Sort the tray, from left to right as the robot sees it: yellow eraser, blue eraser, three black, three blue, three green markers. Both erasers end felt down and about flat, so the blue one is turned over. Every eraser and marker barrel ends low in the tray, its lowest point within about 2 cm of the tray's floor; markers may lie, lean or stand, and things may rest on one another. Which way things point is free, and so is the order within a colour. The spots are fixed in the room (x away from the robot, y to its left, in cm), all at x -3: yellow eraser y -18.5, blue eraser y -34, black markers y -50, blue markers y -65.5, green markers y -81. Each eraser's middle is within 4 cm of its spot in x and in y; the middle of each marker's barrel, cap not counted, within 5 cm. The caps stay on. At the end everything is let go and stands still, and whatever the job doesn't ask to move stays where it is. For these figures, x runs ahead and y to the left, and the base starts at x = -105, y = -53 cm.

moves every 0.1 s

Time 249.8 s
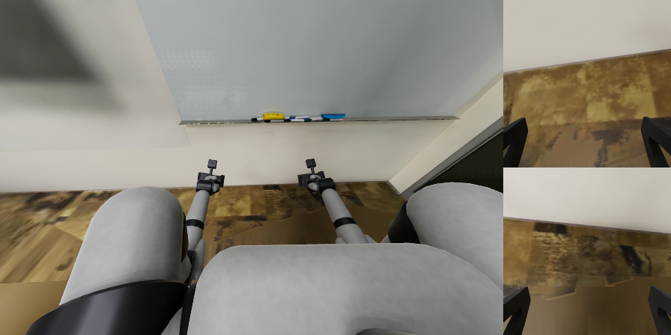C546 R581659383510565575598482503089e573605266 L443659382487566574598520500089e454606265

R500493500e500493500 L500493500e500493500
R500487499e500486500 L499485501e500486501
R500482499e500481500 L499480501e500480501
R500479500e500478500 L500478500e500478500
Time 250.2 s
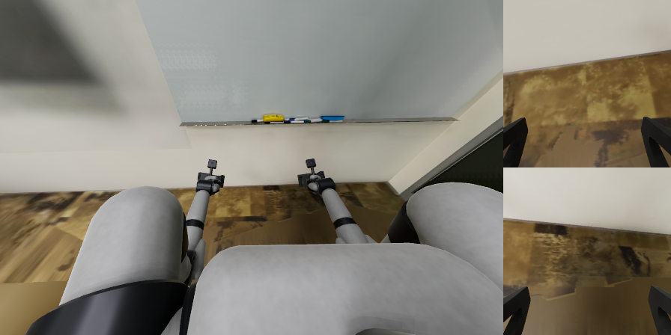C546 R584654387509565575598482504089e577601269 L446654385487566574598520500089e458601268

R500478500e500478500 L500477500e500478500
R500479499e500478500 L499477500e500478500
R500479499e500478500 L499477501e500478500
R500479499e500478500 L500477501e500477500
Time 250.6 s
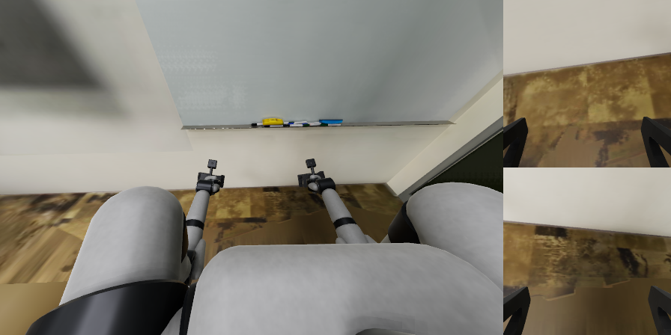C545 R581653382510565575598482503089e573600265 L444653382487566574598520499089e454600264

R500478499e500478500 L500477500e500477500
R500478499e500478500 L500477500e500477500
R500481500e500481500 L499481500e500481500
R500489500e500488500 L499488500e500488500
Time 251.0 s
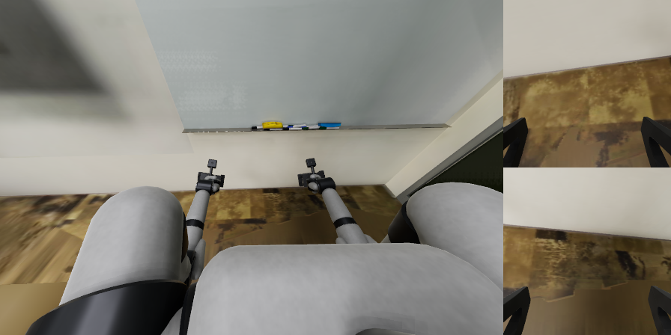C546 R581657385510565575598482503089e573605267 L443658384487566574598520500089e454605267

R500497499e499493500 L499495500e500493500
R500501498e499495500 Le501495501
R500501498e499496500 Le501495501
R500501498e498496500 Le501495500
R500501498
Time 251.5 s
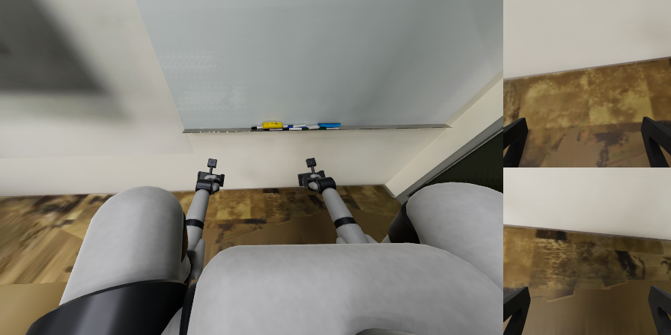C546 R581657385510565575598482503089e574605267 L443657384487565575598520499089e454605266

hold
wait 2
R503493493500497497500 L508494497498504502500
R507486487500493494500 L517489494497507504500
R518471472501484487483 L537475489495516510500
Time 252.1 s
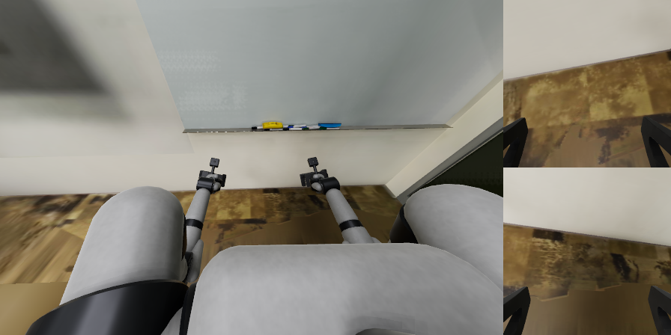C546 R583652382508563577597476509085e580604262 L448654382490568573597524492089e451604266

R524461459500477482483 L551467483491524514500
R529460455500476478480 L555463481490527515492
R530462457500477478491 L548460483491525516492
R520464466500474478488 L551457484491526516492
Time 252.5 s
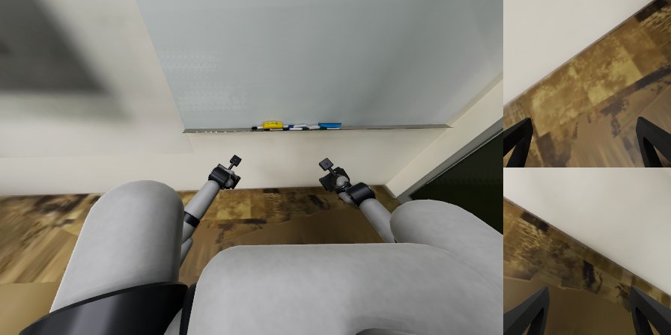C546 R594634367501560580578450537059e601594244 L472642373500578562580537453080e441596270

R512467473500473478495 L555457484491527516500
R507472478500474479492 L552455487492526516494
R505476480499475480500 L550455489493525516500
R504478480499475480493 L551454489493525515494
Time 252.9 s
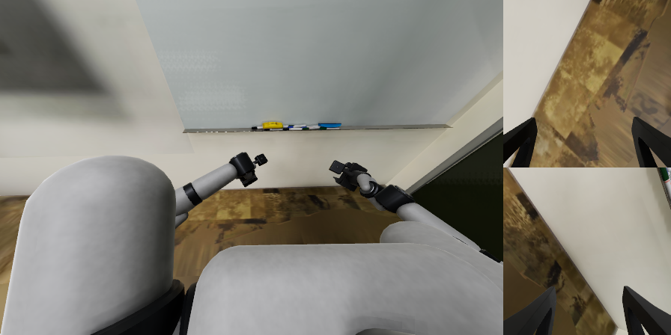C546 R599620360491559580543430557049e613580234 L494629364504588548547541422073e438576286

R504478480499475480500 L551455490493524515500
R504480480499477482493 L556453489493525514495
R506481481499478483500 L560453487492526514500
R507488487499486488500 L547462491494520510500
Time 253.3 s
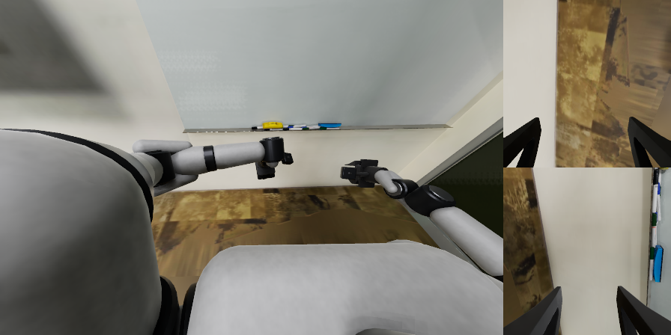C546 R599610354482562577507423564041e613576227 L511616358499593536514535408068e446553302

R505495493499494494500e491511494 L534471497498514506500
R501501495498497498500e491512496 L517488498499507503500
R501498499 L507498497499503501500
R500495502 L505499499
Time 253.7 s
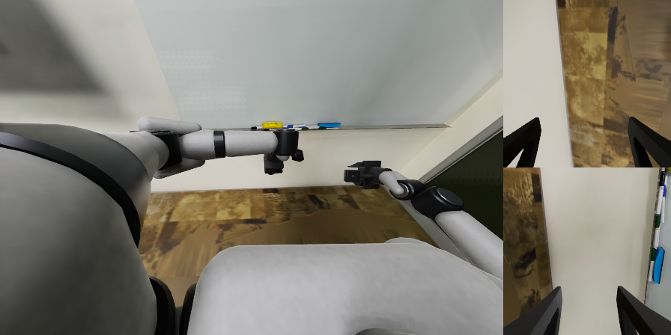C546 R601610352481564575500424565041e611579225 L519609357498594535502535406068e453543305

R499497501 L504500499
R499498500 L504500499
L504499499
L504499499
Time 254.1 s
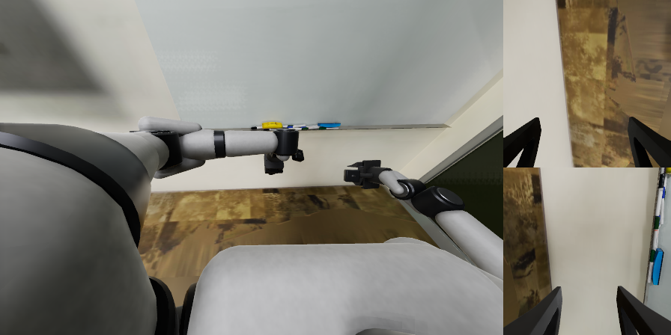C546 R601610352481564575500424565041e611579225 L519609357498594535502535406068e453543305

L503499499
hold
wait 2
B505499500
B510497500
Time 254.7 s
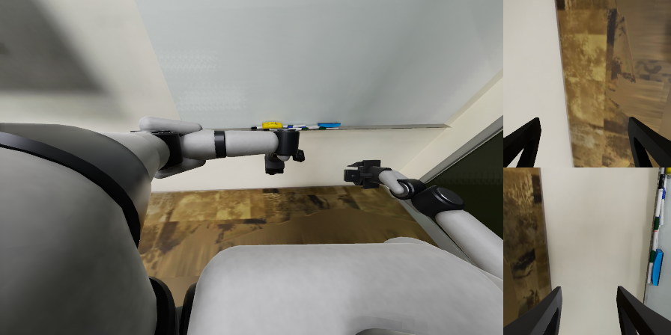C546 R601610352481564575499424565041e611579226 L520609357499594535501535406068e453543306

B515496500
B518495501
B519495501
B519495501
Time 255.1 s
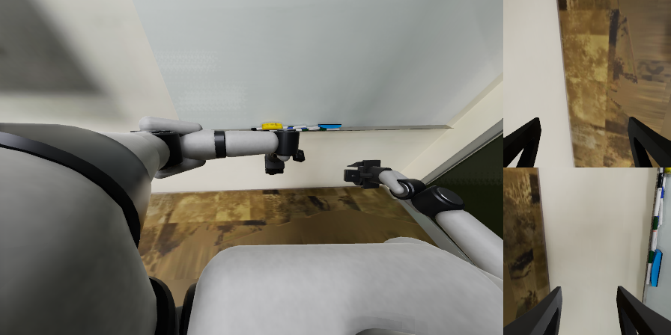C546 R602607350480564574499424565041e613576223 L521606355498594534502535406068e454540302

B519495501
B519495501
B519495501
B519495501
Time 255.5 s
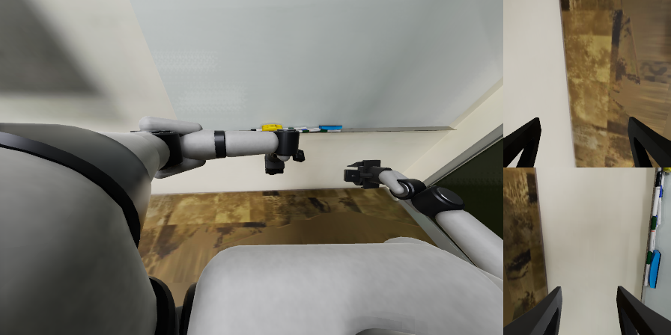C547 R604612348481564574499424565041e615581222 L523611354498594534502535406068e456545301

B519495501
B519495501
B519495501
B519495501
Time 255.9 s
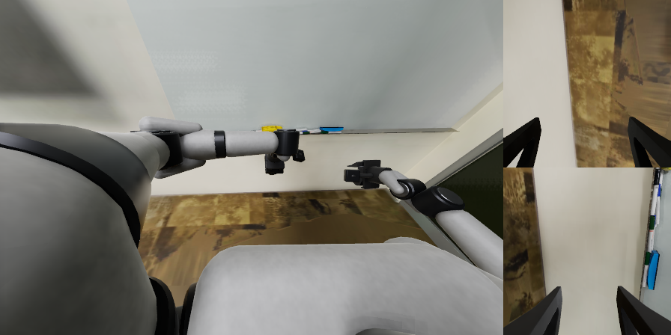C545 R598606356480564574499424565041e609575229 L517605361498594534502535406068e450539308

B519494501
B519494501
B519494501
B519495501
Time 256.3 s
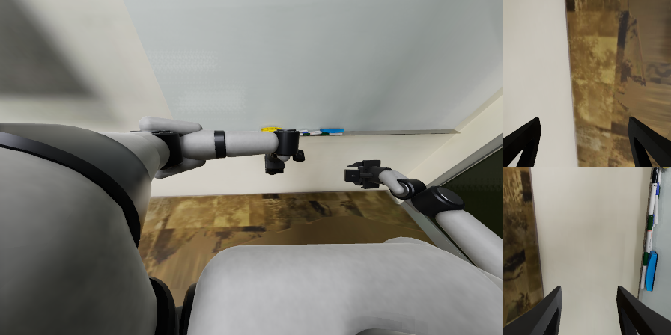C546 R602607351480564574499424565041e613577225 L521607356498594534502535406068e455540304

B519495501
B519495501
B519495501
B519495501
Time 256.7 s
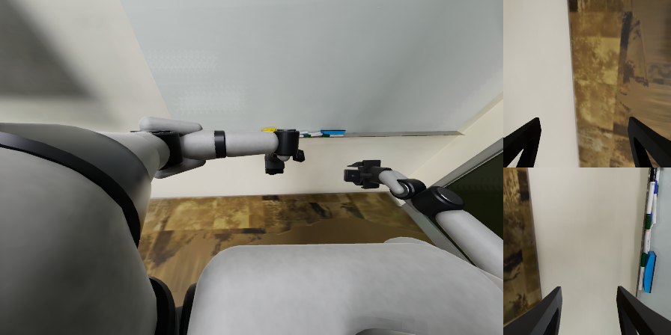C546 R601609353480564574499424565041e612578226 L520608357498594534502535406068e453542305

B519495501
B519495501
B519494501
B519494500
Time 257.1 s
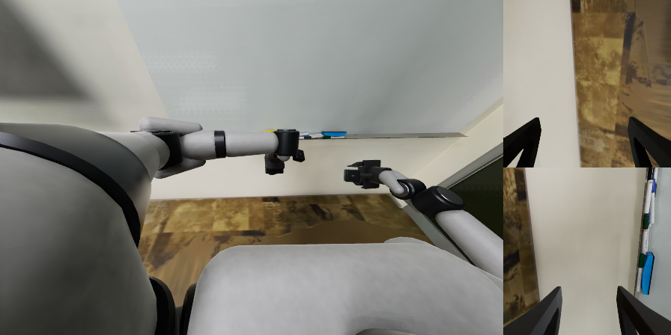C546 R601610358480564574498424565041e613579232 L520609363498594534503535406068e454543310

B519494501
B519495501
B519495501
B519495501
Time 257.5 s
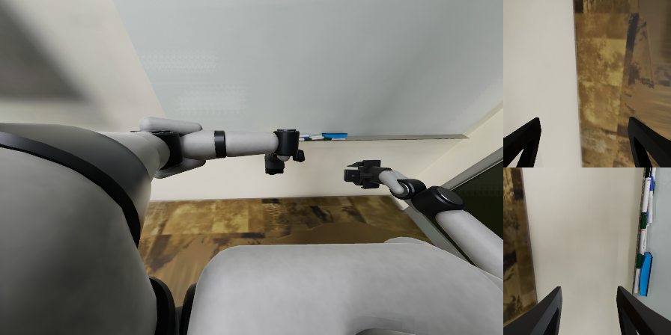C546 R600611349480564574499424565041e612580223 L519610354498594534502535406068e453544301

B519495501
B519495501
B519495501
B519495501
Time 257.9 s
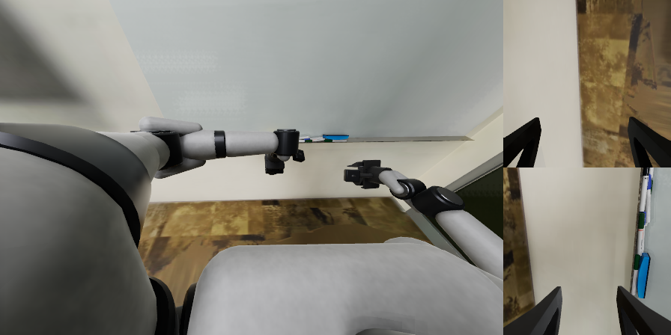C546 R603614351480564574499424565041e614584224 L522614355498594534502535406068e455547303

B519494501
B519494501
B519494501
B519495501
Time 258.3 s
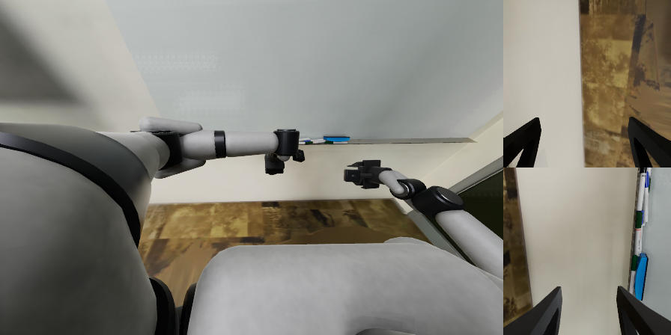C546 R603607350480564574498424565041e615577223 L522607354498594534503535406068e456540301

B519495501
B519495501
B519495501
B519495501
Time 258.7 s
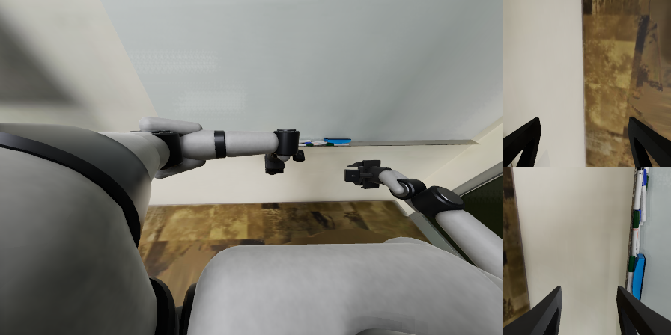C546 R600609348480564574499424565041e611578221 L519608353498594534502535406068e453542300

B519495501
B519494500
B519494501
B519494501
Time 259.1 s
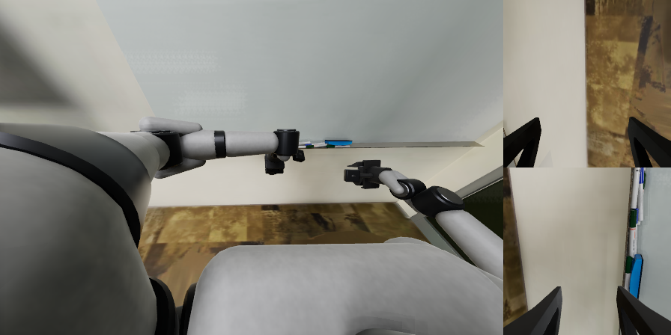C546 R602610352480564574499424565041e613580225 L521610357498594534502535406068e454543304

B519495501
B519495501
B519495501
B519495501
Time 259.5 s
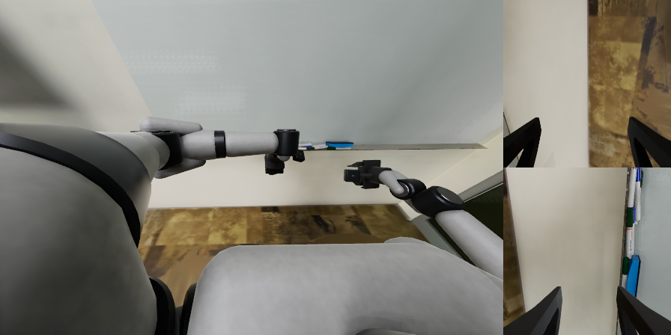C545 R602609352480564574499424565041e613578225 L521608356498594534502535406068e454542304

B519495501
B519495501
B519495501
B519494501
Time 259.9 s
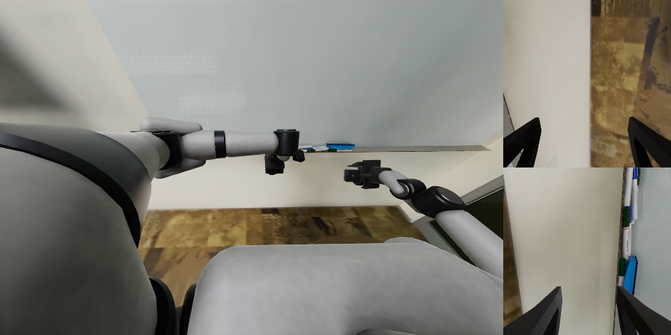C546 R596612350480564574499424565041e607581223 L515611355498594534502535406068e448545302

B519494501
B519494501
B519495501
B519495501
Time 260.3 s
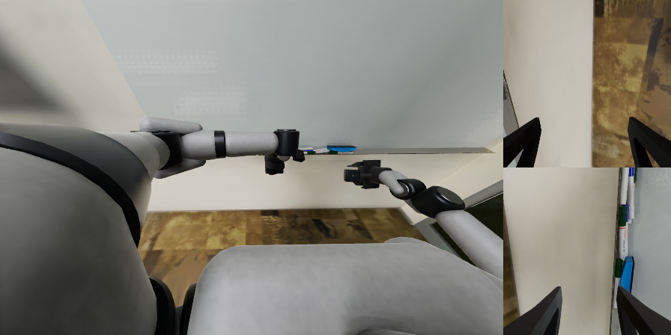C546 R603612350480564574499424565041e615581224 L523611355498594534502535406068e456545303

B519495501
B519495501
B519495501
B519495500
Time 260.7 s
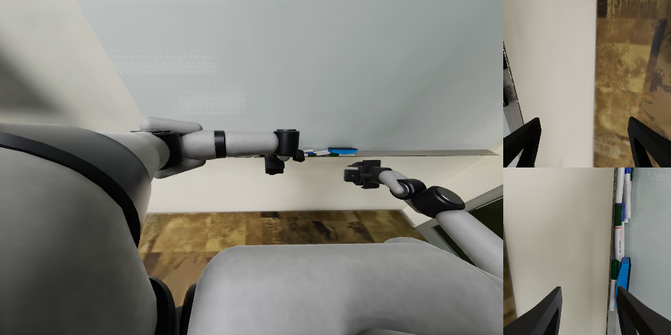C546 R603608352480564574498424565041e616578226 L522608356498594534503535406068e456541303

B519494501
B519494501
B519494501
B519495501
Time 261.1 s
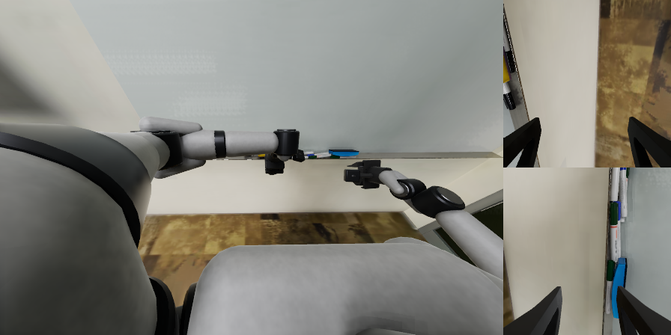C545 R597608350479564574498424565041e610577224 L516607354498594534503535406068e450541301

B519495501
B519495501
B519495501
B519495501
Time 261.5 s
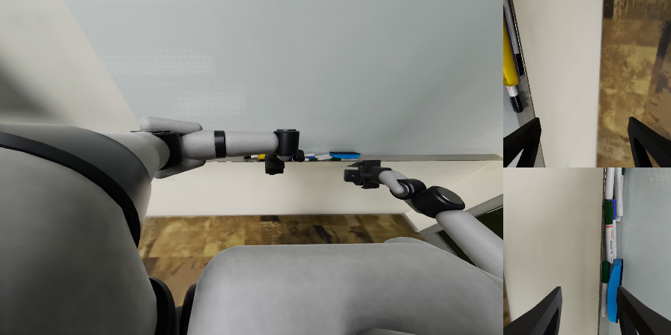C546 R601610353480564574499424565041e612579227 L520609358498594534502535406068e453543305

B519495501
B519494501
B519494501
B519494501
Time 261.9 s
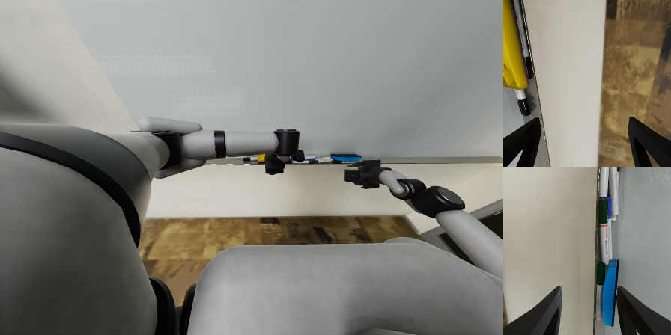C546 R603610351480564574499424565041e615580224 L522610355498594534502534406068e456543302

B519495501
B519495501
B519495501
B519495501
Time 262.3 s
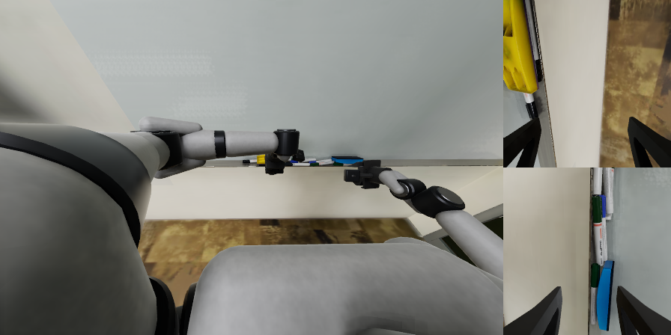C546 R603610352480564574499424565041e614580225 L522610357498594534502534406068e455543304

B519495501
B519495501
B519494501
B519494501
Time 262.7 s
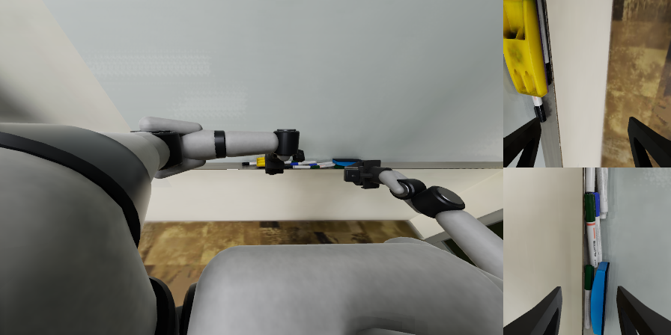C546 R603606354480564574499424565041e614576228 L523606359498594534502534406068e456539307

B519494500
B519495501
B519495501
B519495501
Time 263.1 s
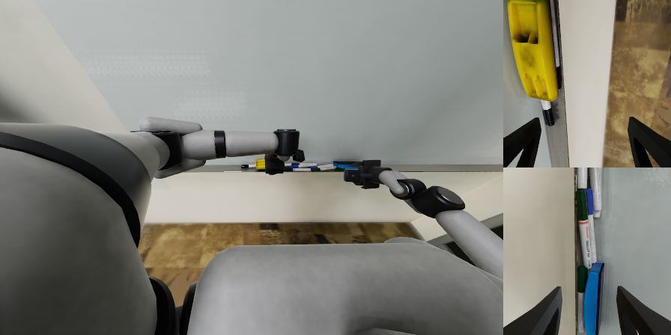C546 R602608347481564575499424565041e612577220 L521607352499594534501534406068e454541300

B519495501
B519495501
B519495501
B519494501
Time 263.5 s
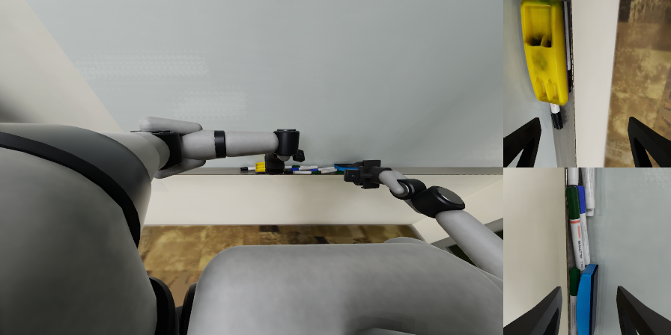C545 R603608353480564574499424565041e615577226 L522607357498594534502534406068e456541304

B519494501
B519494501
B519495501
B519495501
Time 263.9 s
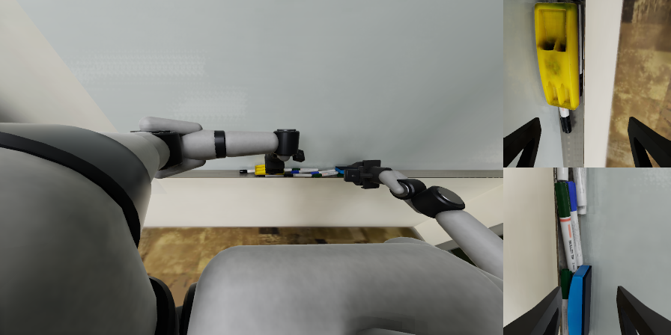C545 R600609351480564574499424565041e611579225 L519609356498594534502534406068e452542304

B519495501
B515496500
B510497500
B505498500
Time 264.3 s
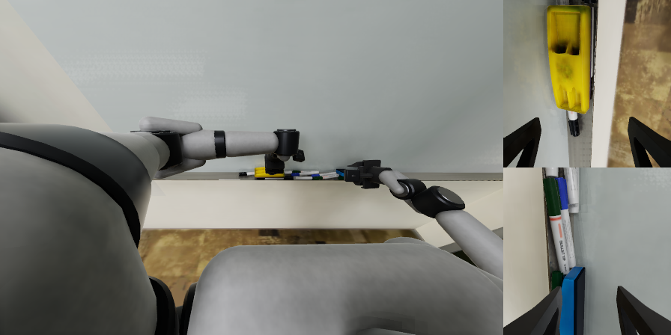C546 R603608353480564574499424565041e614578226 L522607358498594534502534406068e456541305

hold
hold
hold
R504504502502504498500 L500508503
R509509504504507496500 L501516507
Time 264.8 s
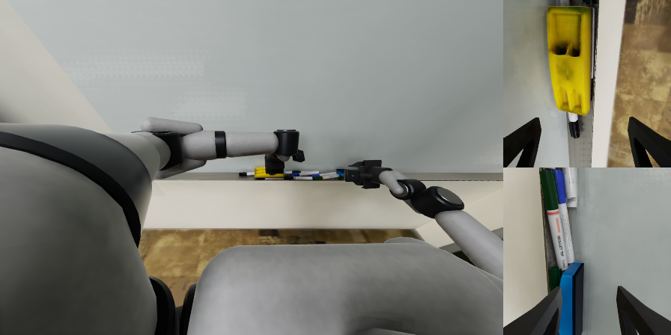C546 R605608353483563575499423564041e614578226 L523608358499594534502534406068e456541305

R514517506507512494500 L501530512500501500500
R517521507509515492500e493512500 L502537516
R519525507509516491500e493513504 L502538515
R521519509511516491500 L502533513500501500500
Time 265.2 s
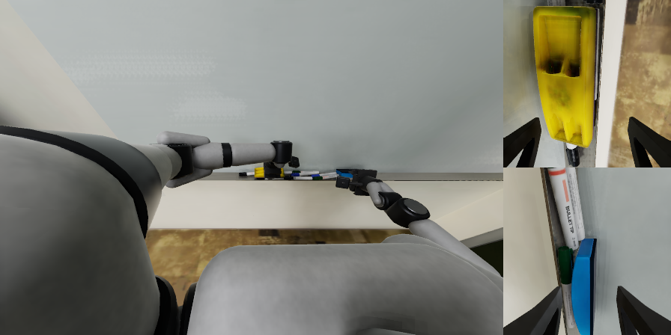C546 R611619355504557582503418557041e612581226 L523622363499594533501533406068e459549306

R521510511511514491500 L503523509
R518511509509512492500 L501516506
R511504506505507495500 L502510503
R505496503503503498500 L501507501
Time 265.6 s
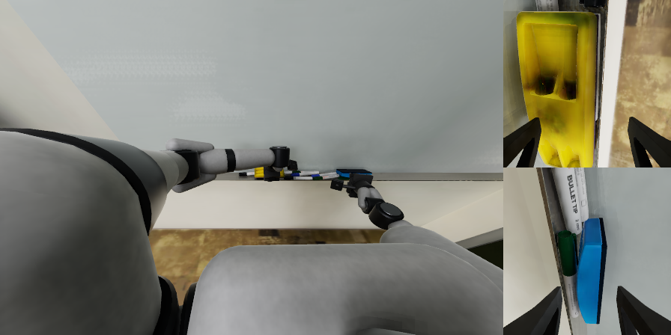C546 R617625358522547586503412547041e612583232 L523630366499595532501532405068e461553306

R503493502 L501504501
R502496501 L500503501
R501496501 L500502501
R502496501
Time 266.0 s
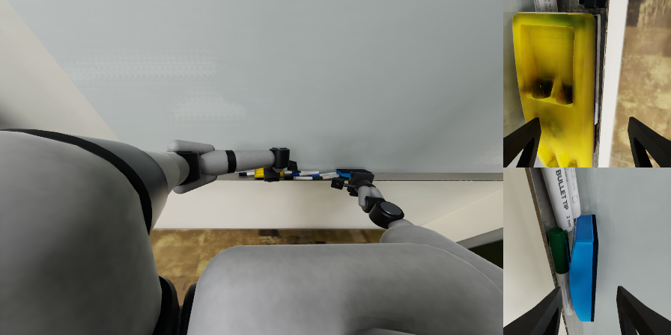C546 R618624358523545586502411546041e613583232 L523630366499594533501533406068e462554306

R501498500
hold
hold
hold
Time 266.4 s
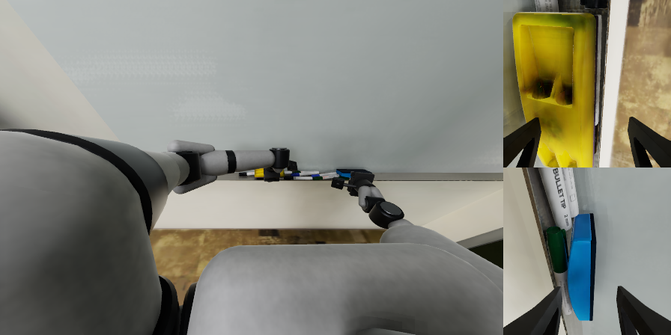C546 R618624359523545586502411545041e612583232 L523630366499594534501534406068e462554305

hold
hold
hold
hold
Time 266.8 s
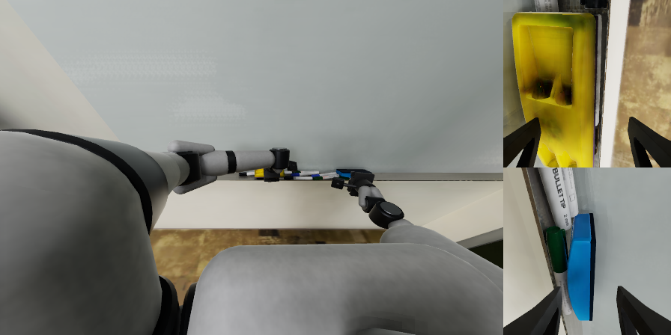C546 R618623359523544586502411545041e612583232 L523631367499594534500534406068e462554305

hold
L499499498
L498499497
L497499494
L494499492
L493498493
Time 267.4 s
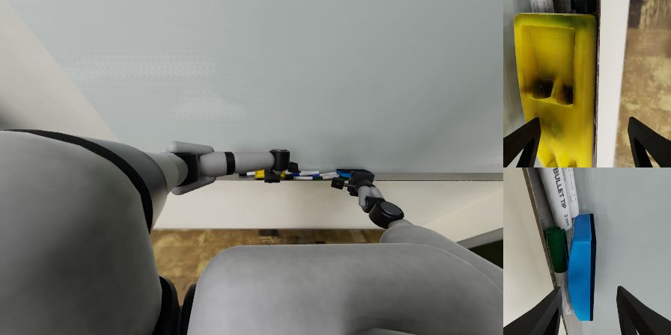C546 R618624358523545586502411545041e612583232 L524630365501594535499535406068e461554305

L492496496
L493491499
L494486502
L498488509
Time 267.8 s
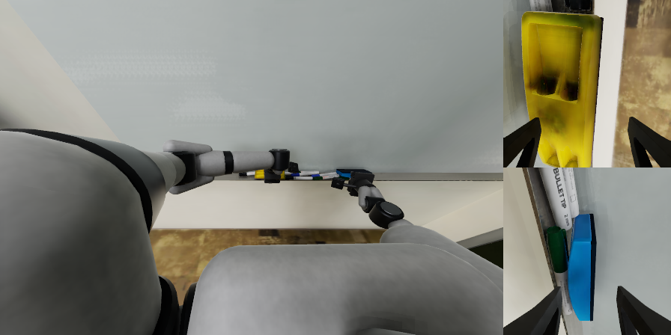C546 R618624358523545586502411545041e612583232 L524629363500594534499534406068e460554305

L502491515
L503495515
L507494512
L505492509
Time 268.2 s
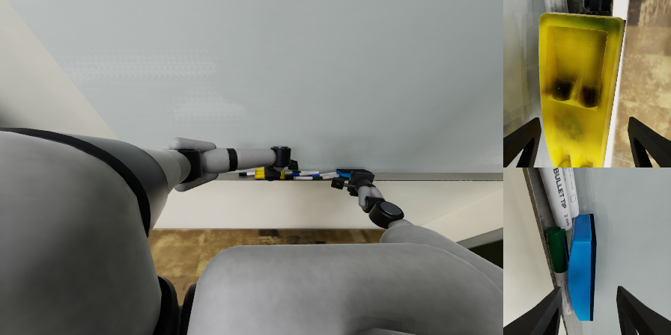C546 R618624358523545586502411545041e612583232 L524629367499594533500533406068e463553306

L502493505
L501493504
L500493504
L500493504
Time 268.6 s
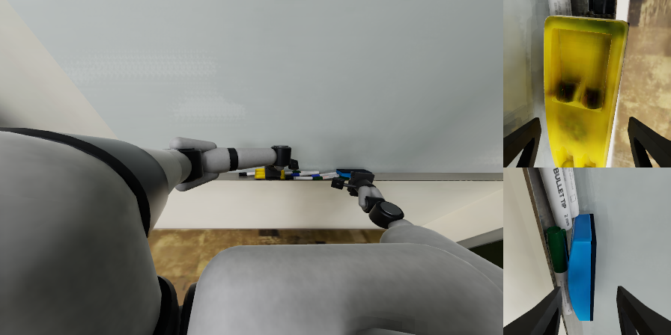C546 R618624358523545586502411545041e612583232 L525629368499594533500533406068e463553306

L500494503
L500496501
L500498500
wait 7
L500500500500501500500
L500502500
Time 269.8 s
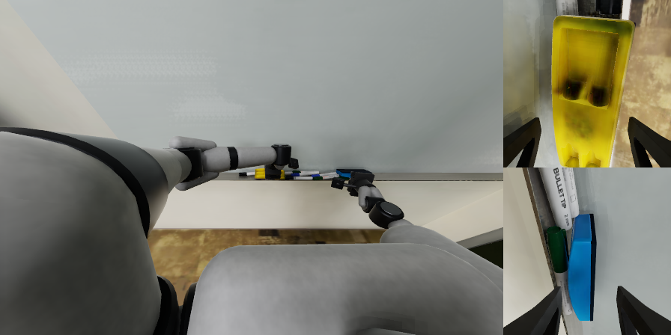C546 R618624358523545586502411545041e612583232 L525628368499594534500534406068e463552306

L500505500500502500500
L500508500500503500500
L499510500
L498511499
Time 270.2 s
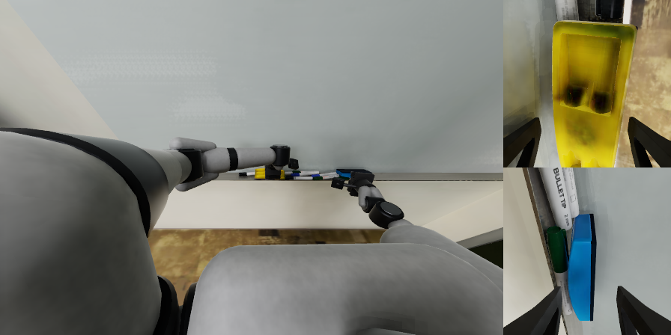C546 R618624358523545586502411545041e612583232 L525630369500594534498534406068e463553306

L499509499500501501495
L500507499500501500495
L502504500500501500490
L502502501500501500490
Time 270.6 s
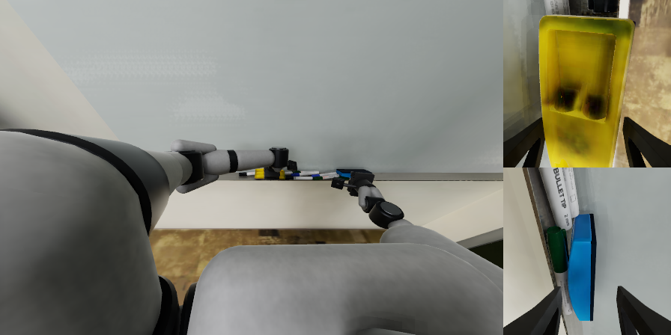C546 R618624358523545586502411545041e612583232 L524632369500594533498533406058e463554306

L502500502501501500490
L502500501501501500490
L502500501500501500490
L502500501500500500490
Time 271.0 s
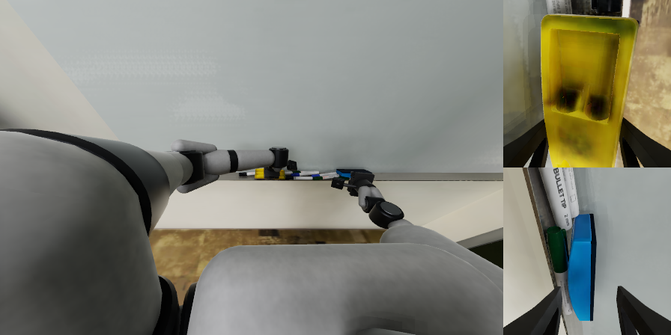C546 R618624358523545586502411545041e612583232 L524632370500594533498533406052e464554306

L502500500501500500495
L501499499500500500495
L500499500500500500495
L499500500500500500505
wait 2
R500501504 L498493499
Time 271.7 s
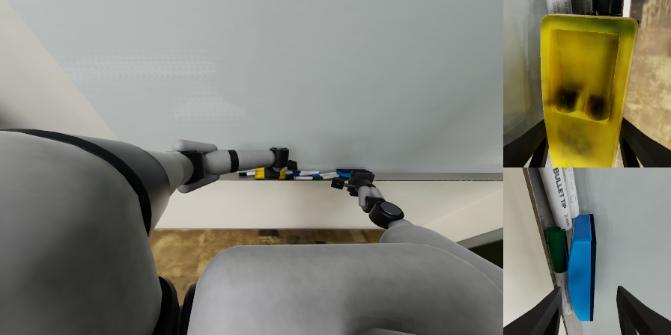C546 R618624359523545586502411546041e612583232 L525632369500594533498533406052e463553306

R501503507 L496486497
R503505514 L480480496
R505505520502500499500 L462477497
R504504520 L435486501
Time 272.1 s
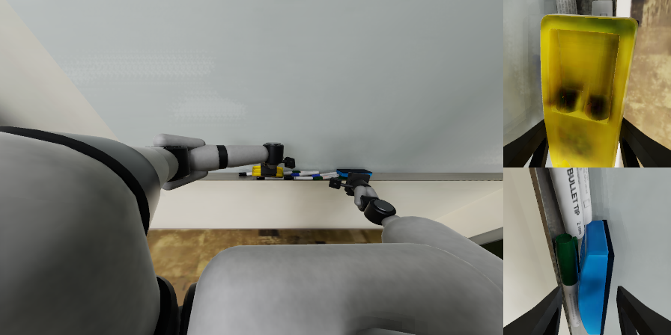C546 R619629363525545586503411546041e612584238 L518625368502594535496535406052e455549304

R502499518 L422496502
R499497515 L416501502
R498499513 L417500501
R499500510501499500495 L416498502
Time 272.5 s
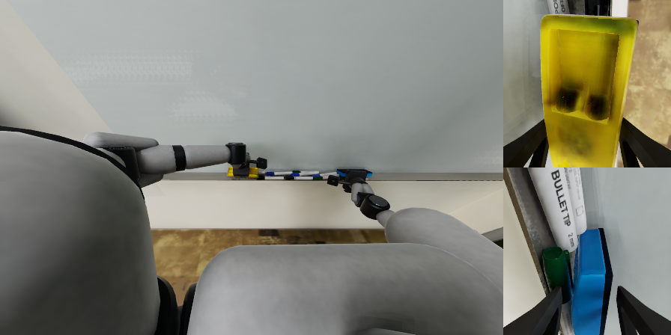C546 R620630368525544586502411545040e612585242 L487626367501594533496533406052e436542294

R498499509501499500495 L414497502500497501500
R498499506501499500490 L415496503501497501500
R497498505501499500492 L419497502
R497498503500498501490 L419499501
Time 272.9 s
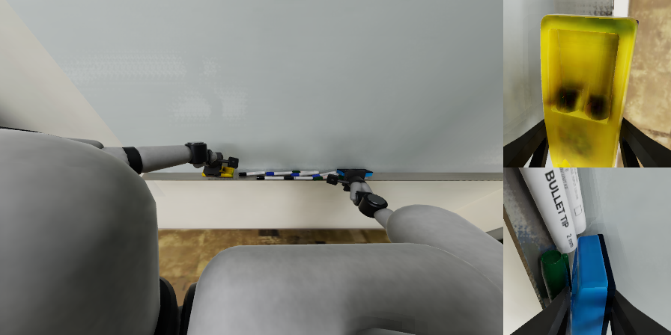C546 R620630369525543587502410544028e611585244 L461626367501594533497533406052e425536283

R498498501500499501490 L417499501
R498498500500499500490 L418498501500497501500
R498497500500499500490 L420498500
R499497501500499500490 L418499498
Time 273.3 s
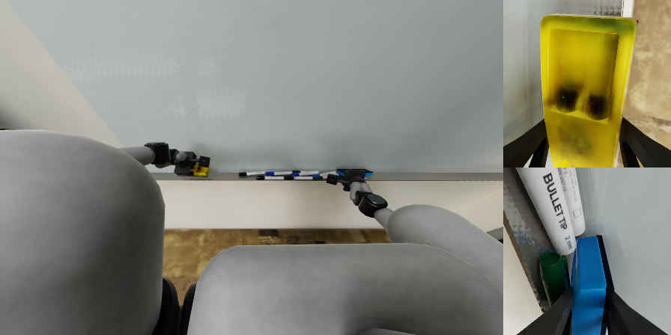C546 R620630369525543587502410544023e611585244 L427625369501594535499535406052e419534275

R499498501500499500495 L415500497
R499498500500499500495 L433501496
R499498500500499501495 L453502496
R499498500500500501505 L483501497
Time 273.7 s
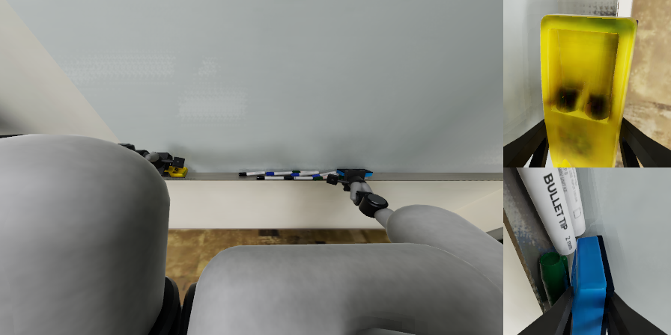C546 R620630369524543587502410544023e611585244 L402626368499594535500535406052e417536274

R499497501 L497500500
R499498501 L503499500
R500498500 L502498500
L502498501
L502498501
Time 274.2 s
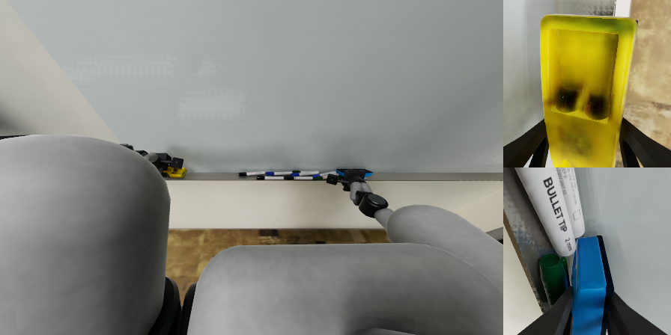C546 R620630369524543587502410544023e611585244 L402626367499594534500534406052e417536274

L502498501
L500498500
L500498500
L499498500
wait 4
R500494499 L500504502
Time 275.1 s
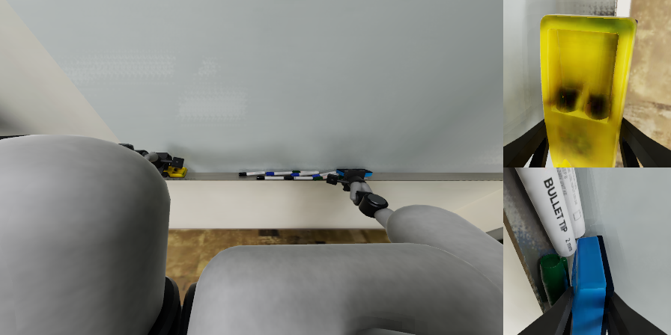C546 R620630369524543587502410544023e611585244 L402626368500594534500534406052e417536274

R500488497 L499509504
R501478495 L500515507
R502474492 L501521507
R488475492494499505500 L502517506
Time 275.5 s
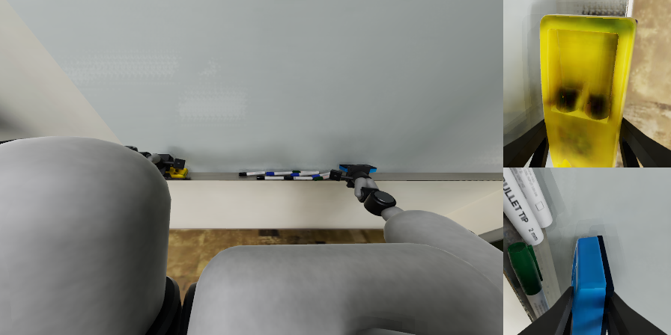C546 R618621368523544587504411545023e613583241 L401631371499594534500534406052e419541277

R474478493487498510500 L503512503
R460476496483497515500 L502506502500500500507
R454475498480497518500 L500504502
R449472502480497520500 L500500502501499500514
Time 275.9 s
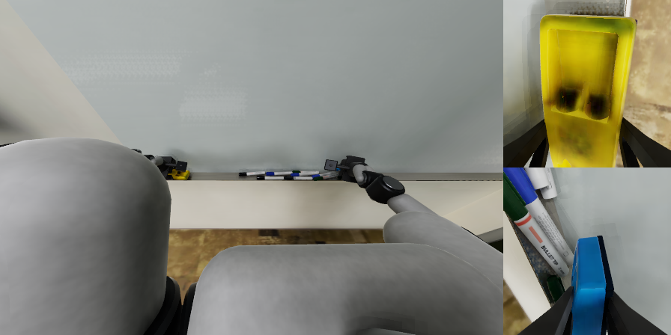C546 R604616365508567574519426565023e616579242 L402634371499594533499533406052e420544279

R448467505482498520500 L500498500501499499506
R440470505485499522500 L499492499
R434472505487500524500 L498485498
R430473506491501525500 L498477498
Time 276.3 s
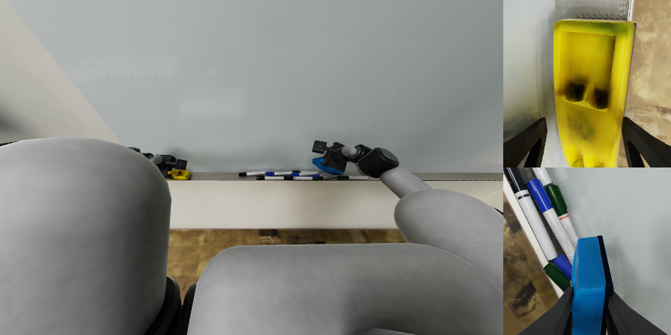C546 R577606365481583553539457581023e615576257 L403631371501594534499535406058e419541277

R429473507494501525500 L499473498500498499500
R427478506498501524500 L513477494504494491500
R426483504500501524500 L526484490506491484500
R425486502503501523500e465529515 L537491486509488479505
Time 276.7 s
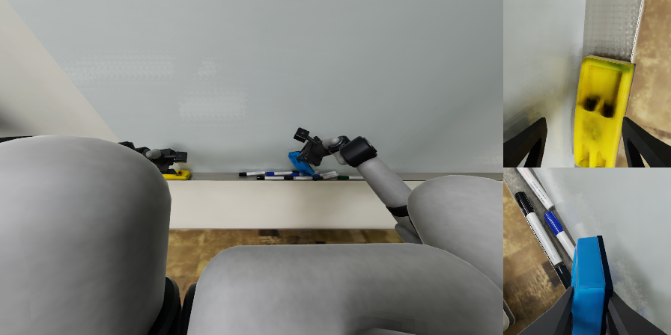C546 R548600366455574550552476582023e604585267 L413621370514590541512540409059e416535272

R425488501506500522500e462530509 L539496483509486476505
R425490498508500519500 L542497482509486475505
R426492497510500518500 L540497483509486476500
R426495494511498515500 L542496483509487475500
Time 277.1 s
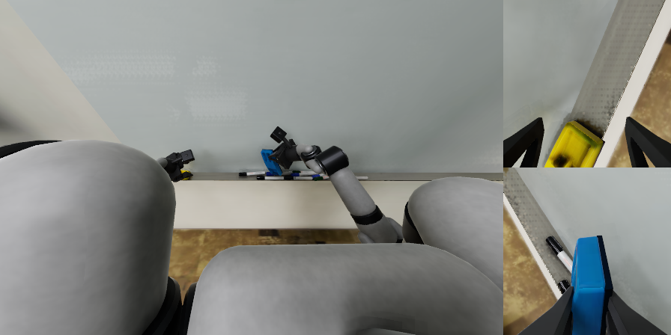C546 R521596364439557555555481581023e591596268 L429619366532576556539543419063e414533265

R430496495512499512500 L544496483509488474500
R448498497509500508500 L544497483509487474505
R466498498506500506500e486504500 L544497483509486475505
R487498503504502503500e498498502 L545497483509487474505
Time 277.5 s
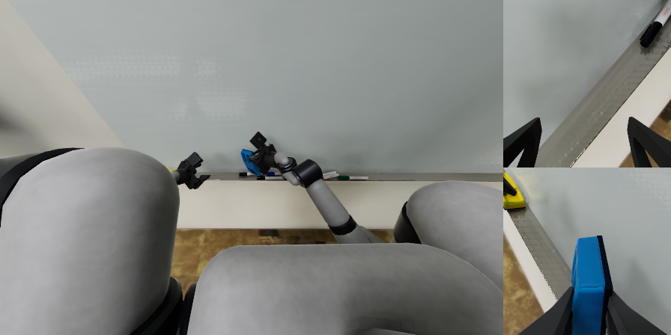C546 R499596362431541560557479580023e580602266 L451615360547548574569533435068e412537262

R494499501 L544497484509487474500
R500499502 L545498484508487474500
L550498483508488473500
L549497484509487473500
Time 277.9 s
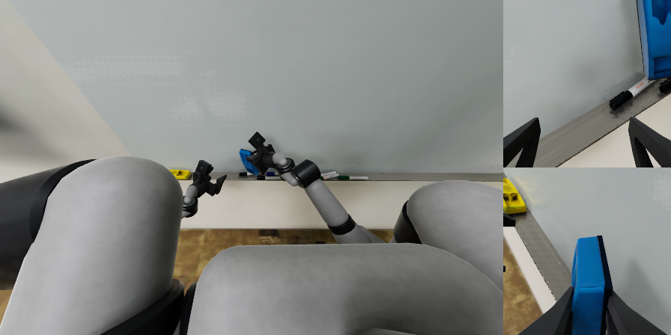C546 R498595362431539560557479579023e580601267 L467613356546522586585516450069e413546262

L549498484509487473500
L550502479508486471506e531618433
Re505495504 L553510471506485468506e556621427
Re506494504 L545512472504485471500e565599435
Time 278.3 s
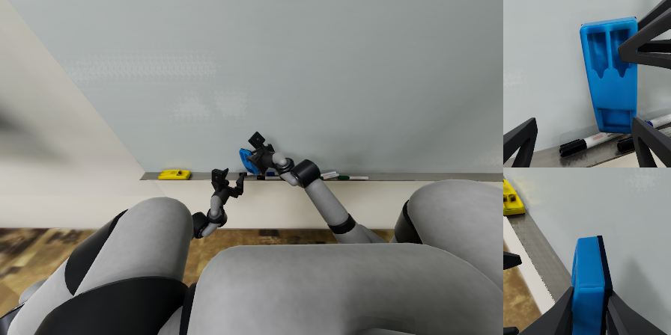C546 R498595362431539561558479579022e580601267 L488609351535491593593489464074e422583246

L531508481502488478500e560564453
L513502495501494490500
L502499501500498497500
hold
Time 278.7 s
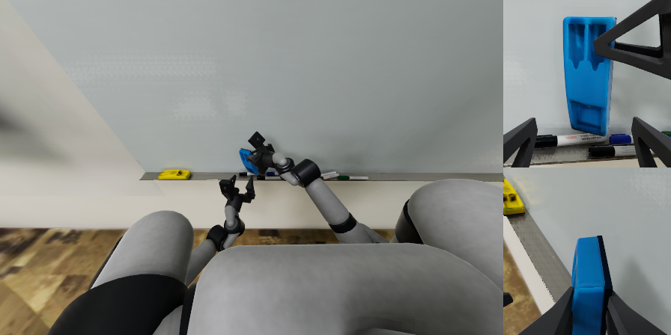C546 R498595362431539561557478579022e581600268 L494610348526485595593476471074e436597236

hold
L500502500
L500502500
R500498500
hold
L502499508
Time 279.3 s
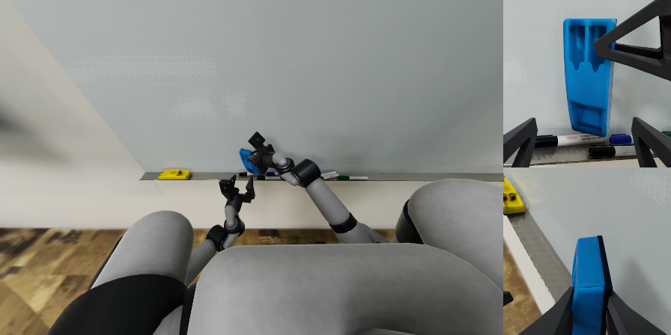C546 R498595362431539561557478579022e581600268 L494610348526485595593476471074e437598237

L505498516
L509496528498501499500e523515507
L511493535497501498500e531519509
L510492533498499498496
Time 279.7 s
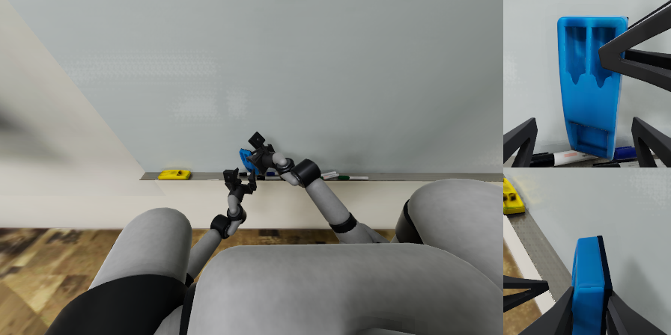C546 R498595362431539561557478579022e581600268 L496609358527488595593476471074e443602240

L511495526
L510493520500500499493e526511506
L510494515e529512500
L504497508499499499490
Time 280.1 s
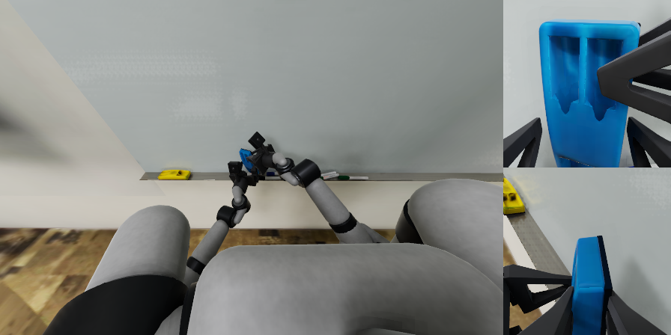C546 R498595362431539561557478579022e581600268 L500608366527488595592476470066e451606243

L503498503500500499490
L500499501500500500490e511504494
L500499501500500500490e511503494
L500500500499499499490
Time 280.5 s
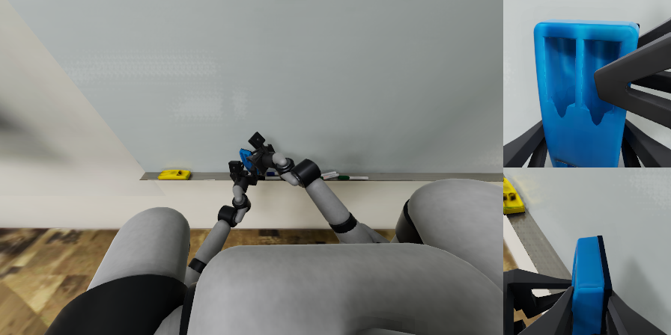C546 R498596362431539561557478579022e581600268 L500608366528488595592476470053e455608242

L500499500499499499490
L501499500500500500490
L500499500500499500495
L500499500500500499495
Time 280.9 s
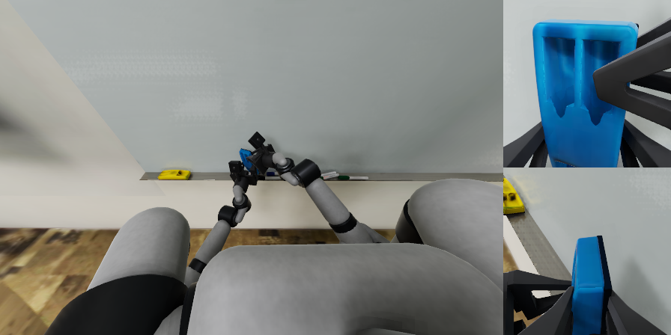C546 R498595362431539561557478579022e581600268 L500607366528488595592475470052e455608242

L500499500500500500495
L500499500500500500505
hold
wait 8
R500498500500500499517
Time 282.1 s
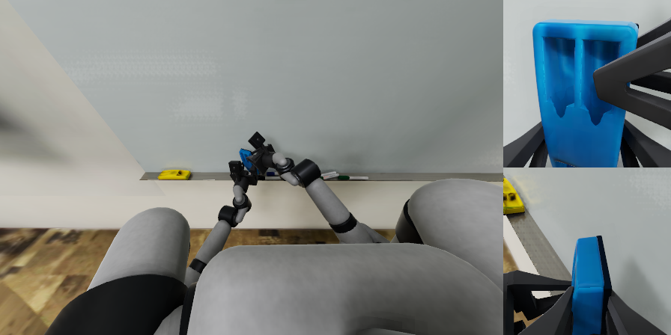C546 R498595362431539561557478579024e581600268 L500608366528488595592475470052e456608241

R501497499500500500517
R505488493500499500522 Le512503494
R510481488500500500512 L500498500e515504492
R513482489499498493509 L498497499499502503500
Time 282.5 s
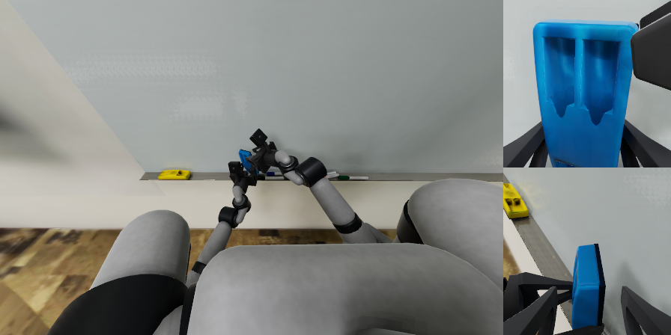C546 R500591360431538561557478579047e583600268 L500608366527489596592475471052e458609240

R514488493497497486500e524473524 L493498499497504508500
R513492499496495478505e528455542 L481499499495508517500
R511494502496493473500 L474502499492511522500e460483500
R512498506495493471500 L472501498492512524500e456478502
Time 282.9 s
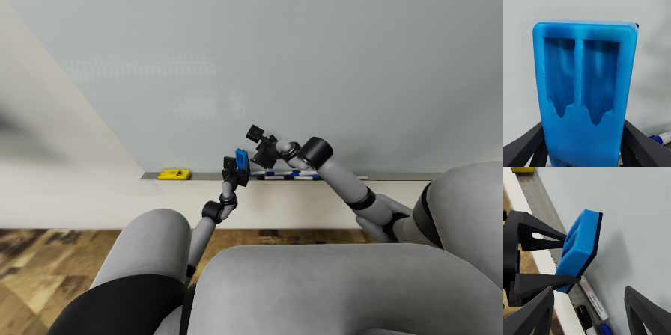C546 R504589358440560553545470584053e592585281 L493610366536503593593491464052e448605240

R513498507495493472500 L475500496492512523500
R513496507495493472505 L474501495491513525500
R515496508496493471505 L472499495490513526500
R514495508496493471505 L472500496490514526500
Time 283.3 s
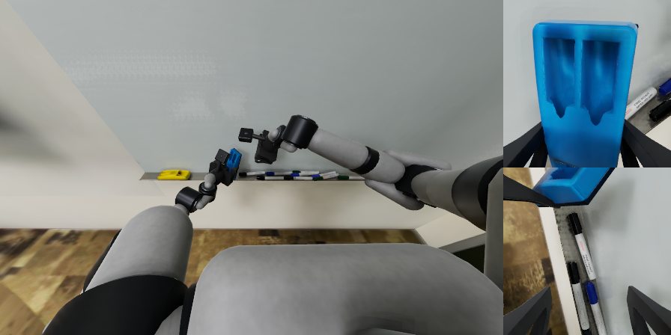C546 R508592359463583541521464591057e593559297 L482610365545529584585515449052e430593243

R514493508496494471500 L473501496490514526500
R508490507497495477500e477435516 L473504497491512525500
R504489506499496484500e479451509 L474504498491512524500e471450520
R501493503499498492500 L472507500490512525500e475448523
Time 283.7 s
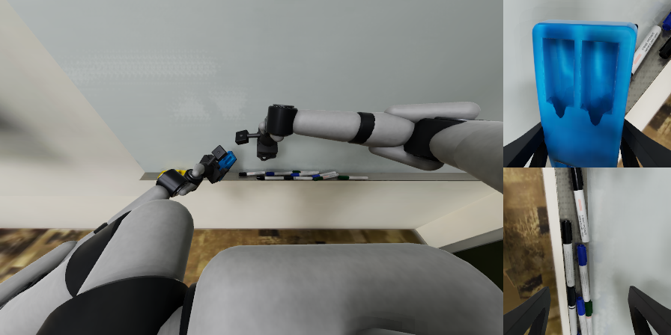C546 R513591361492593535503465594058e585534303 L470612363544558568562535430052e416574250

R498496501 L467509502490512527500
R498499499 L468511503490512527500
L468511505490512526500
R499501498 L469510508491512526500
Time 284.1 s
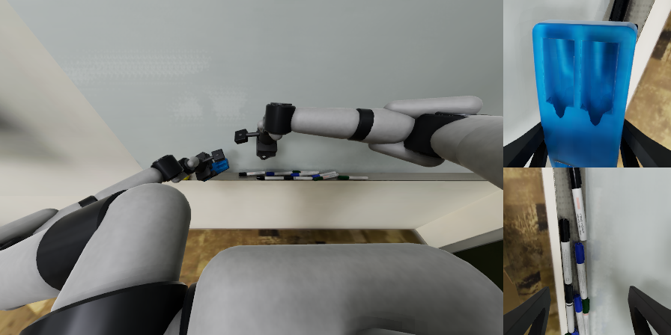C546 R513590362493593535502465594058e584532304 L459618364532579553538541417052e412560258

R499501498 L469510509491511526500
L473511510491511524500
L476511511492510522500
L484508510494509516500
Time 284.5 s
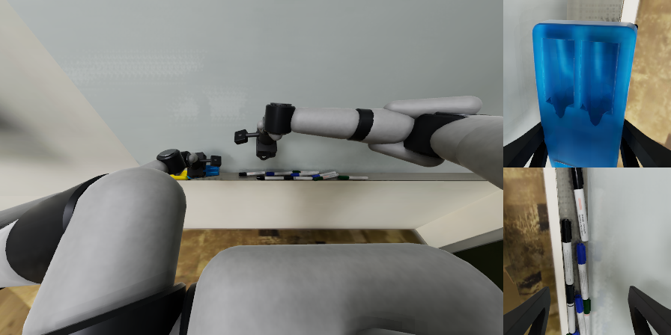C546 R513590361493594535502466594058e584532304 L445624366506592538509538408052e414557265

Re499492499 L492506507495507511500
Re499492499 L498502505497504506500
R501495504 L503500502
R500494505 L505500500
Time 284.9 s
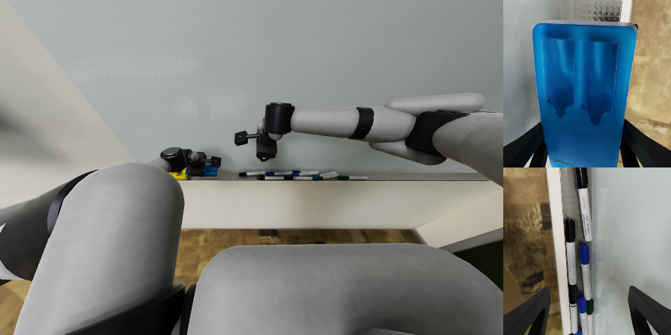C546 R513592361493594533502467594058e584531304 L442625368499594534500534406052e415557268

R500497501 L504501499
R500497501 L504501499
R500498501 L504501499
L504501499
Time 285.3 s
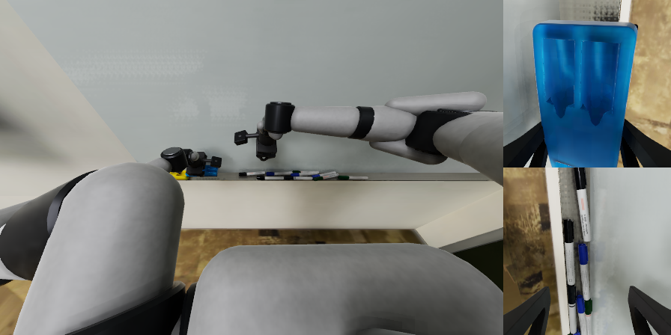C546 R513591361493594534502466594058e584531304 L442625368499594534500534406052e415558269

hold
hold
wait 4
L501504502
L501509503
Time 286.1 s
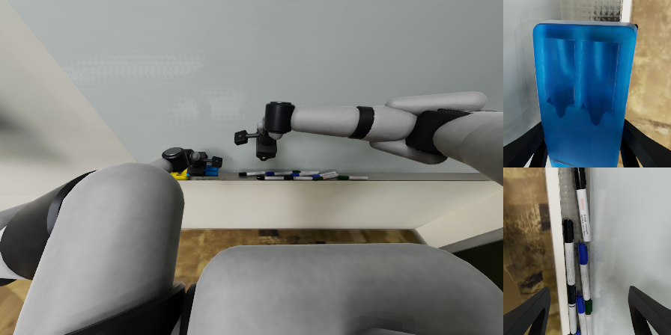C546 R513591361493594534502466594058e584531303 L443626369499594534499534406052e416559269

L501515504
L502519505
L502516505
L502511504
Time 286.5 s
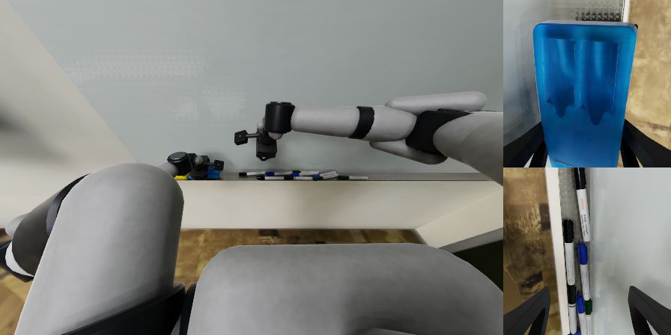C546 R513591361493594534502466594058e584531303 L443633370499595533500533405052e418563271

L500505503501501500509
L500503502
Re499492499 L500499501501500500514
Re499492499 L499498500501500500506
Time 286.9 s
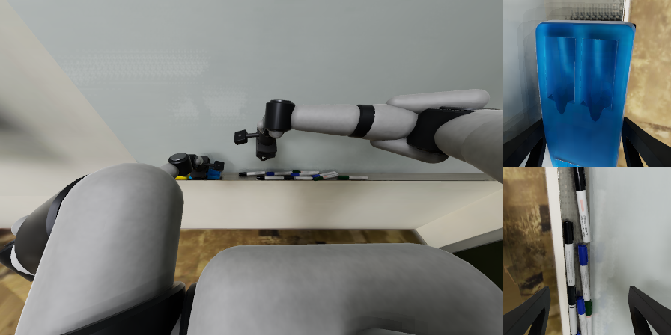C546 R513591361492594534502466594058e584530303 L444634370499594533499533406059e418564271

L499490500
L499483500
R498506498 L495475498
R497510500501499499500 L490469498
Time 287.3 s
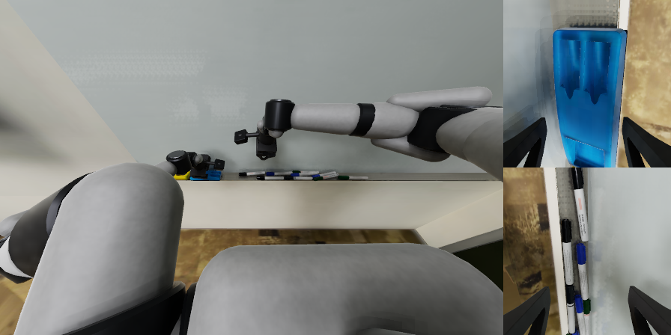C546 R513591361493594534502466594058e583529303 L445630370501594533497533406059e417562270

R489531506503497499495 L470465490
R481552510504496498495 L455466481
R476570509504495497490 L438466472
R470574509505494497490e465542508 L434469466
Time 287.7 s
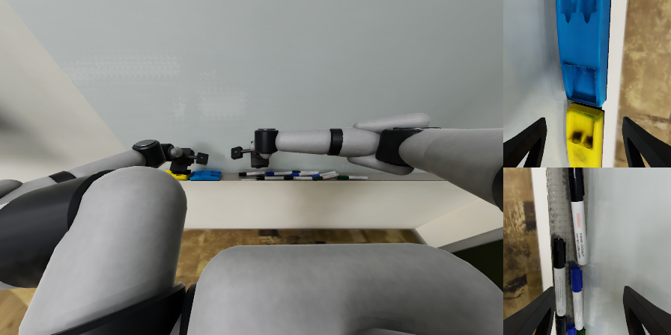C546 R507612367495591541495459591048e575542307 L429615361502594533498533406059e410541262

R465558511503495499490 L437470469500498503505
R463541512502496500490 L443470474501498503505
R466517512502498501490 L463480484
R472505508501499501490 L478488492
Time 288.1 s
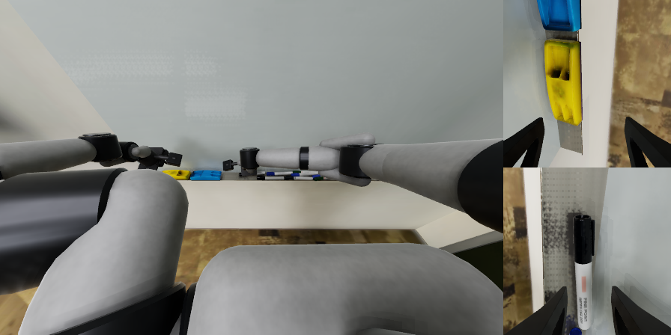C546 R496627372496590544491456589031e562552308 L411607352499594533499533406063e411520256

R483501502500499501492 L494494499
R492499501500500501495 L498497499
L498497500
L497497501
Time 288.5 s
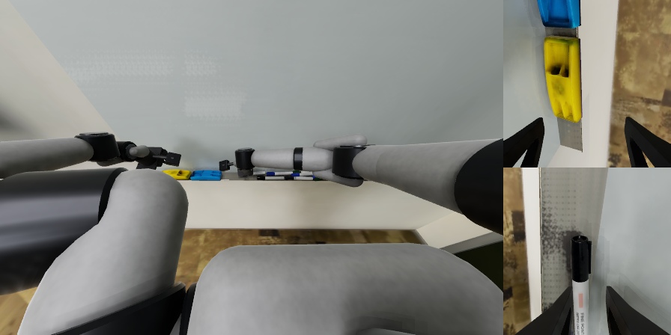C546 R493628372495590544490456589025e559552309 L411606352499594533499533406063e411519255

L498497501
L498497501
L498497500
L499498500
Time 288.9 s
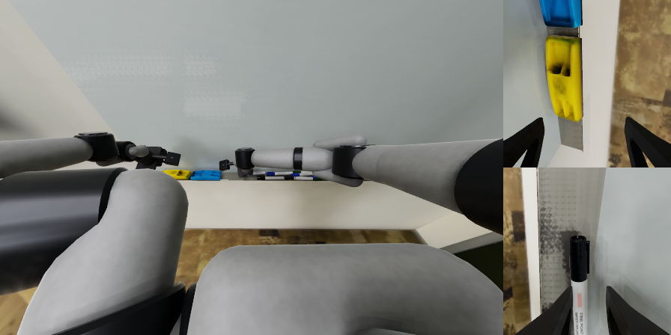C546 R493628372495590544491456589025e559552309 L411606352499594534499534406063e411519255

hold
hold
hold
R508500500
R516502500
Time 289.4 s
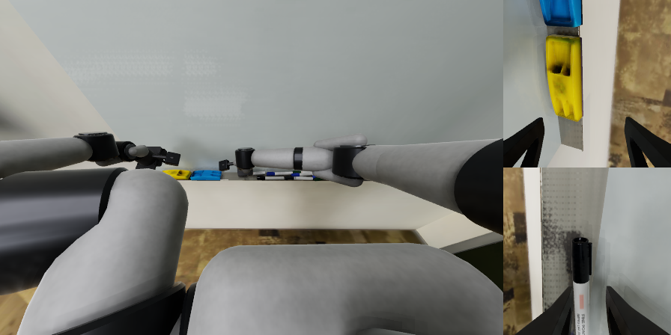C546 R493628372494590543491456589025e560552308 L411606352499594534499534406063e411519255

R524508503
R529513506
R518517506
R507518508
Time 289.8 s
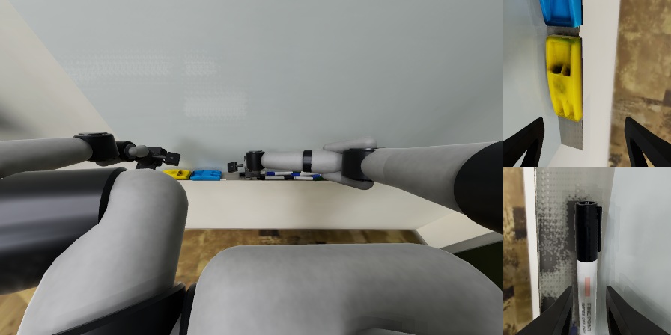C546 R502634374495590543491457590025e564554308 L411606352499594534499534406063e411519255

R501515507
R497509505
R497503504501500500495
R500501503501500500495
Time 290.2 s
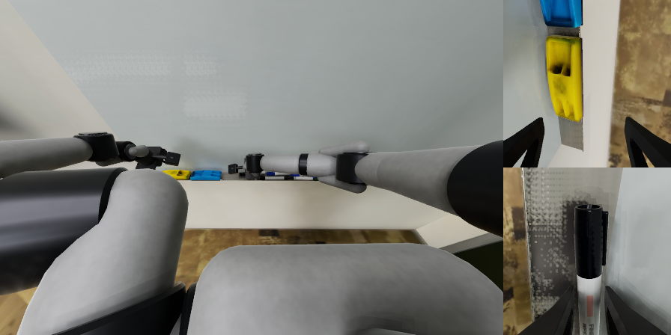C546 R501637375495590543492457590023e562556307 L411606352499594534499534406063e411519255

R500500501501500500490
R501500501501500500491
R501499501501500500492
R501499501501500500493
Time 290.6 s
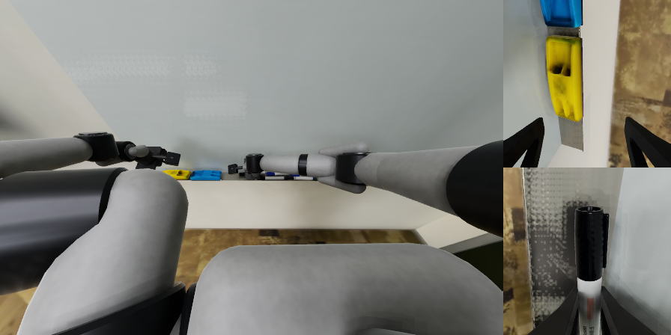C546 R501638375494590543492457590015e562557307 L411606352499594534499534406063e411519255

R501499501501500500495
R501499501500500500495
R501499501500500499505
hold
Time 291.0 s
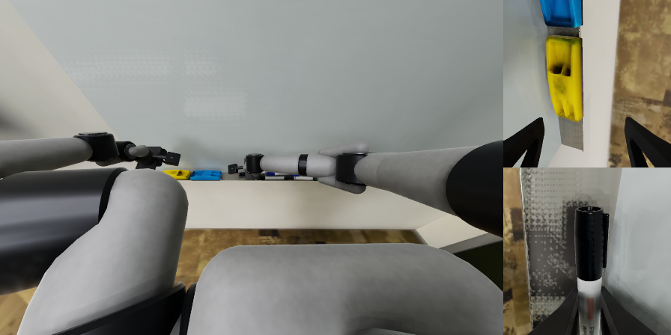C546 R501638376494590543492456590015e562556307 L411606352499594534499534406063e411519255

R500492499
R499484498
R493479496500500500500
R490477498500501500500
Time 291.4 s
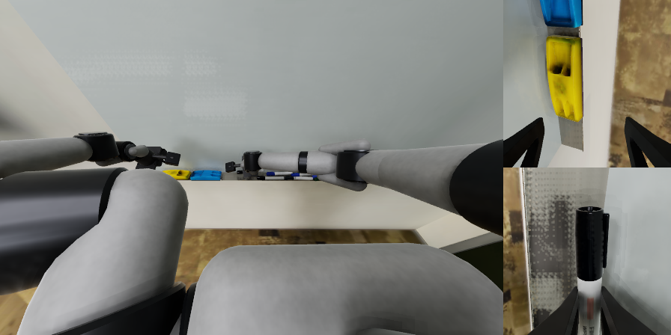C546 R498633375493589544491455589015e562555308 L411606352499594534499534406063e411519255

R480487499501503500500
R469494501503505500500
R456497502504504501500
R455501500504504500500
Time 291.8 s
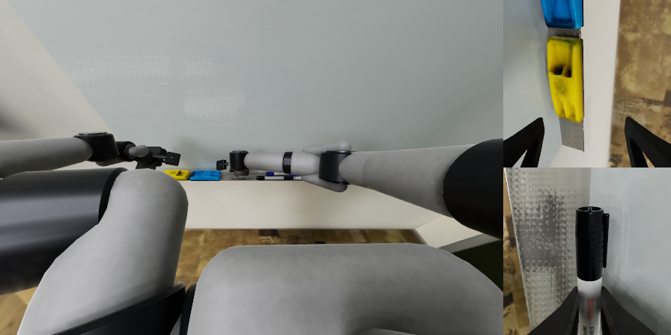C546 R488631376497588548497452588015e551557308 L411606352499594534499534406063e411519255

R468506501503503500500
R477511500502502501500
R490513501
R498513500
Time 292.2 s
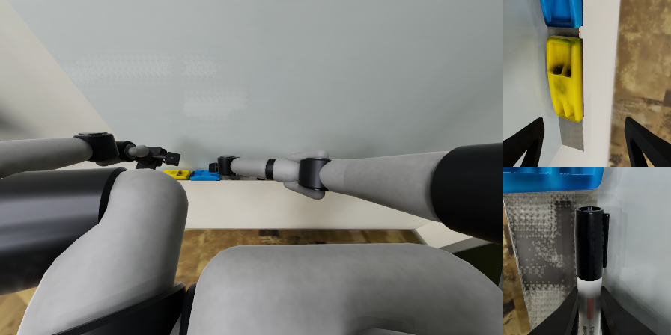C546 R481636376499587550500450587015e540560306 L411606352499594534499534406063e411519255

R499506500500500500514
R497500500
R496498499500499501506
R497498498
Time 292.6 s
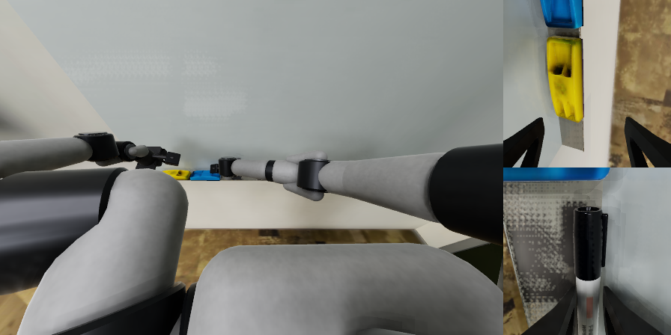C546 R481637377499587550500450587020e540561305 L411606352499594534499534406063e411519255

R498499498
R496498499
R498498499
hold
hold
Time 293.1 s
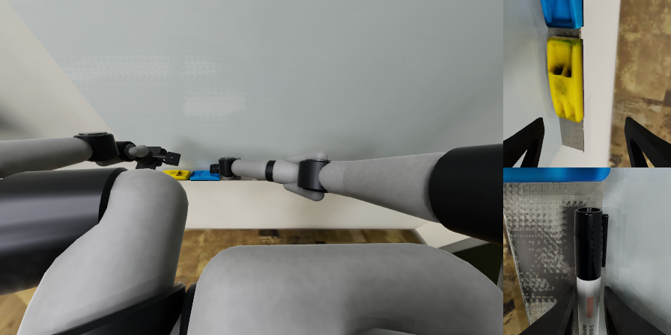C546 R481637376499587550500450587022e540561305 L411606352499594534499534406063e411519255

R498498499
R499498500
R499499500
hold
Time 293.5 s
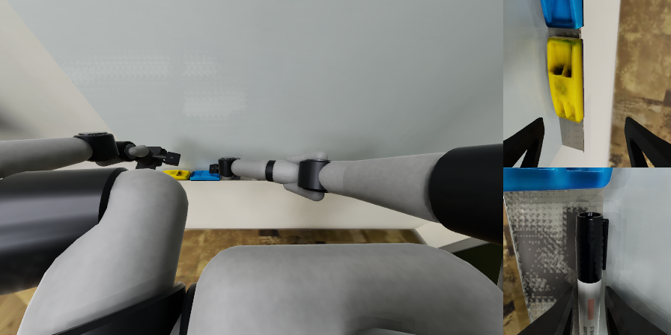C546 R480637376498587550499450587023e540561305 L411606352499594534499534406063e411519255

R502499501
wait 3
R501490499
R501482498
R518478491495500499500
R539481485490501499500
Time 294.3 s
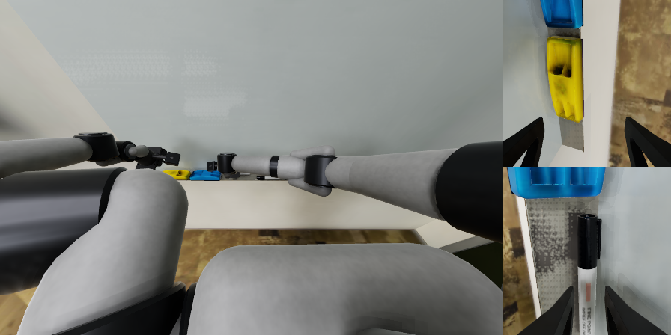C546 R479631373495588548499452588023e544558307 L411606352499594534499534406063e411519255

R568487481485502498500
R584491477481503497500
R585495482483504496500
R577495489487503497500
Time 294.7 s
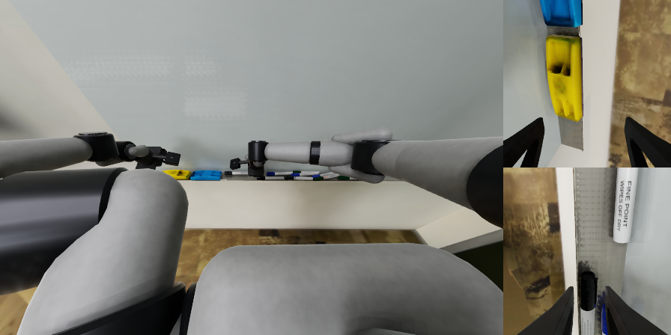C546 R506627365498596527501473596023e568548308 L411606352499594534499534406063e411519255

R556499497493501499500
R543502504497500499500
R524503503
R509501499
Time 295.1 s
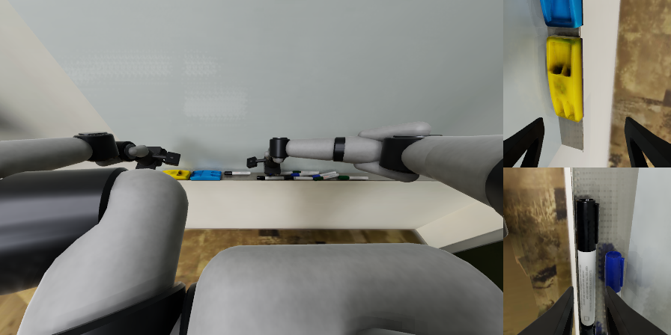C546 R524628366499598522502479598023e580544305 L411606352499594534499534406063e411519255

R500499498
R499499497
R500499497
R500499497
hold
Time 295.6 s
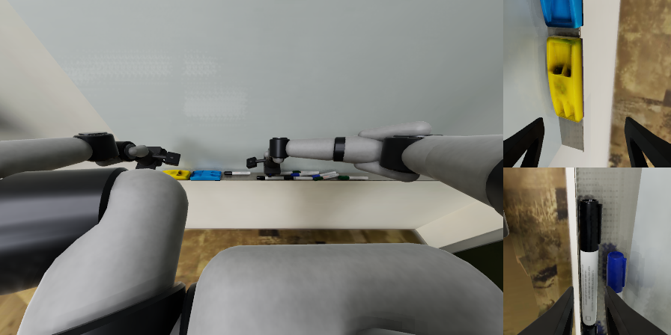C546 R523628365499598521502479598023e580544305 L411606352499594534499534406063e411519255

hold
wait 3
R502505502
R505510504
R509518506
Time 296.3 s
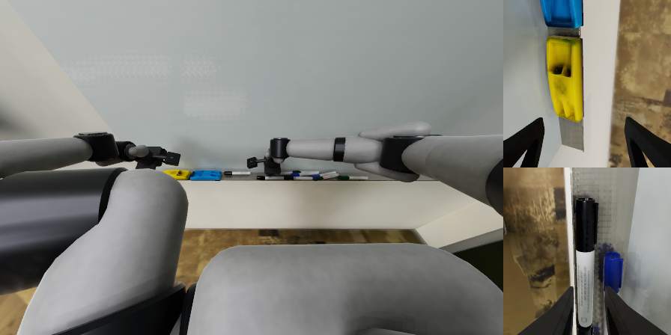C546 R524629367499598521500479598023e580544305 L411606352499594534499534406063e411519255

R509523506
R505520504
R500514502
R498508502501500500495
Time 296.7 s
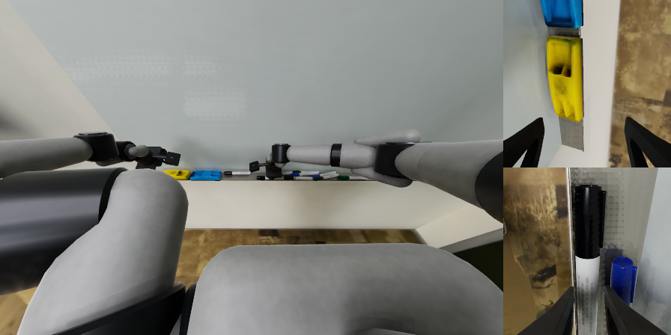C546 R526636368499598520500480598022e579548305 L411606352499594534499534406063e411519255

R499505501501501500495
R500502501501501500490
R500502501501501500491
R500501501501501500493
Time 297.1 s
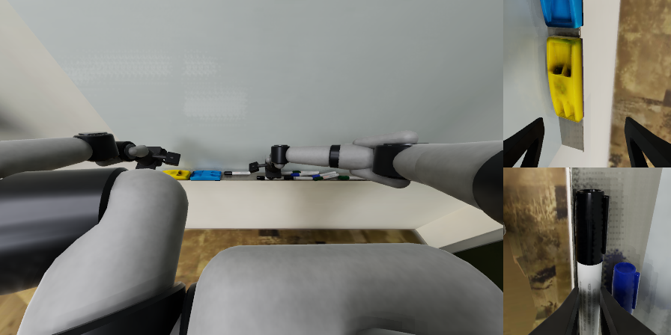C546 R526637368499598520500480598015e579548305 L411606352499594534499534406063e411519255

R501501501500501500493
R501501501500501500495
R501501501500501500505
hold
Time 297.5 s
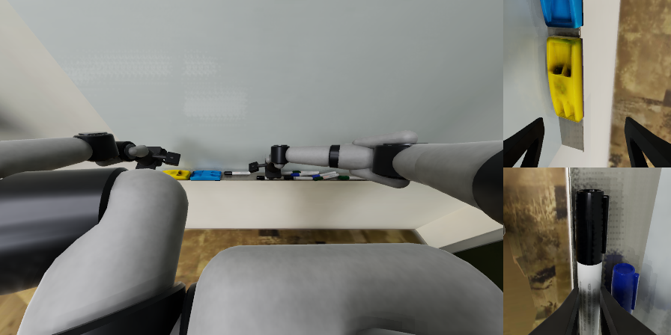C546 R526637368499598520500480598015e579548305 L411606352499594534499534406063e411519255

hold
R500495500
R499489500
R490479502502500500500
R481472503503500500500
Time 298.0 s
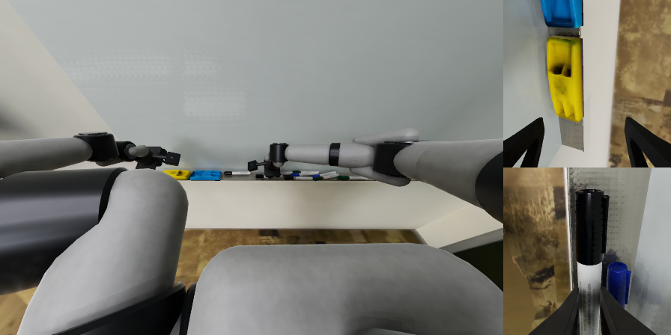C546 R524633368500598522500478598015e577547305 L411606352499594534499534406063e411519255

R460476505507501500500
R440483504510501501500
R427491502506501502500
R429500499499501502500
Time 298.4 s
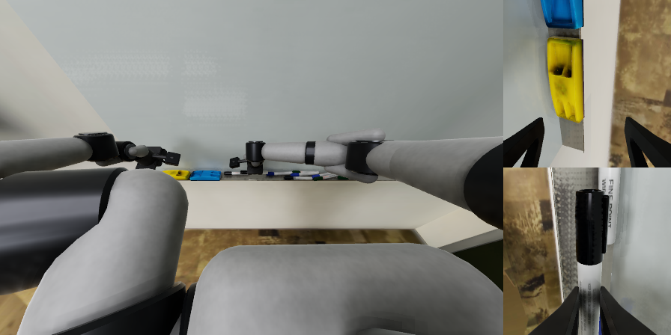C546 R502628369500595530501470595015e563549308 L411606352499594534499534406063e411519255

R436505498495502501500
R438507494494501501500
R457511494496500502500
R475515495498500502500
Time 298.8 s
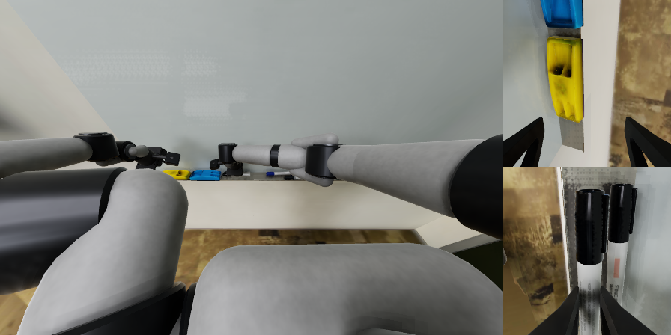C546 R482632368500597525502475597015e543552308 L411606352499594534499534406063e411519255

R494516499
R501515501
R499506501500501501514
R497501500
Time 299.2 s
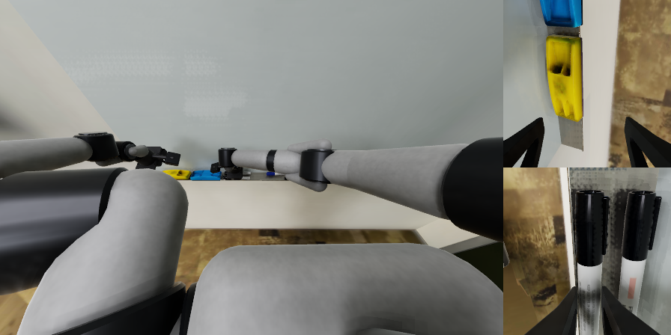C546 R483637368501597524503476597022e540554307 L411606352499594534499534406063e411519255

R498500500500500501507
R499499501
R499498501
hold
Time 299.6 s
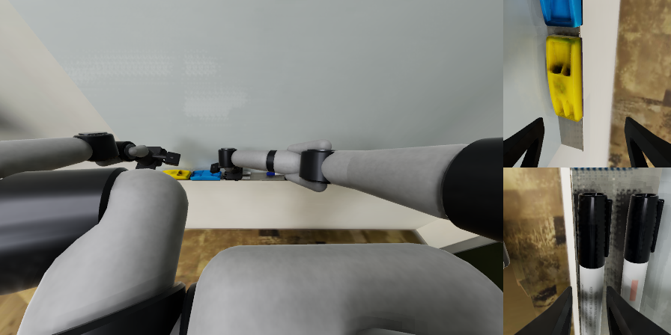C546 R483637367501597524503476597025e540554307 L411606352499594534499534406063e411519255

R500499502
hold
hold
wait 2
R500492500
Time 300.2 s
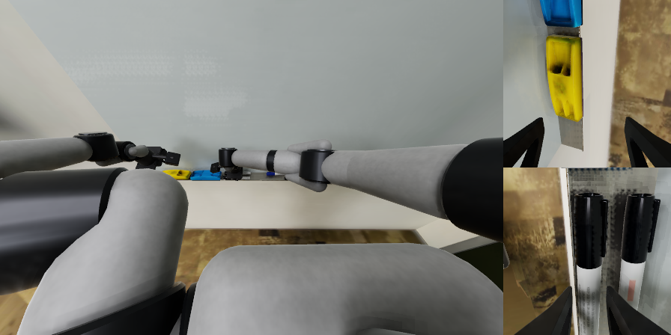C546 R483637368500597524503476597025e540554307 L411606352499594534499534406063e411519255

R500484500
R513480498
R531479499
R561489498
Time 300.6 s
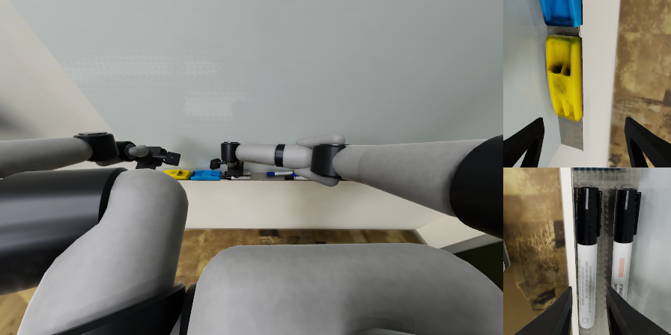C546 R486629366496597524502476597025e550551308 L411606352499594534499534406063e411519255

R580495497499501497500
R587499496498501497500
R583497498499501497500
R578495496
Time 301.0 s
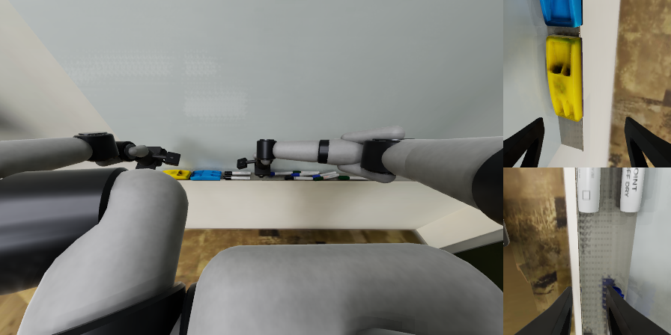C546 R516628365498597522502478597025e576546306 L411606352499594534499534406063e411519255

R579495493
R583495493499501499495
R585495493498501498495
R576497496
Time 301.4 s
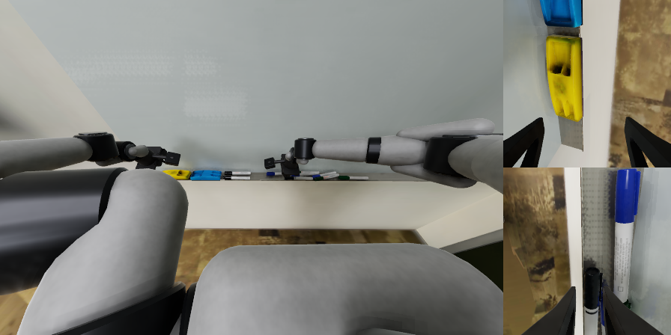C546 R542627364498597523501477597020e594539297 L411606352499594534499534406063e411519255

R566499498
R550502501
R538503503
R521502501
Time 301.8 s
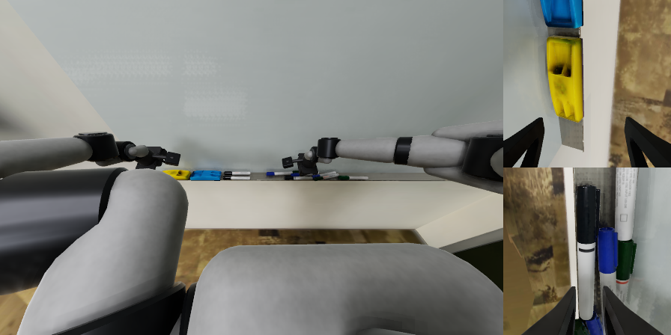C546 R561627365499597522501478598020e602534291 L411606352499594534499534406063e411519255

R509501498
R502499498
R501499498
R501499498
R502499498
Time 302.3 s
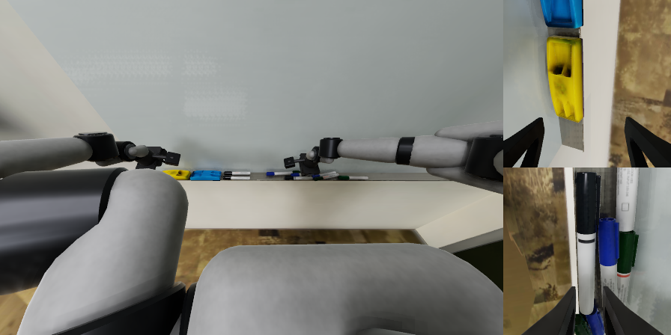C546 R564627365499598522502478598020e602534290 L411606352499594534499534406063e411519255

R501499498
hold
R504506500
R509512502
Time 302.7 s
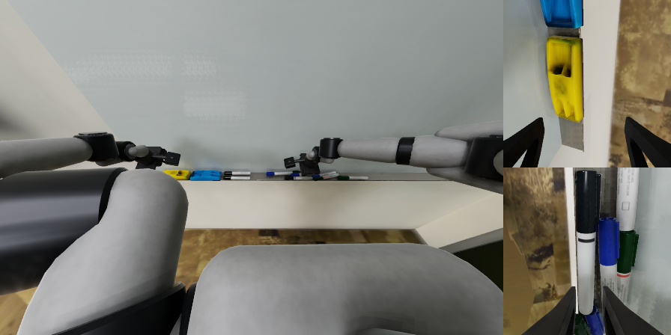C546 R565628366500598521501479598020e602534290 L411606352499594534499534406063e411519255

R511518503
R508520504
R502516505
R497512505
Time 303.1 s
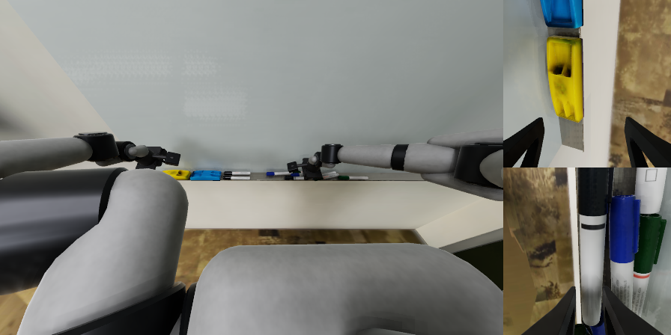C546 R569635366501598520502480598020e602538291 L411606352499594534499534406063e411519255

R496506504
R497502503
R498500502501501501495
R498500502501501501495
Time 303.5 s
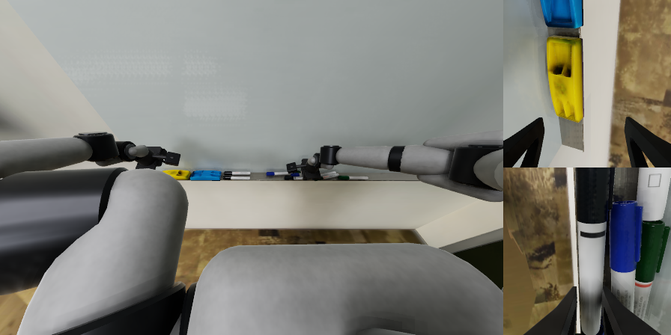C546 R569637367500598520502480598017e601540291 L411606352499594534499534406063e411519255

R498500502501500501491
R498500501501500500492
R498500501500500500495
R498500500500500500495
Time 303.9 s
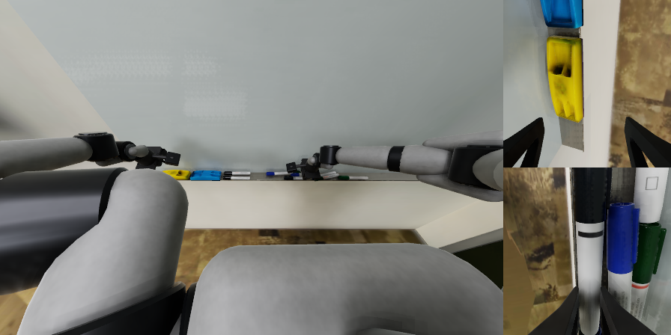C546 R568637367500598521502479598015e601540292 L411606352499594534499534406063e411519255

R499500500500500500505
hold
hold
R499493499
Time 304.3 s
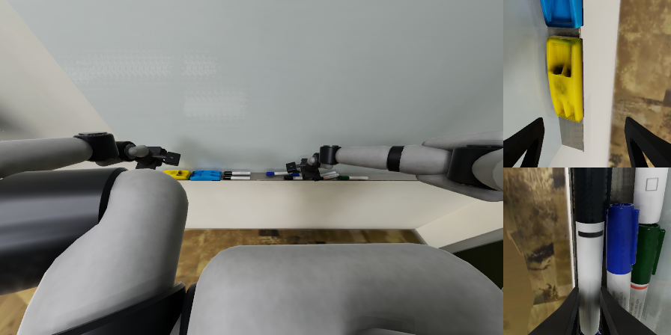C546 R568637367500598521502479598015e601539292 L411606352499594534499534406063e411519255

R498485500
R490477501
R484472503502500499500
R461479503504500499500
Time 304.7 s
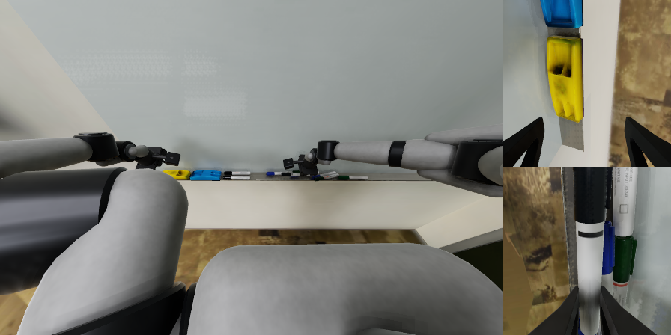C546 R564631368499597522502478597015e601537292 L411606352499594534499534406063e411519255

R441488503506500500500
R425492504507498501500
R426493502506498501500
R428495503505499501500
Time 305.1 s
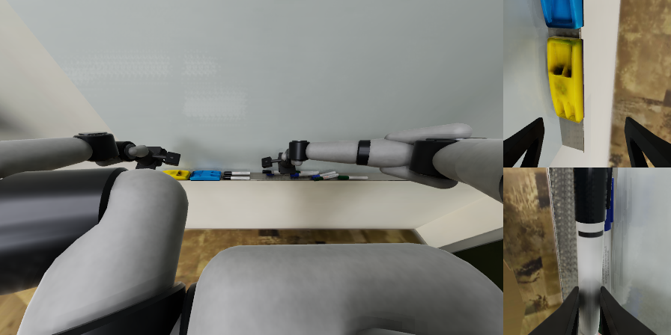C546 R537628369500595531502469595015e589543300 L411606352499594534499534406063e411519255

R425496505504499501500
R426498506
R429499506
R428501506
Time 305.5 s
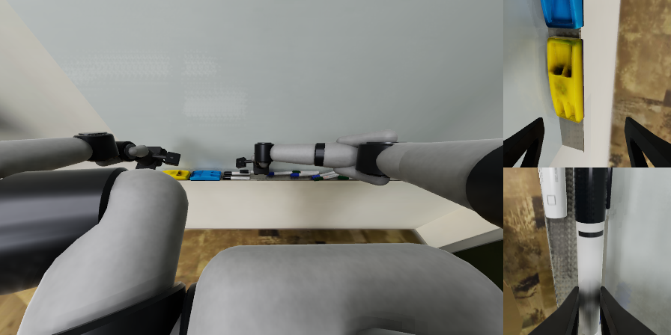C546 R509629371500594534502466594015e568550307 L411606352499594534499534406063e411519255

R426502505
R440504502
R456507501
R480511501
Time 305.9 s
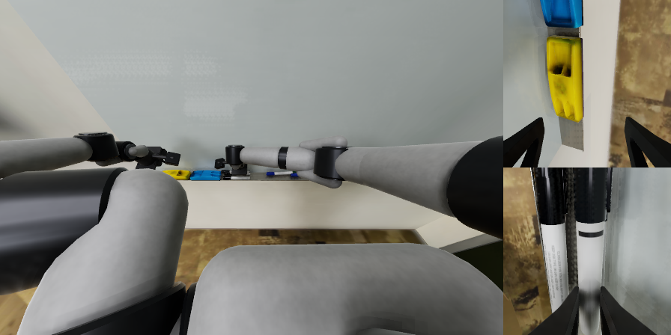C546 R488631372499594535501465594015e549553309 L411606352499594534499534406063e411519255

R495513500
R500507501500500500509
R502502504500501500514
R499497503500500500506
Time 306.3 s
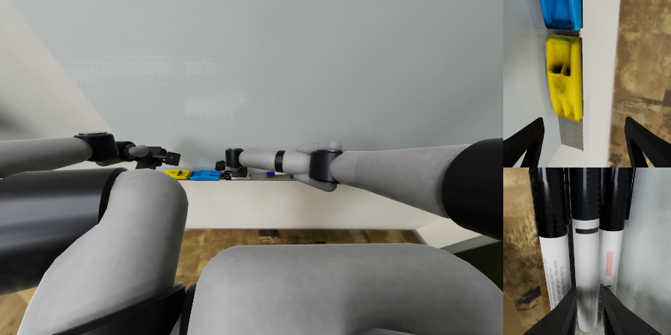C546 R488635373500594534502466594019e546555308 L411606352499594534499534406063e411519255

R499497502
R499498501
R500498501
R501498501
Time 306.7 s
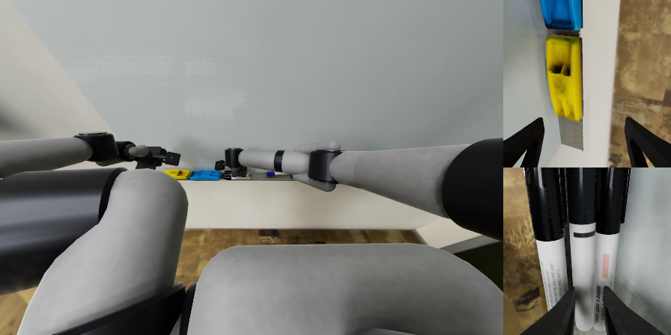C546 R488635373500594534502466594021e546555308 L411606352499594534499534406063e411519255

R501498501
hold
hold
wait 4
R502491500
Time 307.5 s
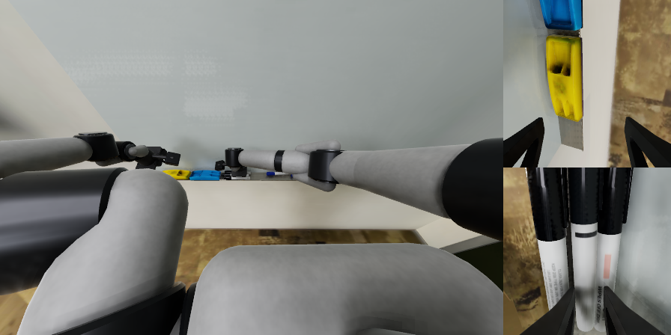C546 R488635373500594533502467594021e547555308 L411606352499594534499534406063e411519255

R503484499
R526482496502499500500
R551487494504498500500
R582494495506499498500
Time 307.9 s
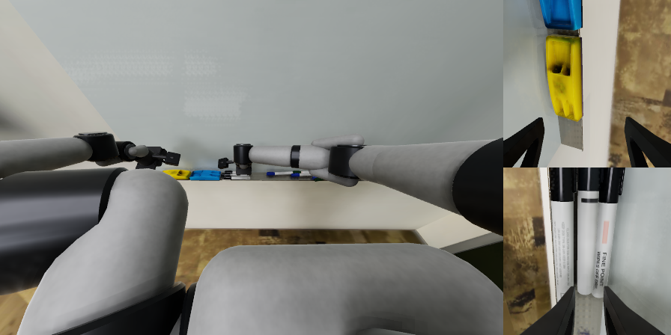C546 R492628370494594535498465594021e557552309 L411606352499594534499534406063e411519255

R594496495507500497500
R587497496506499498500
R576498498505498499500
R559501504504500499500
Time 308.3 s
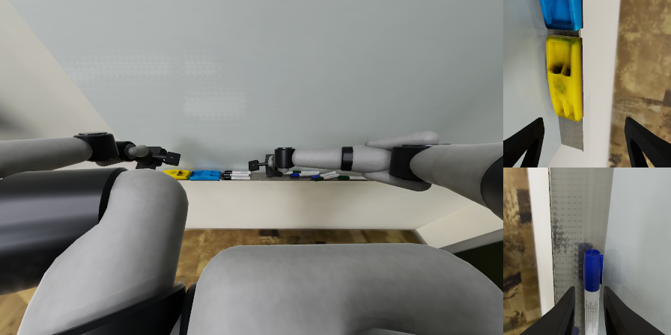C546 R528628369496591542496458591021e586547302 L411606352499594534499534406063e411519255

R545503507
R520502505
R507499503
R500498501
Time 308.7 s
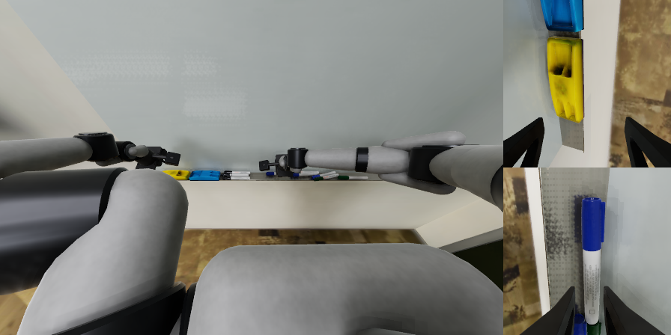C546 R536629371497590543496457590021e592545299 L411606352499594534499534406063e411519255

R499498501
R499498501
R499498501
hold
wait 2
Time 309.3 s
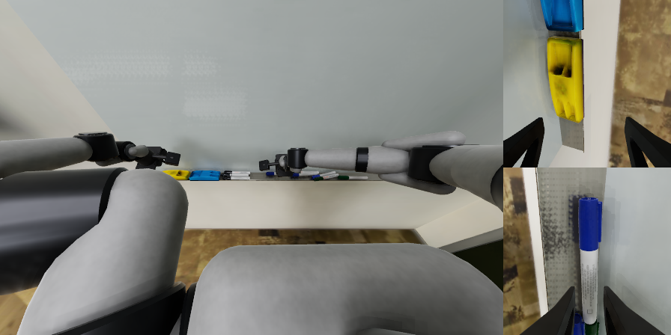C546 R536628371497590544496456590021e592545299 L411606352499594534499534406063e411519255

hold
R500505503
R500510506
R499516508
R497519509
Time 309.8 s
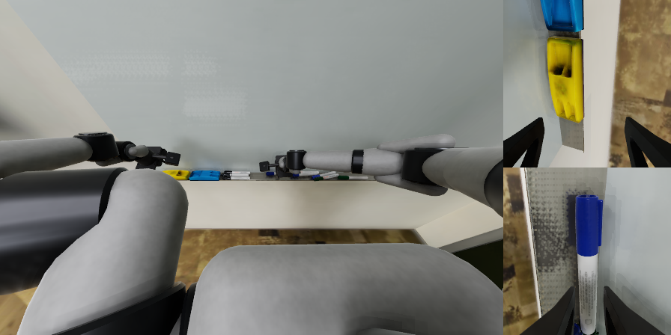C546 R537632373498590544496456590021e590547299 L411606352499594534499534406063e411519255

R496515508
R496511505
R496506503499499501495
R498503502500499501495
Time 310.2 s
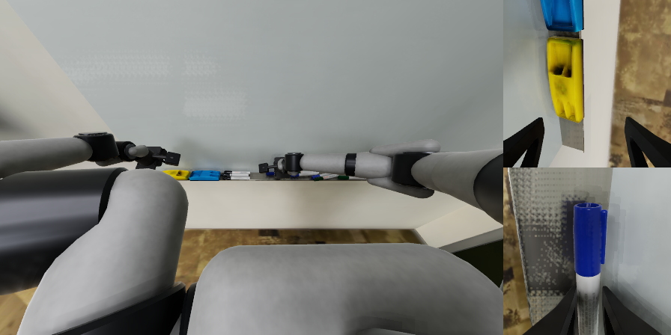C546 R537637376497590544495456590019e588550300 L411606352499594534499534406063e411519255

R499501501500500501491
R499501500499500501492
R499501499499500500493
R499501499499500500495
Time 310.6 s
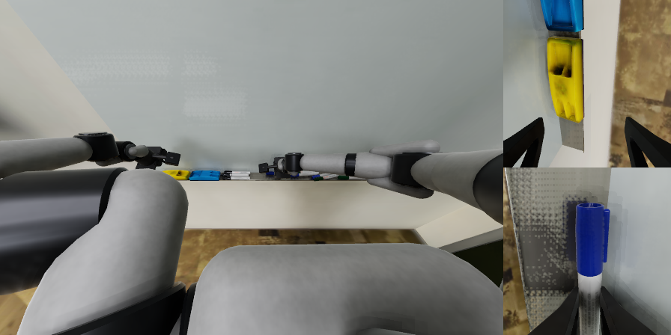C546 R536637376497590544495456590015e588551300 L411606352499594534499534406063e411519255

R499500499499500500505
hold
R499493498
R498486497
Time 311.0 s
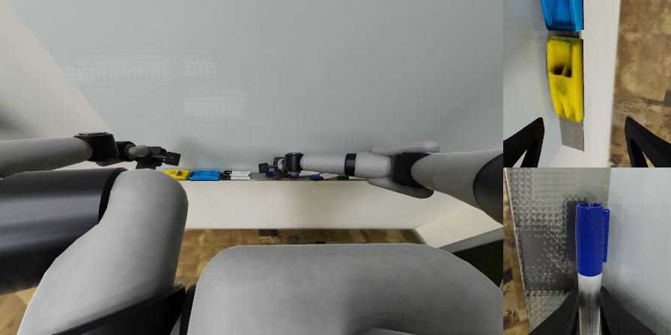C546 R536636376496590544495456590015e588550300 L411606352499594534499534406063e411519255

R491480497500500500500
R488477498502501500500
R476487498503503500500
R464496500504504500500
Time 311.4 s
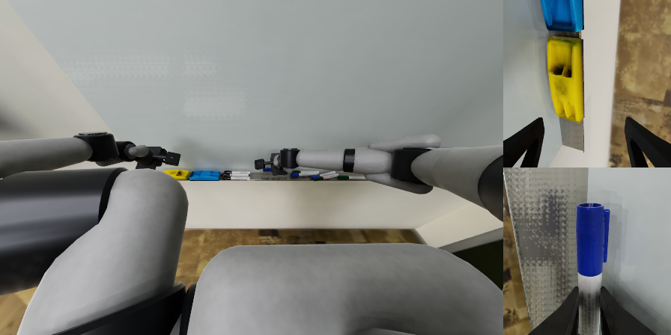C546 R532630376498589546497454589015e587548301 L411606352499594534499534406063e411519255

R460505502504502501500
R467512501502501502500
R486514502
R497514502
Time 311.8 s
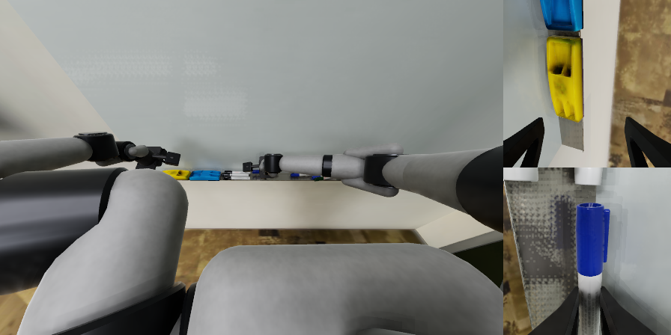C546 R518634376497587549498451587015e577555304 L411606352499594534499534406063e411519255

R500508501501501500514
R500503501
R497498500501500501506
R498497500
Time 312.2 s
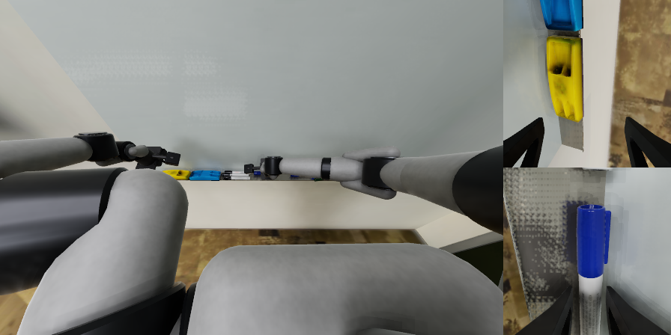C546 R520637376499587549499451587025e577557304 L411606352499594534499534406063e411519255

R498497500
R499498500
R499498500
R499498500
R499498500
R500498500
hold
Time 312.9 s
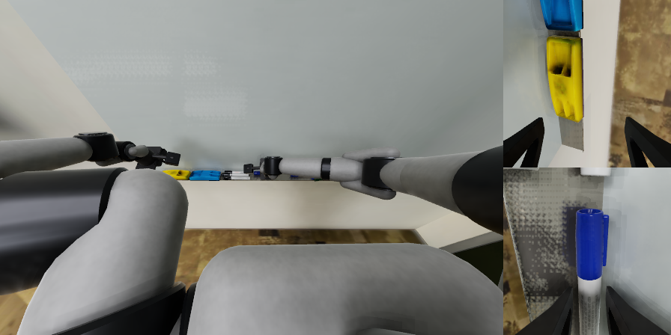C546 R520637376498587550499450587024e577557304 L411606352499594534499534406063e411519255

hold
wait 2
R500492499
R500484498
R515480495
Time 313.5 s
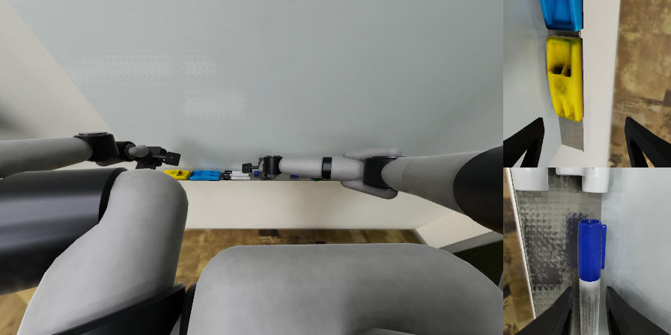C546 R517635374496587550499450587024e577557304 L411606352499594534499534406063e411519255

R531479494501499499500
R555487489502499498500
R568495485503499498500
R578498482502498498500
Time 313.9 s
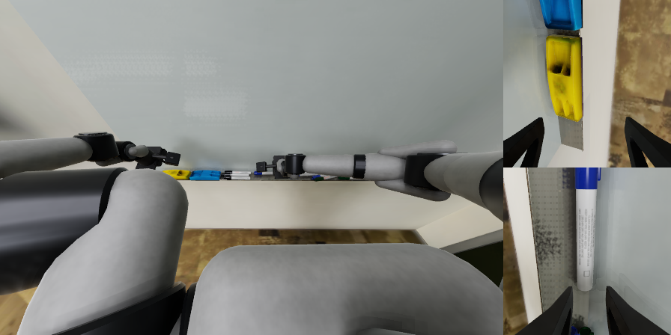C546 R536628370494584553497447584024e594548296 L411606352499594534499534406063e411519255

R581497481502498498500
R577496489502499498500
R571499496502500498500
R551501502
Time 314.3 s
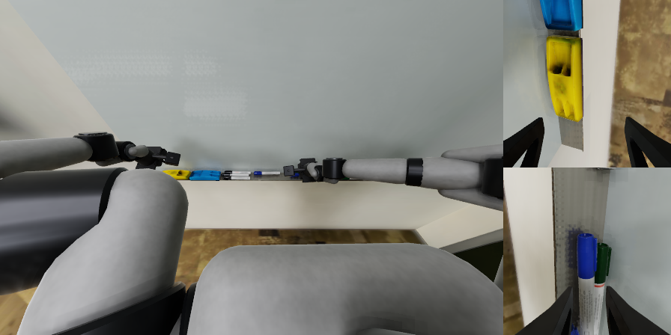C546 R563628367494583555495444583024e608539284 L411606352499594534499534406063e411519255

R536503504
R517502503
R507499502
R503499500
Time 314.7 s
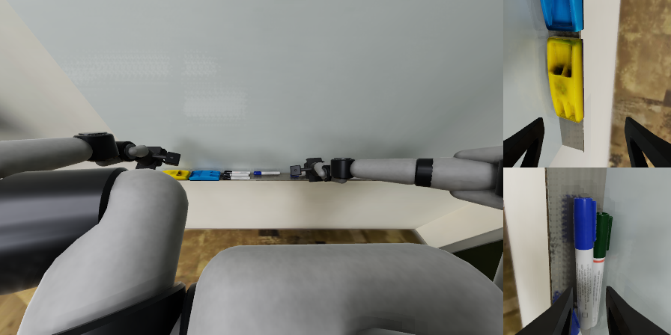C546 R568628368494583556495444583024e610538282 L411606352499594534499534406063e411519255

R503500500
R503500499
R503500500
R503500499
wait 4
R501505503
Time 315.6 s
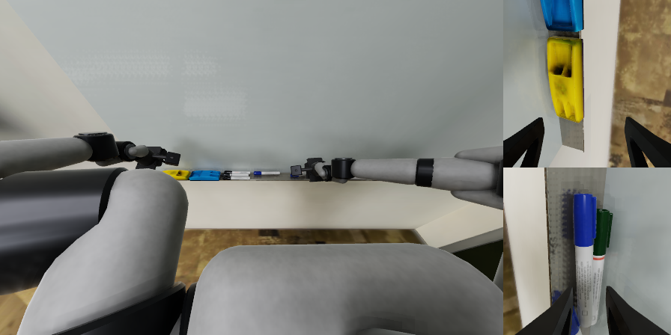C546 R569628368494583556494444582024e610538282 L411606352499594534499534406063e411519255

R503510506
R504517509
R497519511
R495515510
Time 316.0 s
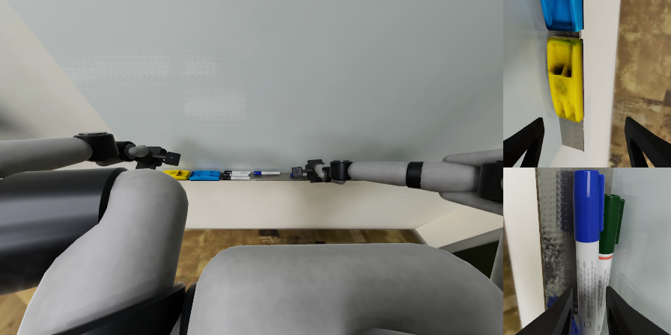C546 R572634372496583556494444583024e608542284 L411606352499594534499534406063e411519255

R495511507
R495505505500500501495
R496503502500501500495
R496501501500501500490
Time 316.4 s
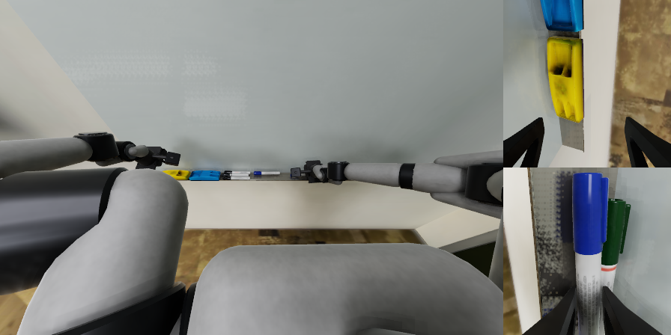C546 R572637373496583556495444583018e607544285 L411606352499594534499534406063e411519255

R496501500500500501491
R496502499500500501492
R497502499499500500493
R497502499499500500495
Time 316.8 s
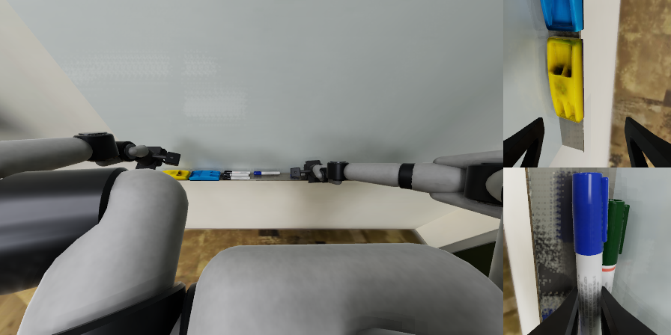C546 R572637374496583556495444583015e607544285 L411606352499594534499534406063e411519255

R497501499500500501495
R497501499500500501505
R498501499
R498501499
R498501499
R497494499
R497486499
R484478499497501500500
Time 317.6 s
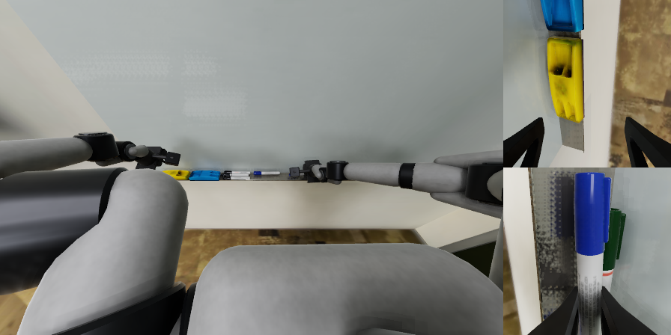C546 R570635373495583555495445583015e606544286 L411606352499594534499534406063e411519255

R474473499494502499500
R451478497490503500500
R429486493486502501500
R417495490484502502500
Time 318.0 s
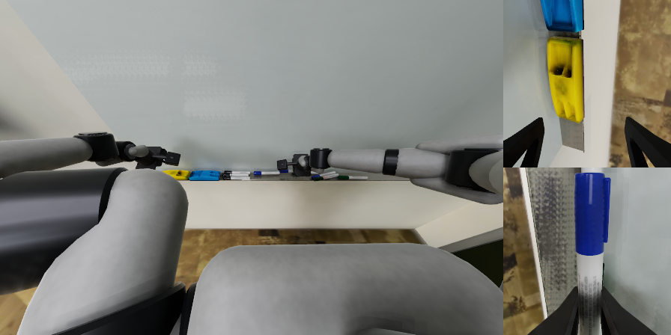C546 R557629372499590544499456590015e601541291 L411606352499594534499534406063e411519255

R419498491485502501500
R429502492487503500500
R435502495489502501500
R453507497494501501500
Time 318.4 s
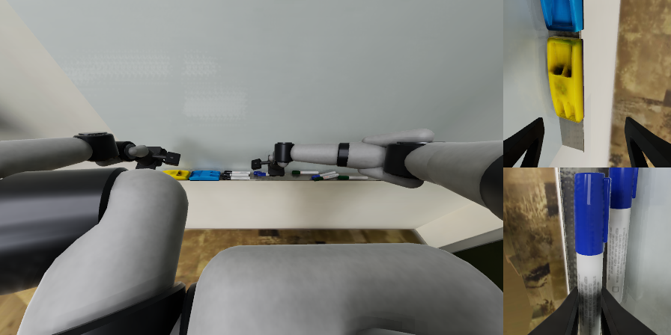C546 R526631368500597526502474597015e582547304 L411606352499594534499534406063e411519255

R469512498
R486516498
R497516500
R500508501500500500514
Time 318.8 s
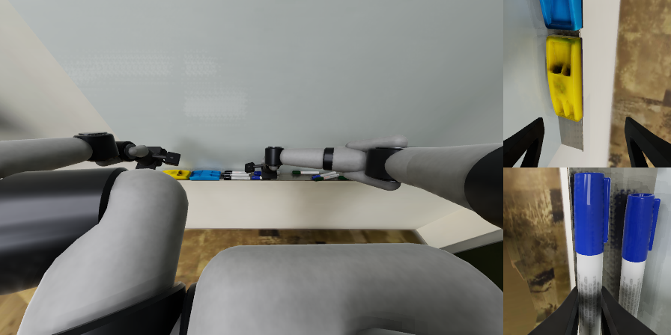C546 R522637367500597524504476597017e577551305 L411606352499594534499534406063e411519255

R499503501
R497499500500500501506
R497499498
R497500498
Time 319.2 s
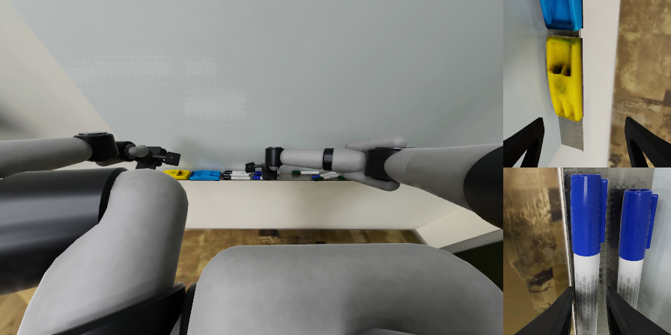C546 R522637368500597524504476597025e576552305 L411606352499594534499534406063e411519255

R498500499
R497499499
R497499499
R497499499
R497499499
R498499499
R498499499
hold
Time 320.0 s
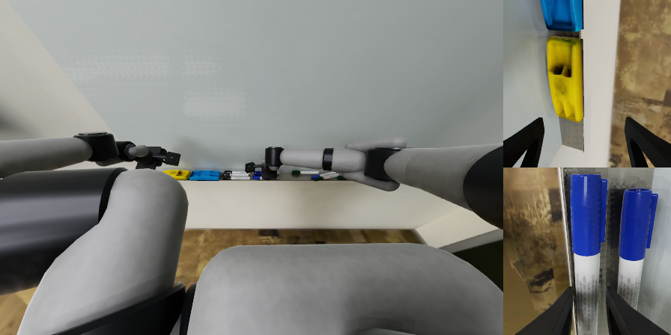C546 R522637368500597524504476597025e577551305 L411606352499594534499534406063e411519255

hold
R500492500
R500485500
R512479500502499500500
R527476501503499499500
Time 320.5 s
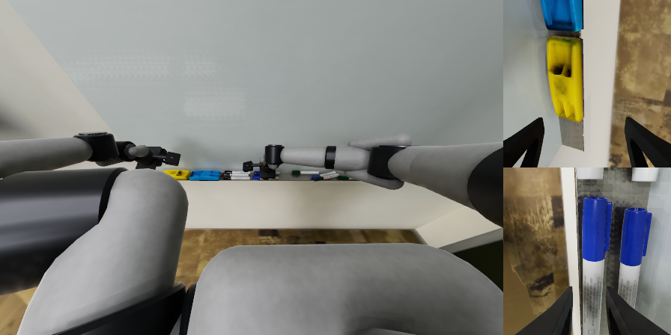C546 R520633366496597524502476597025e580549304 L411606352499594534499534406063e411519255

R556484500506499498500
R571490499508497498500
R583496494508496497500
R587495494509496497500
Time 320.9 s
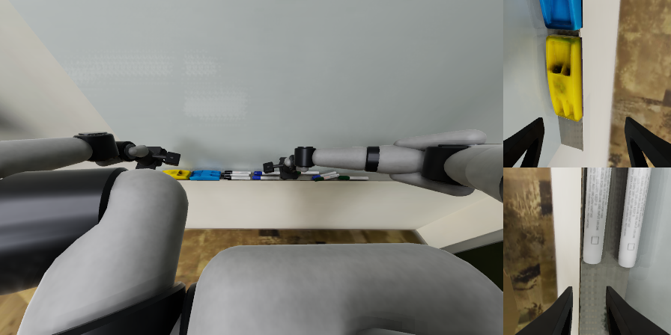C546 R544630364494594533497467594025e597542294 L411606352499594534499534406063e411519255

R586491496510496498500
R587491495510496498500
R584492493509496498500
R580493492508496498500
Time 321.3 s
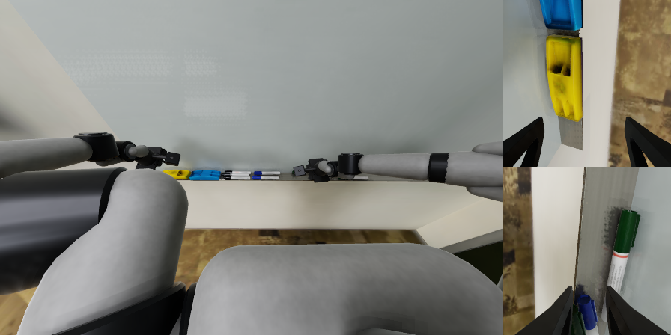C546 R573627363490589544489455589025e611533279 L411606352499594534499534406063e411519255

R573495496507497498500
R571499498505499497500
R555501503502500498500
R540499509e505504494
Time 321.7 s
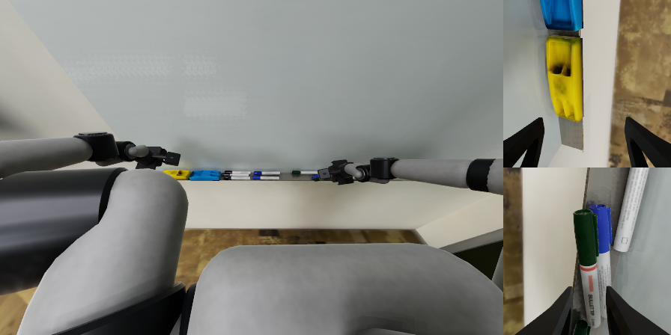C546 R596628363490587549487450586025e615530272 L411606352499594534499534406063e411519255

R522498506e504503496
R510502497
R506503494
R506500495
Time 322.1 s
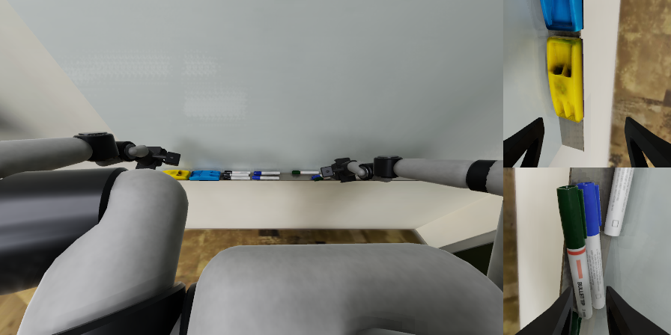C546 R598627365490586550488449585025e616531272 L411606352499594534499534406063e411519255

R505499496
R506499496
R504498498
R502498499
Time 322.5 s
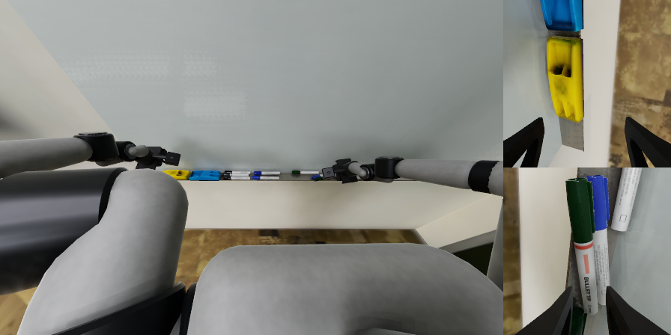C546 R599628364491587549487450586025e616531272 L411606352499594534499534406063e411519255

hold
hold
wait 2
R503504504503497500500
R505510508505494500500
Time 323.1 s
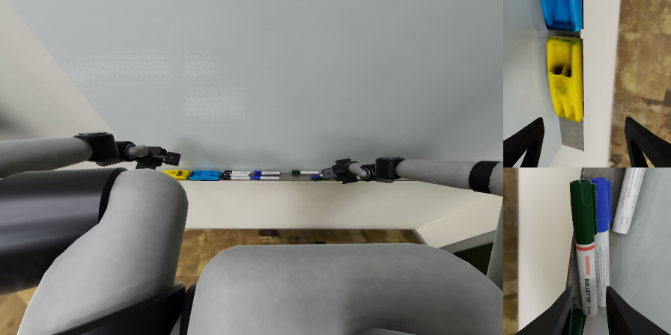C546 R600629364490586550484449584025e616532272 L411606352499594534499534406063e411519255

R507515511506494501500
R502517512505494502500
R497514512504497502500
R496511511
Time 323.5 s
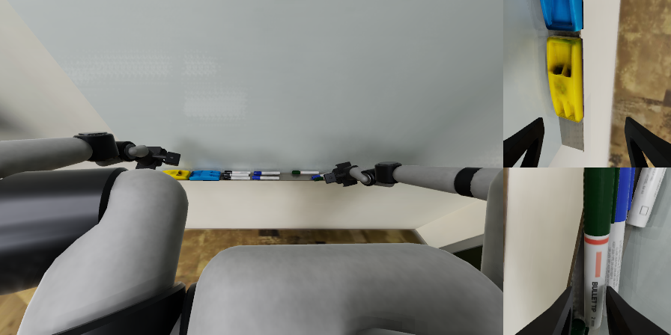C546 R603635367486584553479446581025e615537274 L411606352499594534499534406063e411519255

R495505509502500501495
R497501507502500501495
R497501504501500501490
R499500503501500501491
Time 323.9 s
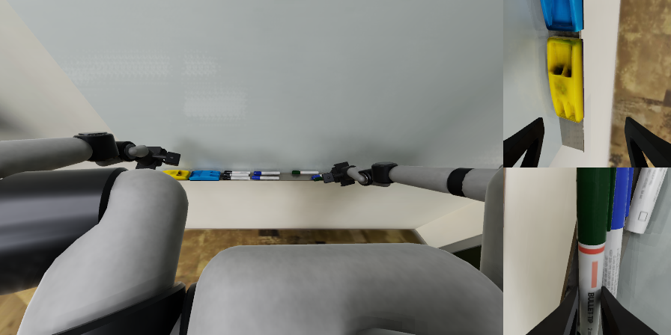C546 R602636369486583553479445581016e615539276 L411606352499594534499534406063e411519255

R499500502501500501492
R499500502501500501493
R499500502501500501495
R499500501501500500495
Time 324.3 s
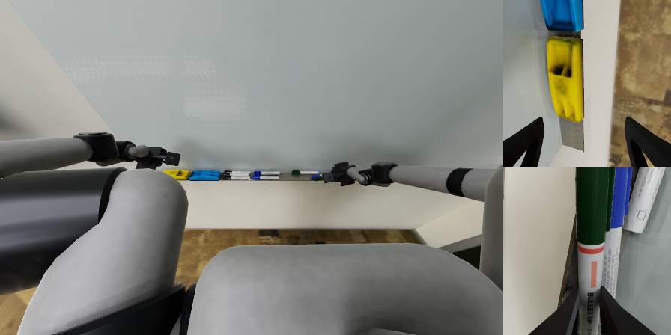C546 R602636369485583554479444580015e615539276 L411606352499594534499534406063e411519255

R499500501500500500505
hold
R498493500
R498485499
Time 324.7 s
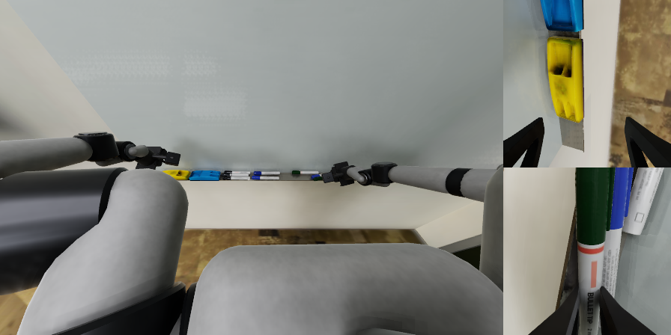C546 R600636369484583554479444580015e614539276 L411606352499594534499534406063e411519255

R486477501497503499500
R478472502493507498500
R451475504487511498500
R432482504482515498500
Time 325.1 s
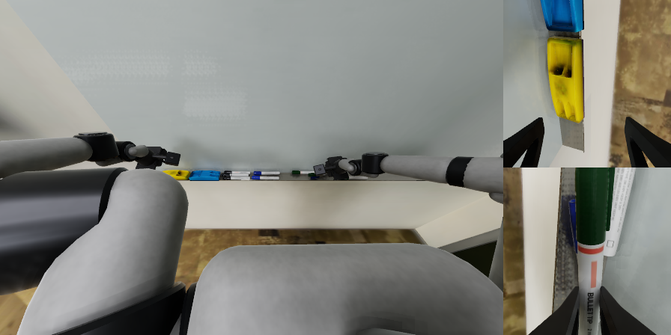C546 R590629369495590543490457590015e613535278 L411606352499594534499534406063e411519255

R418494500482513500500
R419501496483512500500
R445511494488507500500
R461514496494502500500
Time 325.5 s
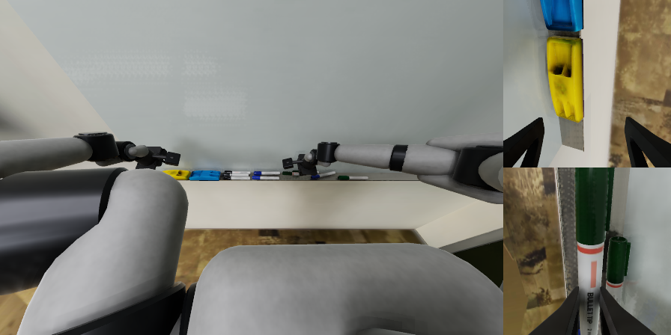C546 R561631368498596526502474596015e603540291 L411606352499594534499534406063e411519255

R488516498
R499519496e497515502
R503513497499500500514e501510499
R503506498
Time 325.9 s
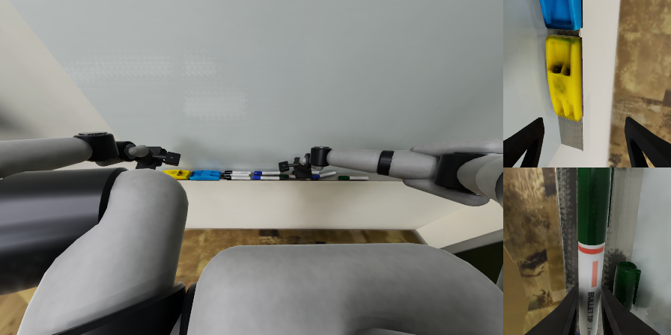C546 R560636369499597526503474597017e601545292 L411606352499594534499534406063e411519255

R503503496499501500507
R502499498
R502498499
R502498499
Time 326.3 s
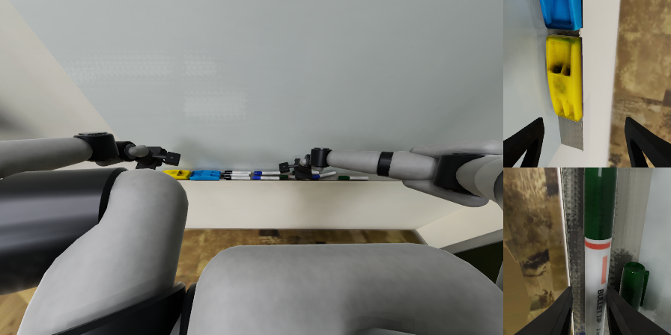C546 R560637368499597525503475597025e601545292 L411606352499594534499534406063e411519255

R501498499
R501498500
R501498500
R501498500
hold
R501493499
R500487499
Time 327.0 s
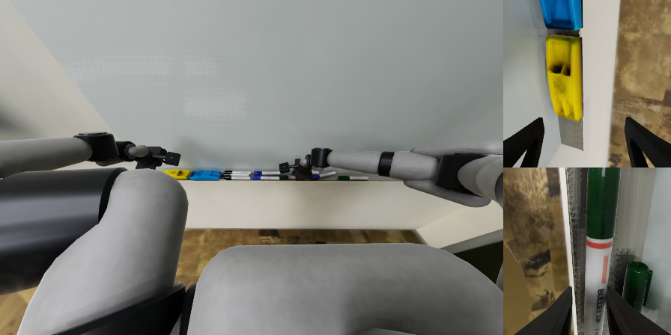C546 R560636367499597524503476597025e601545292 L411606352499594534499534406063e411519255

R503480502505500500500
R508476503509500499500
R516482502518499498500
R522488502524499498500
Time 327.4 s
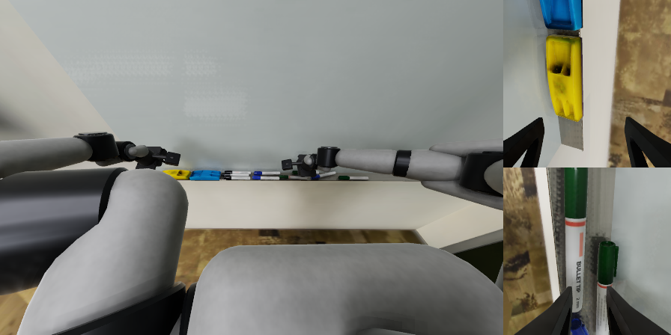C546 R562628369498590543501457590025e606541288 L411606352499594534499534406063e411519255

R526497502519500499495
R527506502512500499495
R519503507507499499500
R514501509
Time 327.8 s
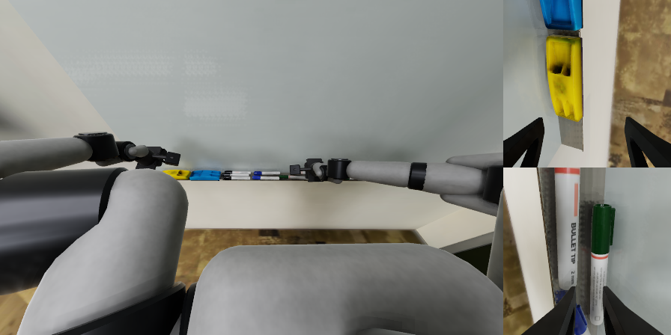C546 R570630369499584555501445584020e610542282 L411606352499594534499534406063e411519255

R508497509
R503496507
R501497503
R501497503
R501497503
R501497503
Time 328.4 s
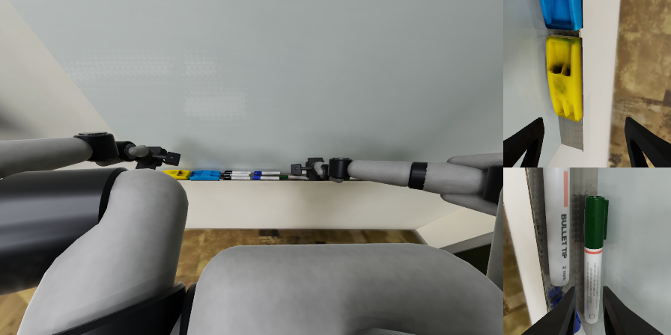C546 R571629370499583556500444583020e610542282 L411606352499594534499534406063e411519255

R501497503
R501498502
hold
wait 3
R501504503
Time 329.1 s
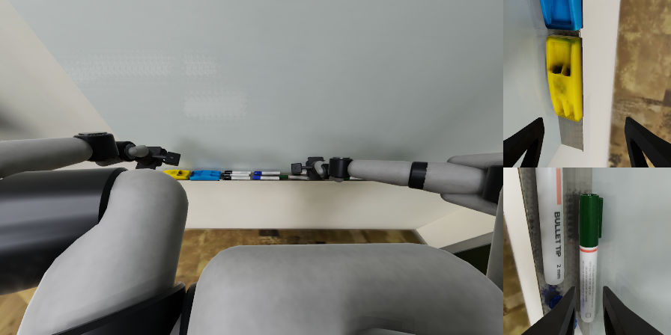C546 R572629371499583556500444583020e610543282 L411606352499594534499534406063e411519255

R503510506500501500500
R504515508
R498517509
R497513509
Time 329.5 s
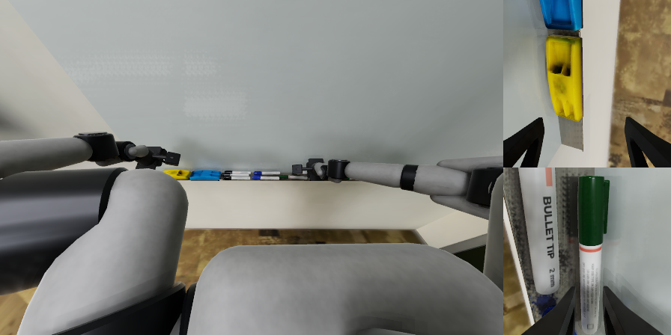C546 R575635375501583556501444583020e609546284 L411606352499594534499534406063e411519255

R497510507
R495505505500500501495
R495503502499500501495
R496501501499500501491
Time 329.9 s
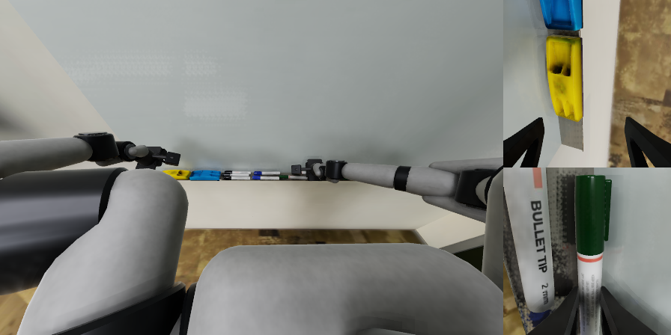C546 R575637376501583556502444583015e607549285 L411606352499594534499534406063e411519255

R497500500500499501492
R497500500500499501493
R497500500500500500495
R498500500500500500495
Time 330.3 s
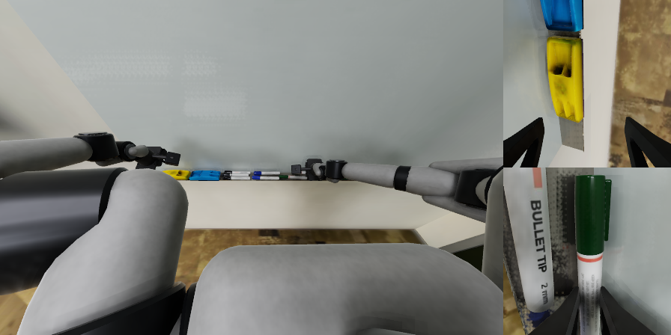C546 R575637377500583556502444583015e607549285 L411606352499594534499534406063e411519255

R497500500500500500505
R498500499
hold
R498500499
R498500499
R498494499
R497488498
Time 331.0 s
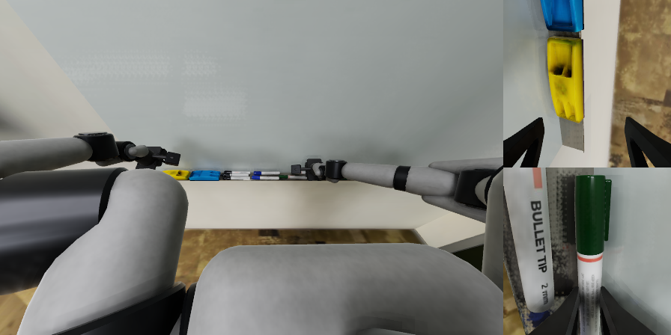C546 R574637376500583556502444583015e607548285 L411606352499594534499534406063e411519255

R494479497
R491474496499500499500
R483481498497499499500
R473492499495498500500
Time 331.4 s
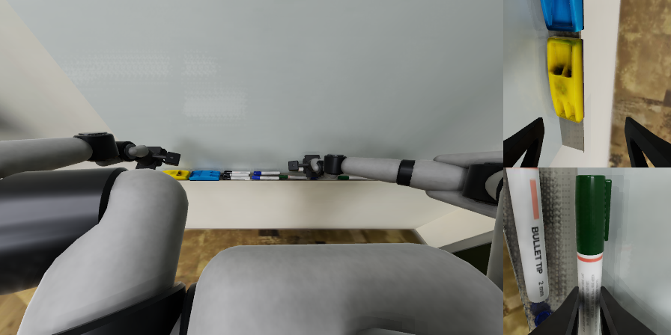C546 R570630376500584555501445584015e608545285 L411606352499594534499534406063e411519255

R470503499495498500500
R470507500496498500500
R487509500
R498510500
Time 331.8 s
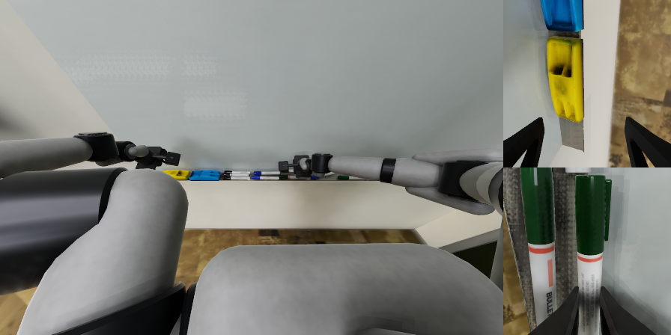C546 R558632376497586550500450586015e603548290 L411606352499594534499534406063e411519255

R503507499500500499514
R503503498
R501497499500500500507
R501496500
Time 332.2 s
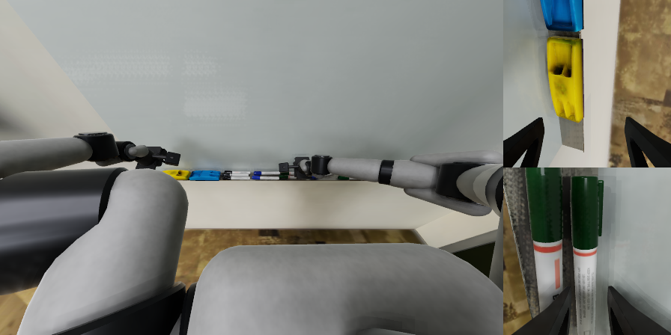C546 R560635375498587550500450587026e603549290 L411606352499594534499534406063e411519255

R501497500
R501497500
R502497500
R501497500
R500498499
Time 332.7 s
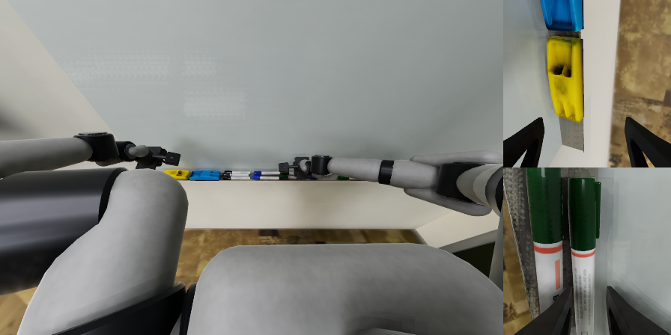C546 R559635375498587550500450587025e603549290 L411606352499594534499534406063e411519255

hold
hold
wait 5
R500493500
R500487499
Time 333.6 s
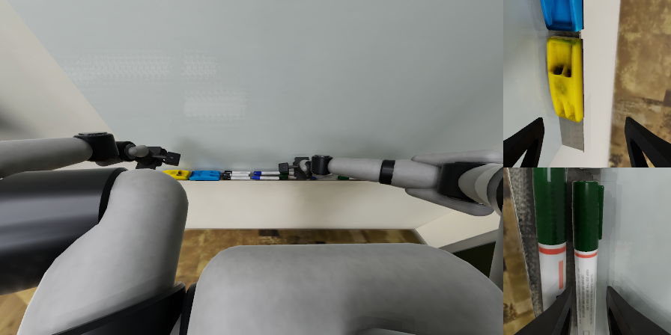C546 R559633374497587550499450587025e603547289 L411606352499594534499534406063e411519255

R516483494497499500500
R533483489494498499500
R555487484491497498500
R564490481489497498500
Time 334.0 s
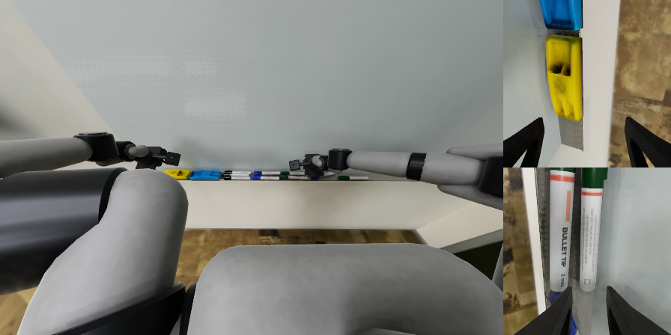C546 R572628370496591542495458591025e609539284 L411606352499594534499534406063e411519255

R565495486490498498500
R561498495493499498500
R545500502497500499500
R531500507
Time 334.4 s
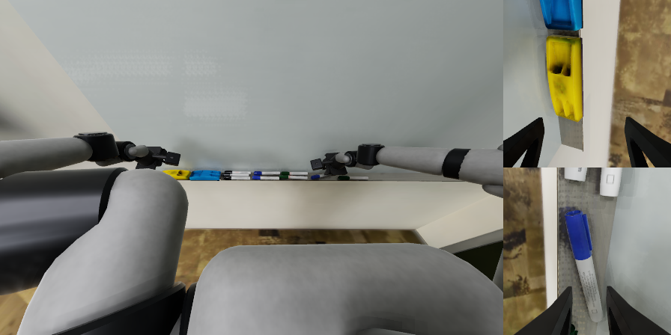C546 R592627368497594535493465593025e613533278 L411606352499594534499534406063e411519255

R514503503
R505503500
hold
hold
hold
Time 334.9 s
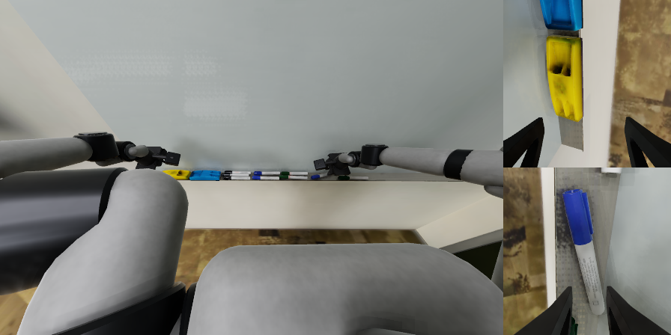C546 R595628369497594535494465593025e613534278 L411606352499594534499534406063e411519255

R500506504501494501500
R502512506504488501500
R504519506505488500500
R502522507504489501500
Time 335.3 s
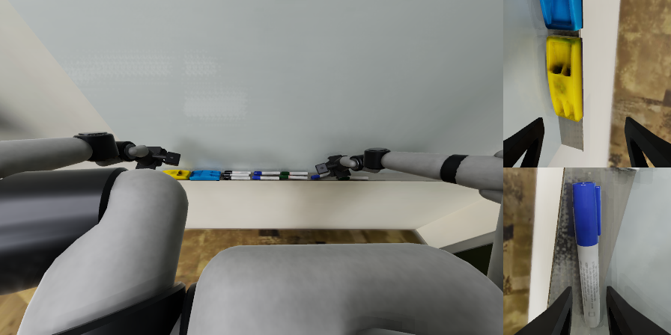C546 R597633370491592538480462590025e613537279 L411606352499594534499534406063e411519255

R497517509503493501500
R496512508
R495506505501499501495
R497502503501500501495
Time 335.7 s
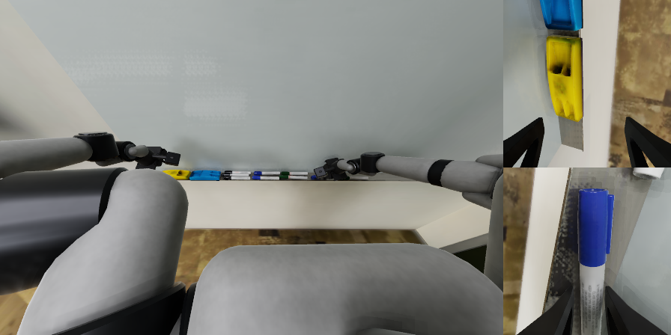C546 R596638372489592538476460589021e612541281 L411606352499594534499534406063e411519255

R500500502501500500490
R501500502501500500490
R501499502501500500492
R500499502501501500493
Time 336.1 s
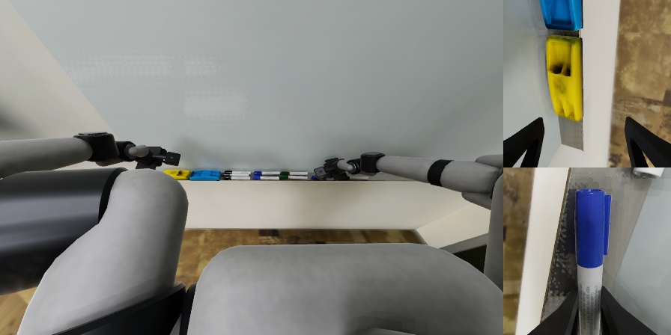C546 R596638372489592538476460589015e612542281 L411606352499594534499534406063e411519255

R500499502501500500495
R500499502501500500495
R500499502501500500505
hold
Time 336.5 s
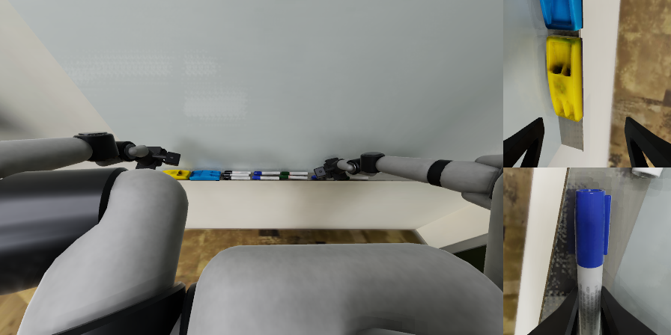C546 R596638372489592539476460588015e612541281 L411606352499594534499534406063e411519255

R499492501
R498485500
R486477498499501500500
R479472498499503499500
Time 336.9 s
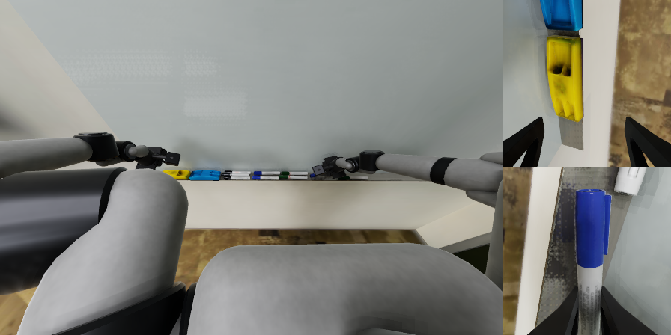C546 R593634372489591539477459588015e612540280 L411606352499594534499534406063e411519255

R453478496498505499500
R433487493497508500500
R421494490496507501500
R418494492497506501500
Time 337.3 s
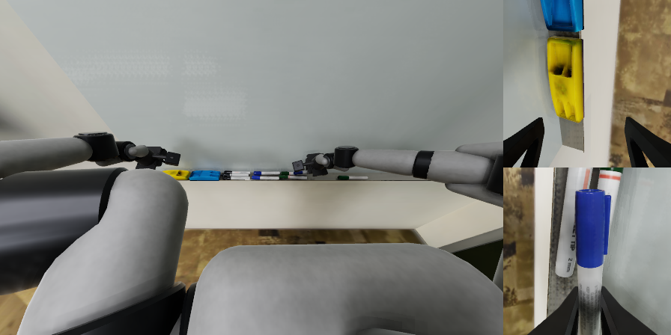C546 R568628370495592538488462592015e607539285 L411606352499594534499534406063e411519255

R423496497497506500500
R422499499497506501500
R419503500497506501500e457529533
R420505500496506501500
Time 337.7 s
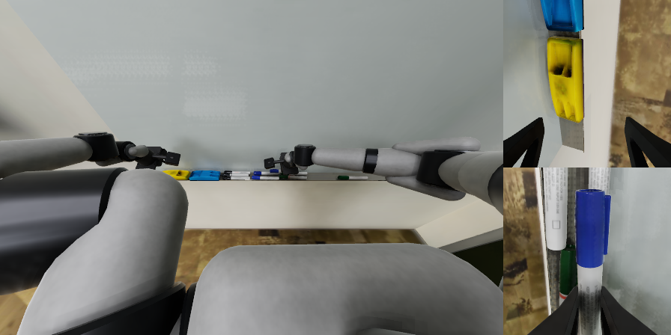C546 R539628371499593536498464593015e594547297 L411606352499594534499534406063e411519255

R431509502497505501500
R439509503498503501500
R464511502
R483514500
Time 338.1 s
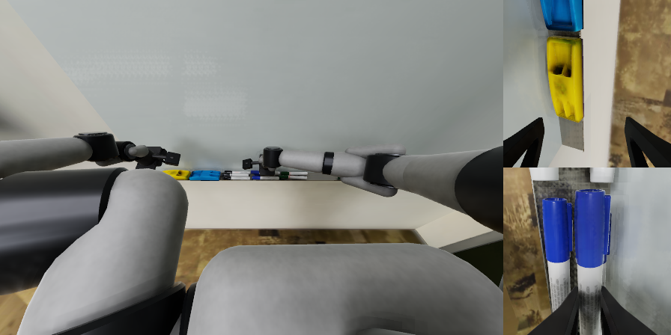C546 R518632372499594535501465594015e578556304 L411606352499594534499534406063e411519255

R497510500499500500509
R502505502
R500499503500500500514
R501498503500500500506
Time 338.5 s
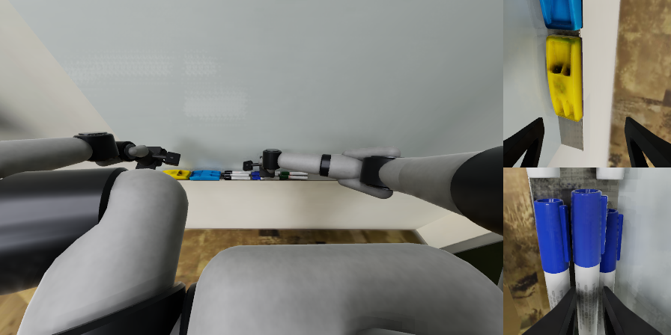C546 R519635372500594534502466594020e576557304 L411606352499594534499534406063e411519255

R499498501
R499499499
hold
hold
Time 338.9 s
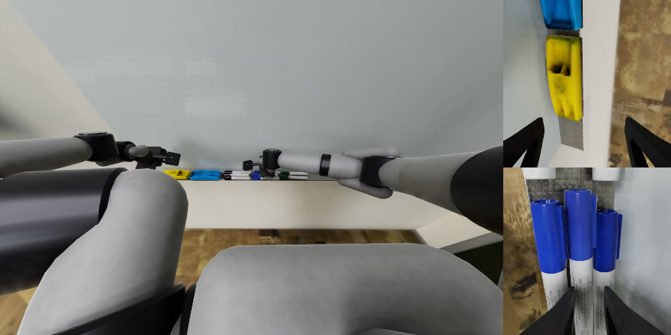C546 R519635373500594534502466594022e577557304 L411606352499594534499534406063e411519255

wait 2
R502492499
R504485499
R526484496
R551486495498501499500
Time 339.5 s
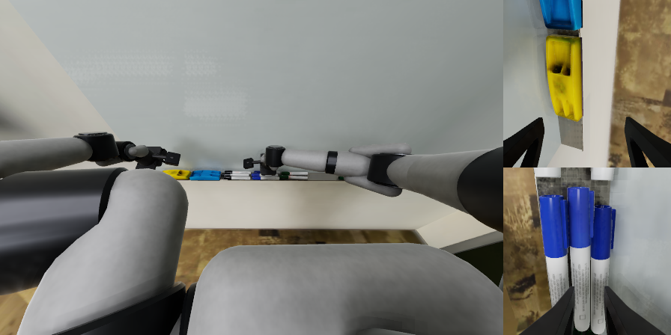C546 R522630371497594534501466594022e582554303 L411606352499594534499534406063e411519255

R575494493496502498500
R582495492496502498500
R580495491497501499500
R580494492497502499500
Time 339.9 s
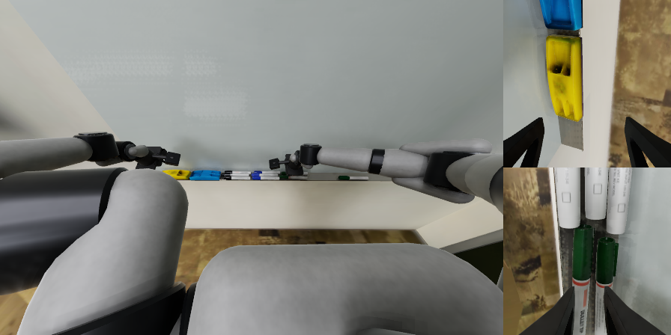C546 R552629368499596529500471596022e600545293 L411606352499594534499534406063e411519255

R580493491497502499500
R579493491497501500500
R578493491497501500500
R579494490497502499500
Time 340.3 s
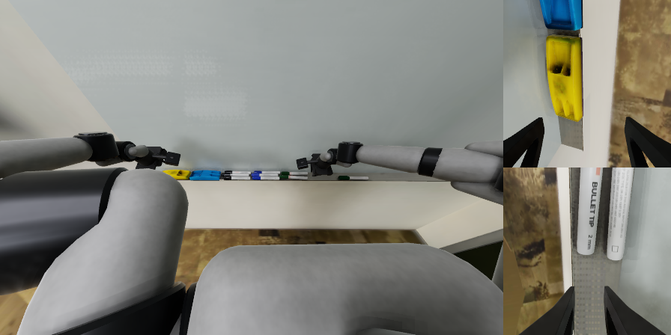C546 R580627366498597526499474597022e611536282 L411606352499594534499534406063e411519255

R581496489496502498500
R580495489496502499500
R575499492497502499500
R570501495497502499500
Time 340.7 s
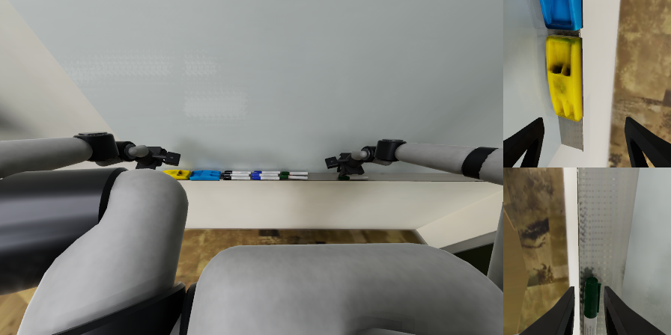C546 R610626364499597523500477597022e615532275 L411606352499594534499534406063e411519255

R551504499
R536505503
R517505502
R503503500e502506500
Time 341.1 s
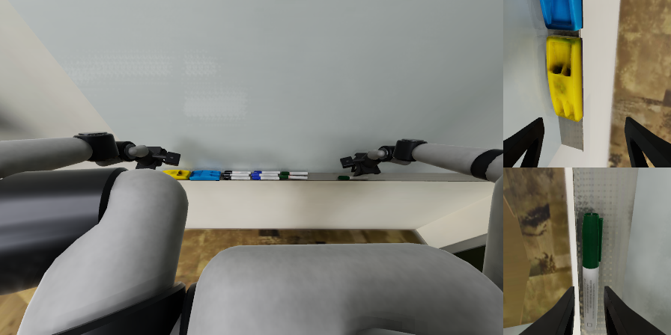C546 R624627364501598521502479598022e616534275 L411606352499594534499534406063e411519255

R496502499
R498501498
R502501497
R503500498
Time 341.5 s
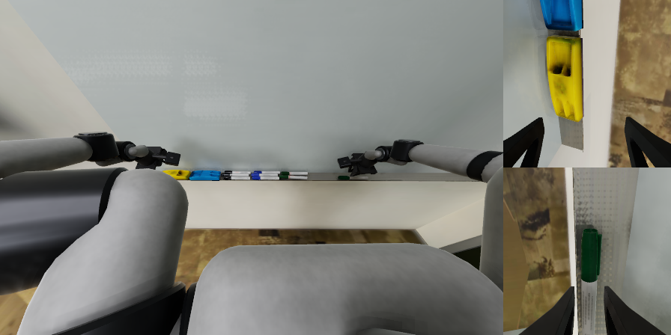C546 R622627365499598521501479598022e616535275 L411606352499594534499534406063e411519255

R502499499
hold
hold
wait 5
R506497496
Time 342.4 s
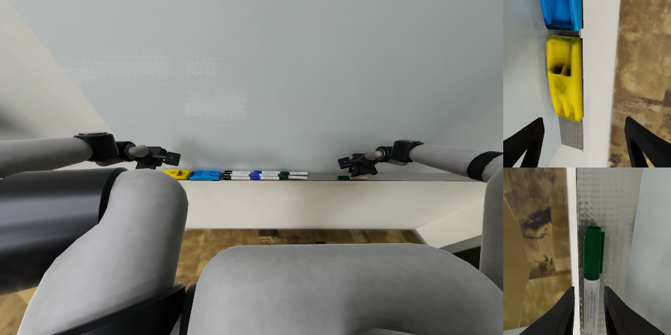C546 R623627364499598521501479598022e616535275 L411606352499594534499534406063e411519255

R512496491
R518497493500501500500
R518500497
R513502504
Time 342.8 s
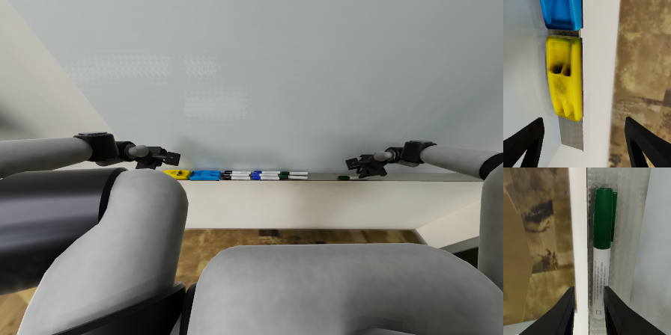C546 R631627362501598520503480598022e617535274 L411606352499594534499534406063e411519255

R507503507
R499502506
R494501503
R495500502
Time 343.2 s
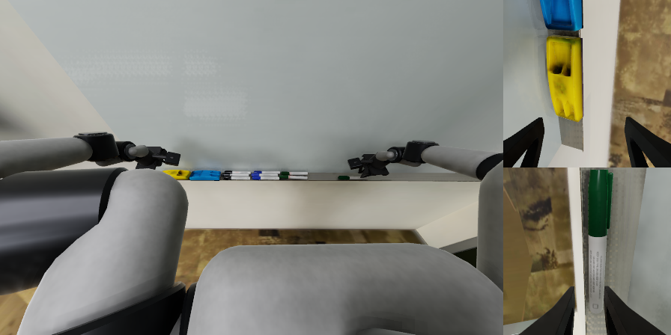C546 R633627363501598521503479598022e617536275 L411606352499594534499534406063e411519255

R495500501
R495500502
R495500502
R496500501
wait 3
R501504504
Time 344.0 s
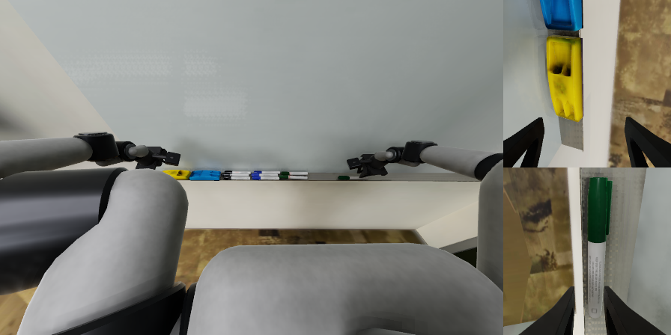C546 R632628364500598521502479598022e616537275 L411606352499594534499534406063e411519255

R501510507501501501500
R501517509
R500522510
R499518508
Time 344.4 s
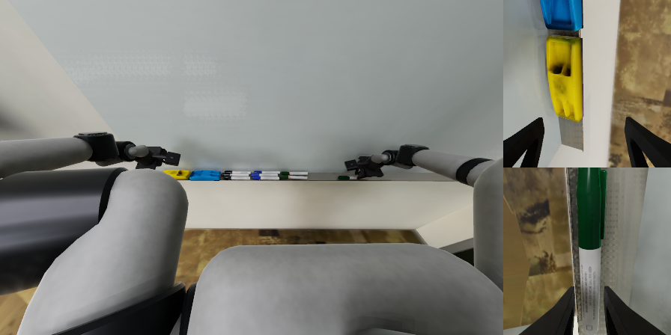C546 R633634366500598520503480598022e614542279 L411606352499594534499534406063e411519255

R497513505
R498506504501499500495
R501502503501500499495
R501500502501500500491
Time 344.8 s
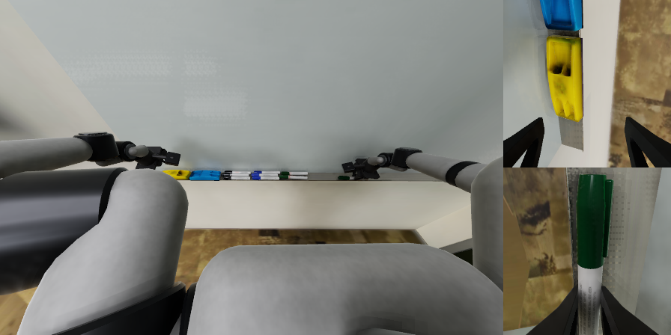C546 R632637367500598520502480598016e613545280 L411606352499594534499534406063e411519255

R501499502501501500492
R501499502501501500493
R500499502501500500495
R500499501501500500505
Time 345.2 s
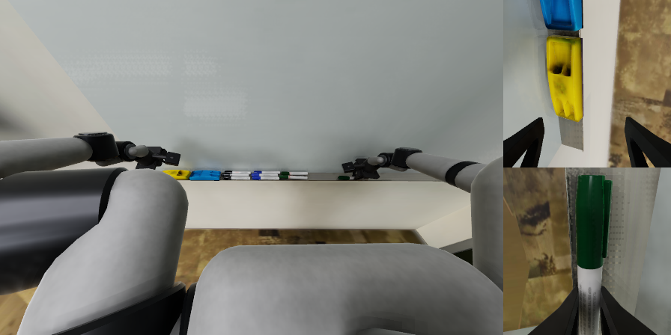C546 R632637367499598520503480598015e613545280 L411606352499594534499534406063e411519255

R501499501
hold
hold
R499491501
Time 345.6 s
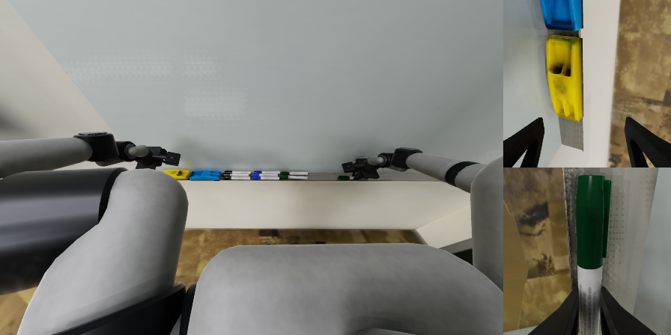C546 R632637367499598521503479598015e613545280 L411606352499594534499534406063e411519255

R498484500
R487477500
R481472500501500499500
R457476503505500499500
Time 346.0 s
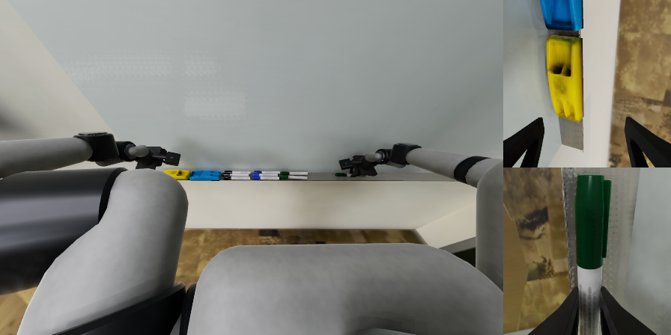C546 R626632367499598521502479598015e615541278 L411606352499594534499534406063e411519255

R441484504508500499500
R430491503508499500500
R430491504507499500500
R430492506505500499500
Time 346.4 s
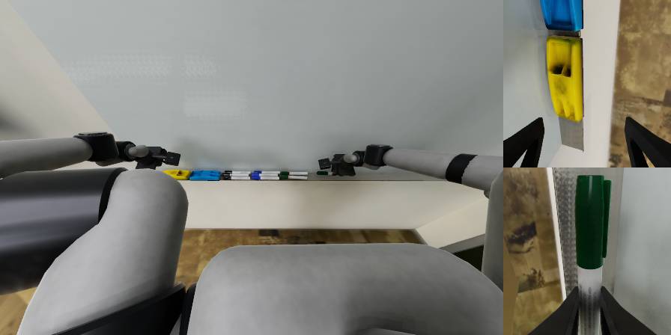C546 R599629368501595532503468595015e614537277 L411606352499594534499534406063e411519255

R424495509504499500500
R421500508
R421502507
R433503508
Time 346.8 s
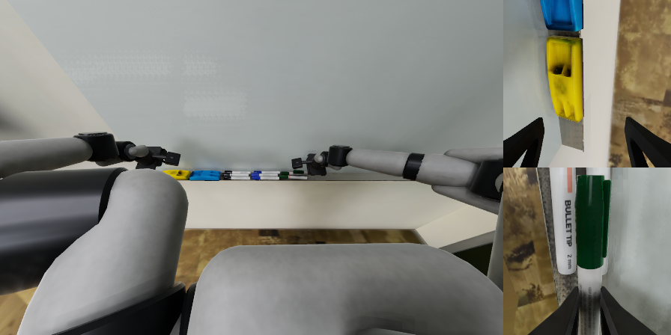C546 R573630370501594534504466594015e609543285 L411606352499594534499534406063e411519255

R443503508e478522521
R469508504e486517512
R487514499
R499511499498500500509
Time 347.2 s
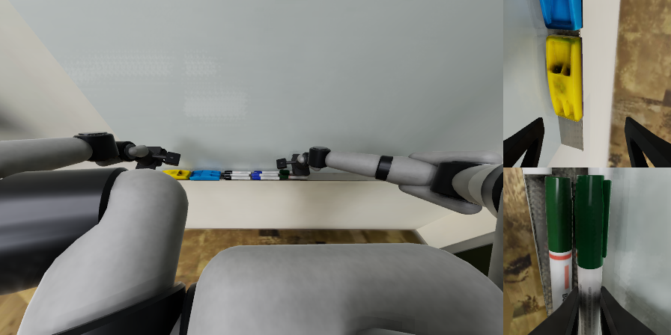C546 R557633373499594535502465594015e602550291 L411606352499594534499534406063e411519255

R502504501
R501499501500500499514
R500498502500500500506
R500498501
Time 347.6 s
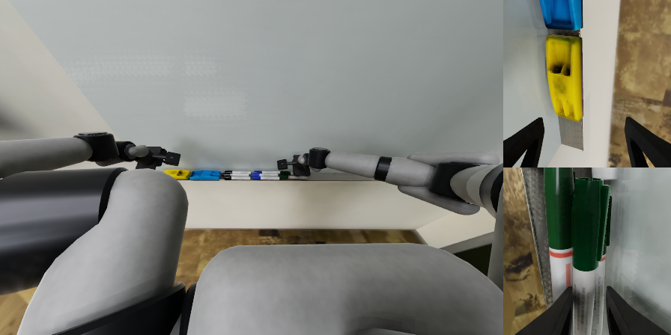C546 R558634373499594535502466594025e602550291 L411606352499594534499534406063e411519255

R501498501
R501498501
R500498501
R500498501
R500498500
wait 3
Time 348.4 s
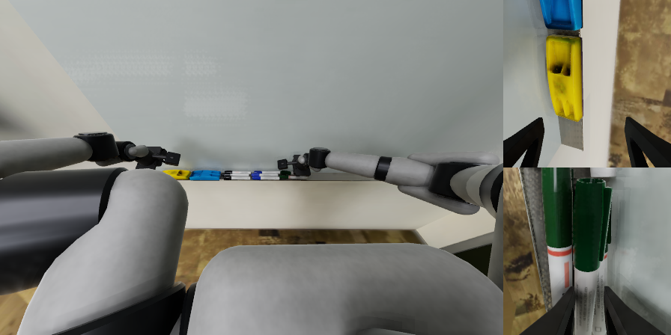C546 R558634373500594534503466594021e602550291 L411606352499594534499534406063e411519255

hold
hold
hold
R500491499
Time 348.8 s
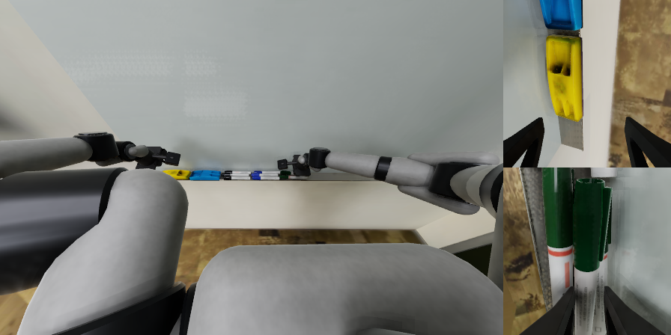C546 R558634373499594534502466594021e602549291 L411606352499594534499534406063e411519255

R500482498
R500467484501500500511
R503457469502501499511
R505456458502500498518
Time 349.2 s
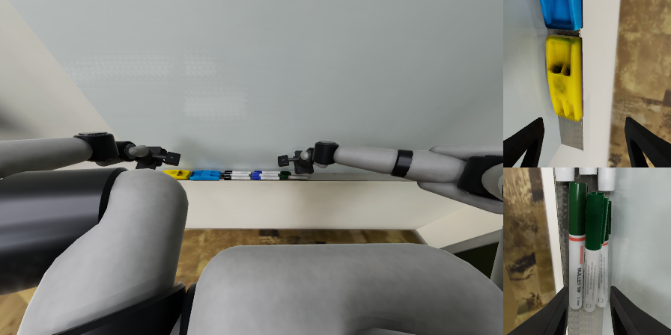C546 R556620364497594535501465594033e607542286 L411606352499594534499534406063e411519255

R507458457502500498512
R508463464502501498515
R507468471503501498509
R506484483502501499505
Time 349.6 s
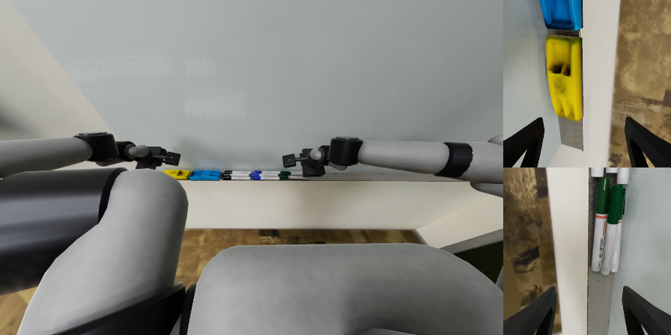C546 R556607351498593537500463593049e613531278 L411606352499594534499534406063e411519255

R505496493
R505501499
R503500499
R503500499
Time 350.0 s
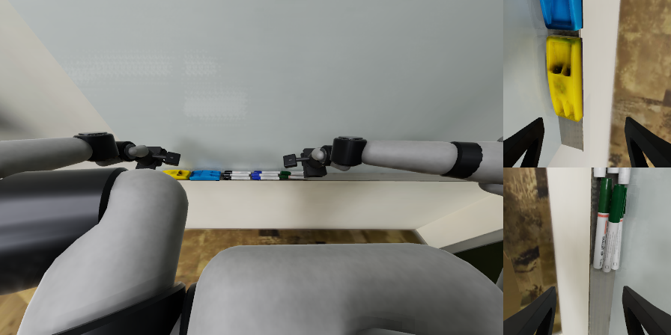C546 R556606350498593538500462593049e613530277 L411606352499594534499534406063e411519255

R503501499
R502501499
R502500499
hold
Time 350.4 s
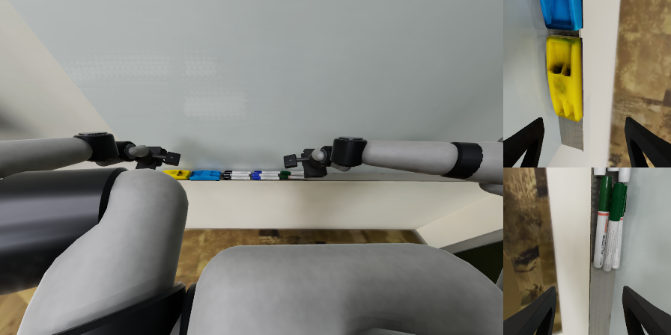C546 R557606350498593538501462593049e613530277 L411606352499594534499534406063e411519255

hold
hold
hold
hold
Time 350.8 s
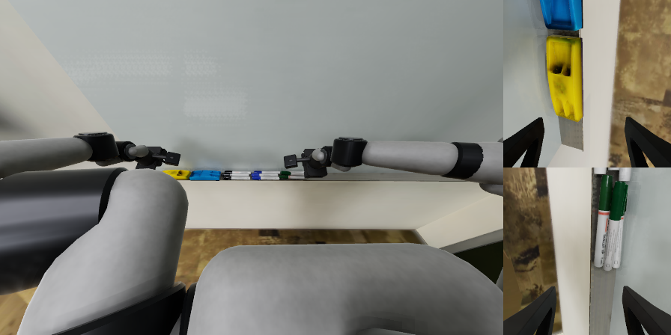C546 R557606350498593538501462593049e613530277 L411606352499594534499534406063e411519255

hold
hold
hold
hold
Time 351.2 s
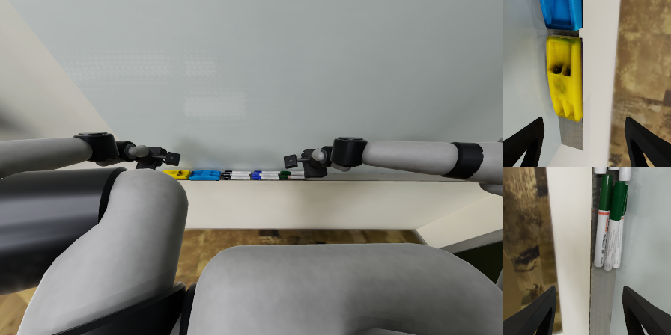C546 R557606350498593538501462593049e613530277 L411606352499594534499534406063e411519255

hold
hold
hold
hold
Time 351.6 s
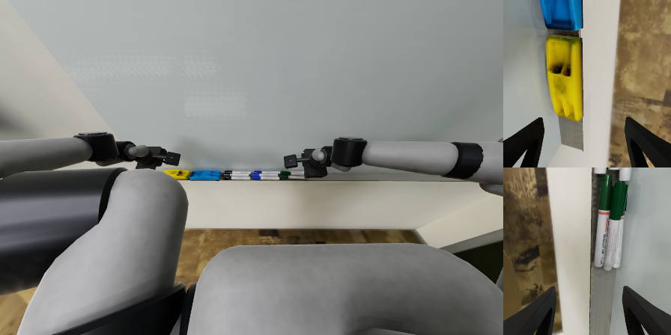C546 R557606350499593538501462593049e613530277 L411606352499594534499534406063e411519255

done
